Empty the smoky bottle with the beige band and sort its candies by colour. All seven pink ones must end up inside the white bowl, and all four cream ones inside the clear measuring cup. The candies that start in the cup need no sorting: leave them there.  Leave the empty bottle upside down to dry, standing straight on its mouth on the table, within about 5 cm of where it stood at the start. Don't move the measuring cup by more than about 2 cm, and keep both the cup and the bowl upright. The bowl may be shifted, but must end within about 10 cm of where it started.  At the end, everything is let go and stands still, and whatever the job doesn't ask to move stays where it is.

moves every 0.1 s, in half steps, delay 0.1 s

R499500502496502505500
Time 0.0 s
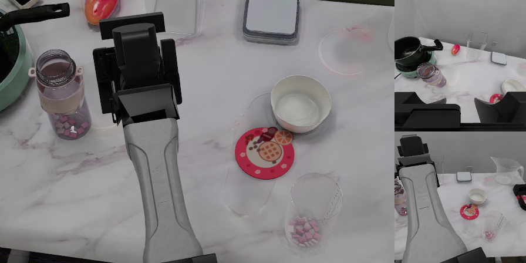C558 R480720408484564575598503519073

R497498503495504509500
R494498507491506518500
R492504508482508526500
R489510509476512535500
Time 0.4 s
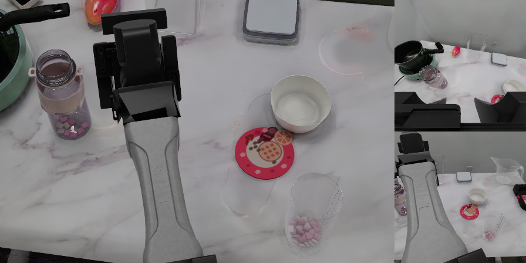C558 R479717409482563575598509516073

R483512510472512542500
R480508511471514546500
R478506513470516548500
R476506512470516550500
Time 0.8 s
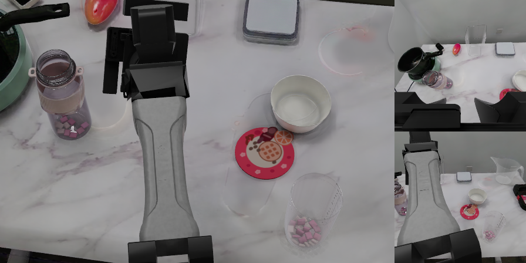C558 R478717412475568569595529506073

R476506510470516550500
R476504510469516552500
R476502510469516552500
R476502510467516551500
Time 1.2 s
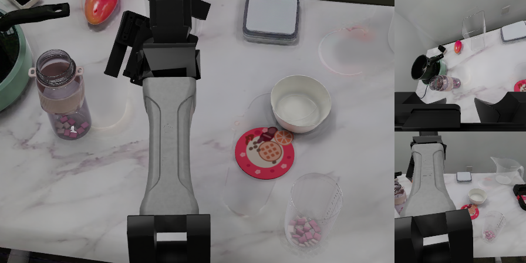C558 R476716414465569563586550492073

R477502508465516551500
R476502510465514551500
R476502510465514551500
R478500511465514551500
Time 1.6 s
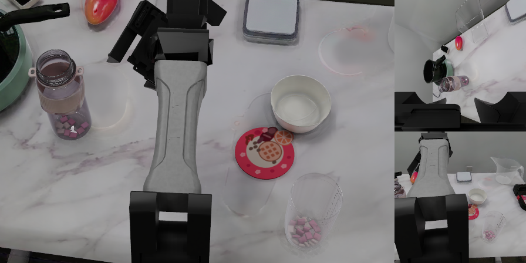C558 R474714416454569557571566477073

R479500509463514550500
R479498509463514550500
R480498511462514550500
R480498511462514550500
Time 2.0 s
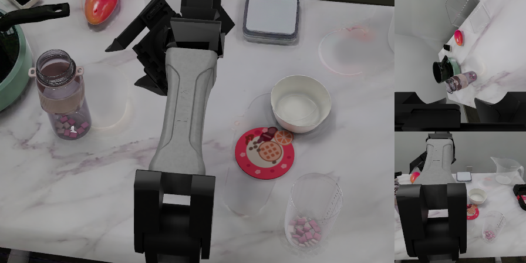C558 R472713418443565550552576461073

R482498512462512550500
R482498512460512549500
R482496512460510549500
R484496512458510549500
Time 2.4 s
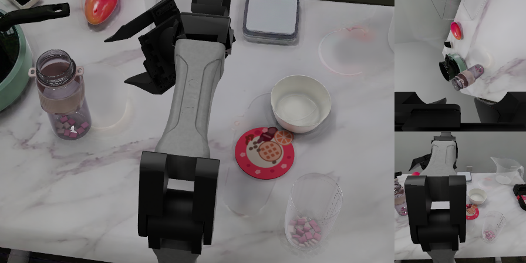C558 R469712420432559544532578446073

R485496510458508549500
R486496513456508548500
R486496513456508548500
R488494513454506547500
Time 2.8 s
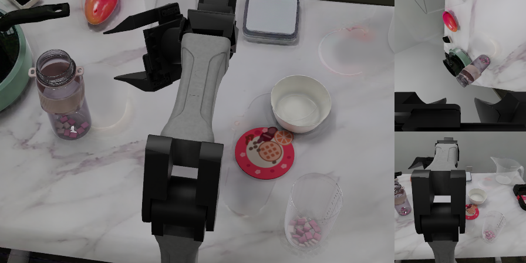C558 R467710422422551537514571431073

R488494513454506547500
R490496514452504545500
R490496514452504545500
R489496516452502545500
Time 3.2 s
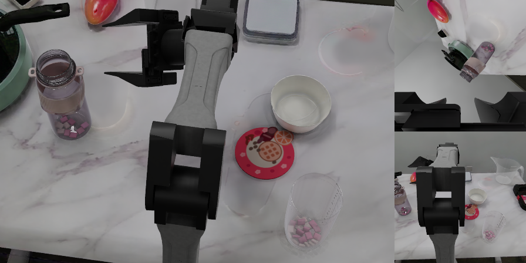C558 R465708424414540530499557418073

R489496516452500545500
R489498516450498544500
R489498516451498543500
R489496516451496543500
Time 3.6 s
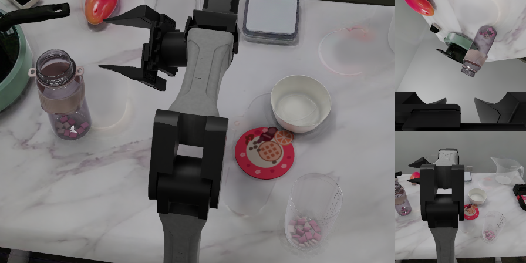C558 R465707427407528524488538408073

R486494515449494542500
R479500515450492540500
R475506514453490537500
R470516510459488530500
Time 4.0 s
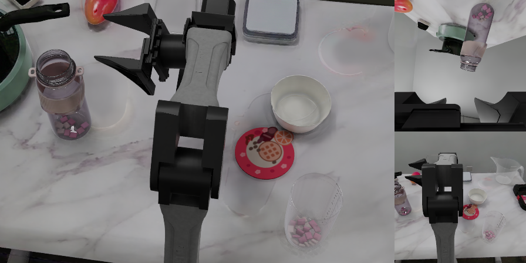C558 R463705429403515517485516402073

R467528507464486525500
R473528507472490517500
R474528503480492513500
R477526502485492508500
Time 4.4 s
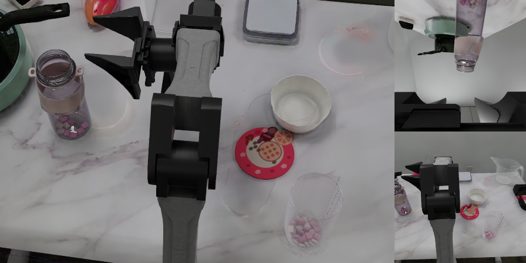C558 R459707430401508511489506401073

R476534498481492507500
R476540498479492507500
R482542499482494505500
R484546500482494503500
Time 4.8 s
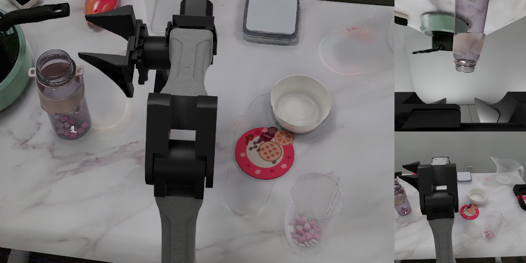C558 R456707430401507508492505400073

R482546499484494504500
R480548499484494504500
R482542497484494504500
R488538497485496502500
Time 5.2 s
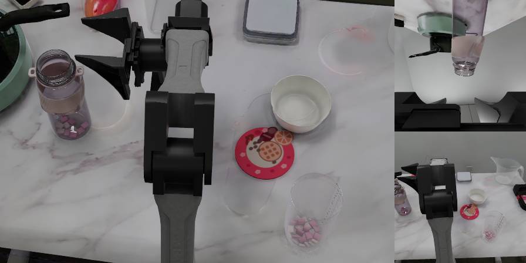C558 R454709430400506506494504400073

R492536498485498502500
R494536500485498502500
R494536500485498502500
R494536500485498502500
R494536498485498502500
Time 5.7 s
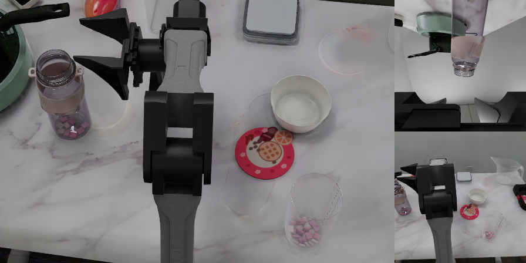C558 R454709430400506506494504400073

R492536498485498502500
R492536498485498502500
R494534498485498502500
R492532498485498502500
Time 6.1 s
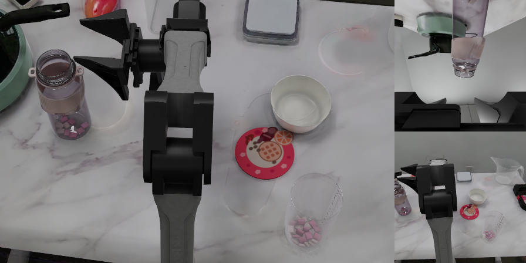C558 R454709430400506506494504400073

R493530496485498502500
R493530496485498502500
R493530496485498502500
R493526496487498503500
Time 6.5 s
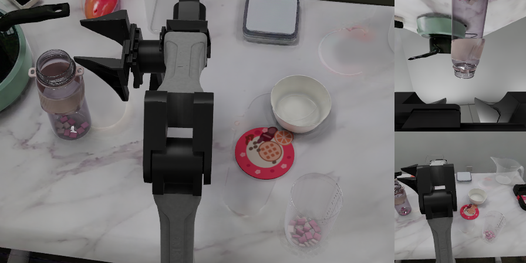C558 R454710430400506506494503400073

R493526494487498503500
R493526494487496503500
R493524494487496503500
R493522494489496503500
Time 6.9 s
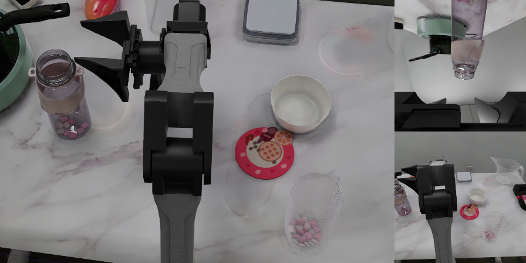C558 R454711430400506506494499400073

R492520498
R494518500
R493518502
R493518502
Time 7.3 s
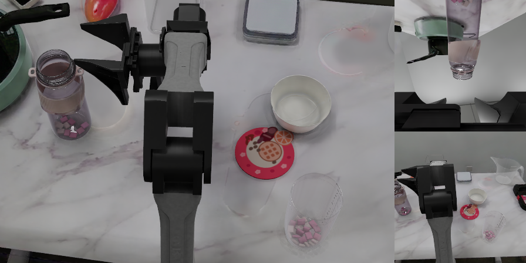C558 R454711429400506506494499400073

R493518502
R494520500
R493520502
R493520502
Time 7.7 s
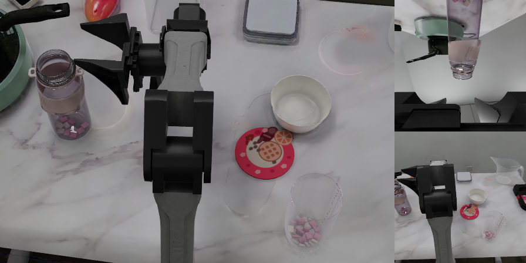C558 R454711429400506506494500400073

R493520502
R493518502
R493518502495498503500
R487524501495496503500
R479530500493494502500
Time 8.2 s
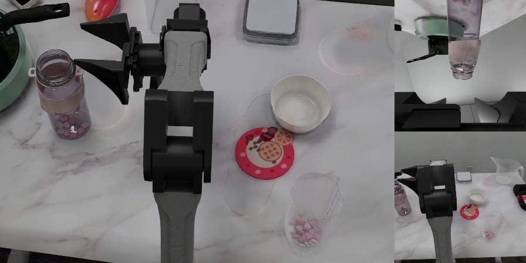C558 R454711429400506506494501400073

R465542499493490502500
R457554497491488502500
R453560497489488501500
R457558497489488501500
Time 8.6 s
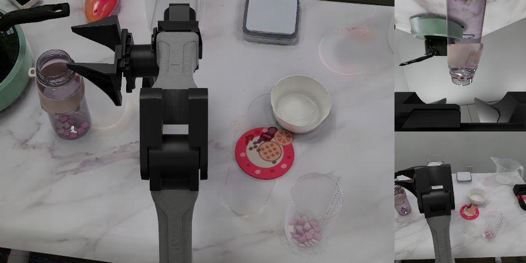C558 R449714429400506501500504400073

R468552497485492500500
R472552496484492500500
R476550498484494500500
R476550498485494500500
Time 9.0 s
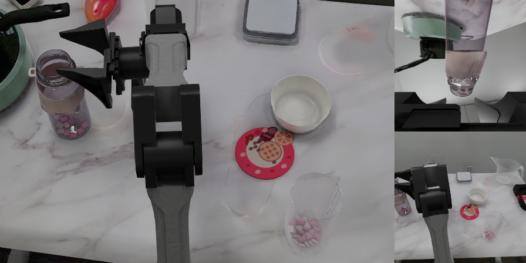C558 R445717429400506497503504400073

R476548496485494500500
R481546495484494500500
R481548495482494499500
R481552495484494500500
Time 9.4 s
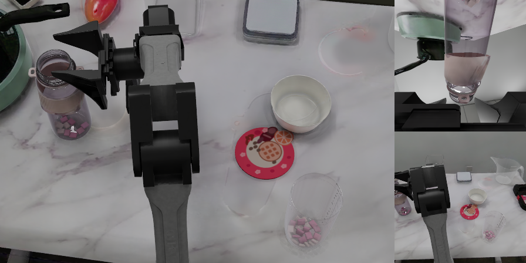C558 R442719428400506495505503400073

R481546495487494501500
R485536496491496502500
R488528497492496500500
R490528497492498500500
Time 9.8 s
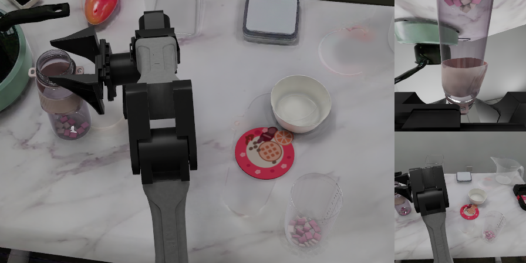C558 R441721428400506493507502400073

R493528496489498501500
R493528496489498501500
R493528496487498501500
R491528493485498500500
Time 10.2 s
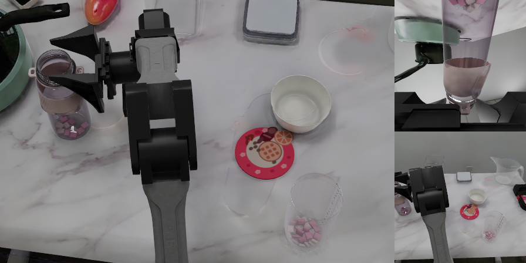C558 R441721429400506494507504400073

R492528492485498500500
R492528490484498500500
R492526490485498500500
R492522490487496501500
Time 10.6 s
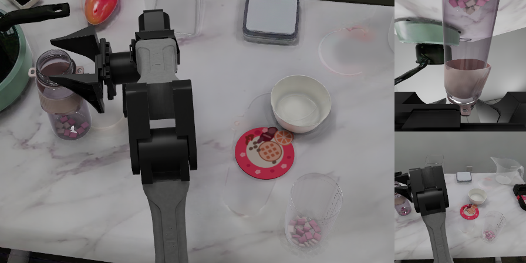C558 R441722429400506494507503400073

R492520490487496501500
R492520490489496501500
R492518492494498500500
R493518494
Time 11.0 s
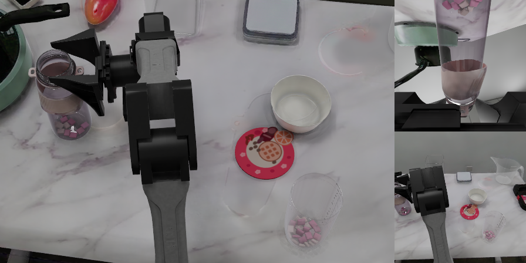C558 R441722428400506493507499400073

R493518496
R493518494494498500500
R491518493491498502500
R492520492489498501500
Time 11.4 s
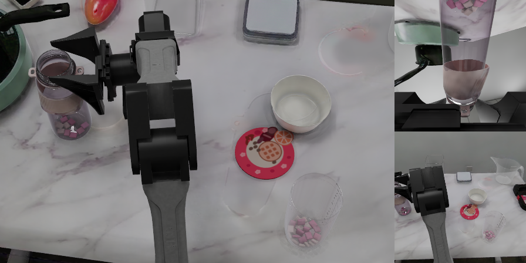C558 R441722429400506494507503400073

R492520490487496501500
R493520488485496500500
R493516488487496501500
R492514492496496501500
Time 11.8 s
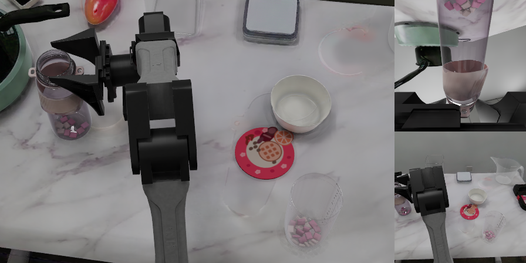C558 R441723429400506493507498400073

R493514494
R493514496
R492520498
R492522498
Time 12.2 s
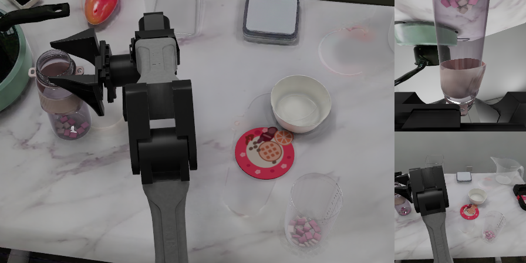C558 R441721428400506493507499400073

R492524498
R492524498
R492524500494498500500
R492522500494498500500
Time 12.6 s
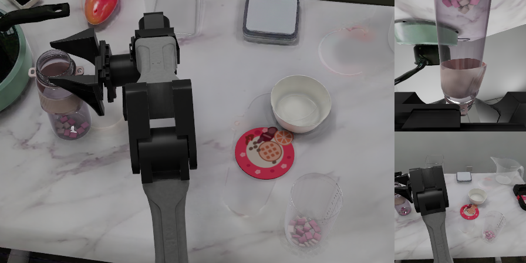C558 R441722428400506493507500400073

R492522500494498500500
R492524498492498500500
R492524498489498501500
R492524498489498501500
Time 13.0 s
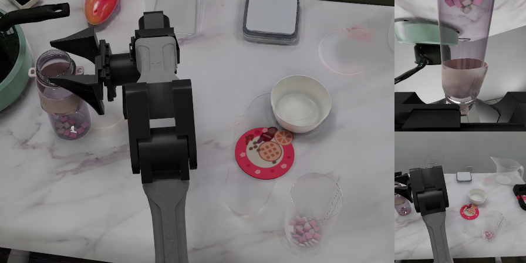C558 R441722428400506493507502400073

R493524496489498501500
R493524494487498501500
R493526494487498501500
R492526492487498501500
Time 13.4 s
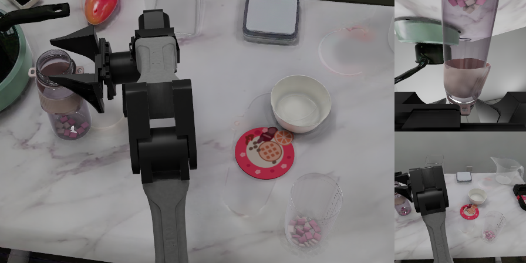C558 R441721429400506493507503400073

R492526492485498500500
R492524490485498500500
R492522490485498500500
R492520490487498501500
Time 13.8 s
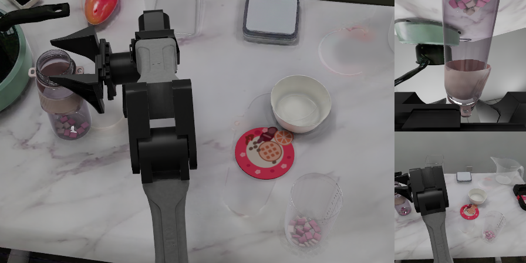C558 R441722429400506494507502400073

R493518488487498501500
R493516488487498501500
R493514488489496501500
R493510488490496499500
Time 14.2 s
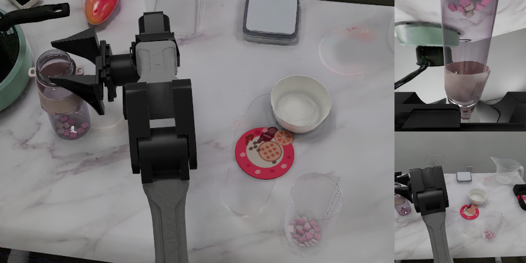C558 R441723430400506494506501400073

R493510488492496500500
R492508490
R493508494
R493514496
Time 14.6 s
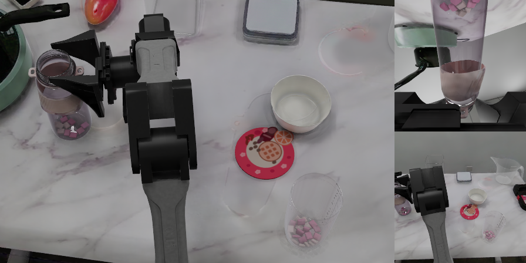C558 R441722428400506493507497400073

R493516496
R492520498
R492524498
R492524500
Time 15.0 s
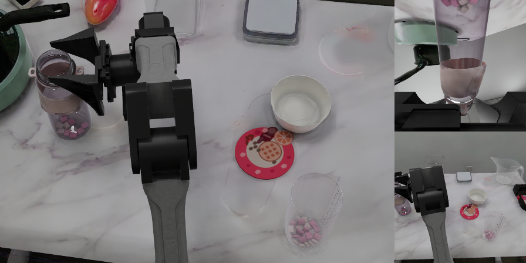C558 R441721428400506493507500400073

R492524500494498500500
R492524500494498500500
R492524498494498500500
R492524498492498500500
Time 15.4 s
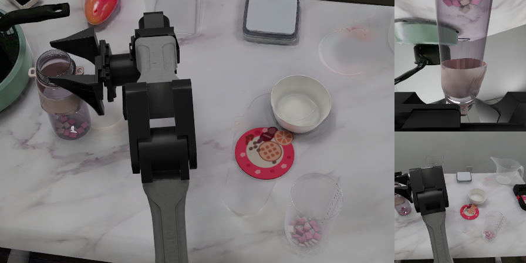C558 R441721428400506493507502400073

R492524498490498499500
R492524498489498501500
R493524496490498499460
R493524496489498501460
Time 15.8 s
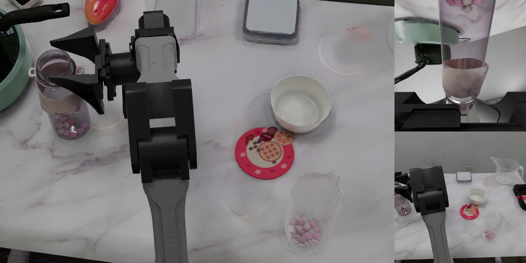C558 R441721428400506493507502400060

R493526496489498501460
R493526494487498501460
R493526494485498500460
R492526492487498501460
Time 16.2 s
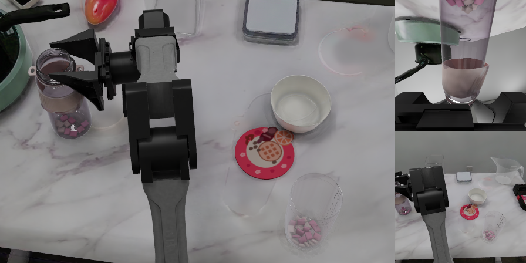C558 R441721429400506493507503400059

R494516492487498501490
R494506492488498499490
R498490493488500497490
R503474497491502495490
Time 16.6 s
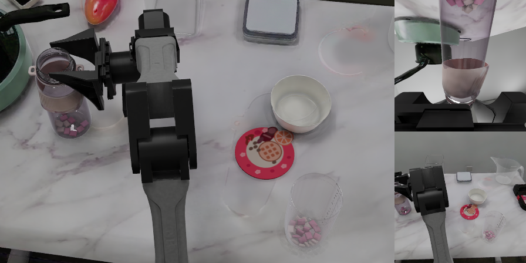C558 R441721429400505493507502400059

R515466504499508489490
R529460514507512483490
R546460521515518477490
R562466530526524474490
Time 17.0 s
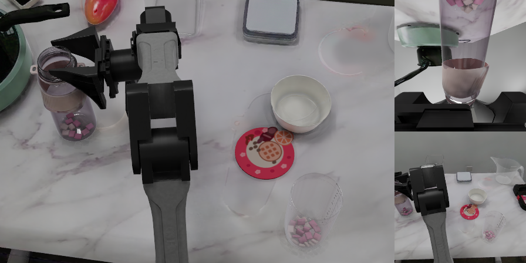C558 R443719431401513497503498400059

R573478530529526469490
R573486530526528466490
R573494528523528463490
R574496526523528461490
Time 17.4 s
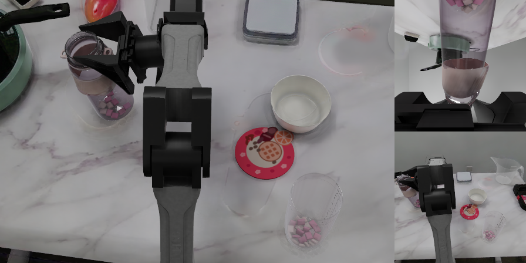C558 R455719437405529514488510401059

R577496523523530461490
R579494524526530459490
R582496518521530460490
R583506515517530461490
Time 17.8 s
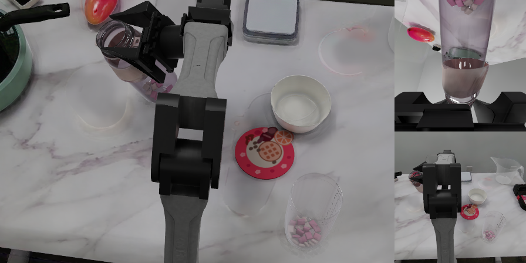C558 R468717442416544533476526406059

R584516513513532460490
R585520509511532459490
R586520505511532459490
R588516503511532459490
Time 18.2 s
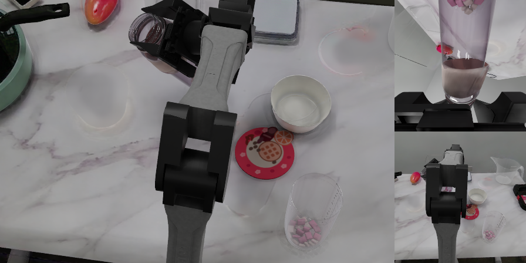C558 R481719446433555550467539414059

R591516500511534459490
R592516498511534459490
R592518496509534459490
R593518492507536458490
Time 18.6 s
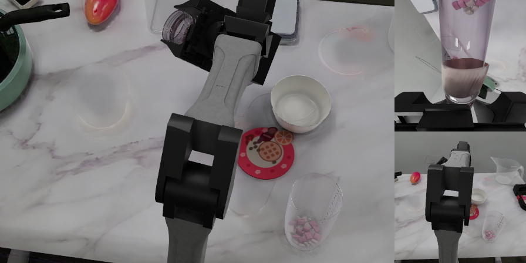C558 R495720448455561565462552424059

R594520489507536460490
R597518487507536460490
R600518484507538460490
R600520482505538460490
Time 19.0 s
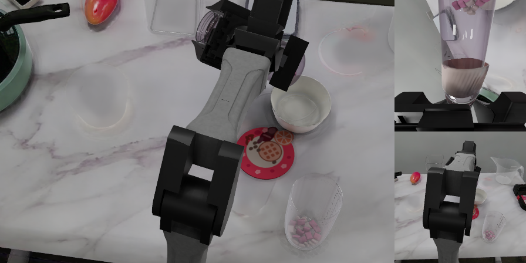C558 R509721448480563575459565436059

R598520475504540462490
R599520473504540462490
R600520469502542463490
R602520468502542463490
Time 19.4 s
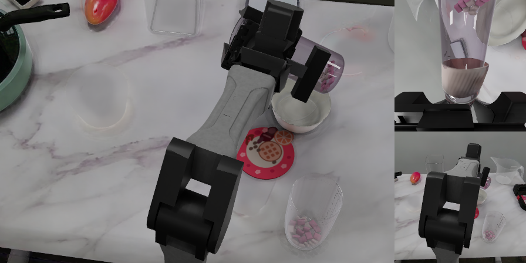C558 R524722447507559580460575448059

R601520464502544463490
R600520459501544465490
R600520453501546467490
R601518451501546467490
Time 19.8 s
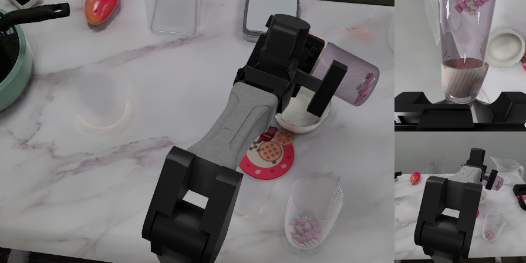C558 R538723444532551579463584461059

R595520449500544471490
R582520450499540475490
R567518454498534479490
R555516459497528482490
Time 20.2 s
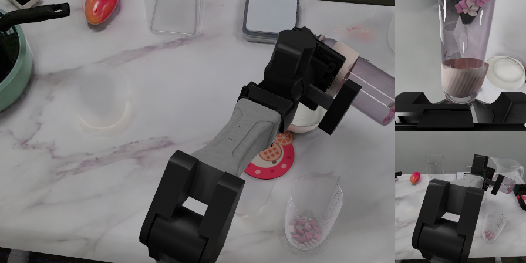C558 R551725440554543573467590471059

R544512462496524484490
R537510464495520486490
R532512467495516488490
R527510470497514489490
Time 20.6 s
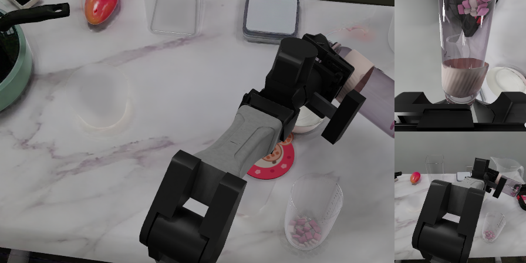C558 R557725437563538567470592476059

R524510471497514489490
R521514470494512490490
R521514470494512492490
R518514472496512493490
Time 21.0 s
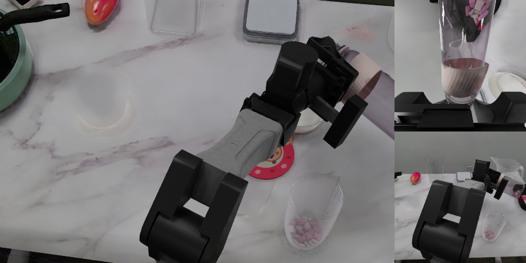C558 R560725436567536565471593478059

R513512477495508495490
R508512479493506496490
R505512481495504496490
R505510481495504496490
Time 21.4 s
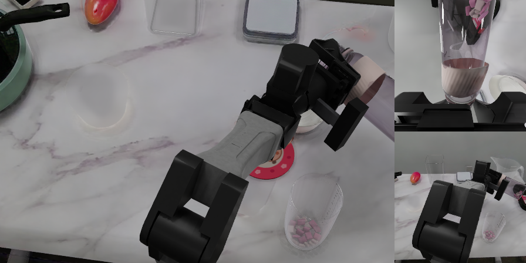C558 R561725435569535563472594479059

R505512483495504496490
R505512483495504496490
R503512482495504496490
R503512482495502496490
R503512482494502498490
R503512482494502498490
R502510484495502496490
R500510484495502496490
R500512484495502496490
R500512484494502498490
R500512484494502498490
R500510484495502496490
R500510484495502496490
R500512484494502498490
R500512484494502498490
R500512484495502496490
R500510484495502496490
R500512484494502498490
R500510484494502498490
R500510484495502496490
R500510484495502496490
R502516484491500495490
R502522486489500493490
R502532486484498489490
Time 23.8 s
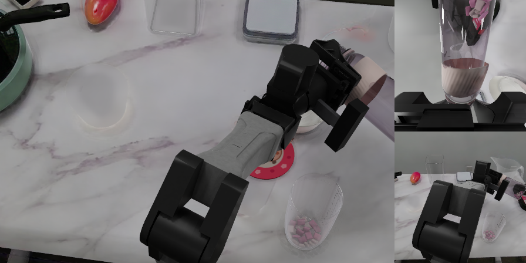C558 R561725435570534563474594479059

R502544486479496486490
R501560488474492482490
R501572488468492481490
R501586490464490480490
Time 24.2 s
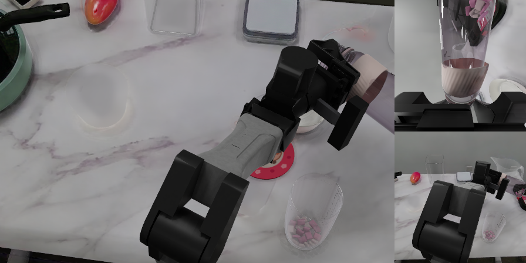C558 R561726435570531564482595474059

R501596490462490481490
R500596492462490481490
R498592491462490479490
R498584491464490480490
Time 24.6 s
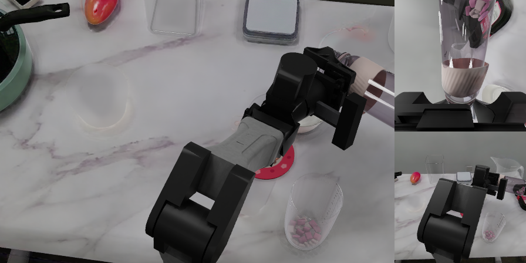C558 R562734436570531564494592462059

R499582489464490482490
R499578489464490482490
R497576489465490482490
R494576490465490482490
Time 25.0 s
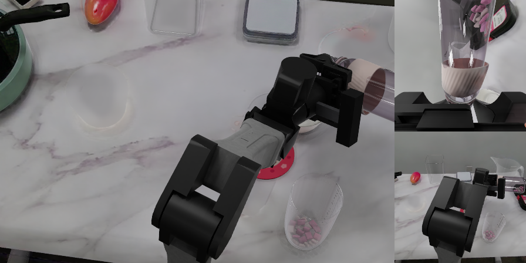C558 R562740436570531564505587452059

R494576490465490482490
R492574492465488482490
R490572491466488480490
R488568492464486480490
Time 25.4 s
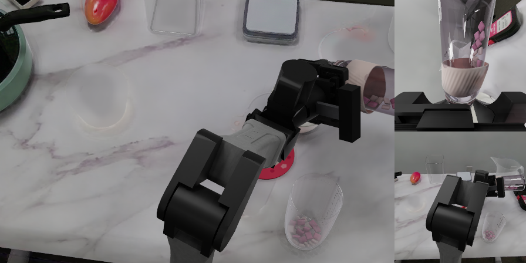C558 R563744436570531565514582445059

R485566494462486479490
R487562494462486479490
R488558497465484478490
R492552498465484476490
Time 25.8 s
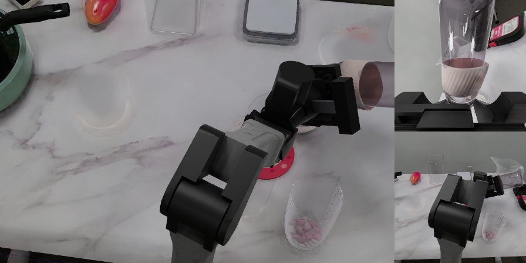C558 R562749436568533565526572436059

R492548500467484476490
R489544501468484475490
R491538504468482475490
R491534504466482472490
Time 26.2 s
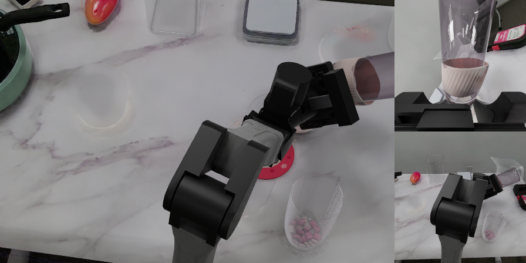C558 R561753436567534566540559429059

R492532506468482473490
R493526511469482471490
R493522511471482469490
R494518513472482467490
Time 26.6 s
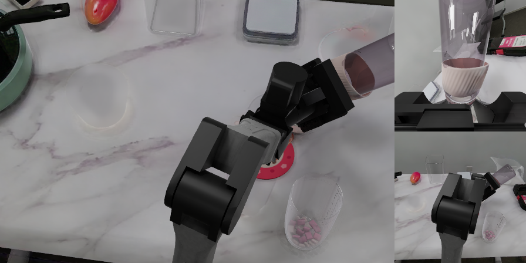C558 R560756437566534567551545427059

R495518511474482468490
R493518509474482468490
R492518508474482468490
R490520508474482466490
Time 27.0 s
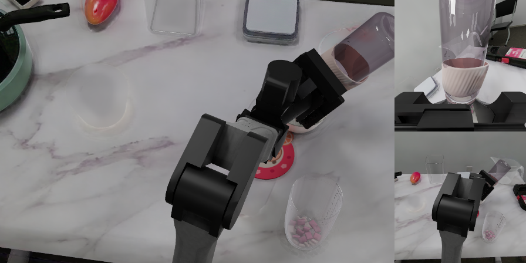C558 R560756438565531570563530429059

R488524505476482466490
R487528501477486469490
R485534494477488471490
R483540487480490476490
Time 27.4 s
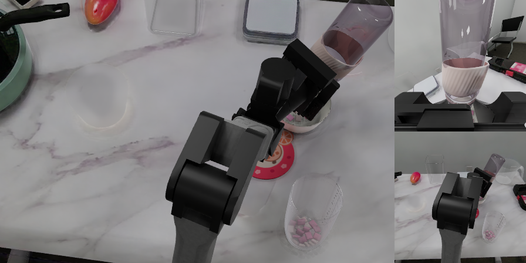C558 R559752441564521574572517433059

R482546483482490476490
R482542481485492479490
R482540481486494482490
R480530482487494486490
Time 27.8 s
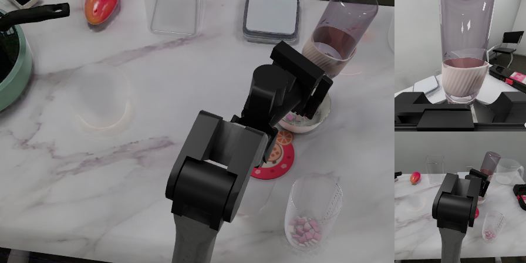C558 R558752440563513576576508436059

R482522483486496490490
R479512486488496492490
R476494489491498493490
R457486497493496496490
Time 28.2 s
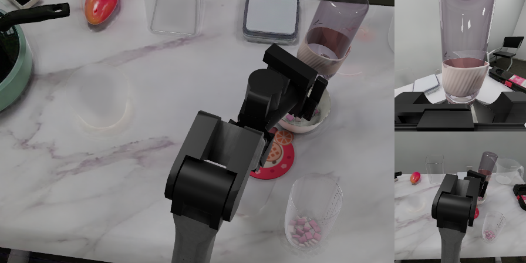C558 R557752440562513577578503437059

R443478503495496495490
R425482510497496495490
R416492512497496495490
R423502508495498495490
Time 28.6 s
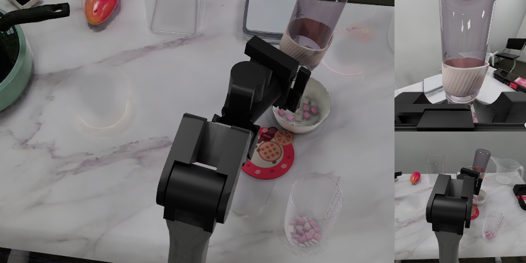C558 R546749444559512580580502440059

R427506503495500495490
R425508500495502495490
R421510501498502493490
R443512495497502495490
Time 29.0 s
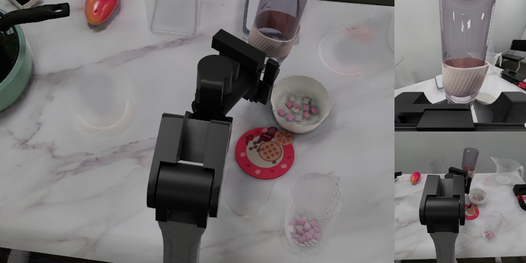C558 R532748447556511582582501443059

R446520491495504495490
R441528490493504496490
R424532491493502496490
R438534491491500495490
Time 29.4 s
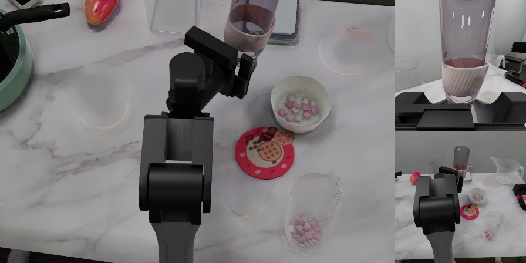C558 R520746449555508583583502444059

R443538489491502495490
R439540487491504495490
R425540488491502493490
R439536489493502496490
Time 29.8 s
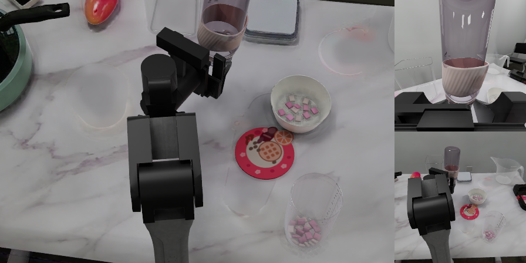C558 R508748449554507584584501446059

R444530487493502494490
R442526486495504495490
R425526486495502495490
R439526487495502495490
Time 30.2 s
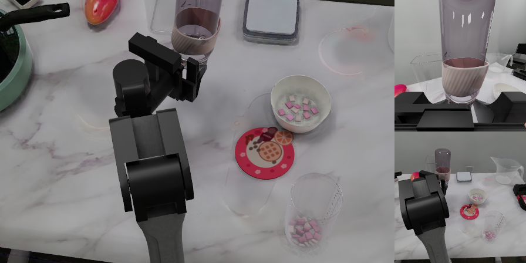C558 R497750448552507585585499448059

R441520488497502495490
R440516486499504496490
R424516483
R439516487
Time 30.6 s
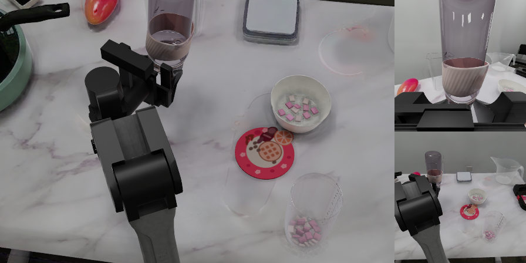C558 R485751446551506586586499449059

R443518482499504496490
R442518478499504496490
R426522474497504495490
R441520480497502495490
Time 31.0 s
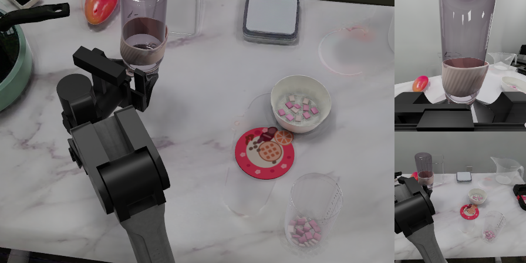C558 R472752443549504587587500451059

R444518476497504495490
R444520470497506495490
R428520466497504495490
R443520472
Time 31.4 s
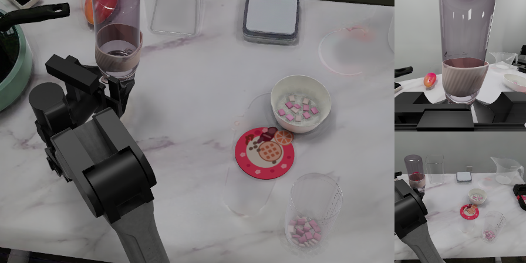C558 R463752440549503587587500451059

R446522469499504496490
R447524465499506496490
R439528458497506495490
R434538455495504495490
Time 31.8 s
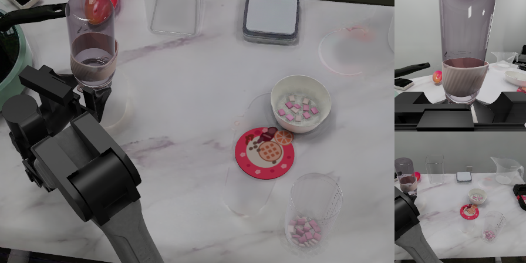C558 R452753436548502588587501452059

R441542457497506495490
R465540468497506495490
R482550476497506495490
R492550483497506495490
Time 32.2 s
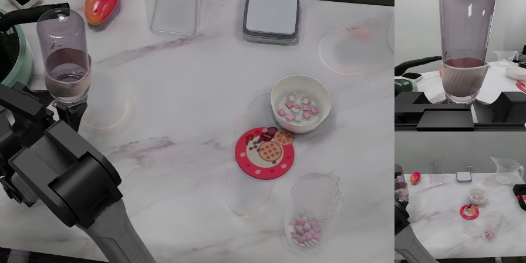C558 R444757431548501587587502452059

R495552486495506495490
R495550486494502492490
R494542490497502495490
R496538493
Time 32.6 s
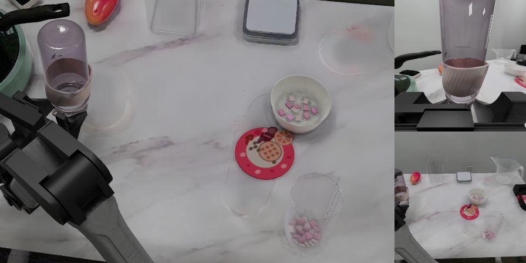C558 R443763430550501587587502450059

R498540491495502495490
R498536491494500492490
R496534491495500495490
R496534493495500495490
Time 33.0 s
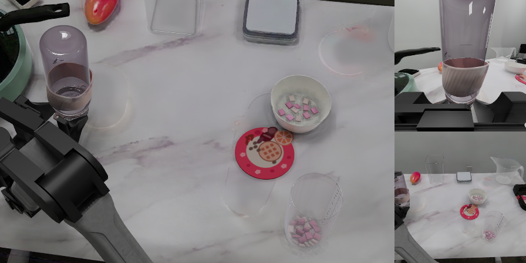C558 R444766430550501586586501450059

R496532493495500495490
R496528493
R496522493
R496518493
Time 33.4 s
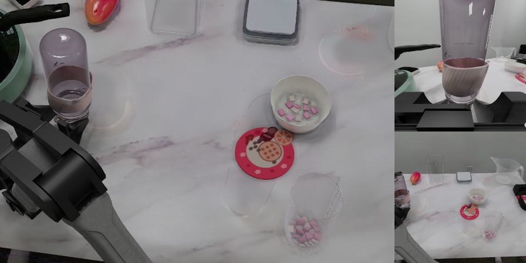C558 R444768430550501586586500450059

R496518493
R496518493
R496518493
R496518493
R496518493
R496518493
R498516493
R499510496
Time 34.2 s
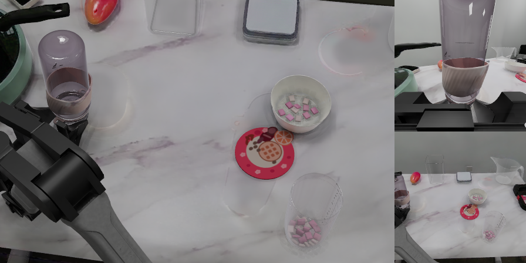C558 R443770429550501586586498450059

R501504498
hold
hold
R501504498
R501506498
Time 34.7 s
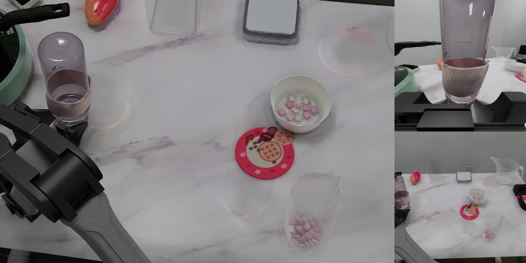C558 R443770429550501586586498450059

R500512500
R500516500
R500518500
R500518500
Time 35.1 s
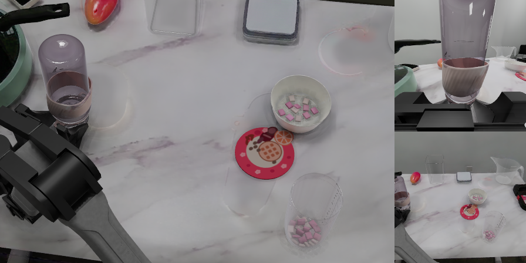C558 R443772429550501586586498450059

R500514500
R500512500
R500506500
R500506500
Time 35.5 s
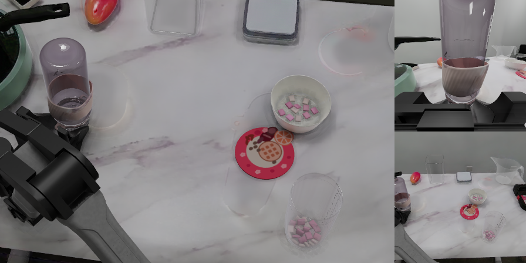C558 R443774429551501586586499449059

R500506500500498500509
R500504500
R501504498499498498514
R501502498
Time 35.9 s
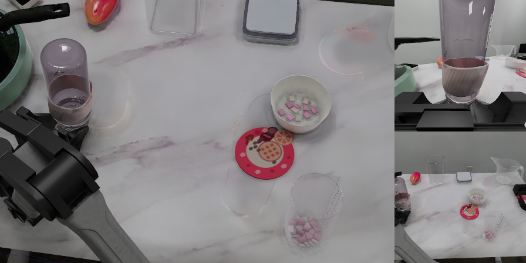C558 R443773429551501586586501449063

R501500498
R502500499497498497493
R499498496495498496504
R498496493495498496500
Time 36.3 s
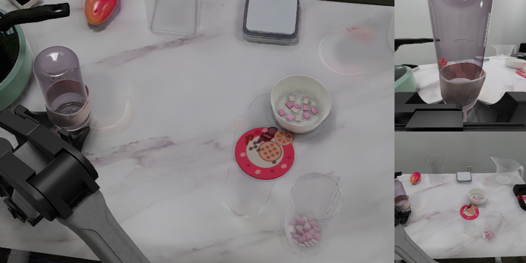C558 R443774429552501585585500448070

R493492488494494500506
R485492486493490504500
R479492478492488508500
R475494470492488512500
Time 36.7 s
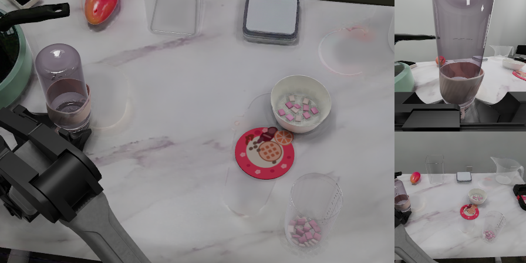C558 R443773427552505585585494448073

R471494469495488517500
R467494470496488522500
R464486472496490524500
R462482471493490527500
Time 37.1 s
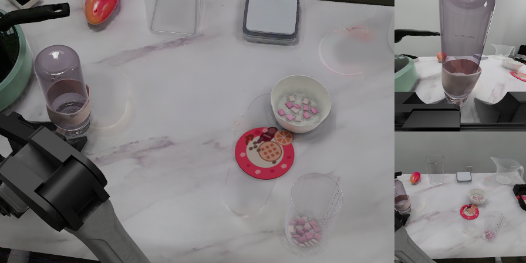C558 R441773420550512586587488452073

R458462470492486531500
R455444469490484537500
R463414467486482538500
R471392469481480538500
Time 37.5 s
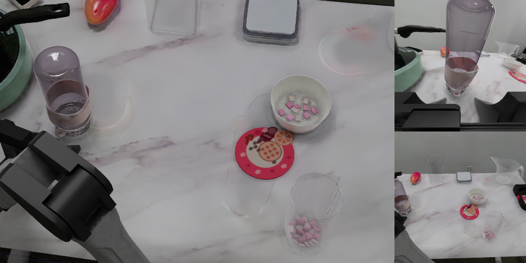C558 R438769414544522587590487458073

R503390468479482532500
R528400466475484524500
R553428467473488513500
R569452467474492505500
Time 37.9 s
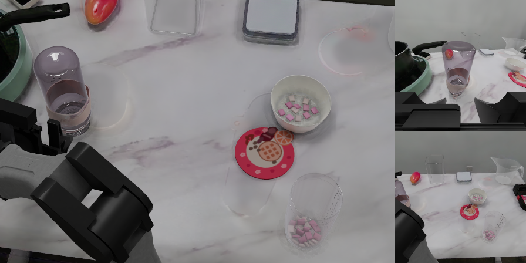C558 R439750409533536587594496466073

R582470466473494499500
R589482464472496495494
R591482465471496494494
R588482466472496495500
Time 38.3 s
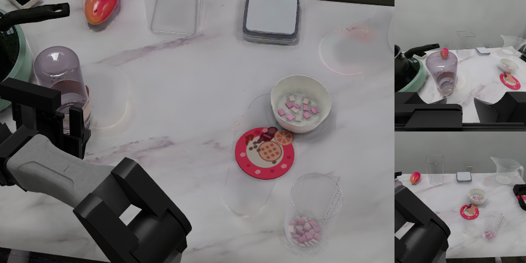C558 R451743405534544583594492466063

R590486475470498496500
R594492482466500497500
R584500488466500497500
R575496500468500502491
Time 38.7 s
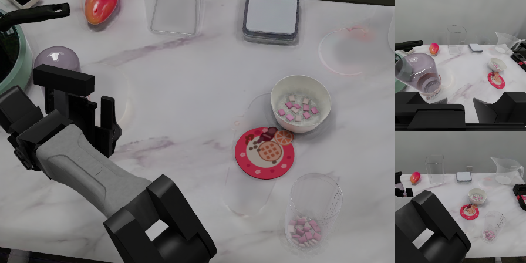C558 R467740403539555574592483464067

R572490511469500506491
R576488517471502507500
R577492515471502509500
R575500512468500510494
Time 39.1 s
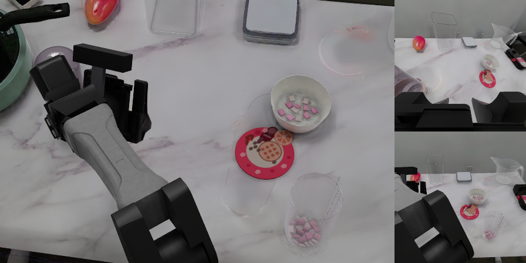C558 R480738407541565564590482460059

R577508513466500511495
R552512506473496509500
R551512504476494512496
R560510502475496514500
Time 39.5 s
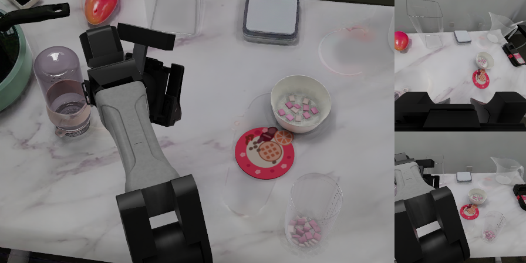C558 R491738410541573554589481459051

R576508504475498516500
R556508501480496513506
R552510498482494514496
R559510497481496518500
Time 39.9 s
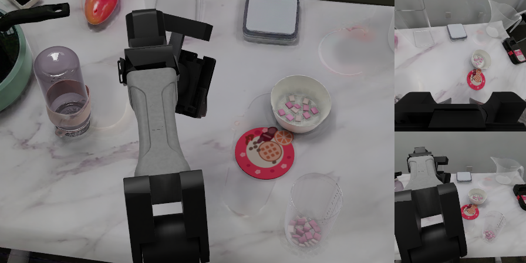C558 R502738412538580546589482457046

R575510500480498519500
R554508498486496515505
R546510504489494516500
R551512510489494518500
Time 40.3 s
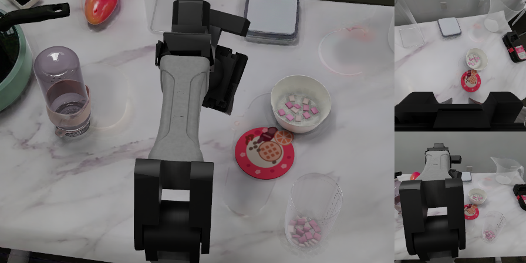C558 R514739413534585540588486455043

R564514517491496518500
R573518522491498516496
R567520527491496516500
R566518533493494517500
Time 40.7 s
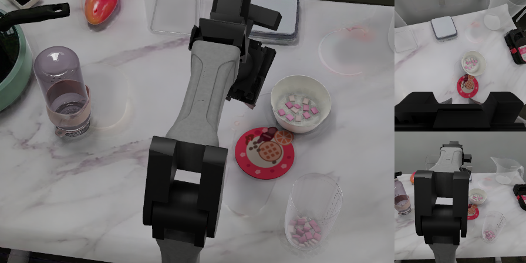C558 R526741419529588537588490453035

R542514520494494513500
R543516518496494514500
R550516522496494514500
R561520533498494514500
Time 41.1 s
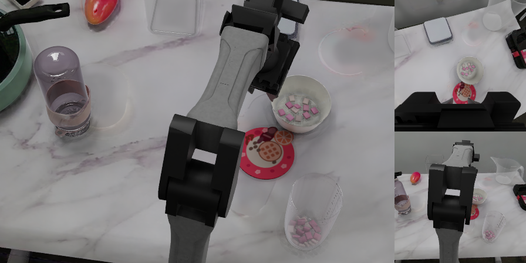C558 R536743426525590536588495453038

R547520517495496511500
R542522512495496511496
R539520511497494512500
R541520517499494510500
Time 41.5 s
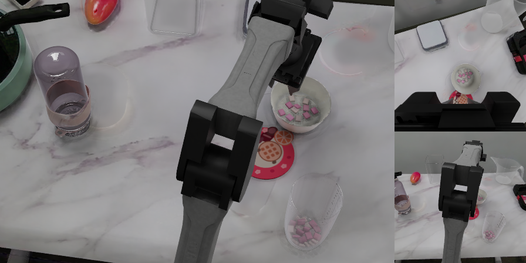C558 R543745430523591536588497453030

R538522506497496510500
R531526500497496510500
R521524498497496510500
R515522498498496508500
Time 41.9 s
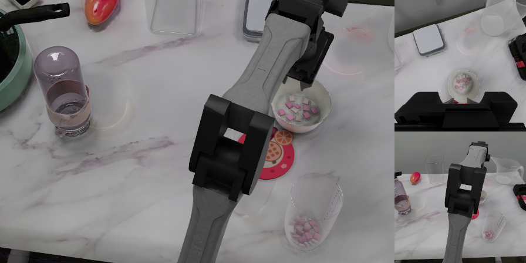C558 R549748432520591536588499453033

R515522498498496508500
R515520498498498506500
R513520497498498506500
R514522495
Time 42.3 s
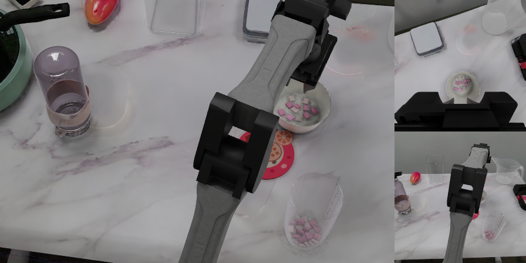C558 R550750433519592535588500453033

R511520497
R508518494
R507518489496498505500
R505518489496498505500
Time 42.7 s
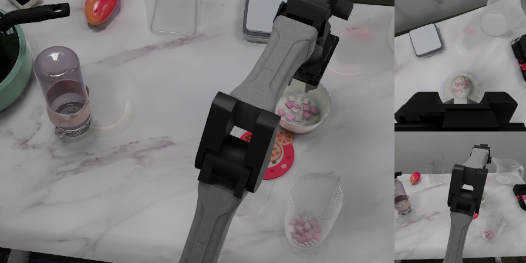C558 R551751434519591536588500453033

R505518489496498505500
R505518489496498505500
R504518486496498505500
R504518486496498507500
R502518486494498507500
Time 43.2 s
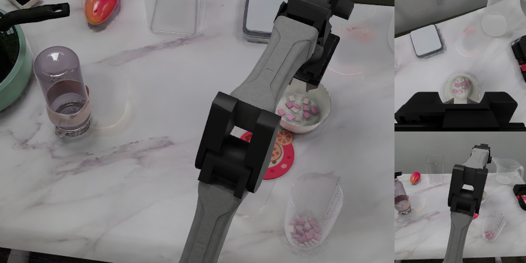C558 R552751434519591537588500453033

R499518487495498505500
R499518487495498505500
R497514487495498505500
R497514487495498505500
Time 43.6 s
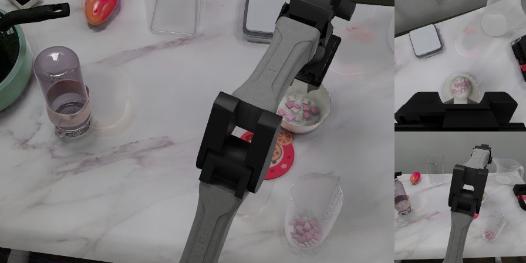C558 R552751434519591537589501454033

R499514487495498505500
R497514487495500505500
R497514489495500505500
R497514487495500505500
R497514487495500505500
R497514487495500505500
R497514487495500505500
R497514487495500505500
R497514489495500505500
R499514489496500505500
R498512491
R498510493
R499506496
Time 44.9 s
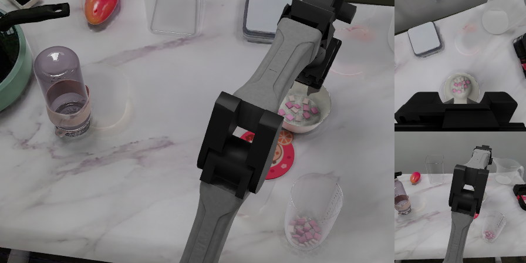C558 R552752433517592536588502453033

R499506498
R499506498
R503506503502496499488
R506506508505494497488
R514504516511490497500
R519498522516486494506
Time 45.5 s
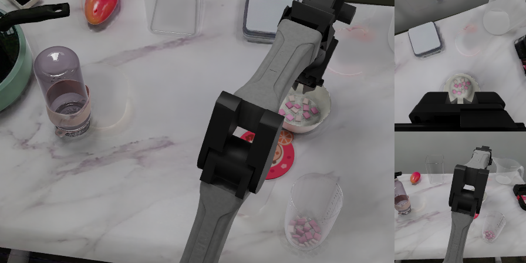C558 R553754435517590540590502456022

R524498525521482491500
R522498525521480491500
R511488513514484494500
R507484512514486494500
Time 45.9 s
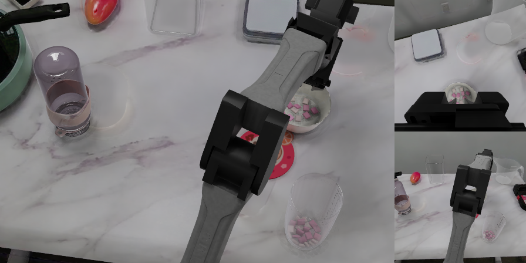C558 R557758438517586547592503462020

R506486514517488492500
R506486510514490494500
R504482501510492494500
R505474504510494492500
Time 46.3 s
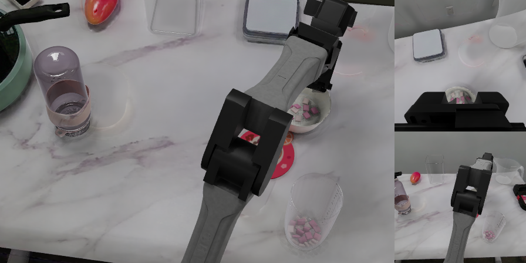C558 R558762440515584551594503466020

R505476505510496492500
R503474503510496494500
R501472502510496494500
R502474501509498496500
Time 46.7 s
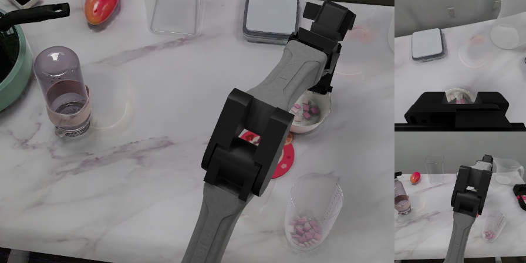C558 R558764441515583553595503468020

R502470501507498496500
R504464501507500496500
R503462503508500494500
R503462503508500494500
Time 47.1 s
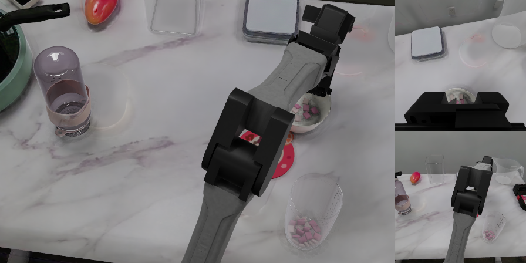C558 R558765440515584553595503468020

R503462503508500494500
R503462503508500494500
R503462503508500494500
R503464503507500496500
R503468503507500496500
R502480501
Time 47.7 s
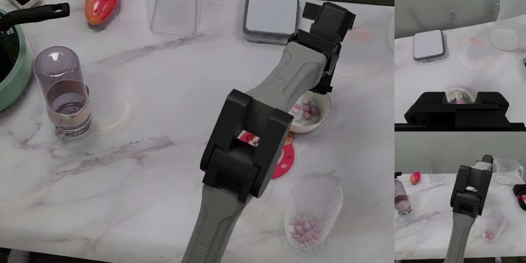C558 R558761441516582555595502468020

R501494498
hold
hold
R502496501
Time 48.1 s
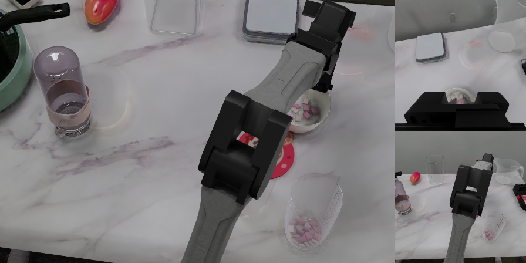C558 R558761441517581556595502468020

R502496501
R502496501
R502496501
R502496501
R502496501
R502496501
R502496501
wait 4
R500508500
R499520498
R498544493
R495566488
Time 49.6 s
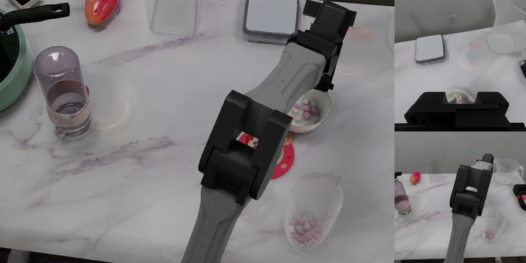C558 R559763442518579558595501468020

R493578488495500503500
R492580490493500504500
R492574490493500504500
R492574490493500504500
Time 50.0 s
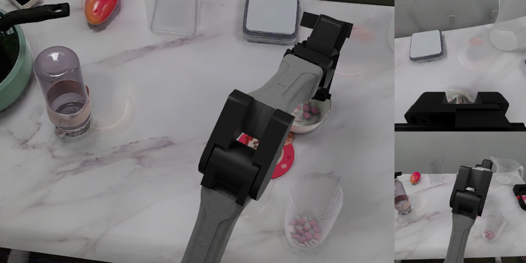C558 R559768442519578560595501468020

R491578487490500506500
R490582485488500507500
R491578487488500507500
R491580487488500507500
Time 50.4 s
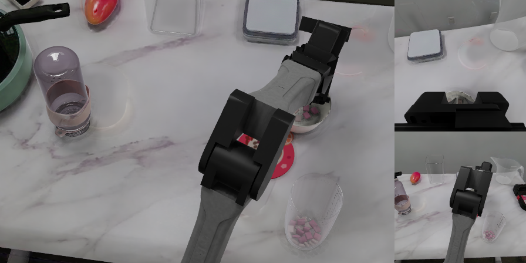C558 R560770442520577561595501468020

R490578485485500508500
R490572485485500508500
R490568485485500508480
R490564485488500507480
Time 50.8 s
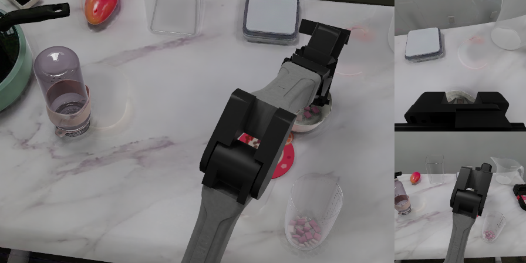C558 R560772442519577560595501468008

R490562485488500507493
R490562485488500507494
R490562485488500507494
R490562485488500507494
R490544485488500507494
R490524485490500506494
R491486487493500504494
R491448487495500503494
R494412490
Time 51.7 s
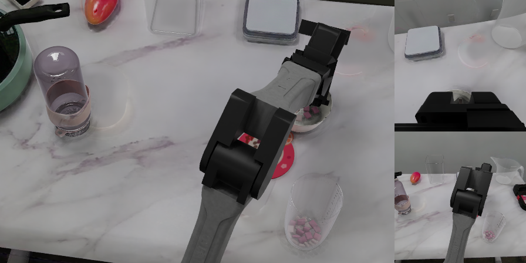C558 R558772439517581556595502468007

R503374505507500496494
R505358504505500497494
R501360488498500501494
R500394479493502504494
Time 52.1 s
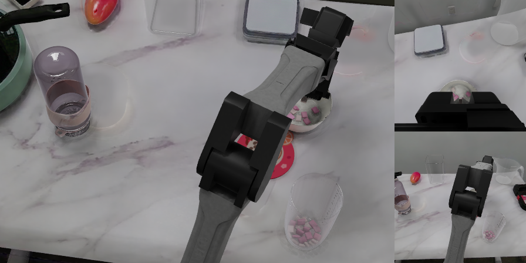C558 R556757435514585550595503468007

R500430479492502506494
R497454481492502506494
R497470487493502504494
R498482491493500504494
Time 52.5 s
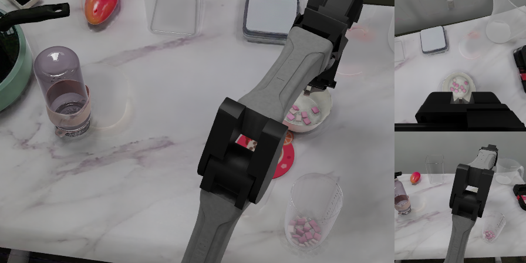C558 R555748430511589544594505466007

R498490493492500506494
R499496496492500506494
R501506496490500506494
R500510494490500508494
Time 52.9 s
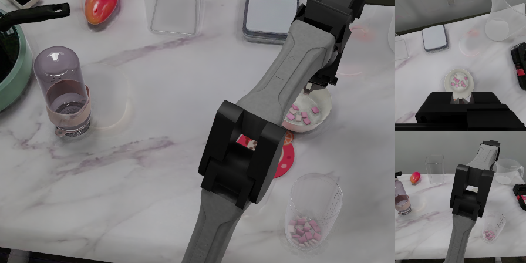C558 R554744427509591541594506466007

R499510496492500506494
R502510501495500505494
R503510505
R502512507
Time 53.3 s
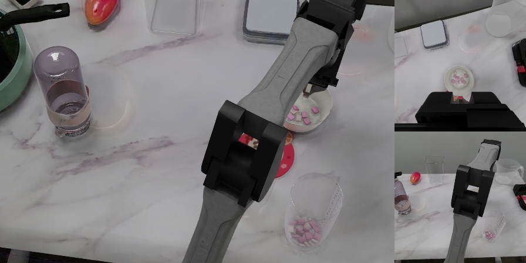C558 R554743426508592538594506466007

R502516507
R502516507
R502516507
R502516507
R500514506
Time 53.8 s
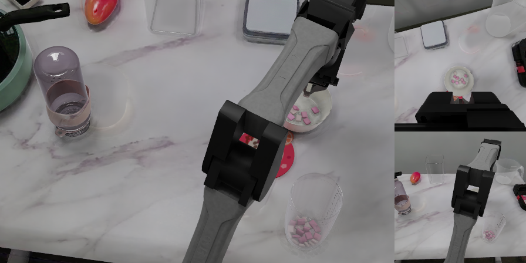C558 R554743426508592538594506466007

R500514506
R501512504
R501508504
R501508504
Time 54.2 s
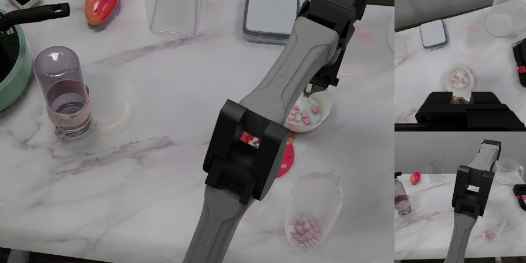C558 R554744426507592538594507466007

R501508504
R499508502
R499508502
R499508502
R499508504
R499508502
R501508504
R501506504
R501506502
R499506502
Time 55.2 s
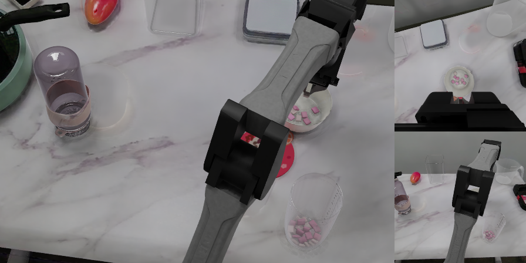C558 R554744426507592538594507466007

R499506502
R499506502
R499506502
R505520514498500499494
R508532525497498497494
R513552543495498496494
R518562555495496495494
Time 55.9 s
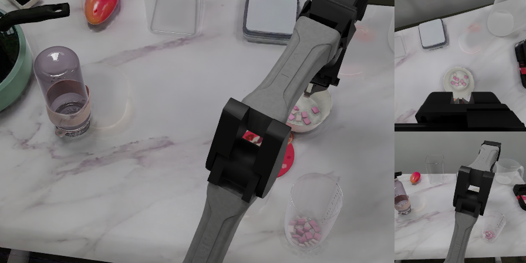C558 R555748429506593537594507466007

R515554550496496493494
R507558543496496493494
R505558543498496491494
R503562534500496492494
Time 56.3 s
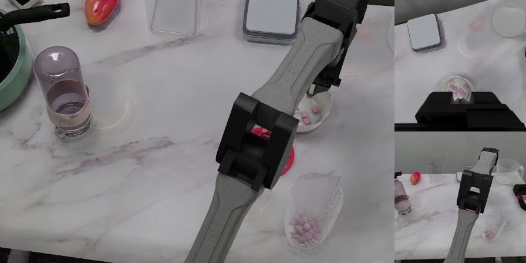C558 R558758436507593535594506467007

R500566521498498493494
R493570504495498496494
R487576494490498499494
R486562492492498500494
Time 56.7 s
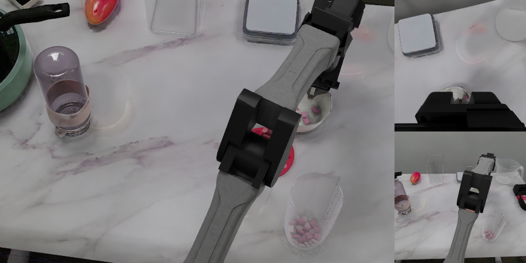C558 R560768439509593537594504467007

R486548496494498498494
R486536496494498498494
R486522496494498498494
R488514499494498498525
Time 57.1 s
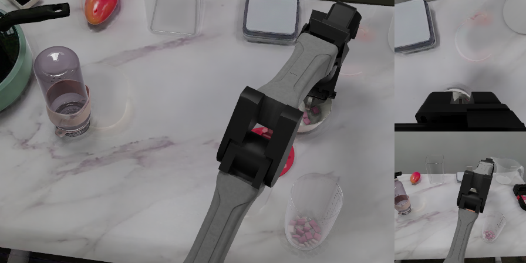C558 R560772438509593536594504467007

R488514499494498498525
R490514499495498496522
R490514499
R488514499
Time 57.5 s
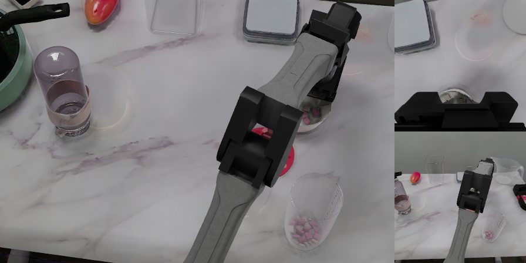C558 R560772438509593536594504467031

R488514499
R488514499
R488514499
R488500499
R487486501499498498500
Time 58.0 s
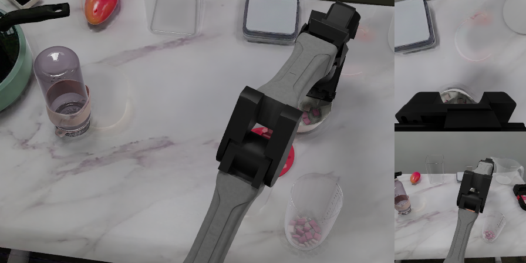C558 R559772438509593535595503468031

R494460500503498497500
R498436499505500495500
R502424501508500494500
R506410510515500492500
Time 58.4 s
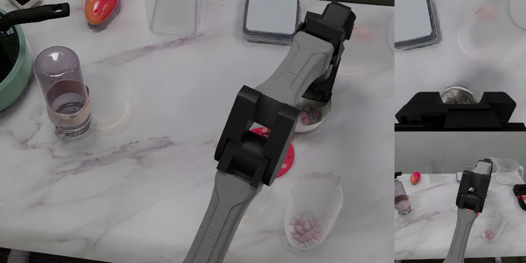C558 R557772436508594532595503468031

R508412515517500490500
R508418515515500492500
R507430512512500493500
R507438512512500493500
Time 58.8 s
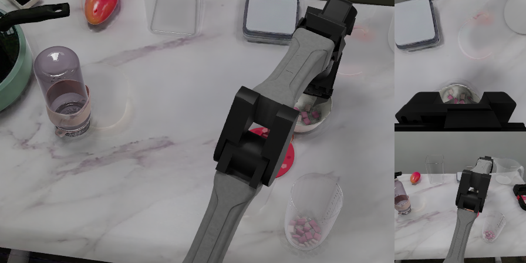C558 R558768437509594534595503468031

R506446510510500492500
R504448509510500494500
R506448508510500494500
R506448510510500494500
R506448510510500492500
R506448510512500493500
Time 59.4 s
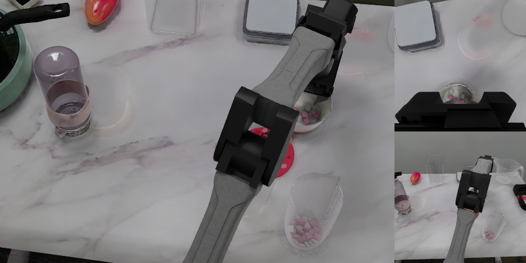C558 R558767437509594534595503468031

R506450510510500494500
R504450507510500494500
R506450510510500494500
R506450510510500494500
R506450510510500494500
R506450510510500494500
R504452507510500494500
R504456507510500494500
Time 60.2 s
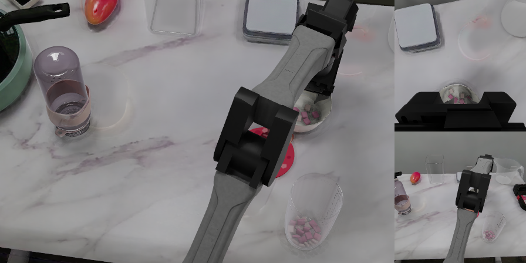C558 R558766437509593535595503468031

R503460505510500494500
R503462505510500494500
R503464505507500496500
R500472500
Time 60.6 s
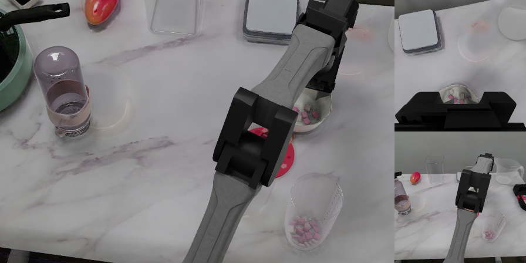C558 R558764438510592537595502468031

R500474500
R500476500
R500476500
R500488492504500499489
R502500484502502499489
R502520478
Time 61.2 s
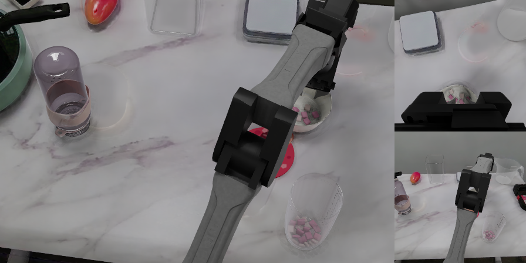C558 R558766438510592537595502468014

R502534476502502501506
R503536480
R502530486
R505520489
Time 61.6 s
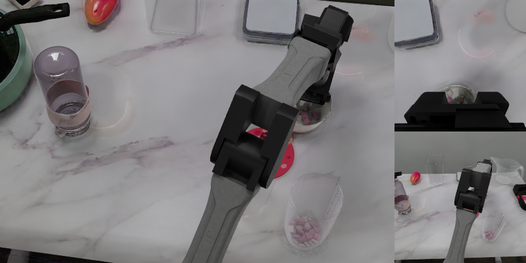C558 R557773436511592537595502469020

R505524489
R504528486
R502534484
R501534482495500505500
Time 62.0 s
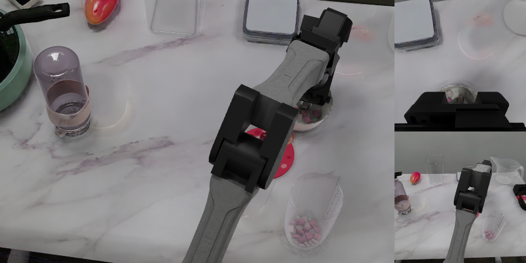C558 R558773437512591540595501469020

R501534480493500504500
R500532479493500504480
R500534479493502504480
R501534480492502506492
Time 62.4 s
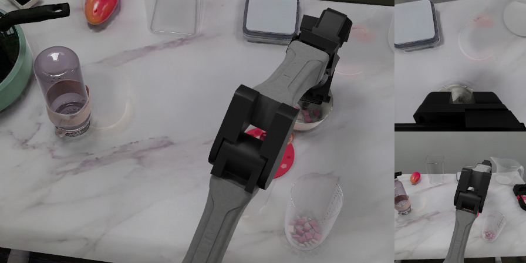C558 R558773437512591541595501469009

R500532479492502506492
R501532480493502504492
R501514480493502504492
R501496480495502503492
R503460482498502501492
R504422485502502501492
R509388490507502496492
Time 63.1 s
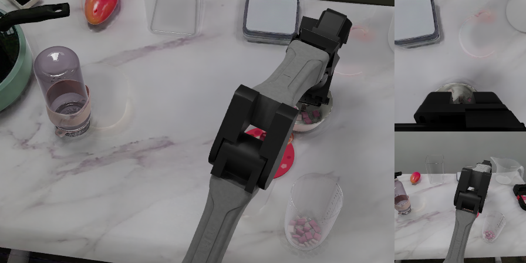C558 R556772434509593535595502469009

R515356500515504492492
R509352474512504493492
R503360451510506494492
R501400451507506496492
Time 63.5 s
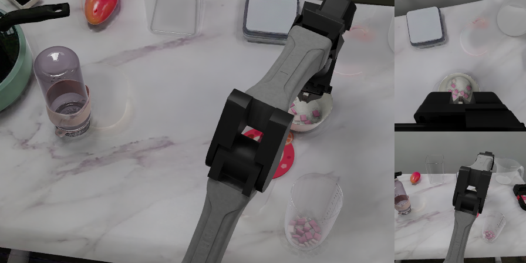C558 R555755430509593536595502469009

R505436466507506496492
R502468471
R498488470
R498490470497504503492
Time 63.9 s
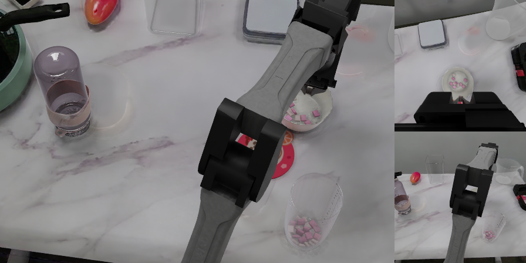C558 R554748426511592538595502468009

R500482469
R502478471
R500478477
R501482482
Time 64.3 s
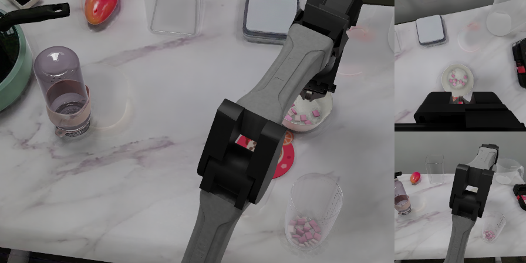C558 R554747424511592537594502467009

R500486485
R502488486
R502488486
R502486486
R502488486
R502488486
R502486486
R502488486
R502488486
R502488486
R502488486
R502488486
R502488486
R502486486
R502488486
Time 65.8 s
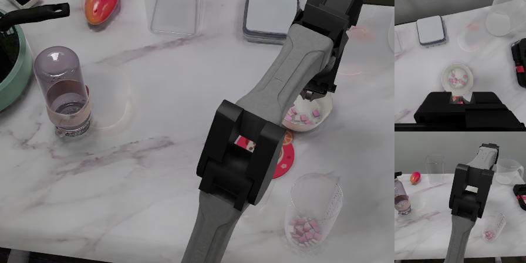C558 R554747424511592537594502467009

R501488488
R501490490
R501490490
R501490490
R501490490
R501490490
R501490490
R500490492
R502484476
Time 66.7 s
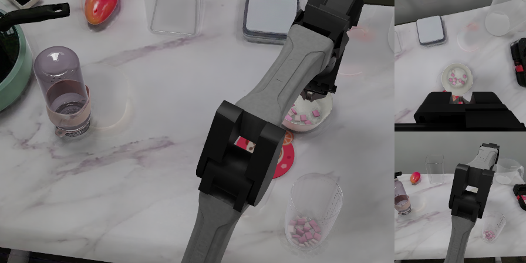C558 R554746424511592537594502467009

R506478462502504501492
R510470442502506501492
R513462429504506499492
R508466440506504500492
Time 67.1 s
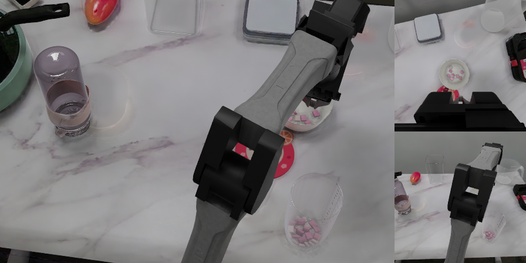C558 R556742414513592537593501463009

R504466439506504500492
R501468436506504502492
R501466428506504502492
R502474449
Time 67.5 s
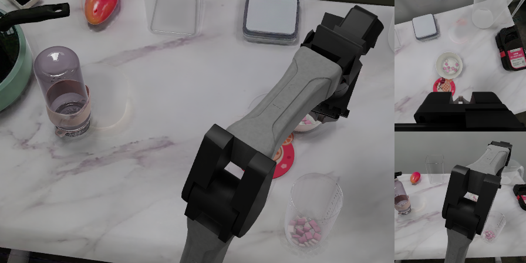C558 R557737404515591539592502460009

R496474447504502499492
R491476442504502501492
R489472426506504502492
R496474445506504500492
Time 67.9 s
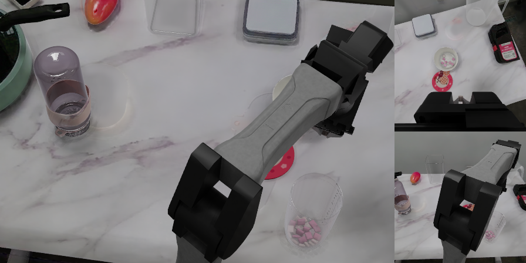C558 R557732394517590540590502457009

R492472446506504500492
R485476442504504501492
R481478433503504503492
R490482454
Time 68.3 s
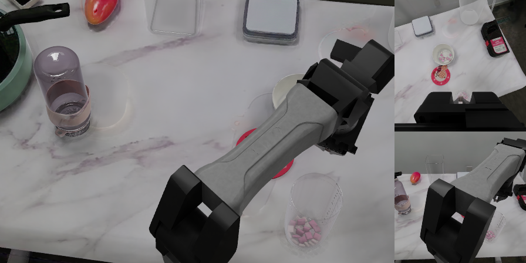C558 R556726382521589542588501453009

R490490462504502499492
R487502465501502502492
R486504461501504502492
R490500470
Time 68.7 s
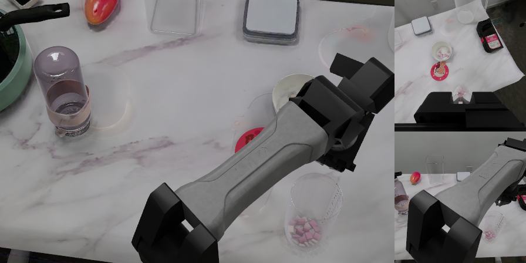C558 R554725376523588542587501451009

R489508478
R491518487
R492524490
R498520493503500503492
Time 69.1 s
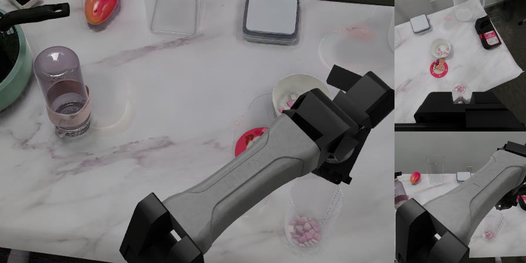C558 R552726372522588542587501451009

R501518496
R500518500
R499518502
R501514504
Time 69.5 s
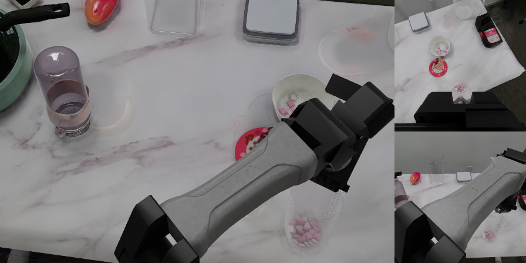C558 R552729371522588542587502450009

R501508504
R503504505
R501504504
R501504504
R501504502
R503504505
R503504505
R503504505
R503504505
R503504505
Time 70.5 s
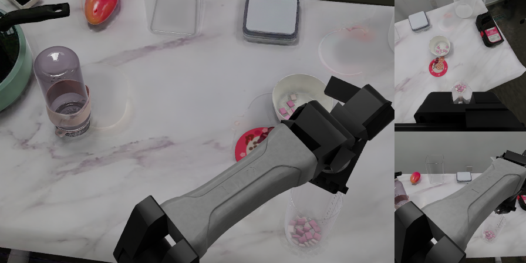C558 R552729371522588543587502450009

R501504502
hold
hold
hold
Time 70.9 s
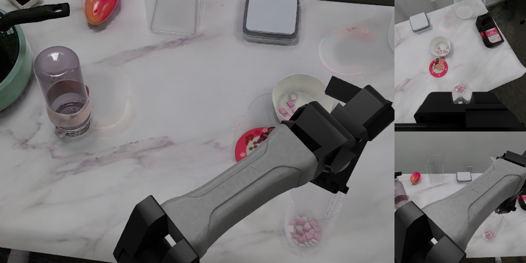C558 R552729372522587544587503451009

hold
R500510500
R500518500
R500534500
R498540499
R497546497
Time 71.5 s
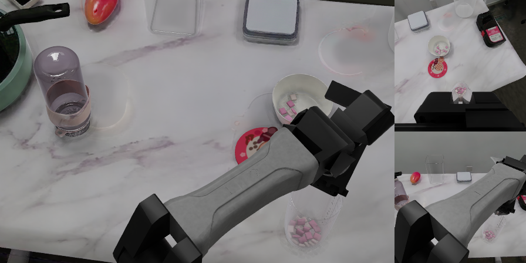C558 R553735372522587543587503451009

R497546497
R497536497
R497526497
R497510497501500498514
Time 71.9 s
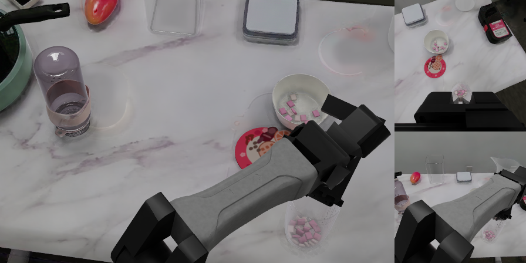C558 R552743372521588543587503451009

R498500499501500498514
R500494500501500498513
R502496501
R500496500
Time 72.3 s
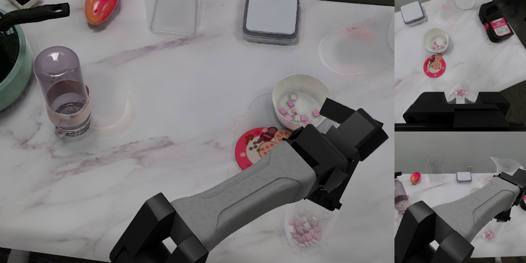C558 R552743372521588543587503451020

R500496500
R500496500
R500496500
R502482501
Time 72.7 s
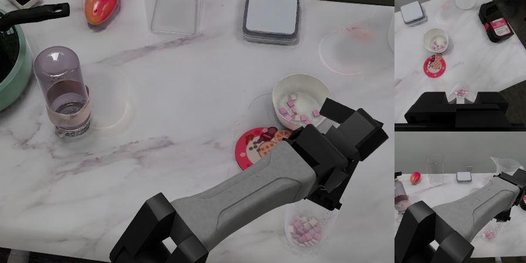C558 R552743372521588543587503451020

R502470501
R501446502
R509420507504500495500
R516404517504500493500
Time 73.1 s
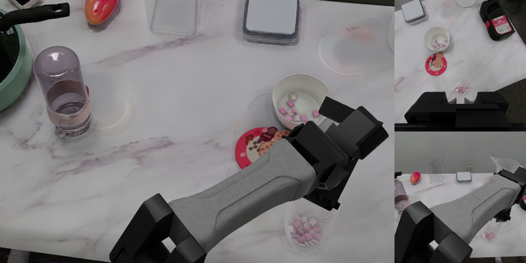C558 R551738371520589542587504451020

R517404521504498493500
R522430539504492495500
R524458554502488499500
R523494575500482500500
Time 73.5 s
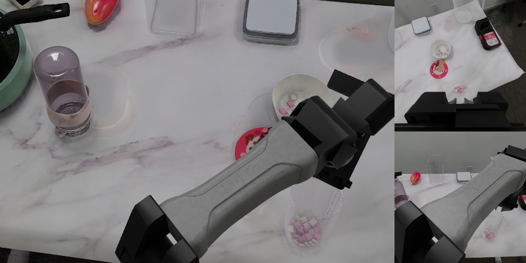C558 R555724375523586545588502452020

R518514586501478502500
R516518579502480501500
R517518581504480499500
R515518587505478497500
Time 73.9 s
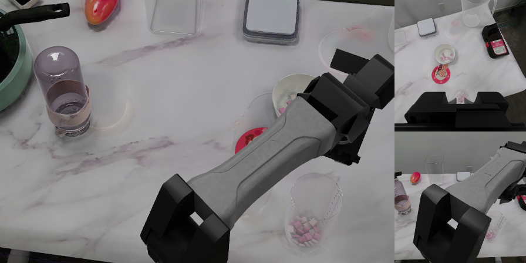C558 R557728385518587547592503461020

R513524595507476498500
R507528595504476499500
R503530594504476501500
R502528598504478499500
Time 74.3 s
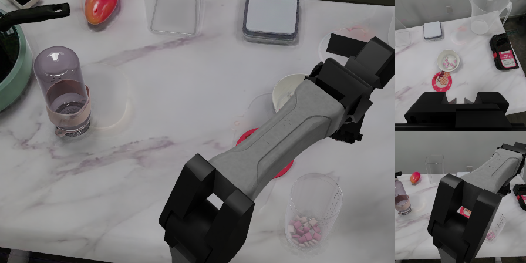C558 R559734398513585551596503471020

R503518571504484499500
R499518570504484499500
R499520579504482499500
R496526596507478498500
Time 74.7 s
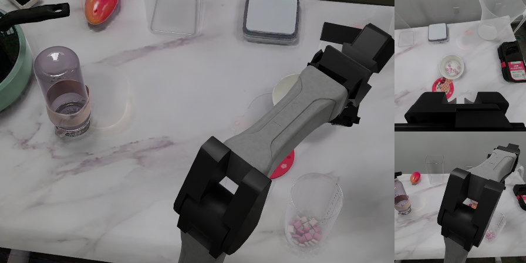C558 R560737409509584553598503479020

R492524575504482501500
R489526572502484501500
R490522580504482499500
R488526596505480497500
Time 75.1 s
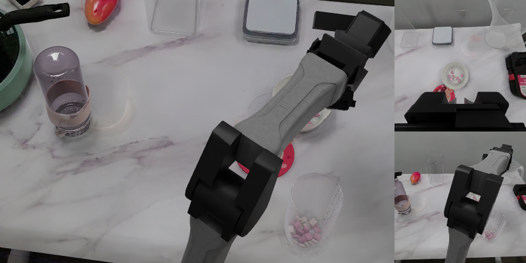C558 R559741419505583555599503487020

R479536598504478499500
R478542596504478501500
R479538585504480501500
R481538578504482499500
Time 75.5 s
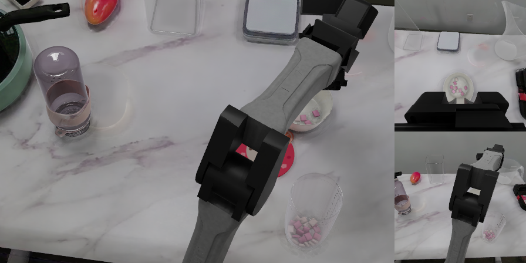C558 R556748433498582557600503499020

R481536568504486499500
R483532555502488501500
R486536542500490500500
R490536535502492501500
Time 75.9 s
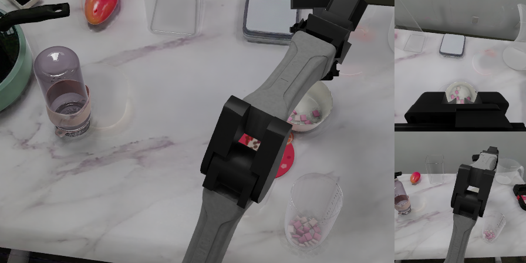C558 R555752439496581558600503503020

R490536528
R488532520
R484542512495496505500
R483550508493496504500
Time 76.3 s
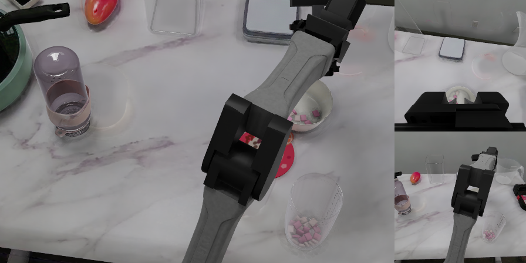C558 R556752442497579561600501504020

R483554508493496504500
R482556505490496506500
R482554505493496504500
R484552506493496504500
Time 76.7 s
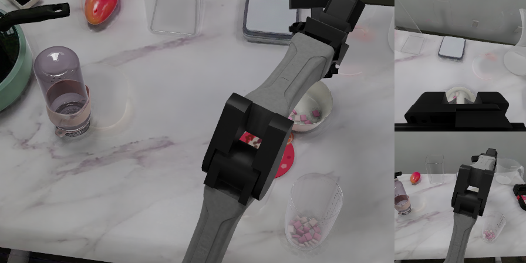C558 R556755442497579561600501504020

R482548503493496504500
R484538504493496504500
R484536504493496504500
R484534504493496504500
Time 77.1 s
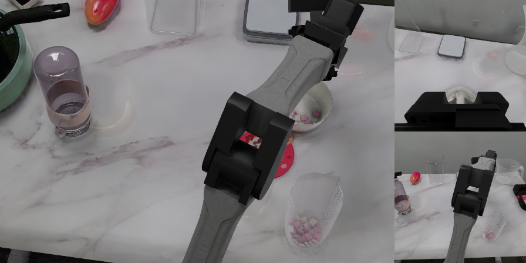C558 R556756442497579561600501505020

R484534504493496504500
R484534504493496504500
R484534504493496504500
R484534504493498504500
R484530504495498505500
R491518504
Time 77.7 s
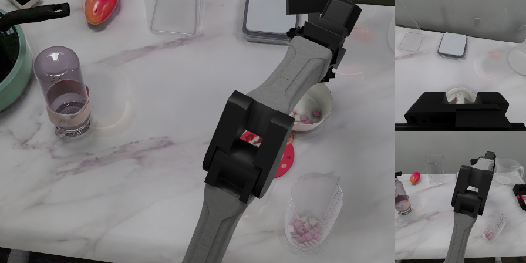C558 R554759443495580559600502506020

R494510500
R496508501
R496508501
R496508501
R496508501
R496508501
R496508501
R496508501
R496508499
R498506499
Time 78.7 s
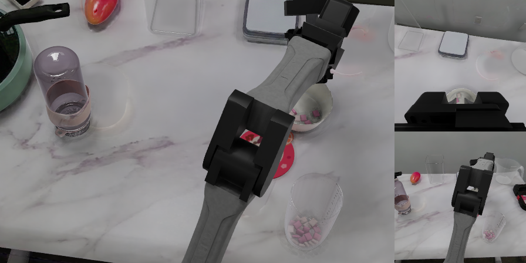C558 R554760443494581559600502506020

R498502499
hold
R498516499
R496530501
R492552498
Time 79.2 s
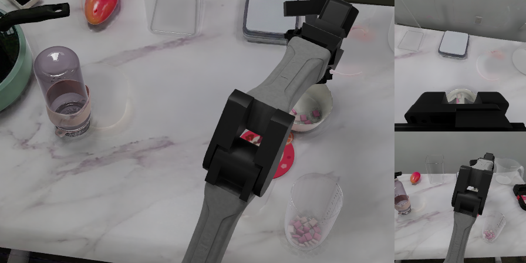C558 R554762443494580560600502507020

R492564498498500501500
R493564496
R497556495
R499542496
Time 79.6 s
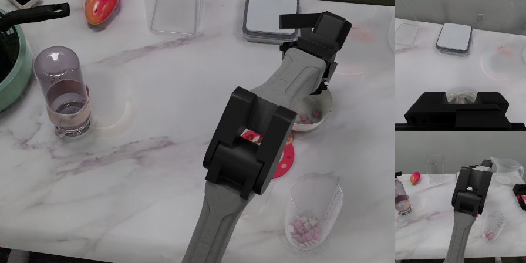C558 R552772443494581559600503507020

R501532498
R501524498
R498528493
R496528491
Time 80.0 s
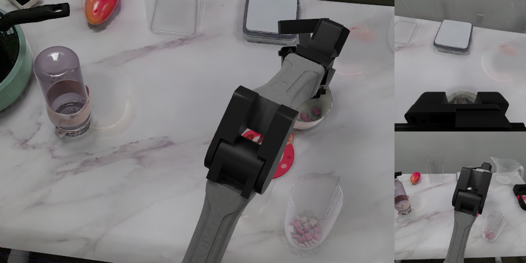C558 R553773444494579561600501507020

R495528488493502502500
R495528486493502502480
R495528486493502502480
R495528486491502502491
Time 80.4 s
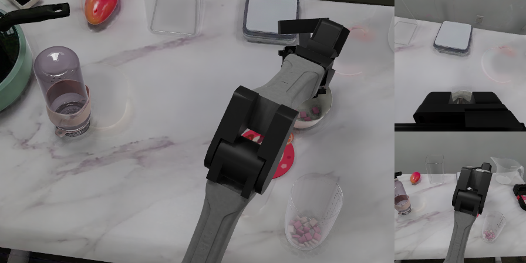C558 R553773445494579561600501508008

R496528484491502502492
R496528484491502502492
R495528486491502502492
R495510486493502502492
R495492486496502501492
R497458487498502499492
R497422487501502498492
R501388490
R510356501508502494492
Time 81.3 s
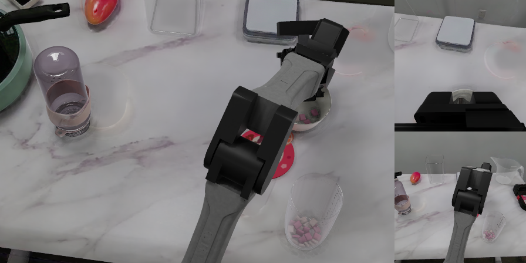C558 R550771439490584554599507507008

R519358515516502488492
R526358505513506491492
R521374477498508499492
R524394465491510502492
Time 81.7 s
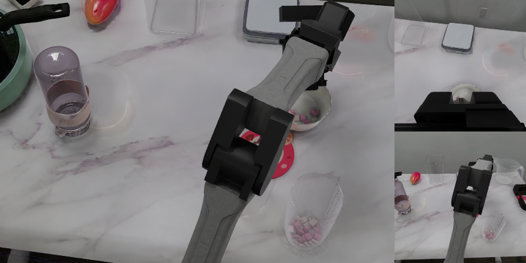C558 R549759437488586550599510507008

R531414477496510499492
R534450476496510501492
R530476475491510502492
R524484480491508502492
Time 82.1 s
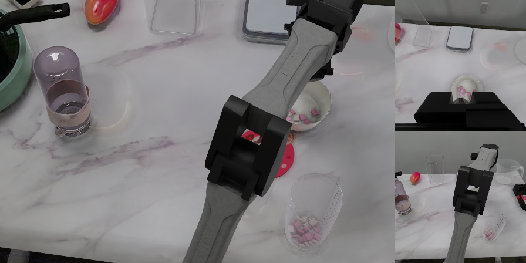C558 R550749433487588546599513504008

R524482490498506499492
R525476492501506498492
R525474486499508498492
R525476484496508499492
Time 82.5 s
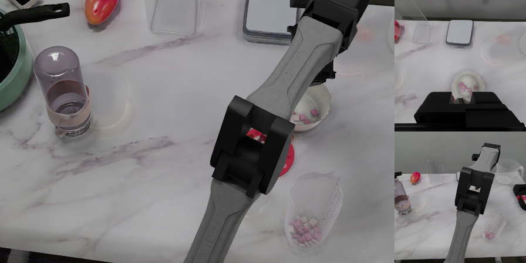C558 R550748431485589542599516502008

R523476484496508499492
R524480490499506498492
R524482494501506496492
R524484496504506495492
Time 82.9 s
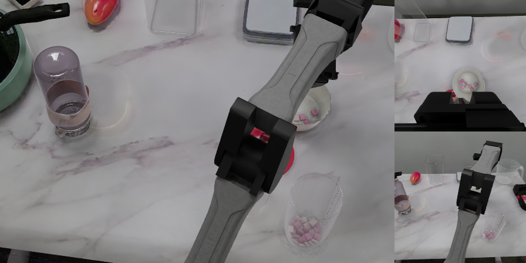C558 R550747429483590539598518501008

R522486496504506495492
R521486493503506497492
R521486493503506497492
R520486495503506497492
R520486495503504497492
R520486495504504495492
R519486497504504495492
R518486495503504497492
R518486495503504497492
R520486495503504497492
R519486497503504497492
R519486497504504495492
R519486497504504495492
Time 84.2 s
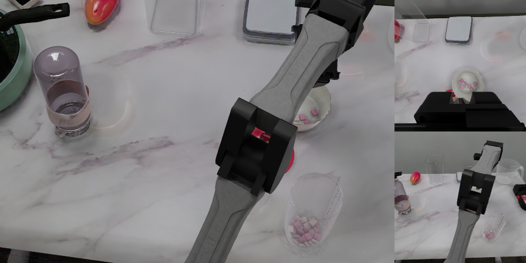C558 R550747429483590539598518500008

R518486495504504495492
R518484497504504495492
R518486495503504497492
R518486495503504497492
R518486495503504497492
R518486495504504495492
R518486495504504495492
R516486496503504497492
R513486497
R513486497503504497492
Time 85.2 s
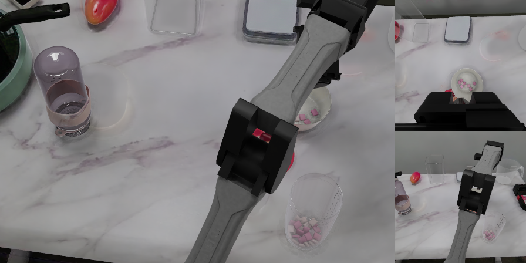C558 R551747429483590540598518500008

R517480484504506495492
R521476470504508495492
R524464444504512493492
R527438424508514488492
R525426440512512487492
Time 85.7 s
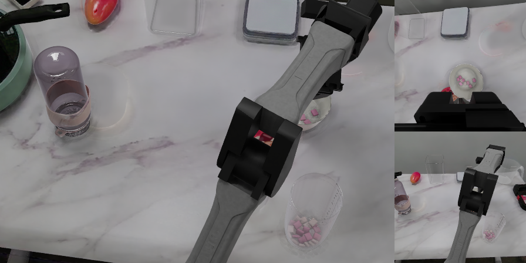C558 R553750423483591537598520495008

R523420438513512483492
R521432431511512484492
R516444417506512487492
R519440414508514486492
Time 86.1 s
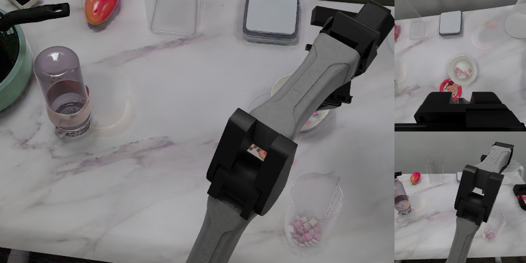C558 R554742412489590541598517489008

R518438414509514484492
R514436411507514481492
R508436411507514481492
R506440410507514481492
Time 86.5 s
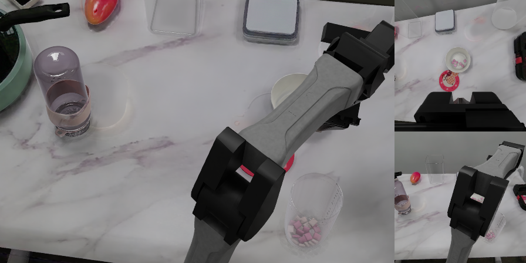C558 R555735397496590544597513481008

R503442412507514483492
R500446411505514483492
R495450412503514482492
R490456414502512486492
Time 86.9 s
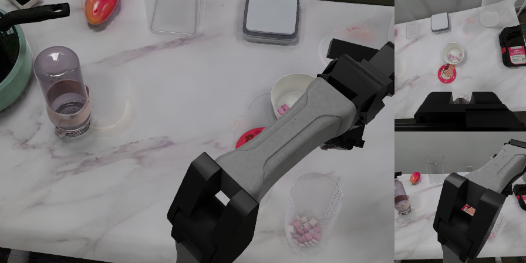C558 R555729387504588547596509474008

R490468423501512488492
R491478435501510488492
R488488445499508489492
R493488459499506489492
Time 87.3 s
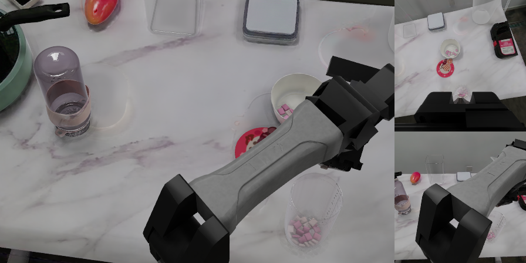C558 R553726377509588547595507469008

R496494468501504490492
R499500473501504490492
R499502475501504490492
R500500477501504490492
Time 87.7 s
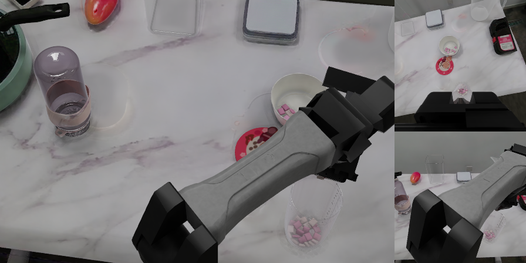C558 R552728374510588546594507467008

R501500480501502490492
R503500482501502490492
R502500484501502490492
R504494485501502490492
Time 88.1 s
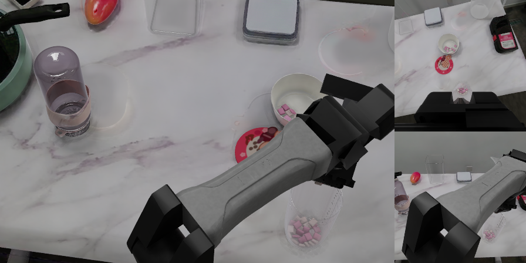C558 R552731373510588546594507467008

R504490485501502490492
R504486486501502490492
R504486486501502490492
R504486486501502490492
R504486486501502490492
R504486486501502490492
R504486486501502490492
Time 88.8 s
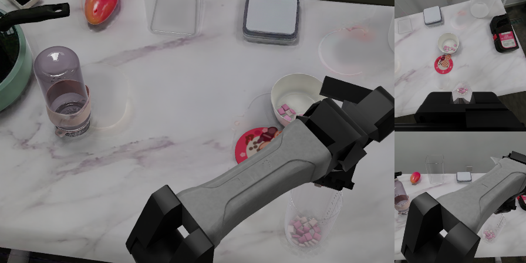C558 R552731373511588546594506467008

R503488488502502492492
R504494493
hold
hold
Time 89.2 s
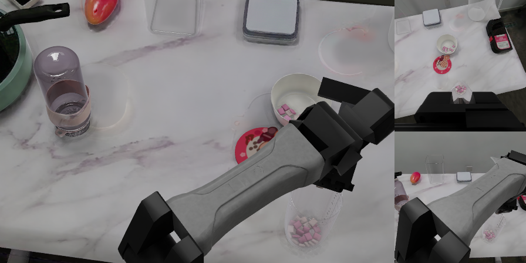C558 R552729372514587547594503466008

hold
R500510500
R500518500
R498532499
R499540498
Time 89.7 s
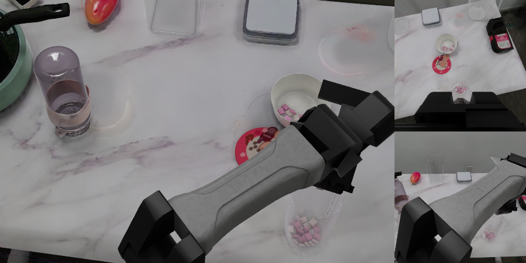C558 R553732372514587547594503466008

R497546497
R497548497
R497538497
R497528497
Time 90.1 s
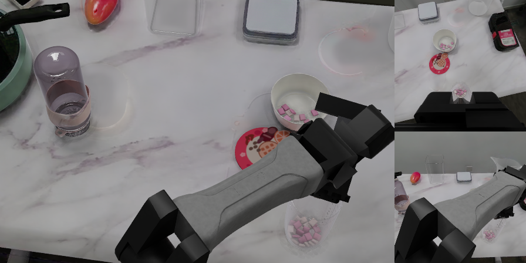C558 R552741372514587547594503466008

R498512499500500500514
R498502499500500500514
R500498500501500498513
hold
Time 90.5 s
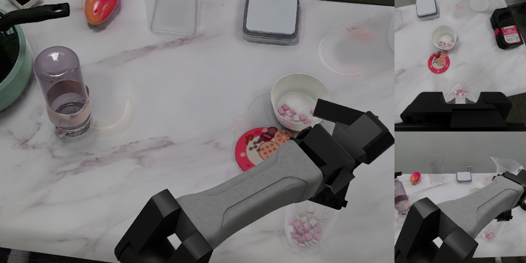C558 R552743372514587546594503466021

hold
hold
hold
hold
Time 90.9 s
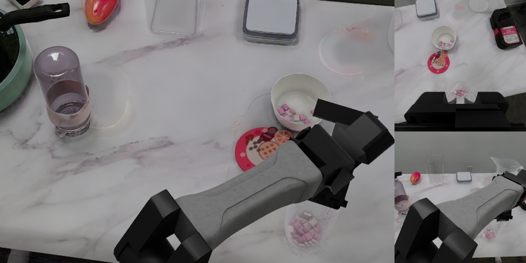C558 R552742371514587546594503466020

R498484499
R498472499
R499442502
R508412508
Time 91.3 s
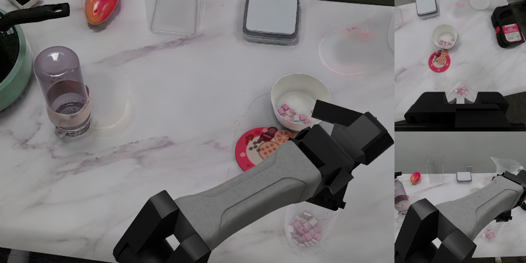C558 R550741370512589545594505466020

R518398519504504495500
R516406523502506501500
R520440534498516508500
R518470547494524515500
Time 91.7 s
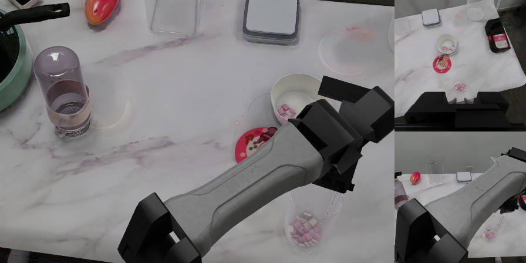C558 R553725372516588546593502464020

R517504561490534520500
R516526569487542523500
R515540575487550523500
R514544578486554521500
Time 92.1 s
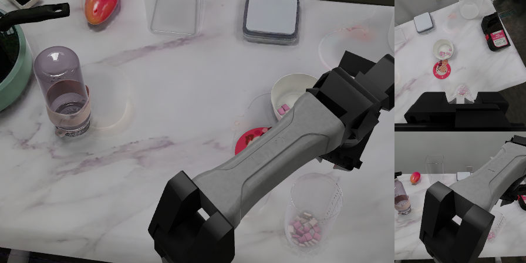C558 R556727382513592538586508450020

R509528558490542514500
R508528560493544511500
R511528567492548508500
R508526560494540507500
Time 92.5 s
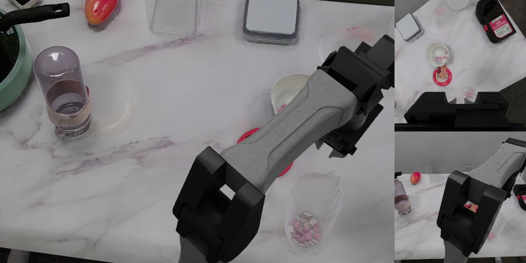C558 R556733391514594530573510433020

R505536566492542508500
R505538572492546506500
R505530566493540504500
R498538568493542504500
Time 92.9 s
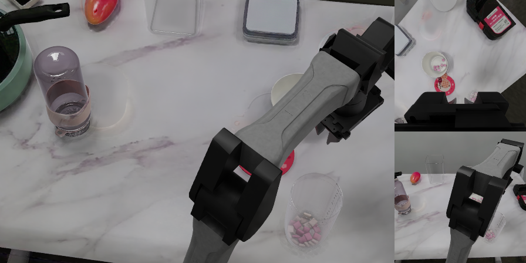C558 R557739401516596522558508419020

R499540572491548502500
R499534564493542502500
R494542569494544500500
R493544571494546500500
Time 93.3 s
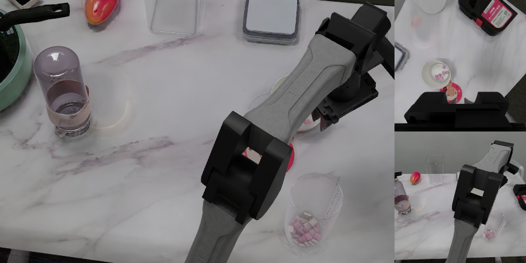C558 R557743409519597515544505410020

R494538567494540498500
R489544570495542496500
R489544570495542495500
R489540563497538495500
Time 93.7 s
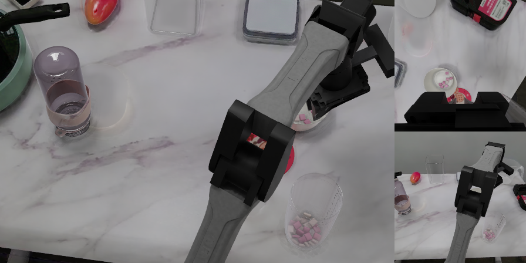C558 R555749421524597508525501403020

R489540557497534495500
R489536547497530495500
R493534542499526496500
R491530533499520498500
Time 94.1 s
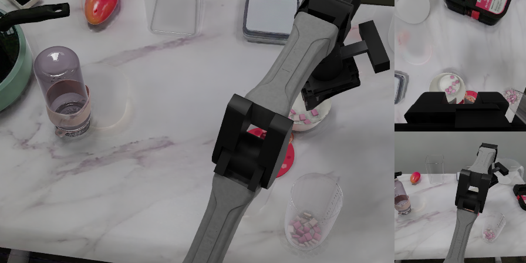C558 R554753427528596503513500401020

R491530526498516499500
R492530523498512499500
R490530520496510499500
R491530516496506501500
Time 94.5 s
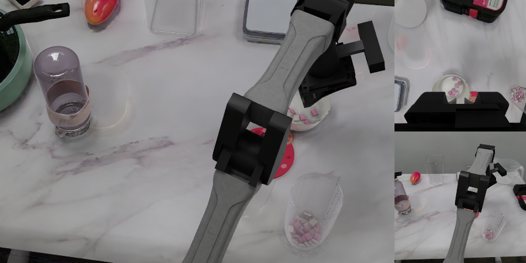C558 R555755429529596502508500400020

R490532514496504501500
R491532510
R491532510
R489534509495502503500
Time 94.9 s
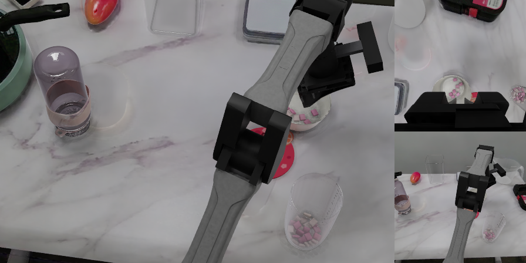C558 R555756430530596501507499400020

R488532507495502505500
R488532507495502505500
R488532507495502505500
R488530507495502503500
R488530507
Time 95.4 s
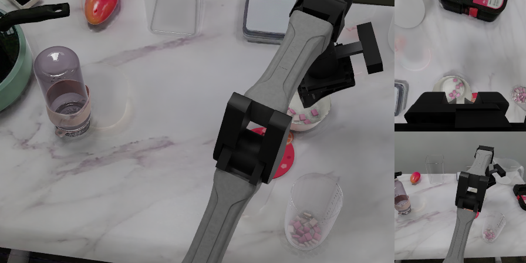C558 R555757430529596501506499400020

R490524506
R491520504
R493520504
R493520504
R493520504
R493520504
R493520504
R493520504
R493520504
R493520504
R493520504
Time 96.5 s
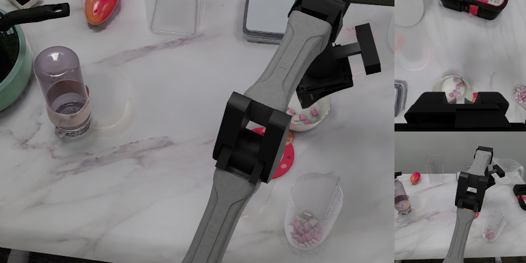C558 R554758430529596500506498400020

R493518504
R495510503
hold
hold
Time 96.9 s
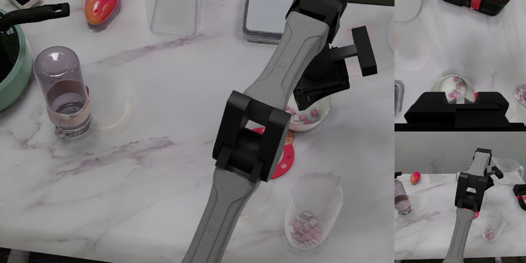C558 R553760431528596499506497400020

hold
R499514498498500501500
R497528495495500503500
R494552492492500506500
R492566490490500508500
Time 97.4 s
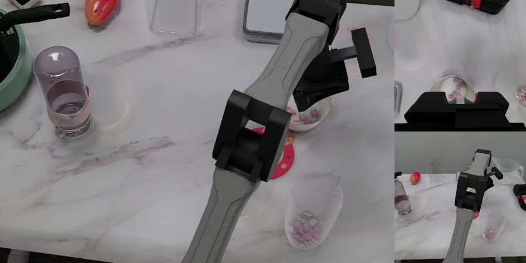C558 R553763431528596498506496400020

R494568492490500506500
R494562492492500506500
R495548495495500505500
R495538496
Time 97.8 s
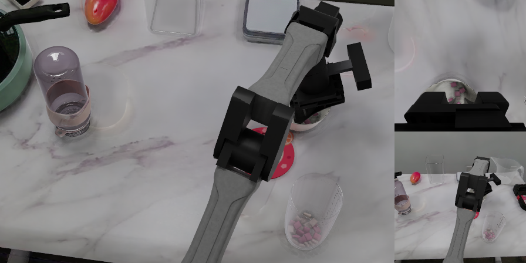C558 R553772430526596494506492400020

R497538497
R495542495
R495542495
R494540492495500505500
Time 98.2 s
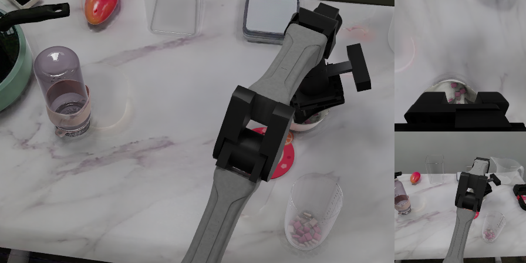C558 R553772430527596495506494400020

R494540492495500505480
R494540492495500505480
R496540484491500504492
R495538480488500505500
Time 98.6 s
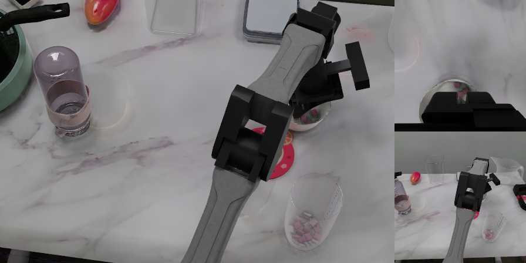C558 R553772432527596498506496400000

R496538478488500505500
R497538481488500505500
R497524481491500504500
R498506483495500503500
R500474485500500500500
R501442488505500497500
R501408488510500494500
R503374490512500493500
R499350487515500492500
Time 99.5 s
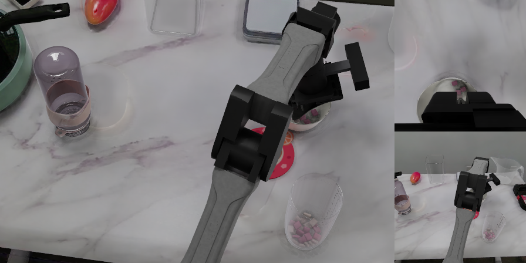C558 R551769429525597494506492401000

R501340490520500489500
R497360482517500490500
R494384478515500492500
R496418484512500493500
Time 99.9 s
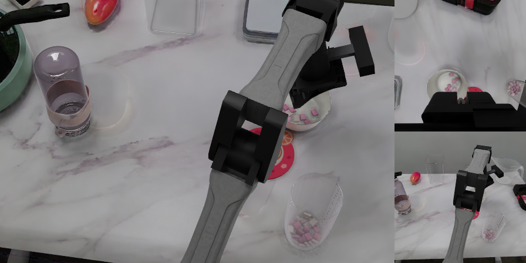C558 R550753426527596497506495400000

R499440489510500494500
R500454492507500496500
R500460492507500498500
R500460494507500498500
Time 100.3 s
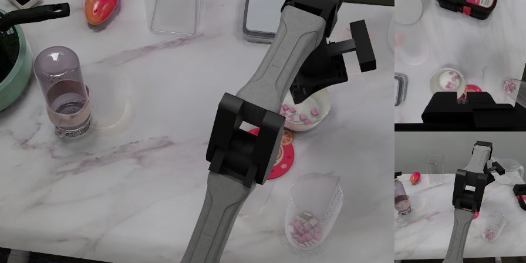C558 R550750425528596499506497400000

R500460494507500498500
R502460494507500498500
R503458497509500496500
R502458499509500496500
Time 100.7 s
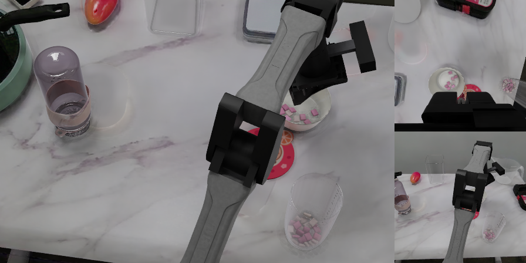C558 R549750425528596498506496400000

R502460499509500496500
R502460499509500496500
R502460499509500496500
R502460499509500496500
R502458499509500496500
R502460499509500496500
R502464501509500496500
R502472501507500498500
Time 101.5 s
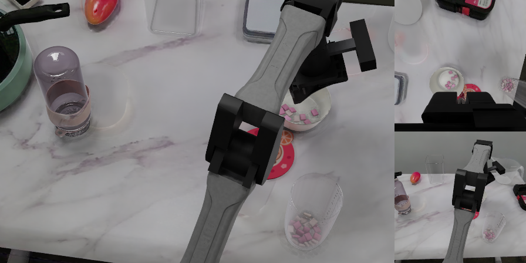C558 R549748425528596499506497400000

R502476499507500498500
R502478501505500497500
R502478499
R502480501
R502480501
R502480501
R504480501
R504480501
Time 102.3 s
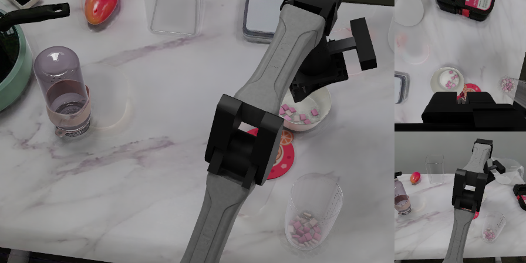C558 R549747425529596500506498400000

R502484501
R501488498
R501490496
R501490496
R506500502502504501522
R508512508502508501522
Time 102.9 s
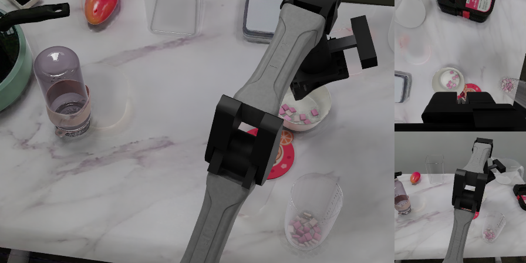C558 R550747425529596501506499400004

R514528518504514501518
R516544523502516501500
R517550521499514502500
R516558519497512503500
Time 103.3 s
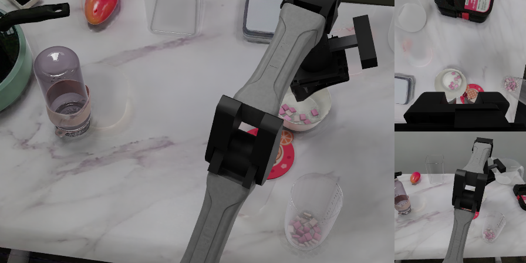C558 R550748428530595502501502400021

R516558519495512503500
R514554518497512503500
R511546511497508503500
R509542505495506503500
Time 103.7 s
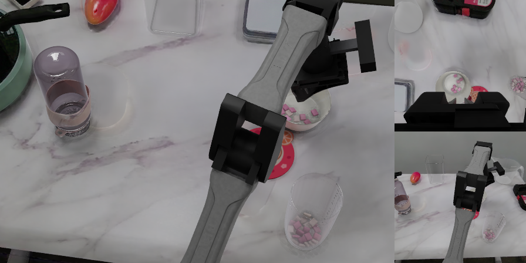C558 R551752430529596500496502400021

R509544505495506503500
R507544504495504503500
R508548502493504504500
R505552497490502506500
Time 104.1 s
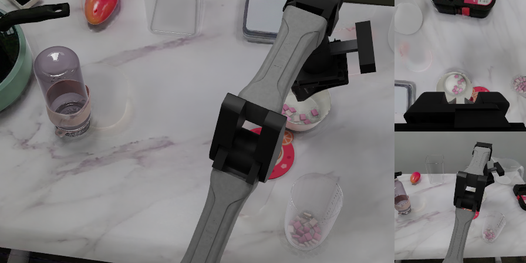C558 R552753431530595501495503400021

R505554497490502506500
R505550497491502504500
R505546497493502504500
R504546495491502504500
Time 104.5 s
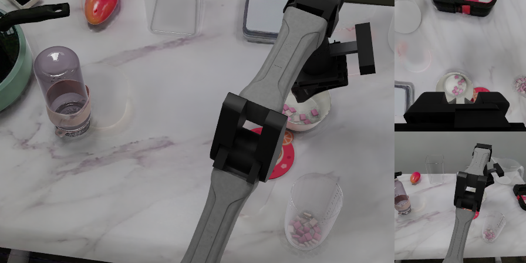C558 R552754432530595501495503400021

R502546492490502506500
R502544492490502506500
R502546492490502506500
R502544492490502506500
R502544492490502506500
R502544492490502506500
R502544492490502506500
R502544492490502506500
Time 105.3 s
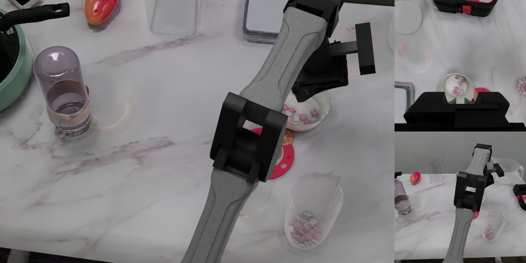C558 R552755432530596501495502400021

R502540492491502504500
R502526492495502503500
R503510497
R504500499
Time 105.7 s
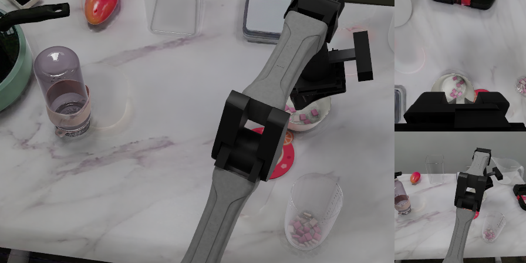C558 R552761431527596497495498400021

R504496499
R504496499
R504496499
R504494499
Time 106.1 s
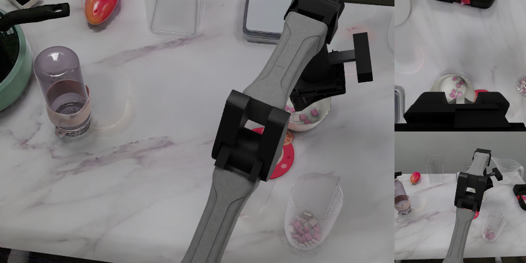C558 R552761431527596496495498400021

R504494499
R504492499
R504492499
R504492499
R504492501
R504492499
R504492501
R504492501
R504492501
R507506498498502501500
R507520496495502503500
R509540496493502504500
R509552498491502504500
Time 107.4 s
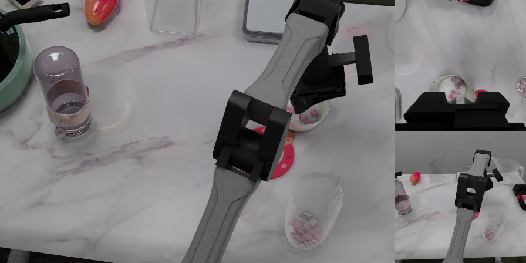C558 R552764430526596493494494400021

R506550500493502502500
R507542504
R507528504
R502526499
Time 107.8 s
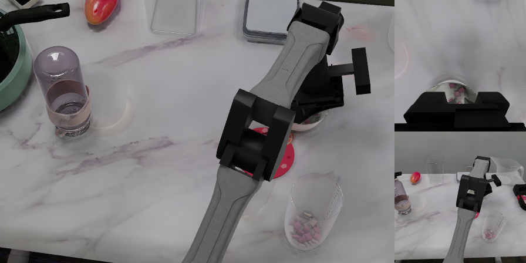C558 R553773430524597490494492401021

R502520494
R502524494
R502524494
R502524494
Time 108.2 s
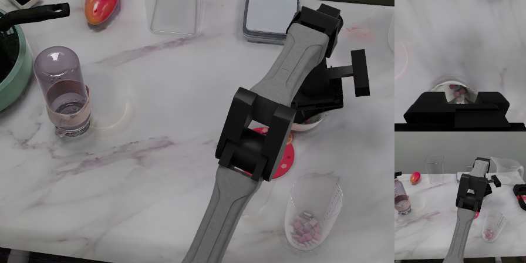C558 R553773430525596492494493400021

R502524494495500503479
R502524494495500503479
R501522490493500502490
R501522490493500502490
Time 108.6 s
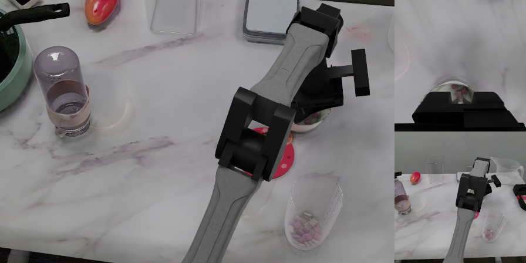C558 R553773431525597493494494400011

R501524490493500502490
R502506492498500501490
R502490492500500500490
R504458495505500495490
R504424499512500493490
R503390497517500490490
R501358498520500489490
R483344487517496490490
R472350482517494490490
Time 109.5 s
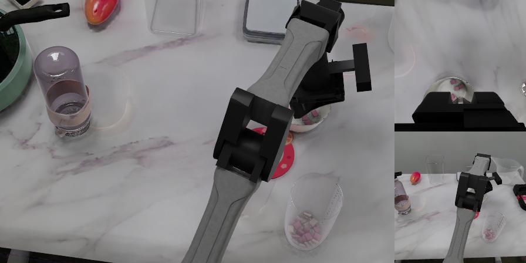C558 R552763428526596493494495400011

R466374480515494492490
R461398477510494494490
R465434482505494497490
R475460491502494499490
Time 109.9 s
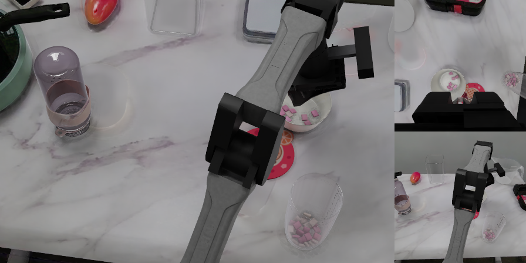C558 R548749425528596498495499400011

R485472496
R488472497
R490472499505496497490
R490472499505496497490
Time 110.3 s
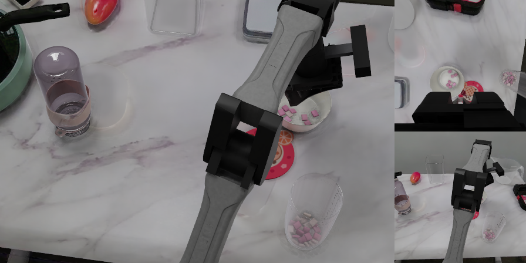C558 R548749425527596497495498400011

R488472499505496497490
R488472499505498497490
R490470499505498497490
R490468499505496497490
R489468501505496497490
R491468502505496495490
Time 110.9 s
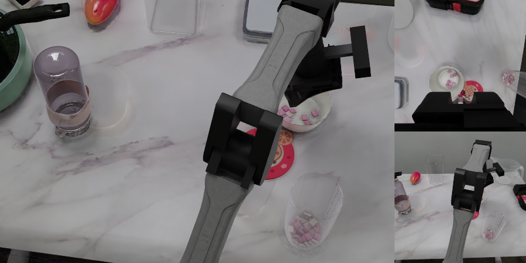C558 R547749424527596496495497400011

R491468504507496496490
R493468504507496496490
R491468504507496496490
R491468504507496496490
R491470504507498496490
R491468504507498496490
R491468504507496496490
R491468504507496496490
R491468504507496496490
R491468504507496496490
R491468504507496496490
R493470504507498496490
R495474503505498497490
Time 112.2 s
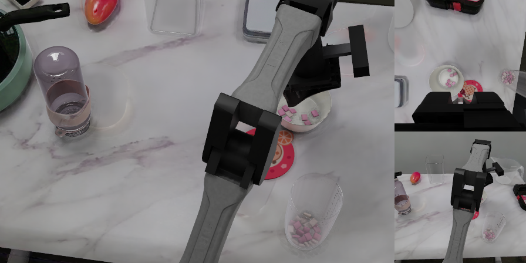C558 R546747425527596498496499400011

R500484500
R502494501
R502494501
R508486486502498499490
R514480473503494497490
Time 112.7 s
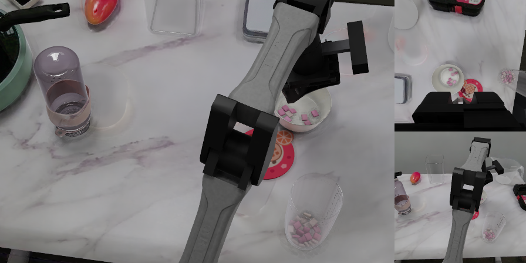C558 R546746424528596499497500400011

R523470446505490495490
R530460429505486495490
R532462428501486496490
R528464427501484496490
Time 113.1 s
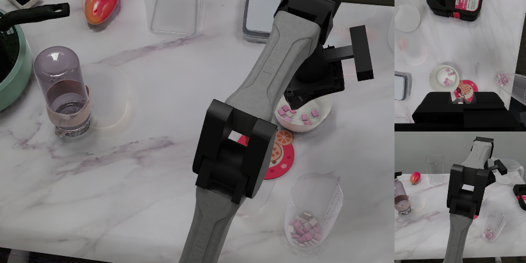C558 R549741416531595503501503400011

R522472427501482496490
R520472418499478496490
R517476438501482498490
R515474438501482496490
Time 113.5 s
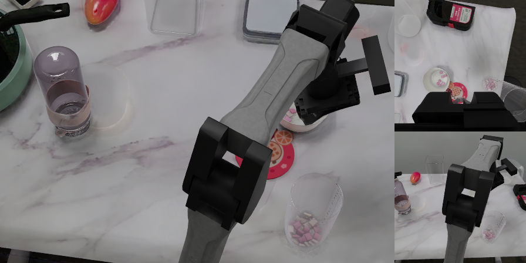C558 R552735404535594507508504400011

R510476434499480496490
R510472420497478495490
R511476437499482496490
R509474438500480494490
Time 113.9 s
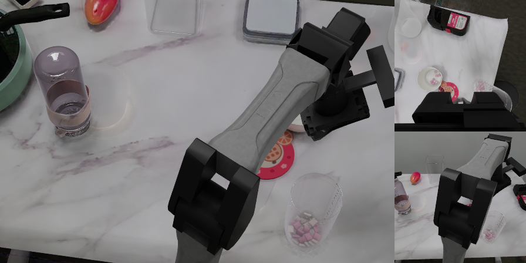C558 R553730394538592511515505401011

R504478433498478493490
R502478424498478493490
R503482445498482493490
R501488451498482493490
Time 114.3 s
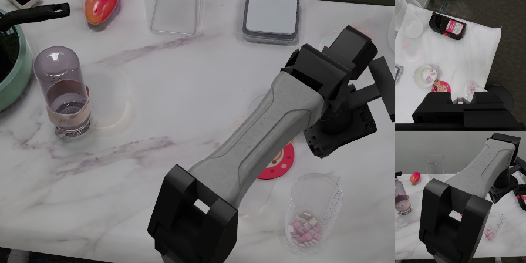C558 R554725383542589514523505403011

R498500456495482495490
R499504452495484496490
R500502463497486497490
R501510473496488499490
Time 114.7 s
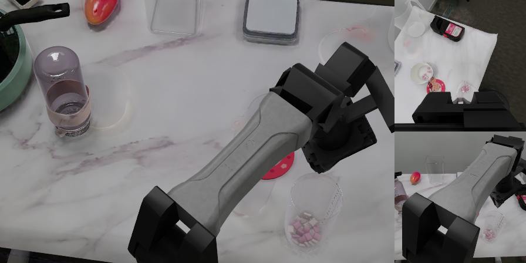C558 R553724376545588517530503405011

R500520479496490501490
R500524484498492501490
R500522484498494501490
R501520488
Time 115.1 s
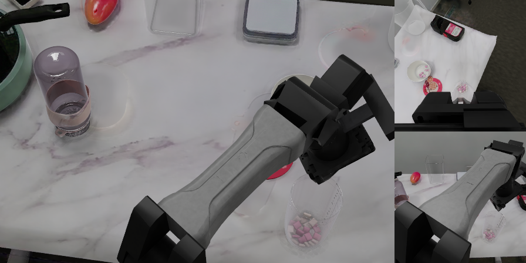C558 R552726373546587518533501406011

R502522492
R502524494
R502520494
R501512496
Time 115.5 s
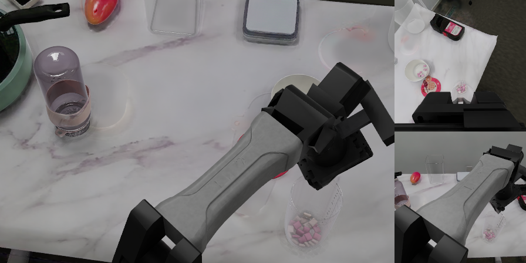C558 R552729373546587517534501406011

R503506497
R503506497
R502506499
R502506499
R505506497
R505506497
R504506499
R502506499
R502506499
R504506499
R504508499
R502506499
R502506499
R502508499
R502508499
R502508499
R502508499
R502508499
R502506499
R502506499
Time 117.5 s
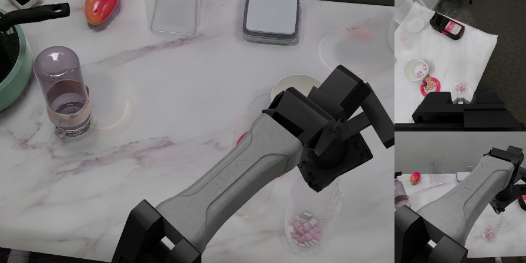C558 R552729372546587518534501406011

R502504501
R502504501
R502504501
R502512501
R502522501
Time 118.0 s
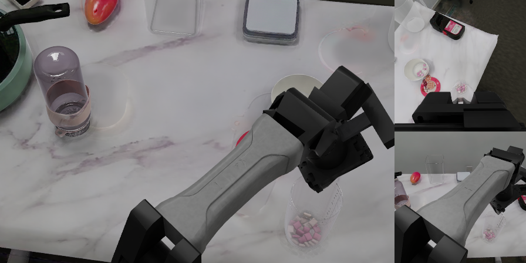C558 R553729372546587518534502406011

R501538498
R499546496
R499548496
R497546495
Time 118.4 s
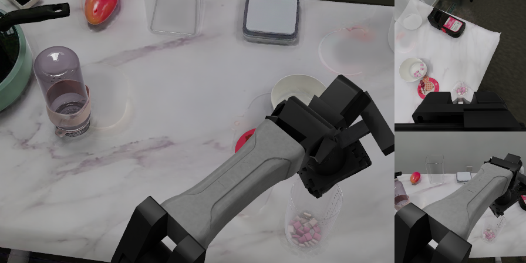C558 R553737373545587518534501406011

R497536495
R497528495
R499514498500500500514
R501504498500500500508
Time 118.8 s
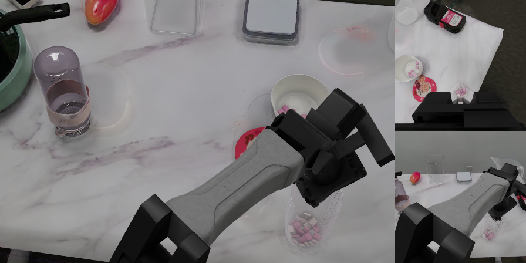C558 R553743372545588517535501406011

R501498498500500500508
R500498500501500498495
R500498500501500498505
hold
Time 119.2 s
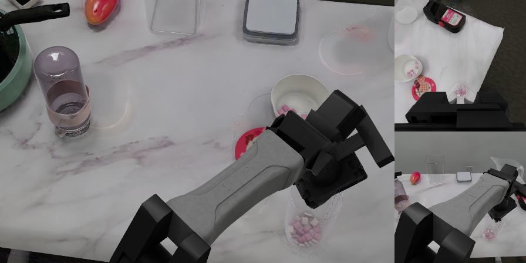C558 R553743372545588517535501406019

hold
hold
R500484500
R500472500
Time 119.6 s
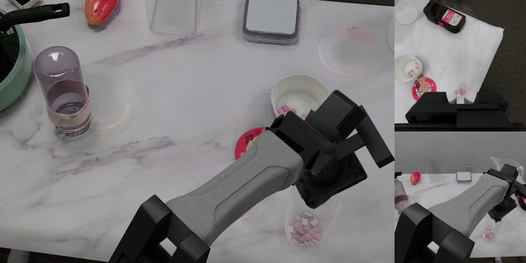C558 R552743372544588517535501406019

R502446501
R506420508
R516404519505498495500
R515406523
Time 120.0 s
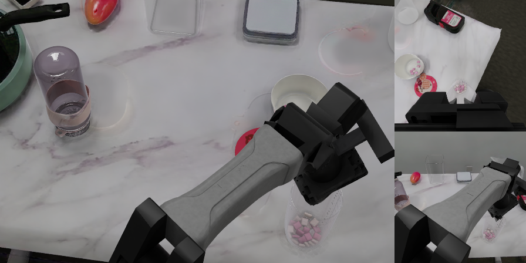C558 R552733371544588517535501406019

R517438542499492502500
R519466559498488506500
R516504577495482511500
R510524584494478513500
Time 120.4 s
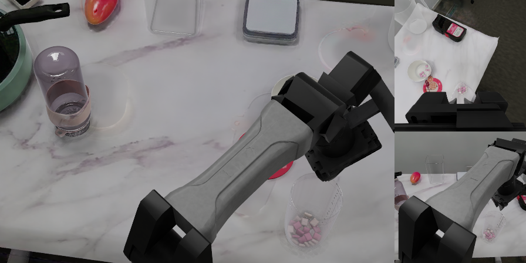C558 R555725377543588518538500407019

R505528578494480513500
R501532579495480511500
R502532583495478509500
R501538587495478509500
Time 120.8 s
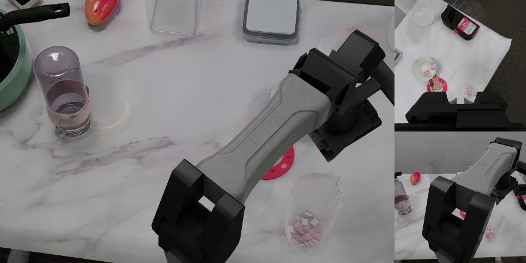C558 R556731388536592518547499412019

R501528565498484508500
R500528568498484508500
R498528576498482508500
R496536590498480508500
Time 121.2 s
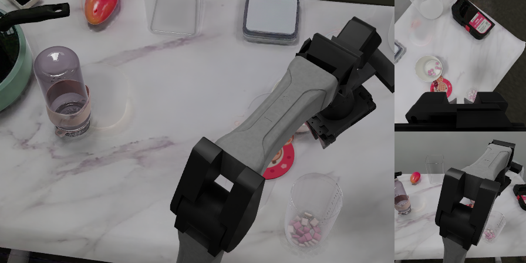C558 R556736398531593519554500416019

R492534566496484507500
R488534565495484509500
R488532573495482509500
R485540585495480509500
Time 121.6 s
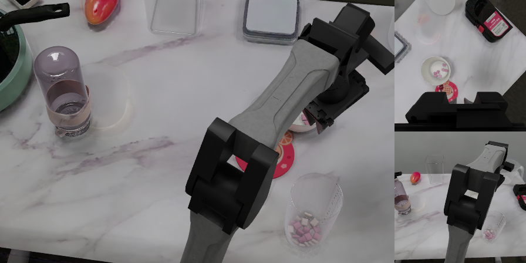C558 R556741408526595519560500420019

R476550587493478511500
R473552584492478512500
R477544577495482511500
R477540570495484509500
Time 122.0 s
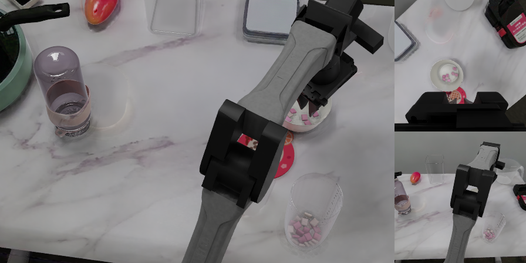C558 R552748421519596518568501427019

R477538562496484507500
R478536556496486507500
R477536547496488507490
R481534540496490505490
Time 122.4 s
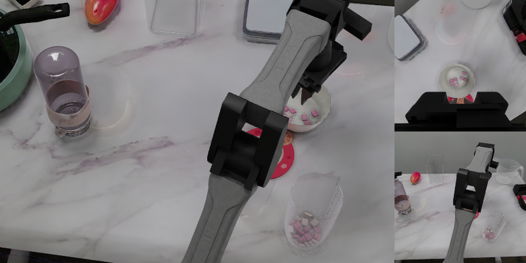C558 R550752429515597518573502431010

R483532533496492505500
R485526523497494503505
R487526517497494503500
R488528515497494503500
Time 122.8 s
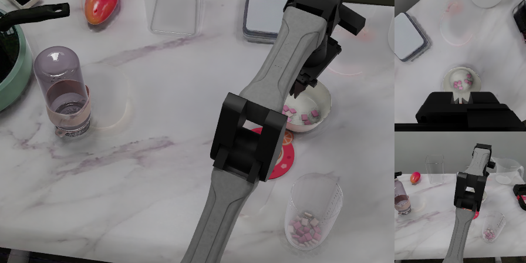C558 R549754431514597518574502433005

R490528514497496503500
R488530513497496503500
R490532514
R489532511
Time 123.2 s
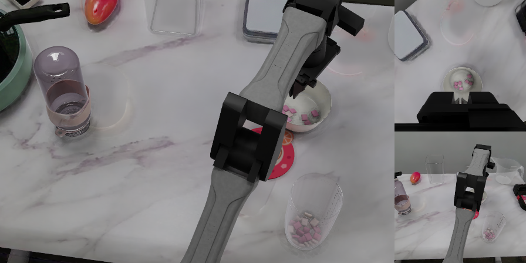C558 R549755432514597519574502433005

R486536505495496505500
R485532502495496505500
R486524505
R486518505
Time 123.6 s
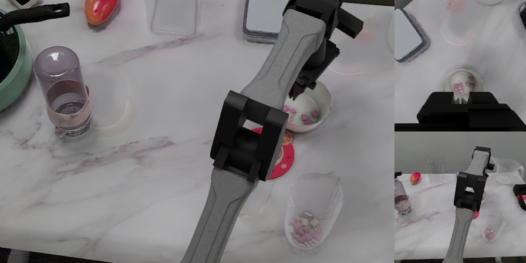C558 R549759432513598517575502433005

R486512505
R488508507
R488508507
R488508507
R488508507
R488508507
R488508507
R488508507
R488508507
R488508507
R488508507
R488508507
R490508506
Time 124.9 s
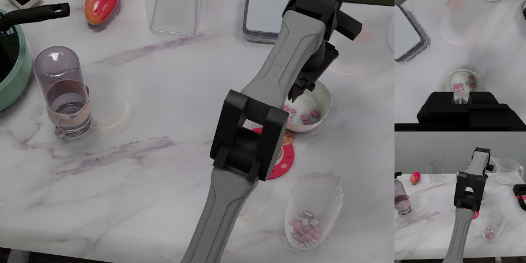C558 R548759433512598517575502434005

R495508505
R499508502
R502508501
R502508501
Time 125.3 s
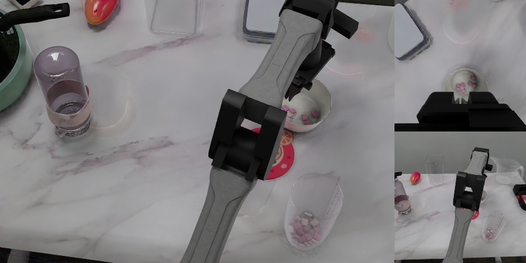C558 R547759433512598517576502435005

R502508501
R502508501
R502508501
R502508501
R502508501
R502508501
R502506501
R499520498498500501500
R499534496496500501500
R496556491493500504500
R494566486490500506500
R495566488491500504500
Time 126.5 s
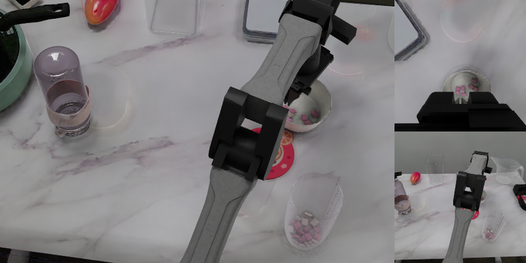C558 R547767433511598516576502435005

R495562488491500504500
R497554489493500502500
R495552488493500502500
R495544488493500502500
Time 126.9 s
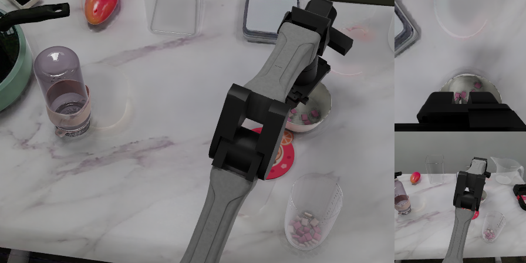C558 R548772433511598515576502435005

R495546486493500502500
R494546486493502504500
R494546486491502504500
R494546486491502504519
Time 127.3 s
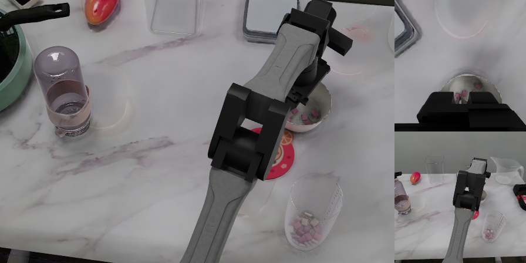C558 R548772433511598516576502435005

R494546486491502504519
R492546485490502506512
R488546482490502508500
R488546482490502508500
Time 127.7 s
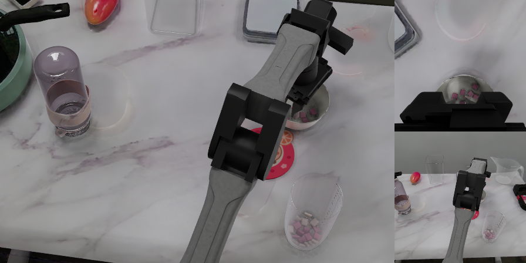C558 R548772434512598517576502435024

R488546482488502507500
R488546482488502507500
R488546482490502508500
R490532485490502506500
R489520487492502506500
R492498490495502503500
R496476493499502502500
R504456493504504499500
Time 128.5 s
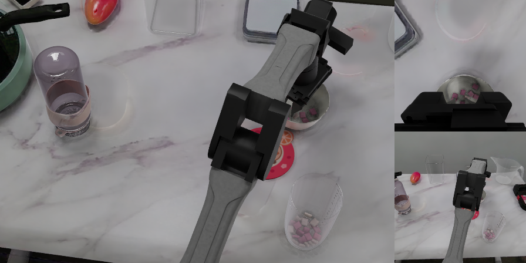C558 R548772433511598515576501435024

R516438496511506497500
R524430496514508494500
R526420495517508492500
R524424494514508494500
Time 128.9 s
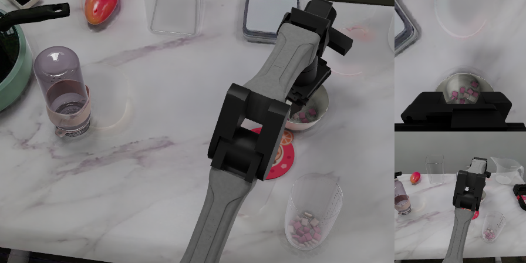C558 R548770433512598517576502435024

R522438494512508495500
R516454494509506496500
R511460497507504496500
R511460497507504496500
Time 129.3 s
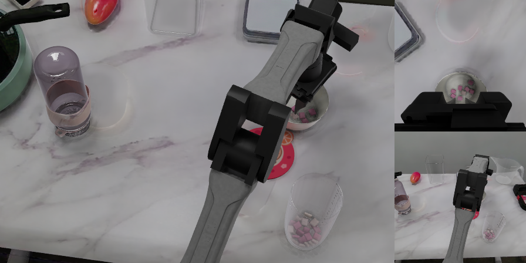C558 R549766432513597519575503434024

R511460497507504496500
R511460497507504496500
R511460497507504496500
R511460497507504496500
R511462497507504496500
R509470496507504498500
R505486497
hold
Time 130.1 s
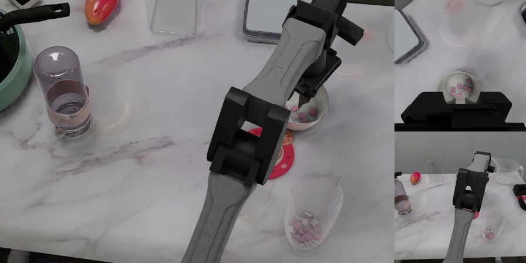C558 R551761432515596523574504433024

R499508498
R499508498
R499508498
R499508498
R499508498
R499508498
R499508498
R499508498
R499508498
R499506498
R499508498
R499506498
R496518491498504501500
R495530486496508501500
R495546482494512500500
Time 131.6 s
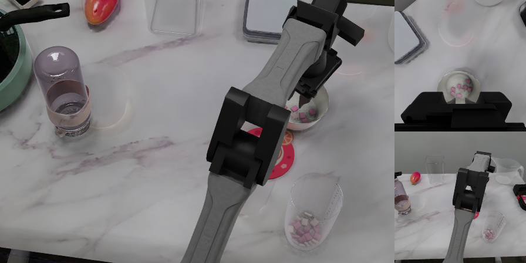C558 R550763432515597522574504433024

R495554480494514498500
R496556484494514498500
R499556487494514498500
R502546494497512497500
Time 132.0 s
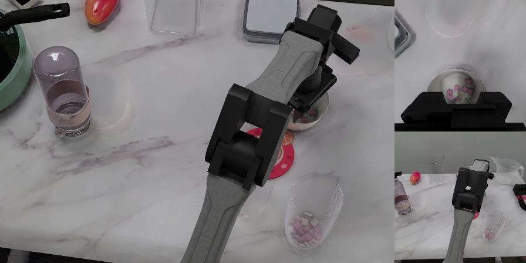C558 R549772430515597520570504428024

R502546494495510496500
R501552490492506498500
R499554487490504499500
R499558487490504499500
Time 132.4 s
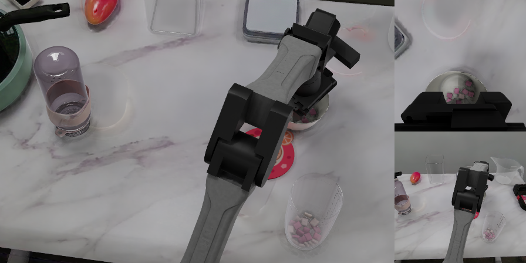C558 R550773431516596522568505427024

R497562487490504499500
R496562484487502501500
R495562482487502503500
R495562482485502502476
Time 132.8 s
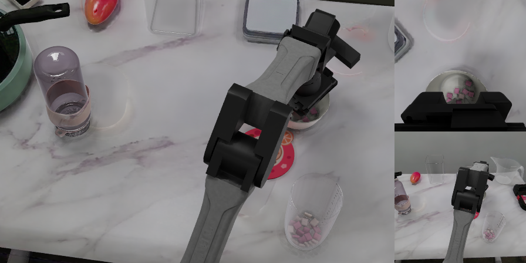C558 R550773431518596523568505427024

R495562482485502502476
R490562485486502505489
R490562485488500505490
R490562485488500507490
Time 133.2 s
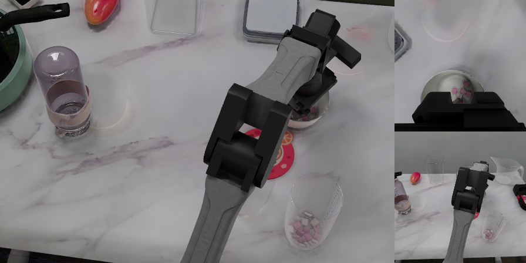C558 R551773431519596522567504426011

R489546487488500505490
R489532489491500504490
R492498490496500501490
R494468492501500498490
R495434495505500497490
R498402501510500494490
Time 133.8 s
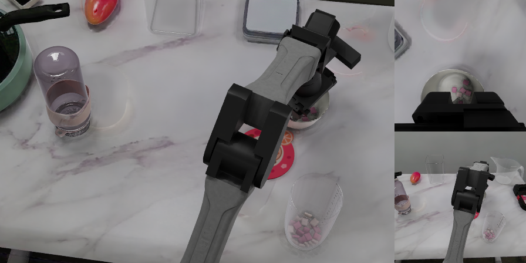C558 R550771429519596521567503426011

R503384505510502494490
R510378509508502494490
R515394498501504498490
R520416487496508501490
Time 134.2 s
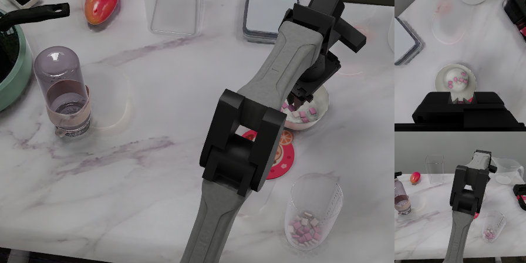C558 R549752427519596521567503426011

R522456487493508502490
R521500491488506505490
R513532499486504506490
R507540506490502506490
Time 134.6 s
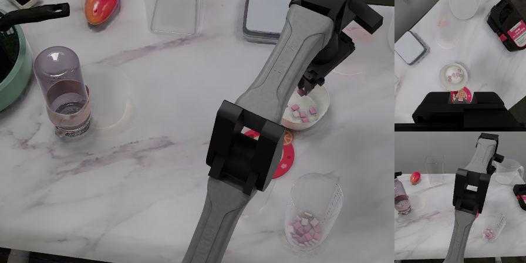C558 R552741424519596519565503424011

R506534508493502502490
R505528505
R505526505
R505526505
R505526505
R505528505
R505528505
R505528505495502503490
R505528505495502503490
R503528505495502503490
R505528504495502503490
R505528504493502502490
R505528504493502502490
R505528505
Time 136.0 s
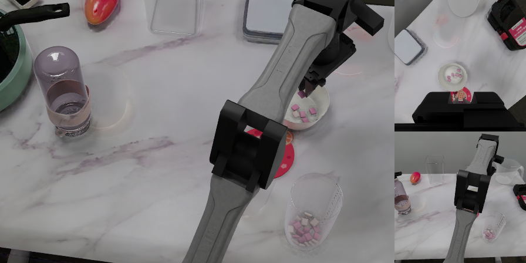C558 R552741424519596519565502424011

R505530505495502503490
R503532505493502502490
R503532505493502502490
R503532503493502502490
R503532503493502502490
R503532503493500502490
R503532503493500502490
R503532503493502502490
R503532503493502502490
R510546517496500501490
R514558533499500498490
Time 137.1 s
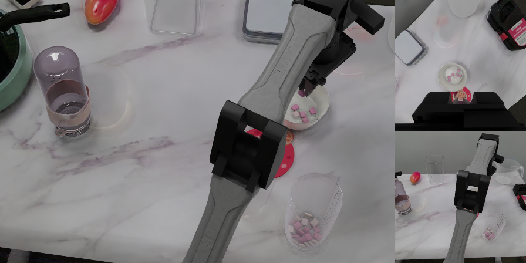C558 R552741425519596520565503424011

R520578547502498494490
R521600551498498493490
R517606544493498494490
R514610541493498496490
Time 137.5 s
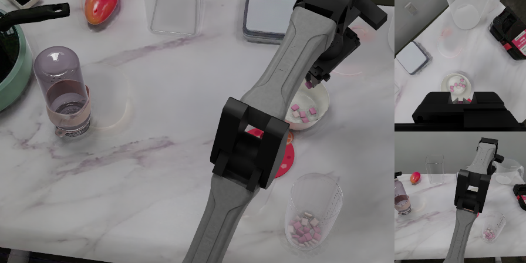C558 R558747434525593528565506424011

R509616542493496496490
R500602529490496497490
R492606512485496500490
R491608504485498502490
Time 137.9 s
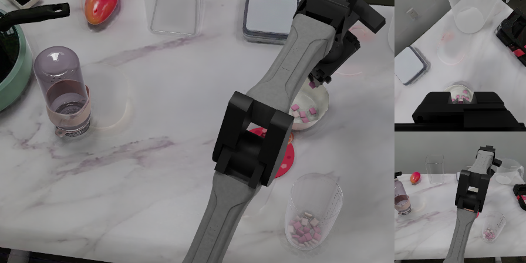C558 R560758440527591531565506425011

R492614500483498502490
R489618495482498503490
R487608494482498503490
R486596492482498503490
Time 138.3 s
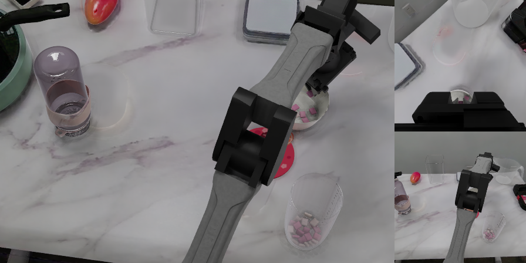C558 R560767440527592530565505424011

R487576494485498502490
R488562497487498501490
R488554497489498501514
R486554496489498501514
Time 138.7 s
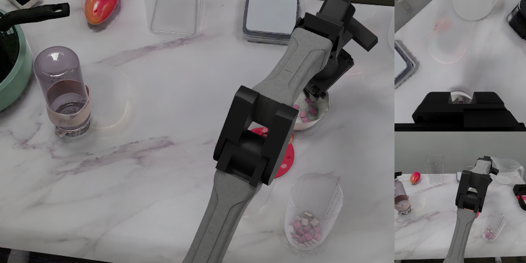C558 R560770440527592529565505424011

R487554494487498501514
R486550496489498501500
R488548497489498501500
R486546496489496501500
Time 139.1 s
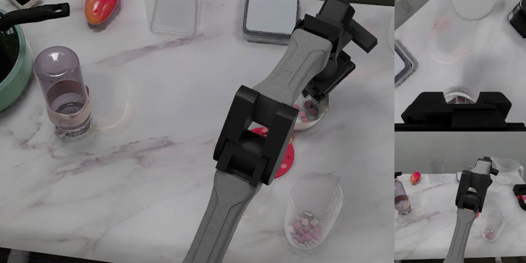C558 R560771440527592528565504424024

R486546496489496501500
R486546496489498501500
R486536496489498501500
R486524496492498500500
R485502494491498502500
R482480491491500502500
R477458487493502504500
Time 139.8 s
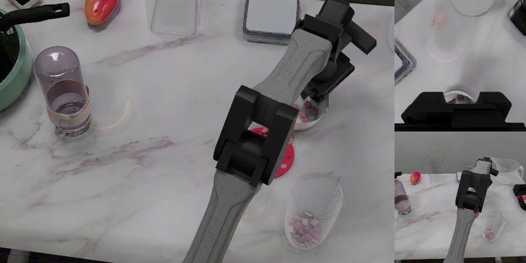C558 R559770437524594524565502424024

R475440493495504505500
R470444490494506507500
R471454494496508507500
R472484496496506507500
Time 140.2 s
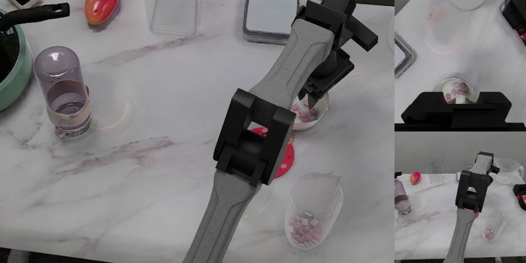C558 R555761432521596517562501422024

R477500502496504505500
R481512507
R483518508
R485520508
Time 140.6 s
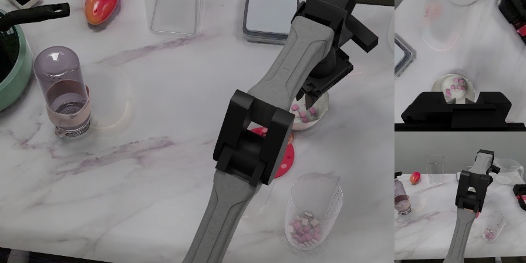C558 R554761431520597516560501420024

R484522506
R486516506
R486510506
R485506508
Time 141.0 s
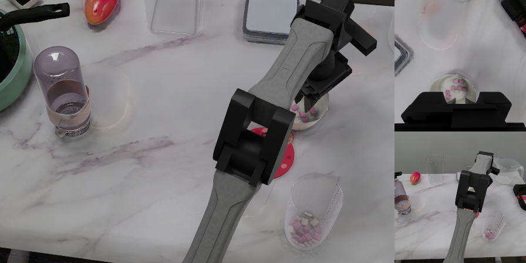C558 R554763431519597515560500420024

R485506508
R485506508
R485506508
R485506508
R485506508
R485506508
R487506509
R488504505
R493504502
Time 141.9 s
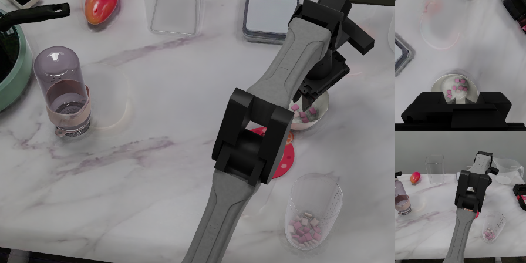C558 R553763432519597515561500421024

R498504501
hold
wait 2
R495514503500496500500
R491528502500492500500
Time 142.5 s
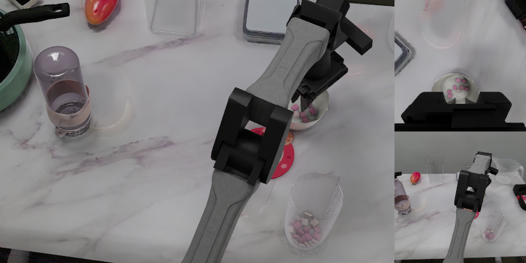C558 R553764432519597516561501421024

R488540499498490501500
R486538496498488501500
R492530498500486500500
R495520496500488500500
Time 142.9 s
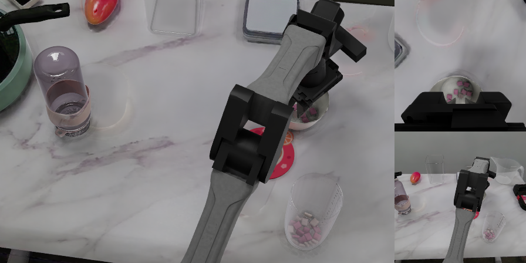C558 R551773432518597516564501423024

R497512495498490499500
R499506498500492500500
R499512498500492500500
R499518498498492499500
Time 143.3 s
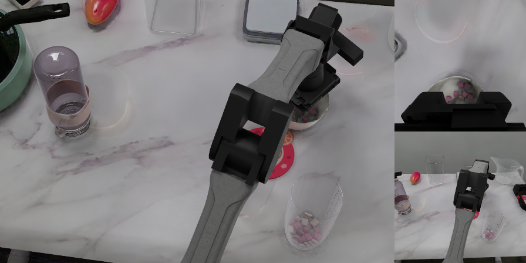C558 R551773432518597517565501424024

R497518497498494499500
R497524495498494501500
R497528495496494501500
R495528495496494501500
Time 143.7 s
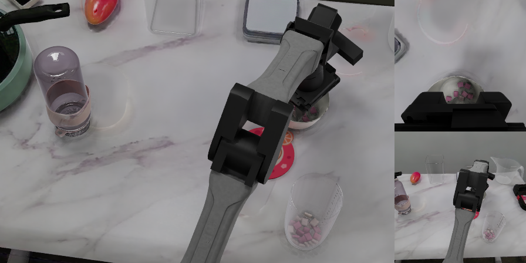C558 R551773433518597518565502424024

R496528493495494503500
R496528493493496502500
R496528493493496502500
R496528493493496502500
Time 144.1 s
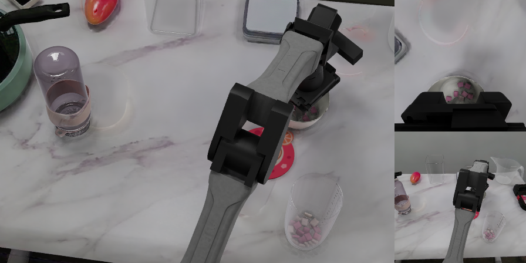C558 R552773433519596519566502425024

R496528493493496502500
R496528493493496502500
R496528493493496502500
R496528493493496502500
R496528493493496502500
R496524493493498502500
R496522493495498503500
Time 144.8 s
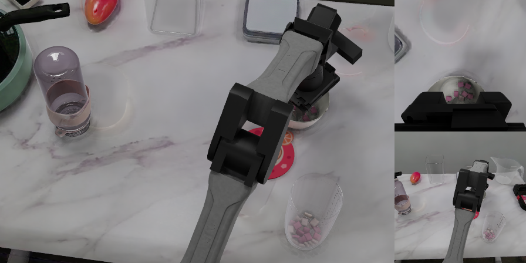C558 R551773433519596519567502426024

R496522493495498503476
R496522493495498503476
R494522492495500505488
R494522492495500505489
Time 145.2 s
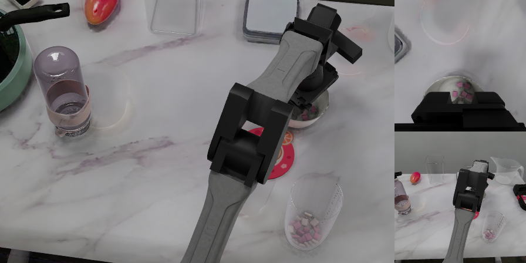C558 R552773433519596519567501426012

R494522492495500505489
R494522492495500505490
R495506495497500503490
R495490495500500500490
R497456497507500498490
R498424499512500495490
R500390500512500495490
R501360498514500494490
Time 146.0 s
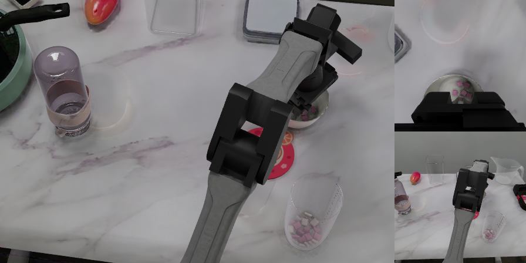C558 R551771431518597517567501426012

R505350489512502495490
R505350474507504496490
R505374466504506499490
R510402465505506497490
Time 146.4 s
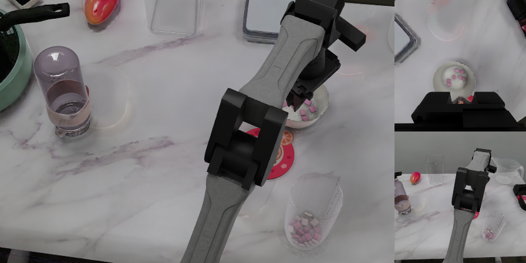C558 R548753425516598513567499426012

R512430478507504498490
R516446488509504496490
R517452498512504495490
R515454500510504494490
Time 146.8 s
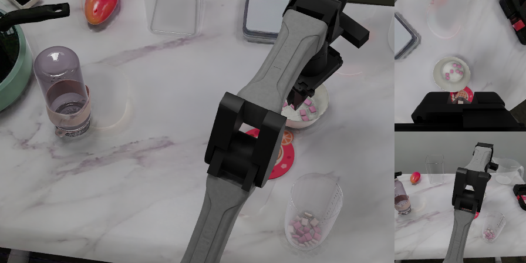C558 R548751423515598512566499425012

R513454499510504494490
R515456500510504494490
R513460497510504494490
R513460499510504494490
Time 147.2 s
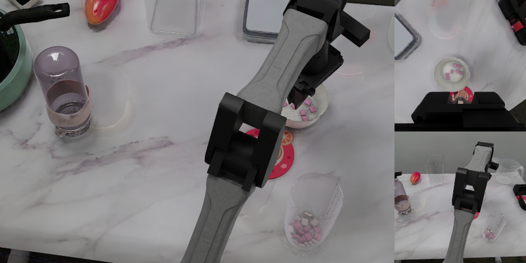C558 R548750424515598512566499425012

R513460497510504494490
R513460497510504494490
R513460497510504494490
R513460497510502494490
R513460497510502494490
R511464499507502496490
R511470499507502496490
R511472499507502496490
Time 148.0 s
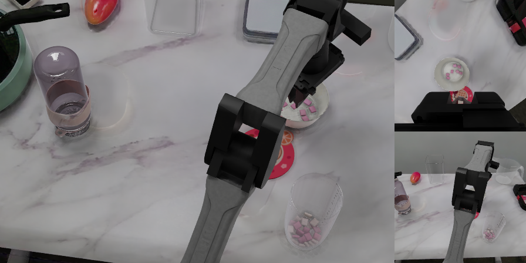C558 R548749423516598514566500425012

R511472499507502496490
R511474499507502498490
R511472499507502498490
R511472499507502496490
R511472499507502496490
R511472499505502495490
R511472499505502495490
R511472499507502496490
R511472499507502496490
R514466485507502496490
R519460470507502496490
R524450442507502496490
R526444426508502494490
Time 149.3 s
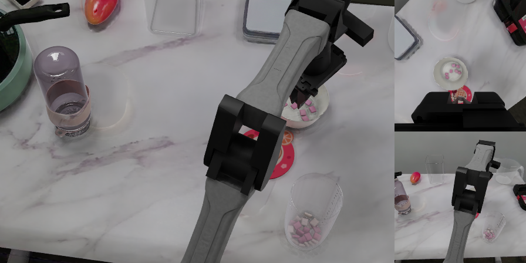C558 R550747420517597515566500425012

R524450434507502496490
R519452432507500496490
R515456430507498496490
R512456418505498495490
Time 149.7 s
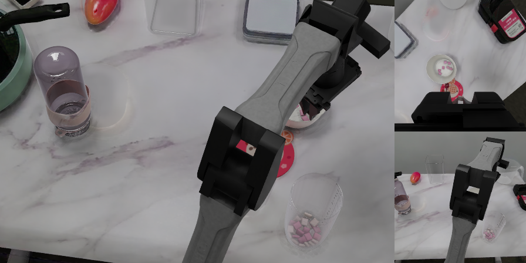C558 R553740407519597517564501424012

R512462441505498495490
R510460441505498495490
R505462435505498495490
R505460421505498495490
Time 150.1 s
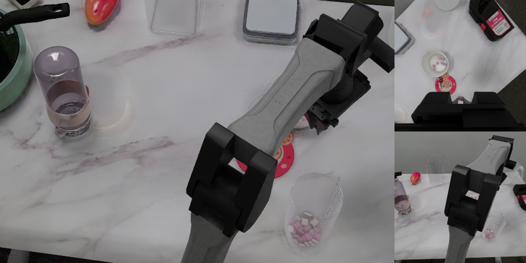C558 R554735398520596519565502424012

R507462438505500495490
R502460438506498493490
R496464432504498495490
R495466422
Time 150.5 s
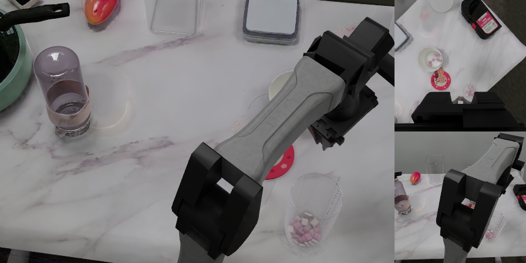C558 R554730388523595522564502423012

R497470441
R492480446501498496490
R489490451
R489492449501498498490
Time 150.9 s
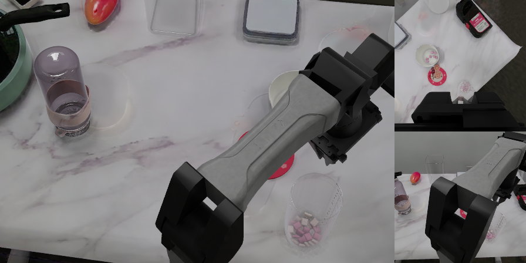C558 R553726378525594523564502423012

R495490459
R494498469
R496508478
R499512481502500499490
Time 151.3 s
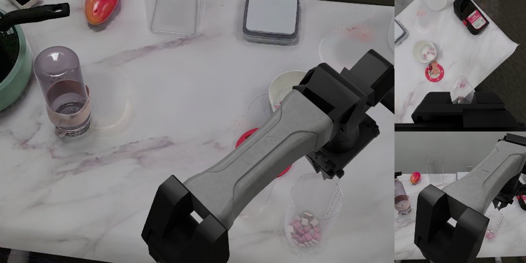C558 R552726374526594523565501424012

R498512483
R500510485
R499510489
R500510492
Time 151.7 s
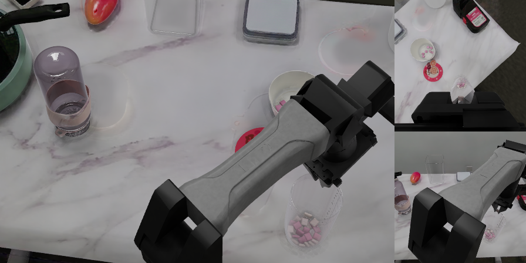C558 R552729372526594524565502424012

R500506492
R500500492
R502496492
R502494494
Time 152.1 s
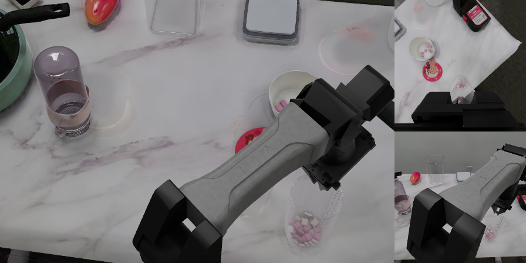C558 R551730372525594524565502424012

R502496494
R502496494
R502496494
R502496494
R502496494
R502496494
R502496494
R502496494
R502494494
R502496494
R501498496
hold
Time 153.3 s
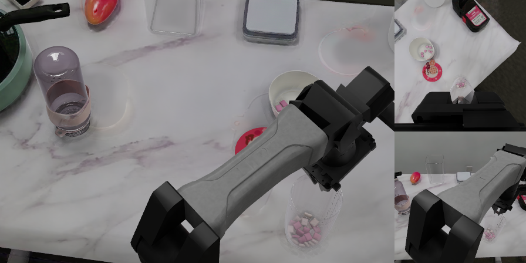C558 R552730371526593524565502424012

hold
R501506498
R501514498
R501528498
R499540498
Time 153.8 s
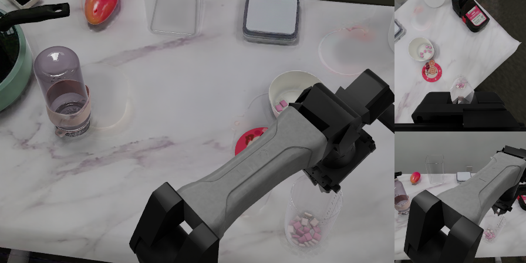C558 R552732372527593525564502424012

R499546498
R497548497
R497536497
R497528495
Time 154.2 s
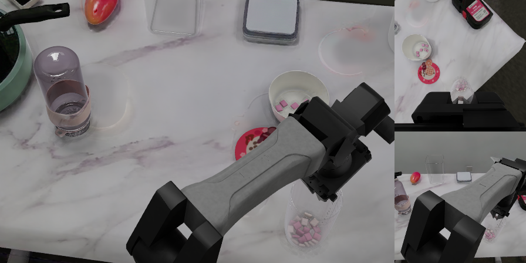C558 R552740371526593524564502424012

R499512498500500500514
R501504498500500500510
R500500500500500500510
hold
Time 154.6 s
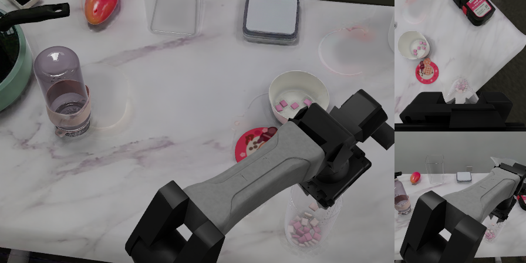C558 R552742371526594524564502424018

hold
hold
hold
hold
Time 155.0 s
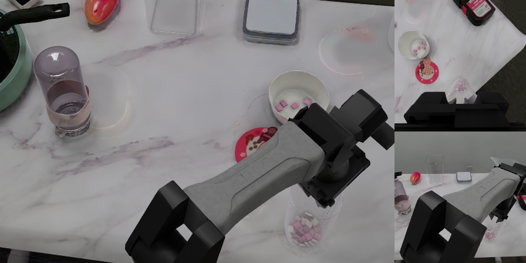C558 R551742371525594524564502424021

R500486500
R500474500
R502446501
R507418506
R509400507504500493500
R503398503504500495500
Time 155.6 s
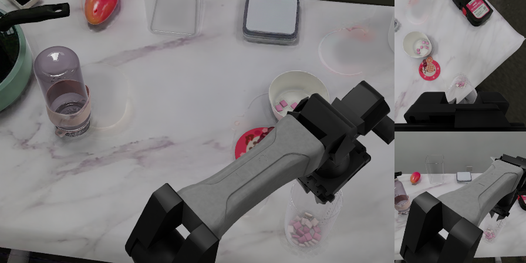C558 R550731370526594524564502424021

R488410491501500498523
R480420484501500498523
R470438475501500498540
R462444471501500496527
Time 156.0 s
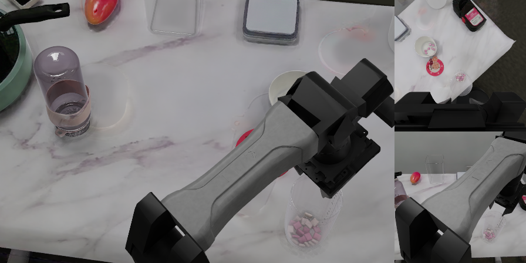C558 R546719366525594523564502424056

R470456475503500497518
R483464485504500495500
R489474493
R489480493
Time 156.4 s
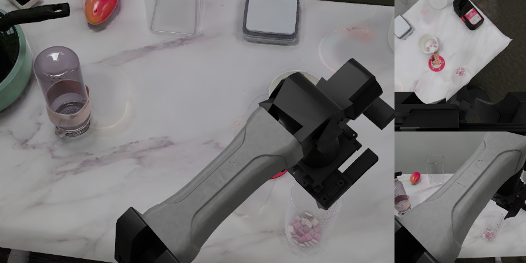C558 R542714362526594524564502424074

R493482494
R497482497
R498482499
R500484500
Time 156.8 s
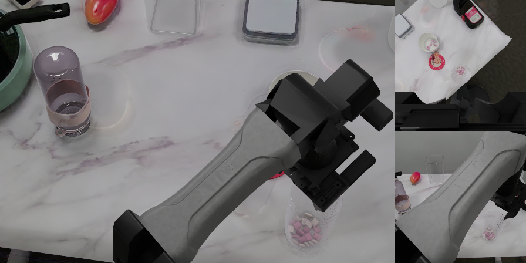C558 R541714362525594524564502424074

R500486500
R500486500
R500486500
R499486502
R500486500
R500486500
R500486500
R500486500
R499486502
R501490502
R502496501
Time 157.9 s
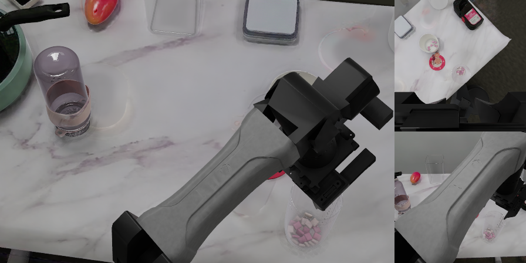C558 R541712362526593524565502424074

hold
hold
hold
hold
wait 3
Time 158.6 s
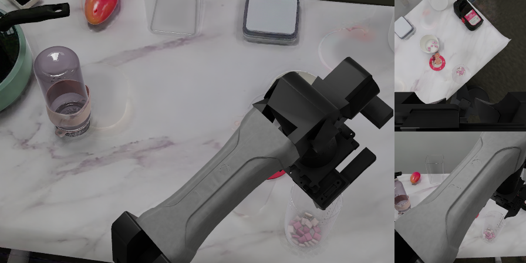C558 R541712362527593525565502424074

hold
hold
hold
hold
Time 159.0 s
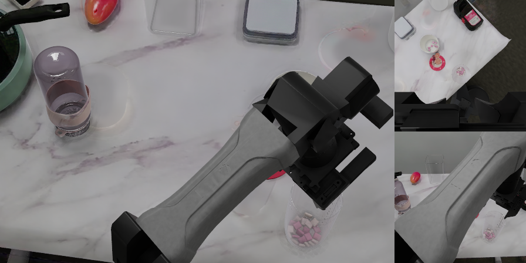C558 R541712362527593525565502424074

hold
hold
hold
hold
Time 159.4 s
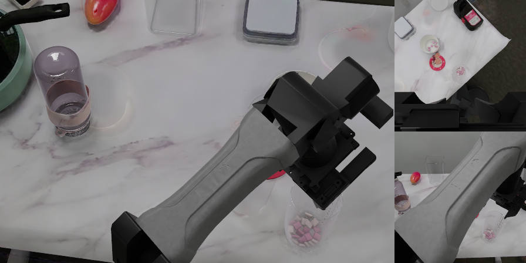C558 R541712362527593525565502424074

done
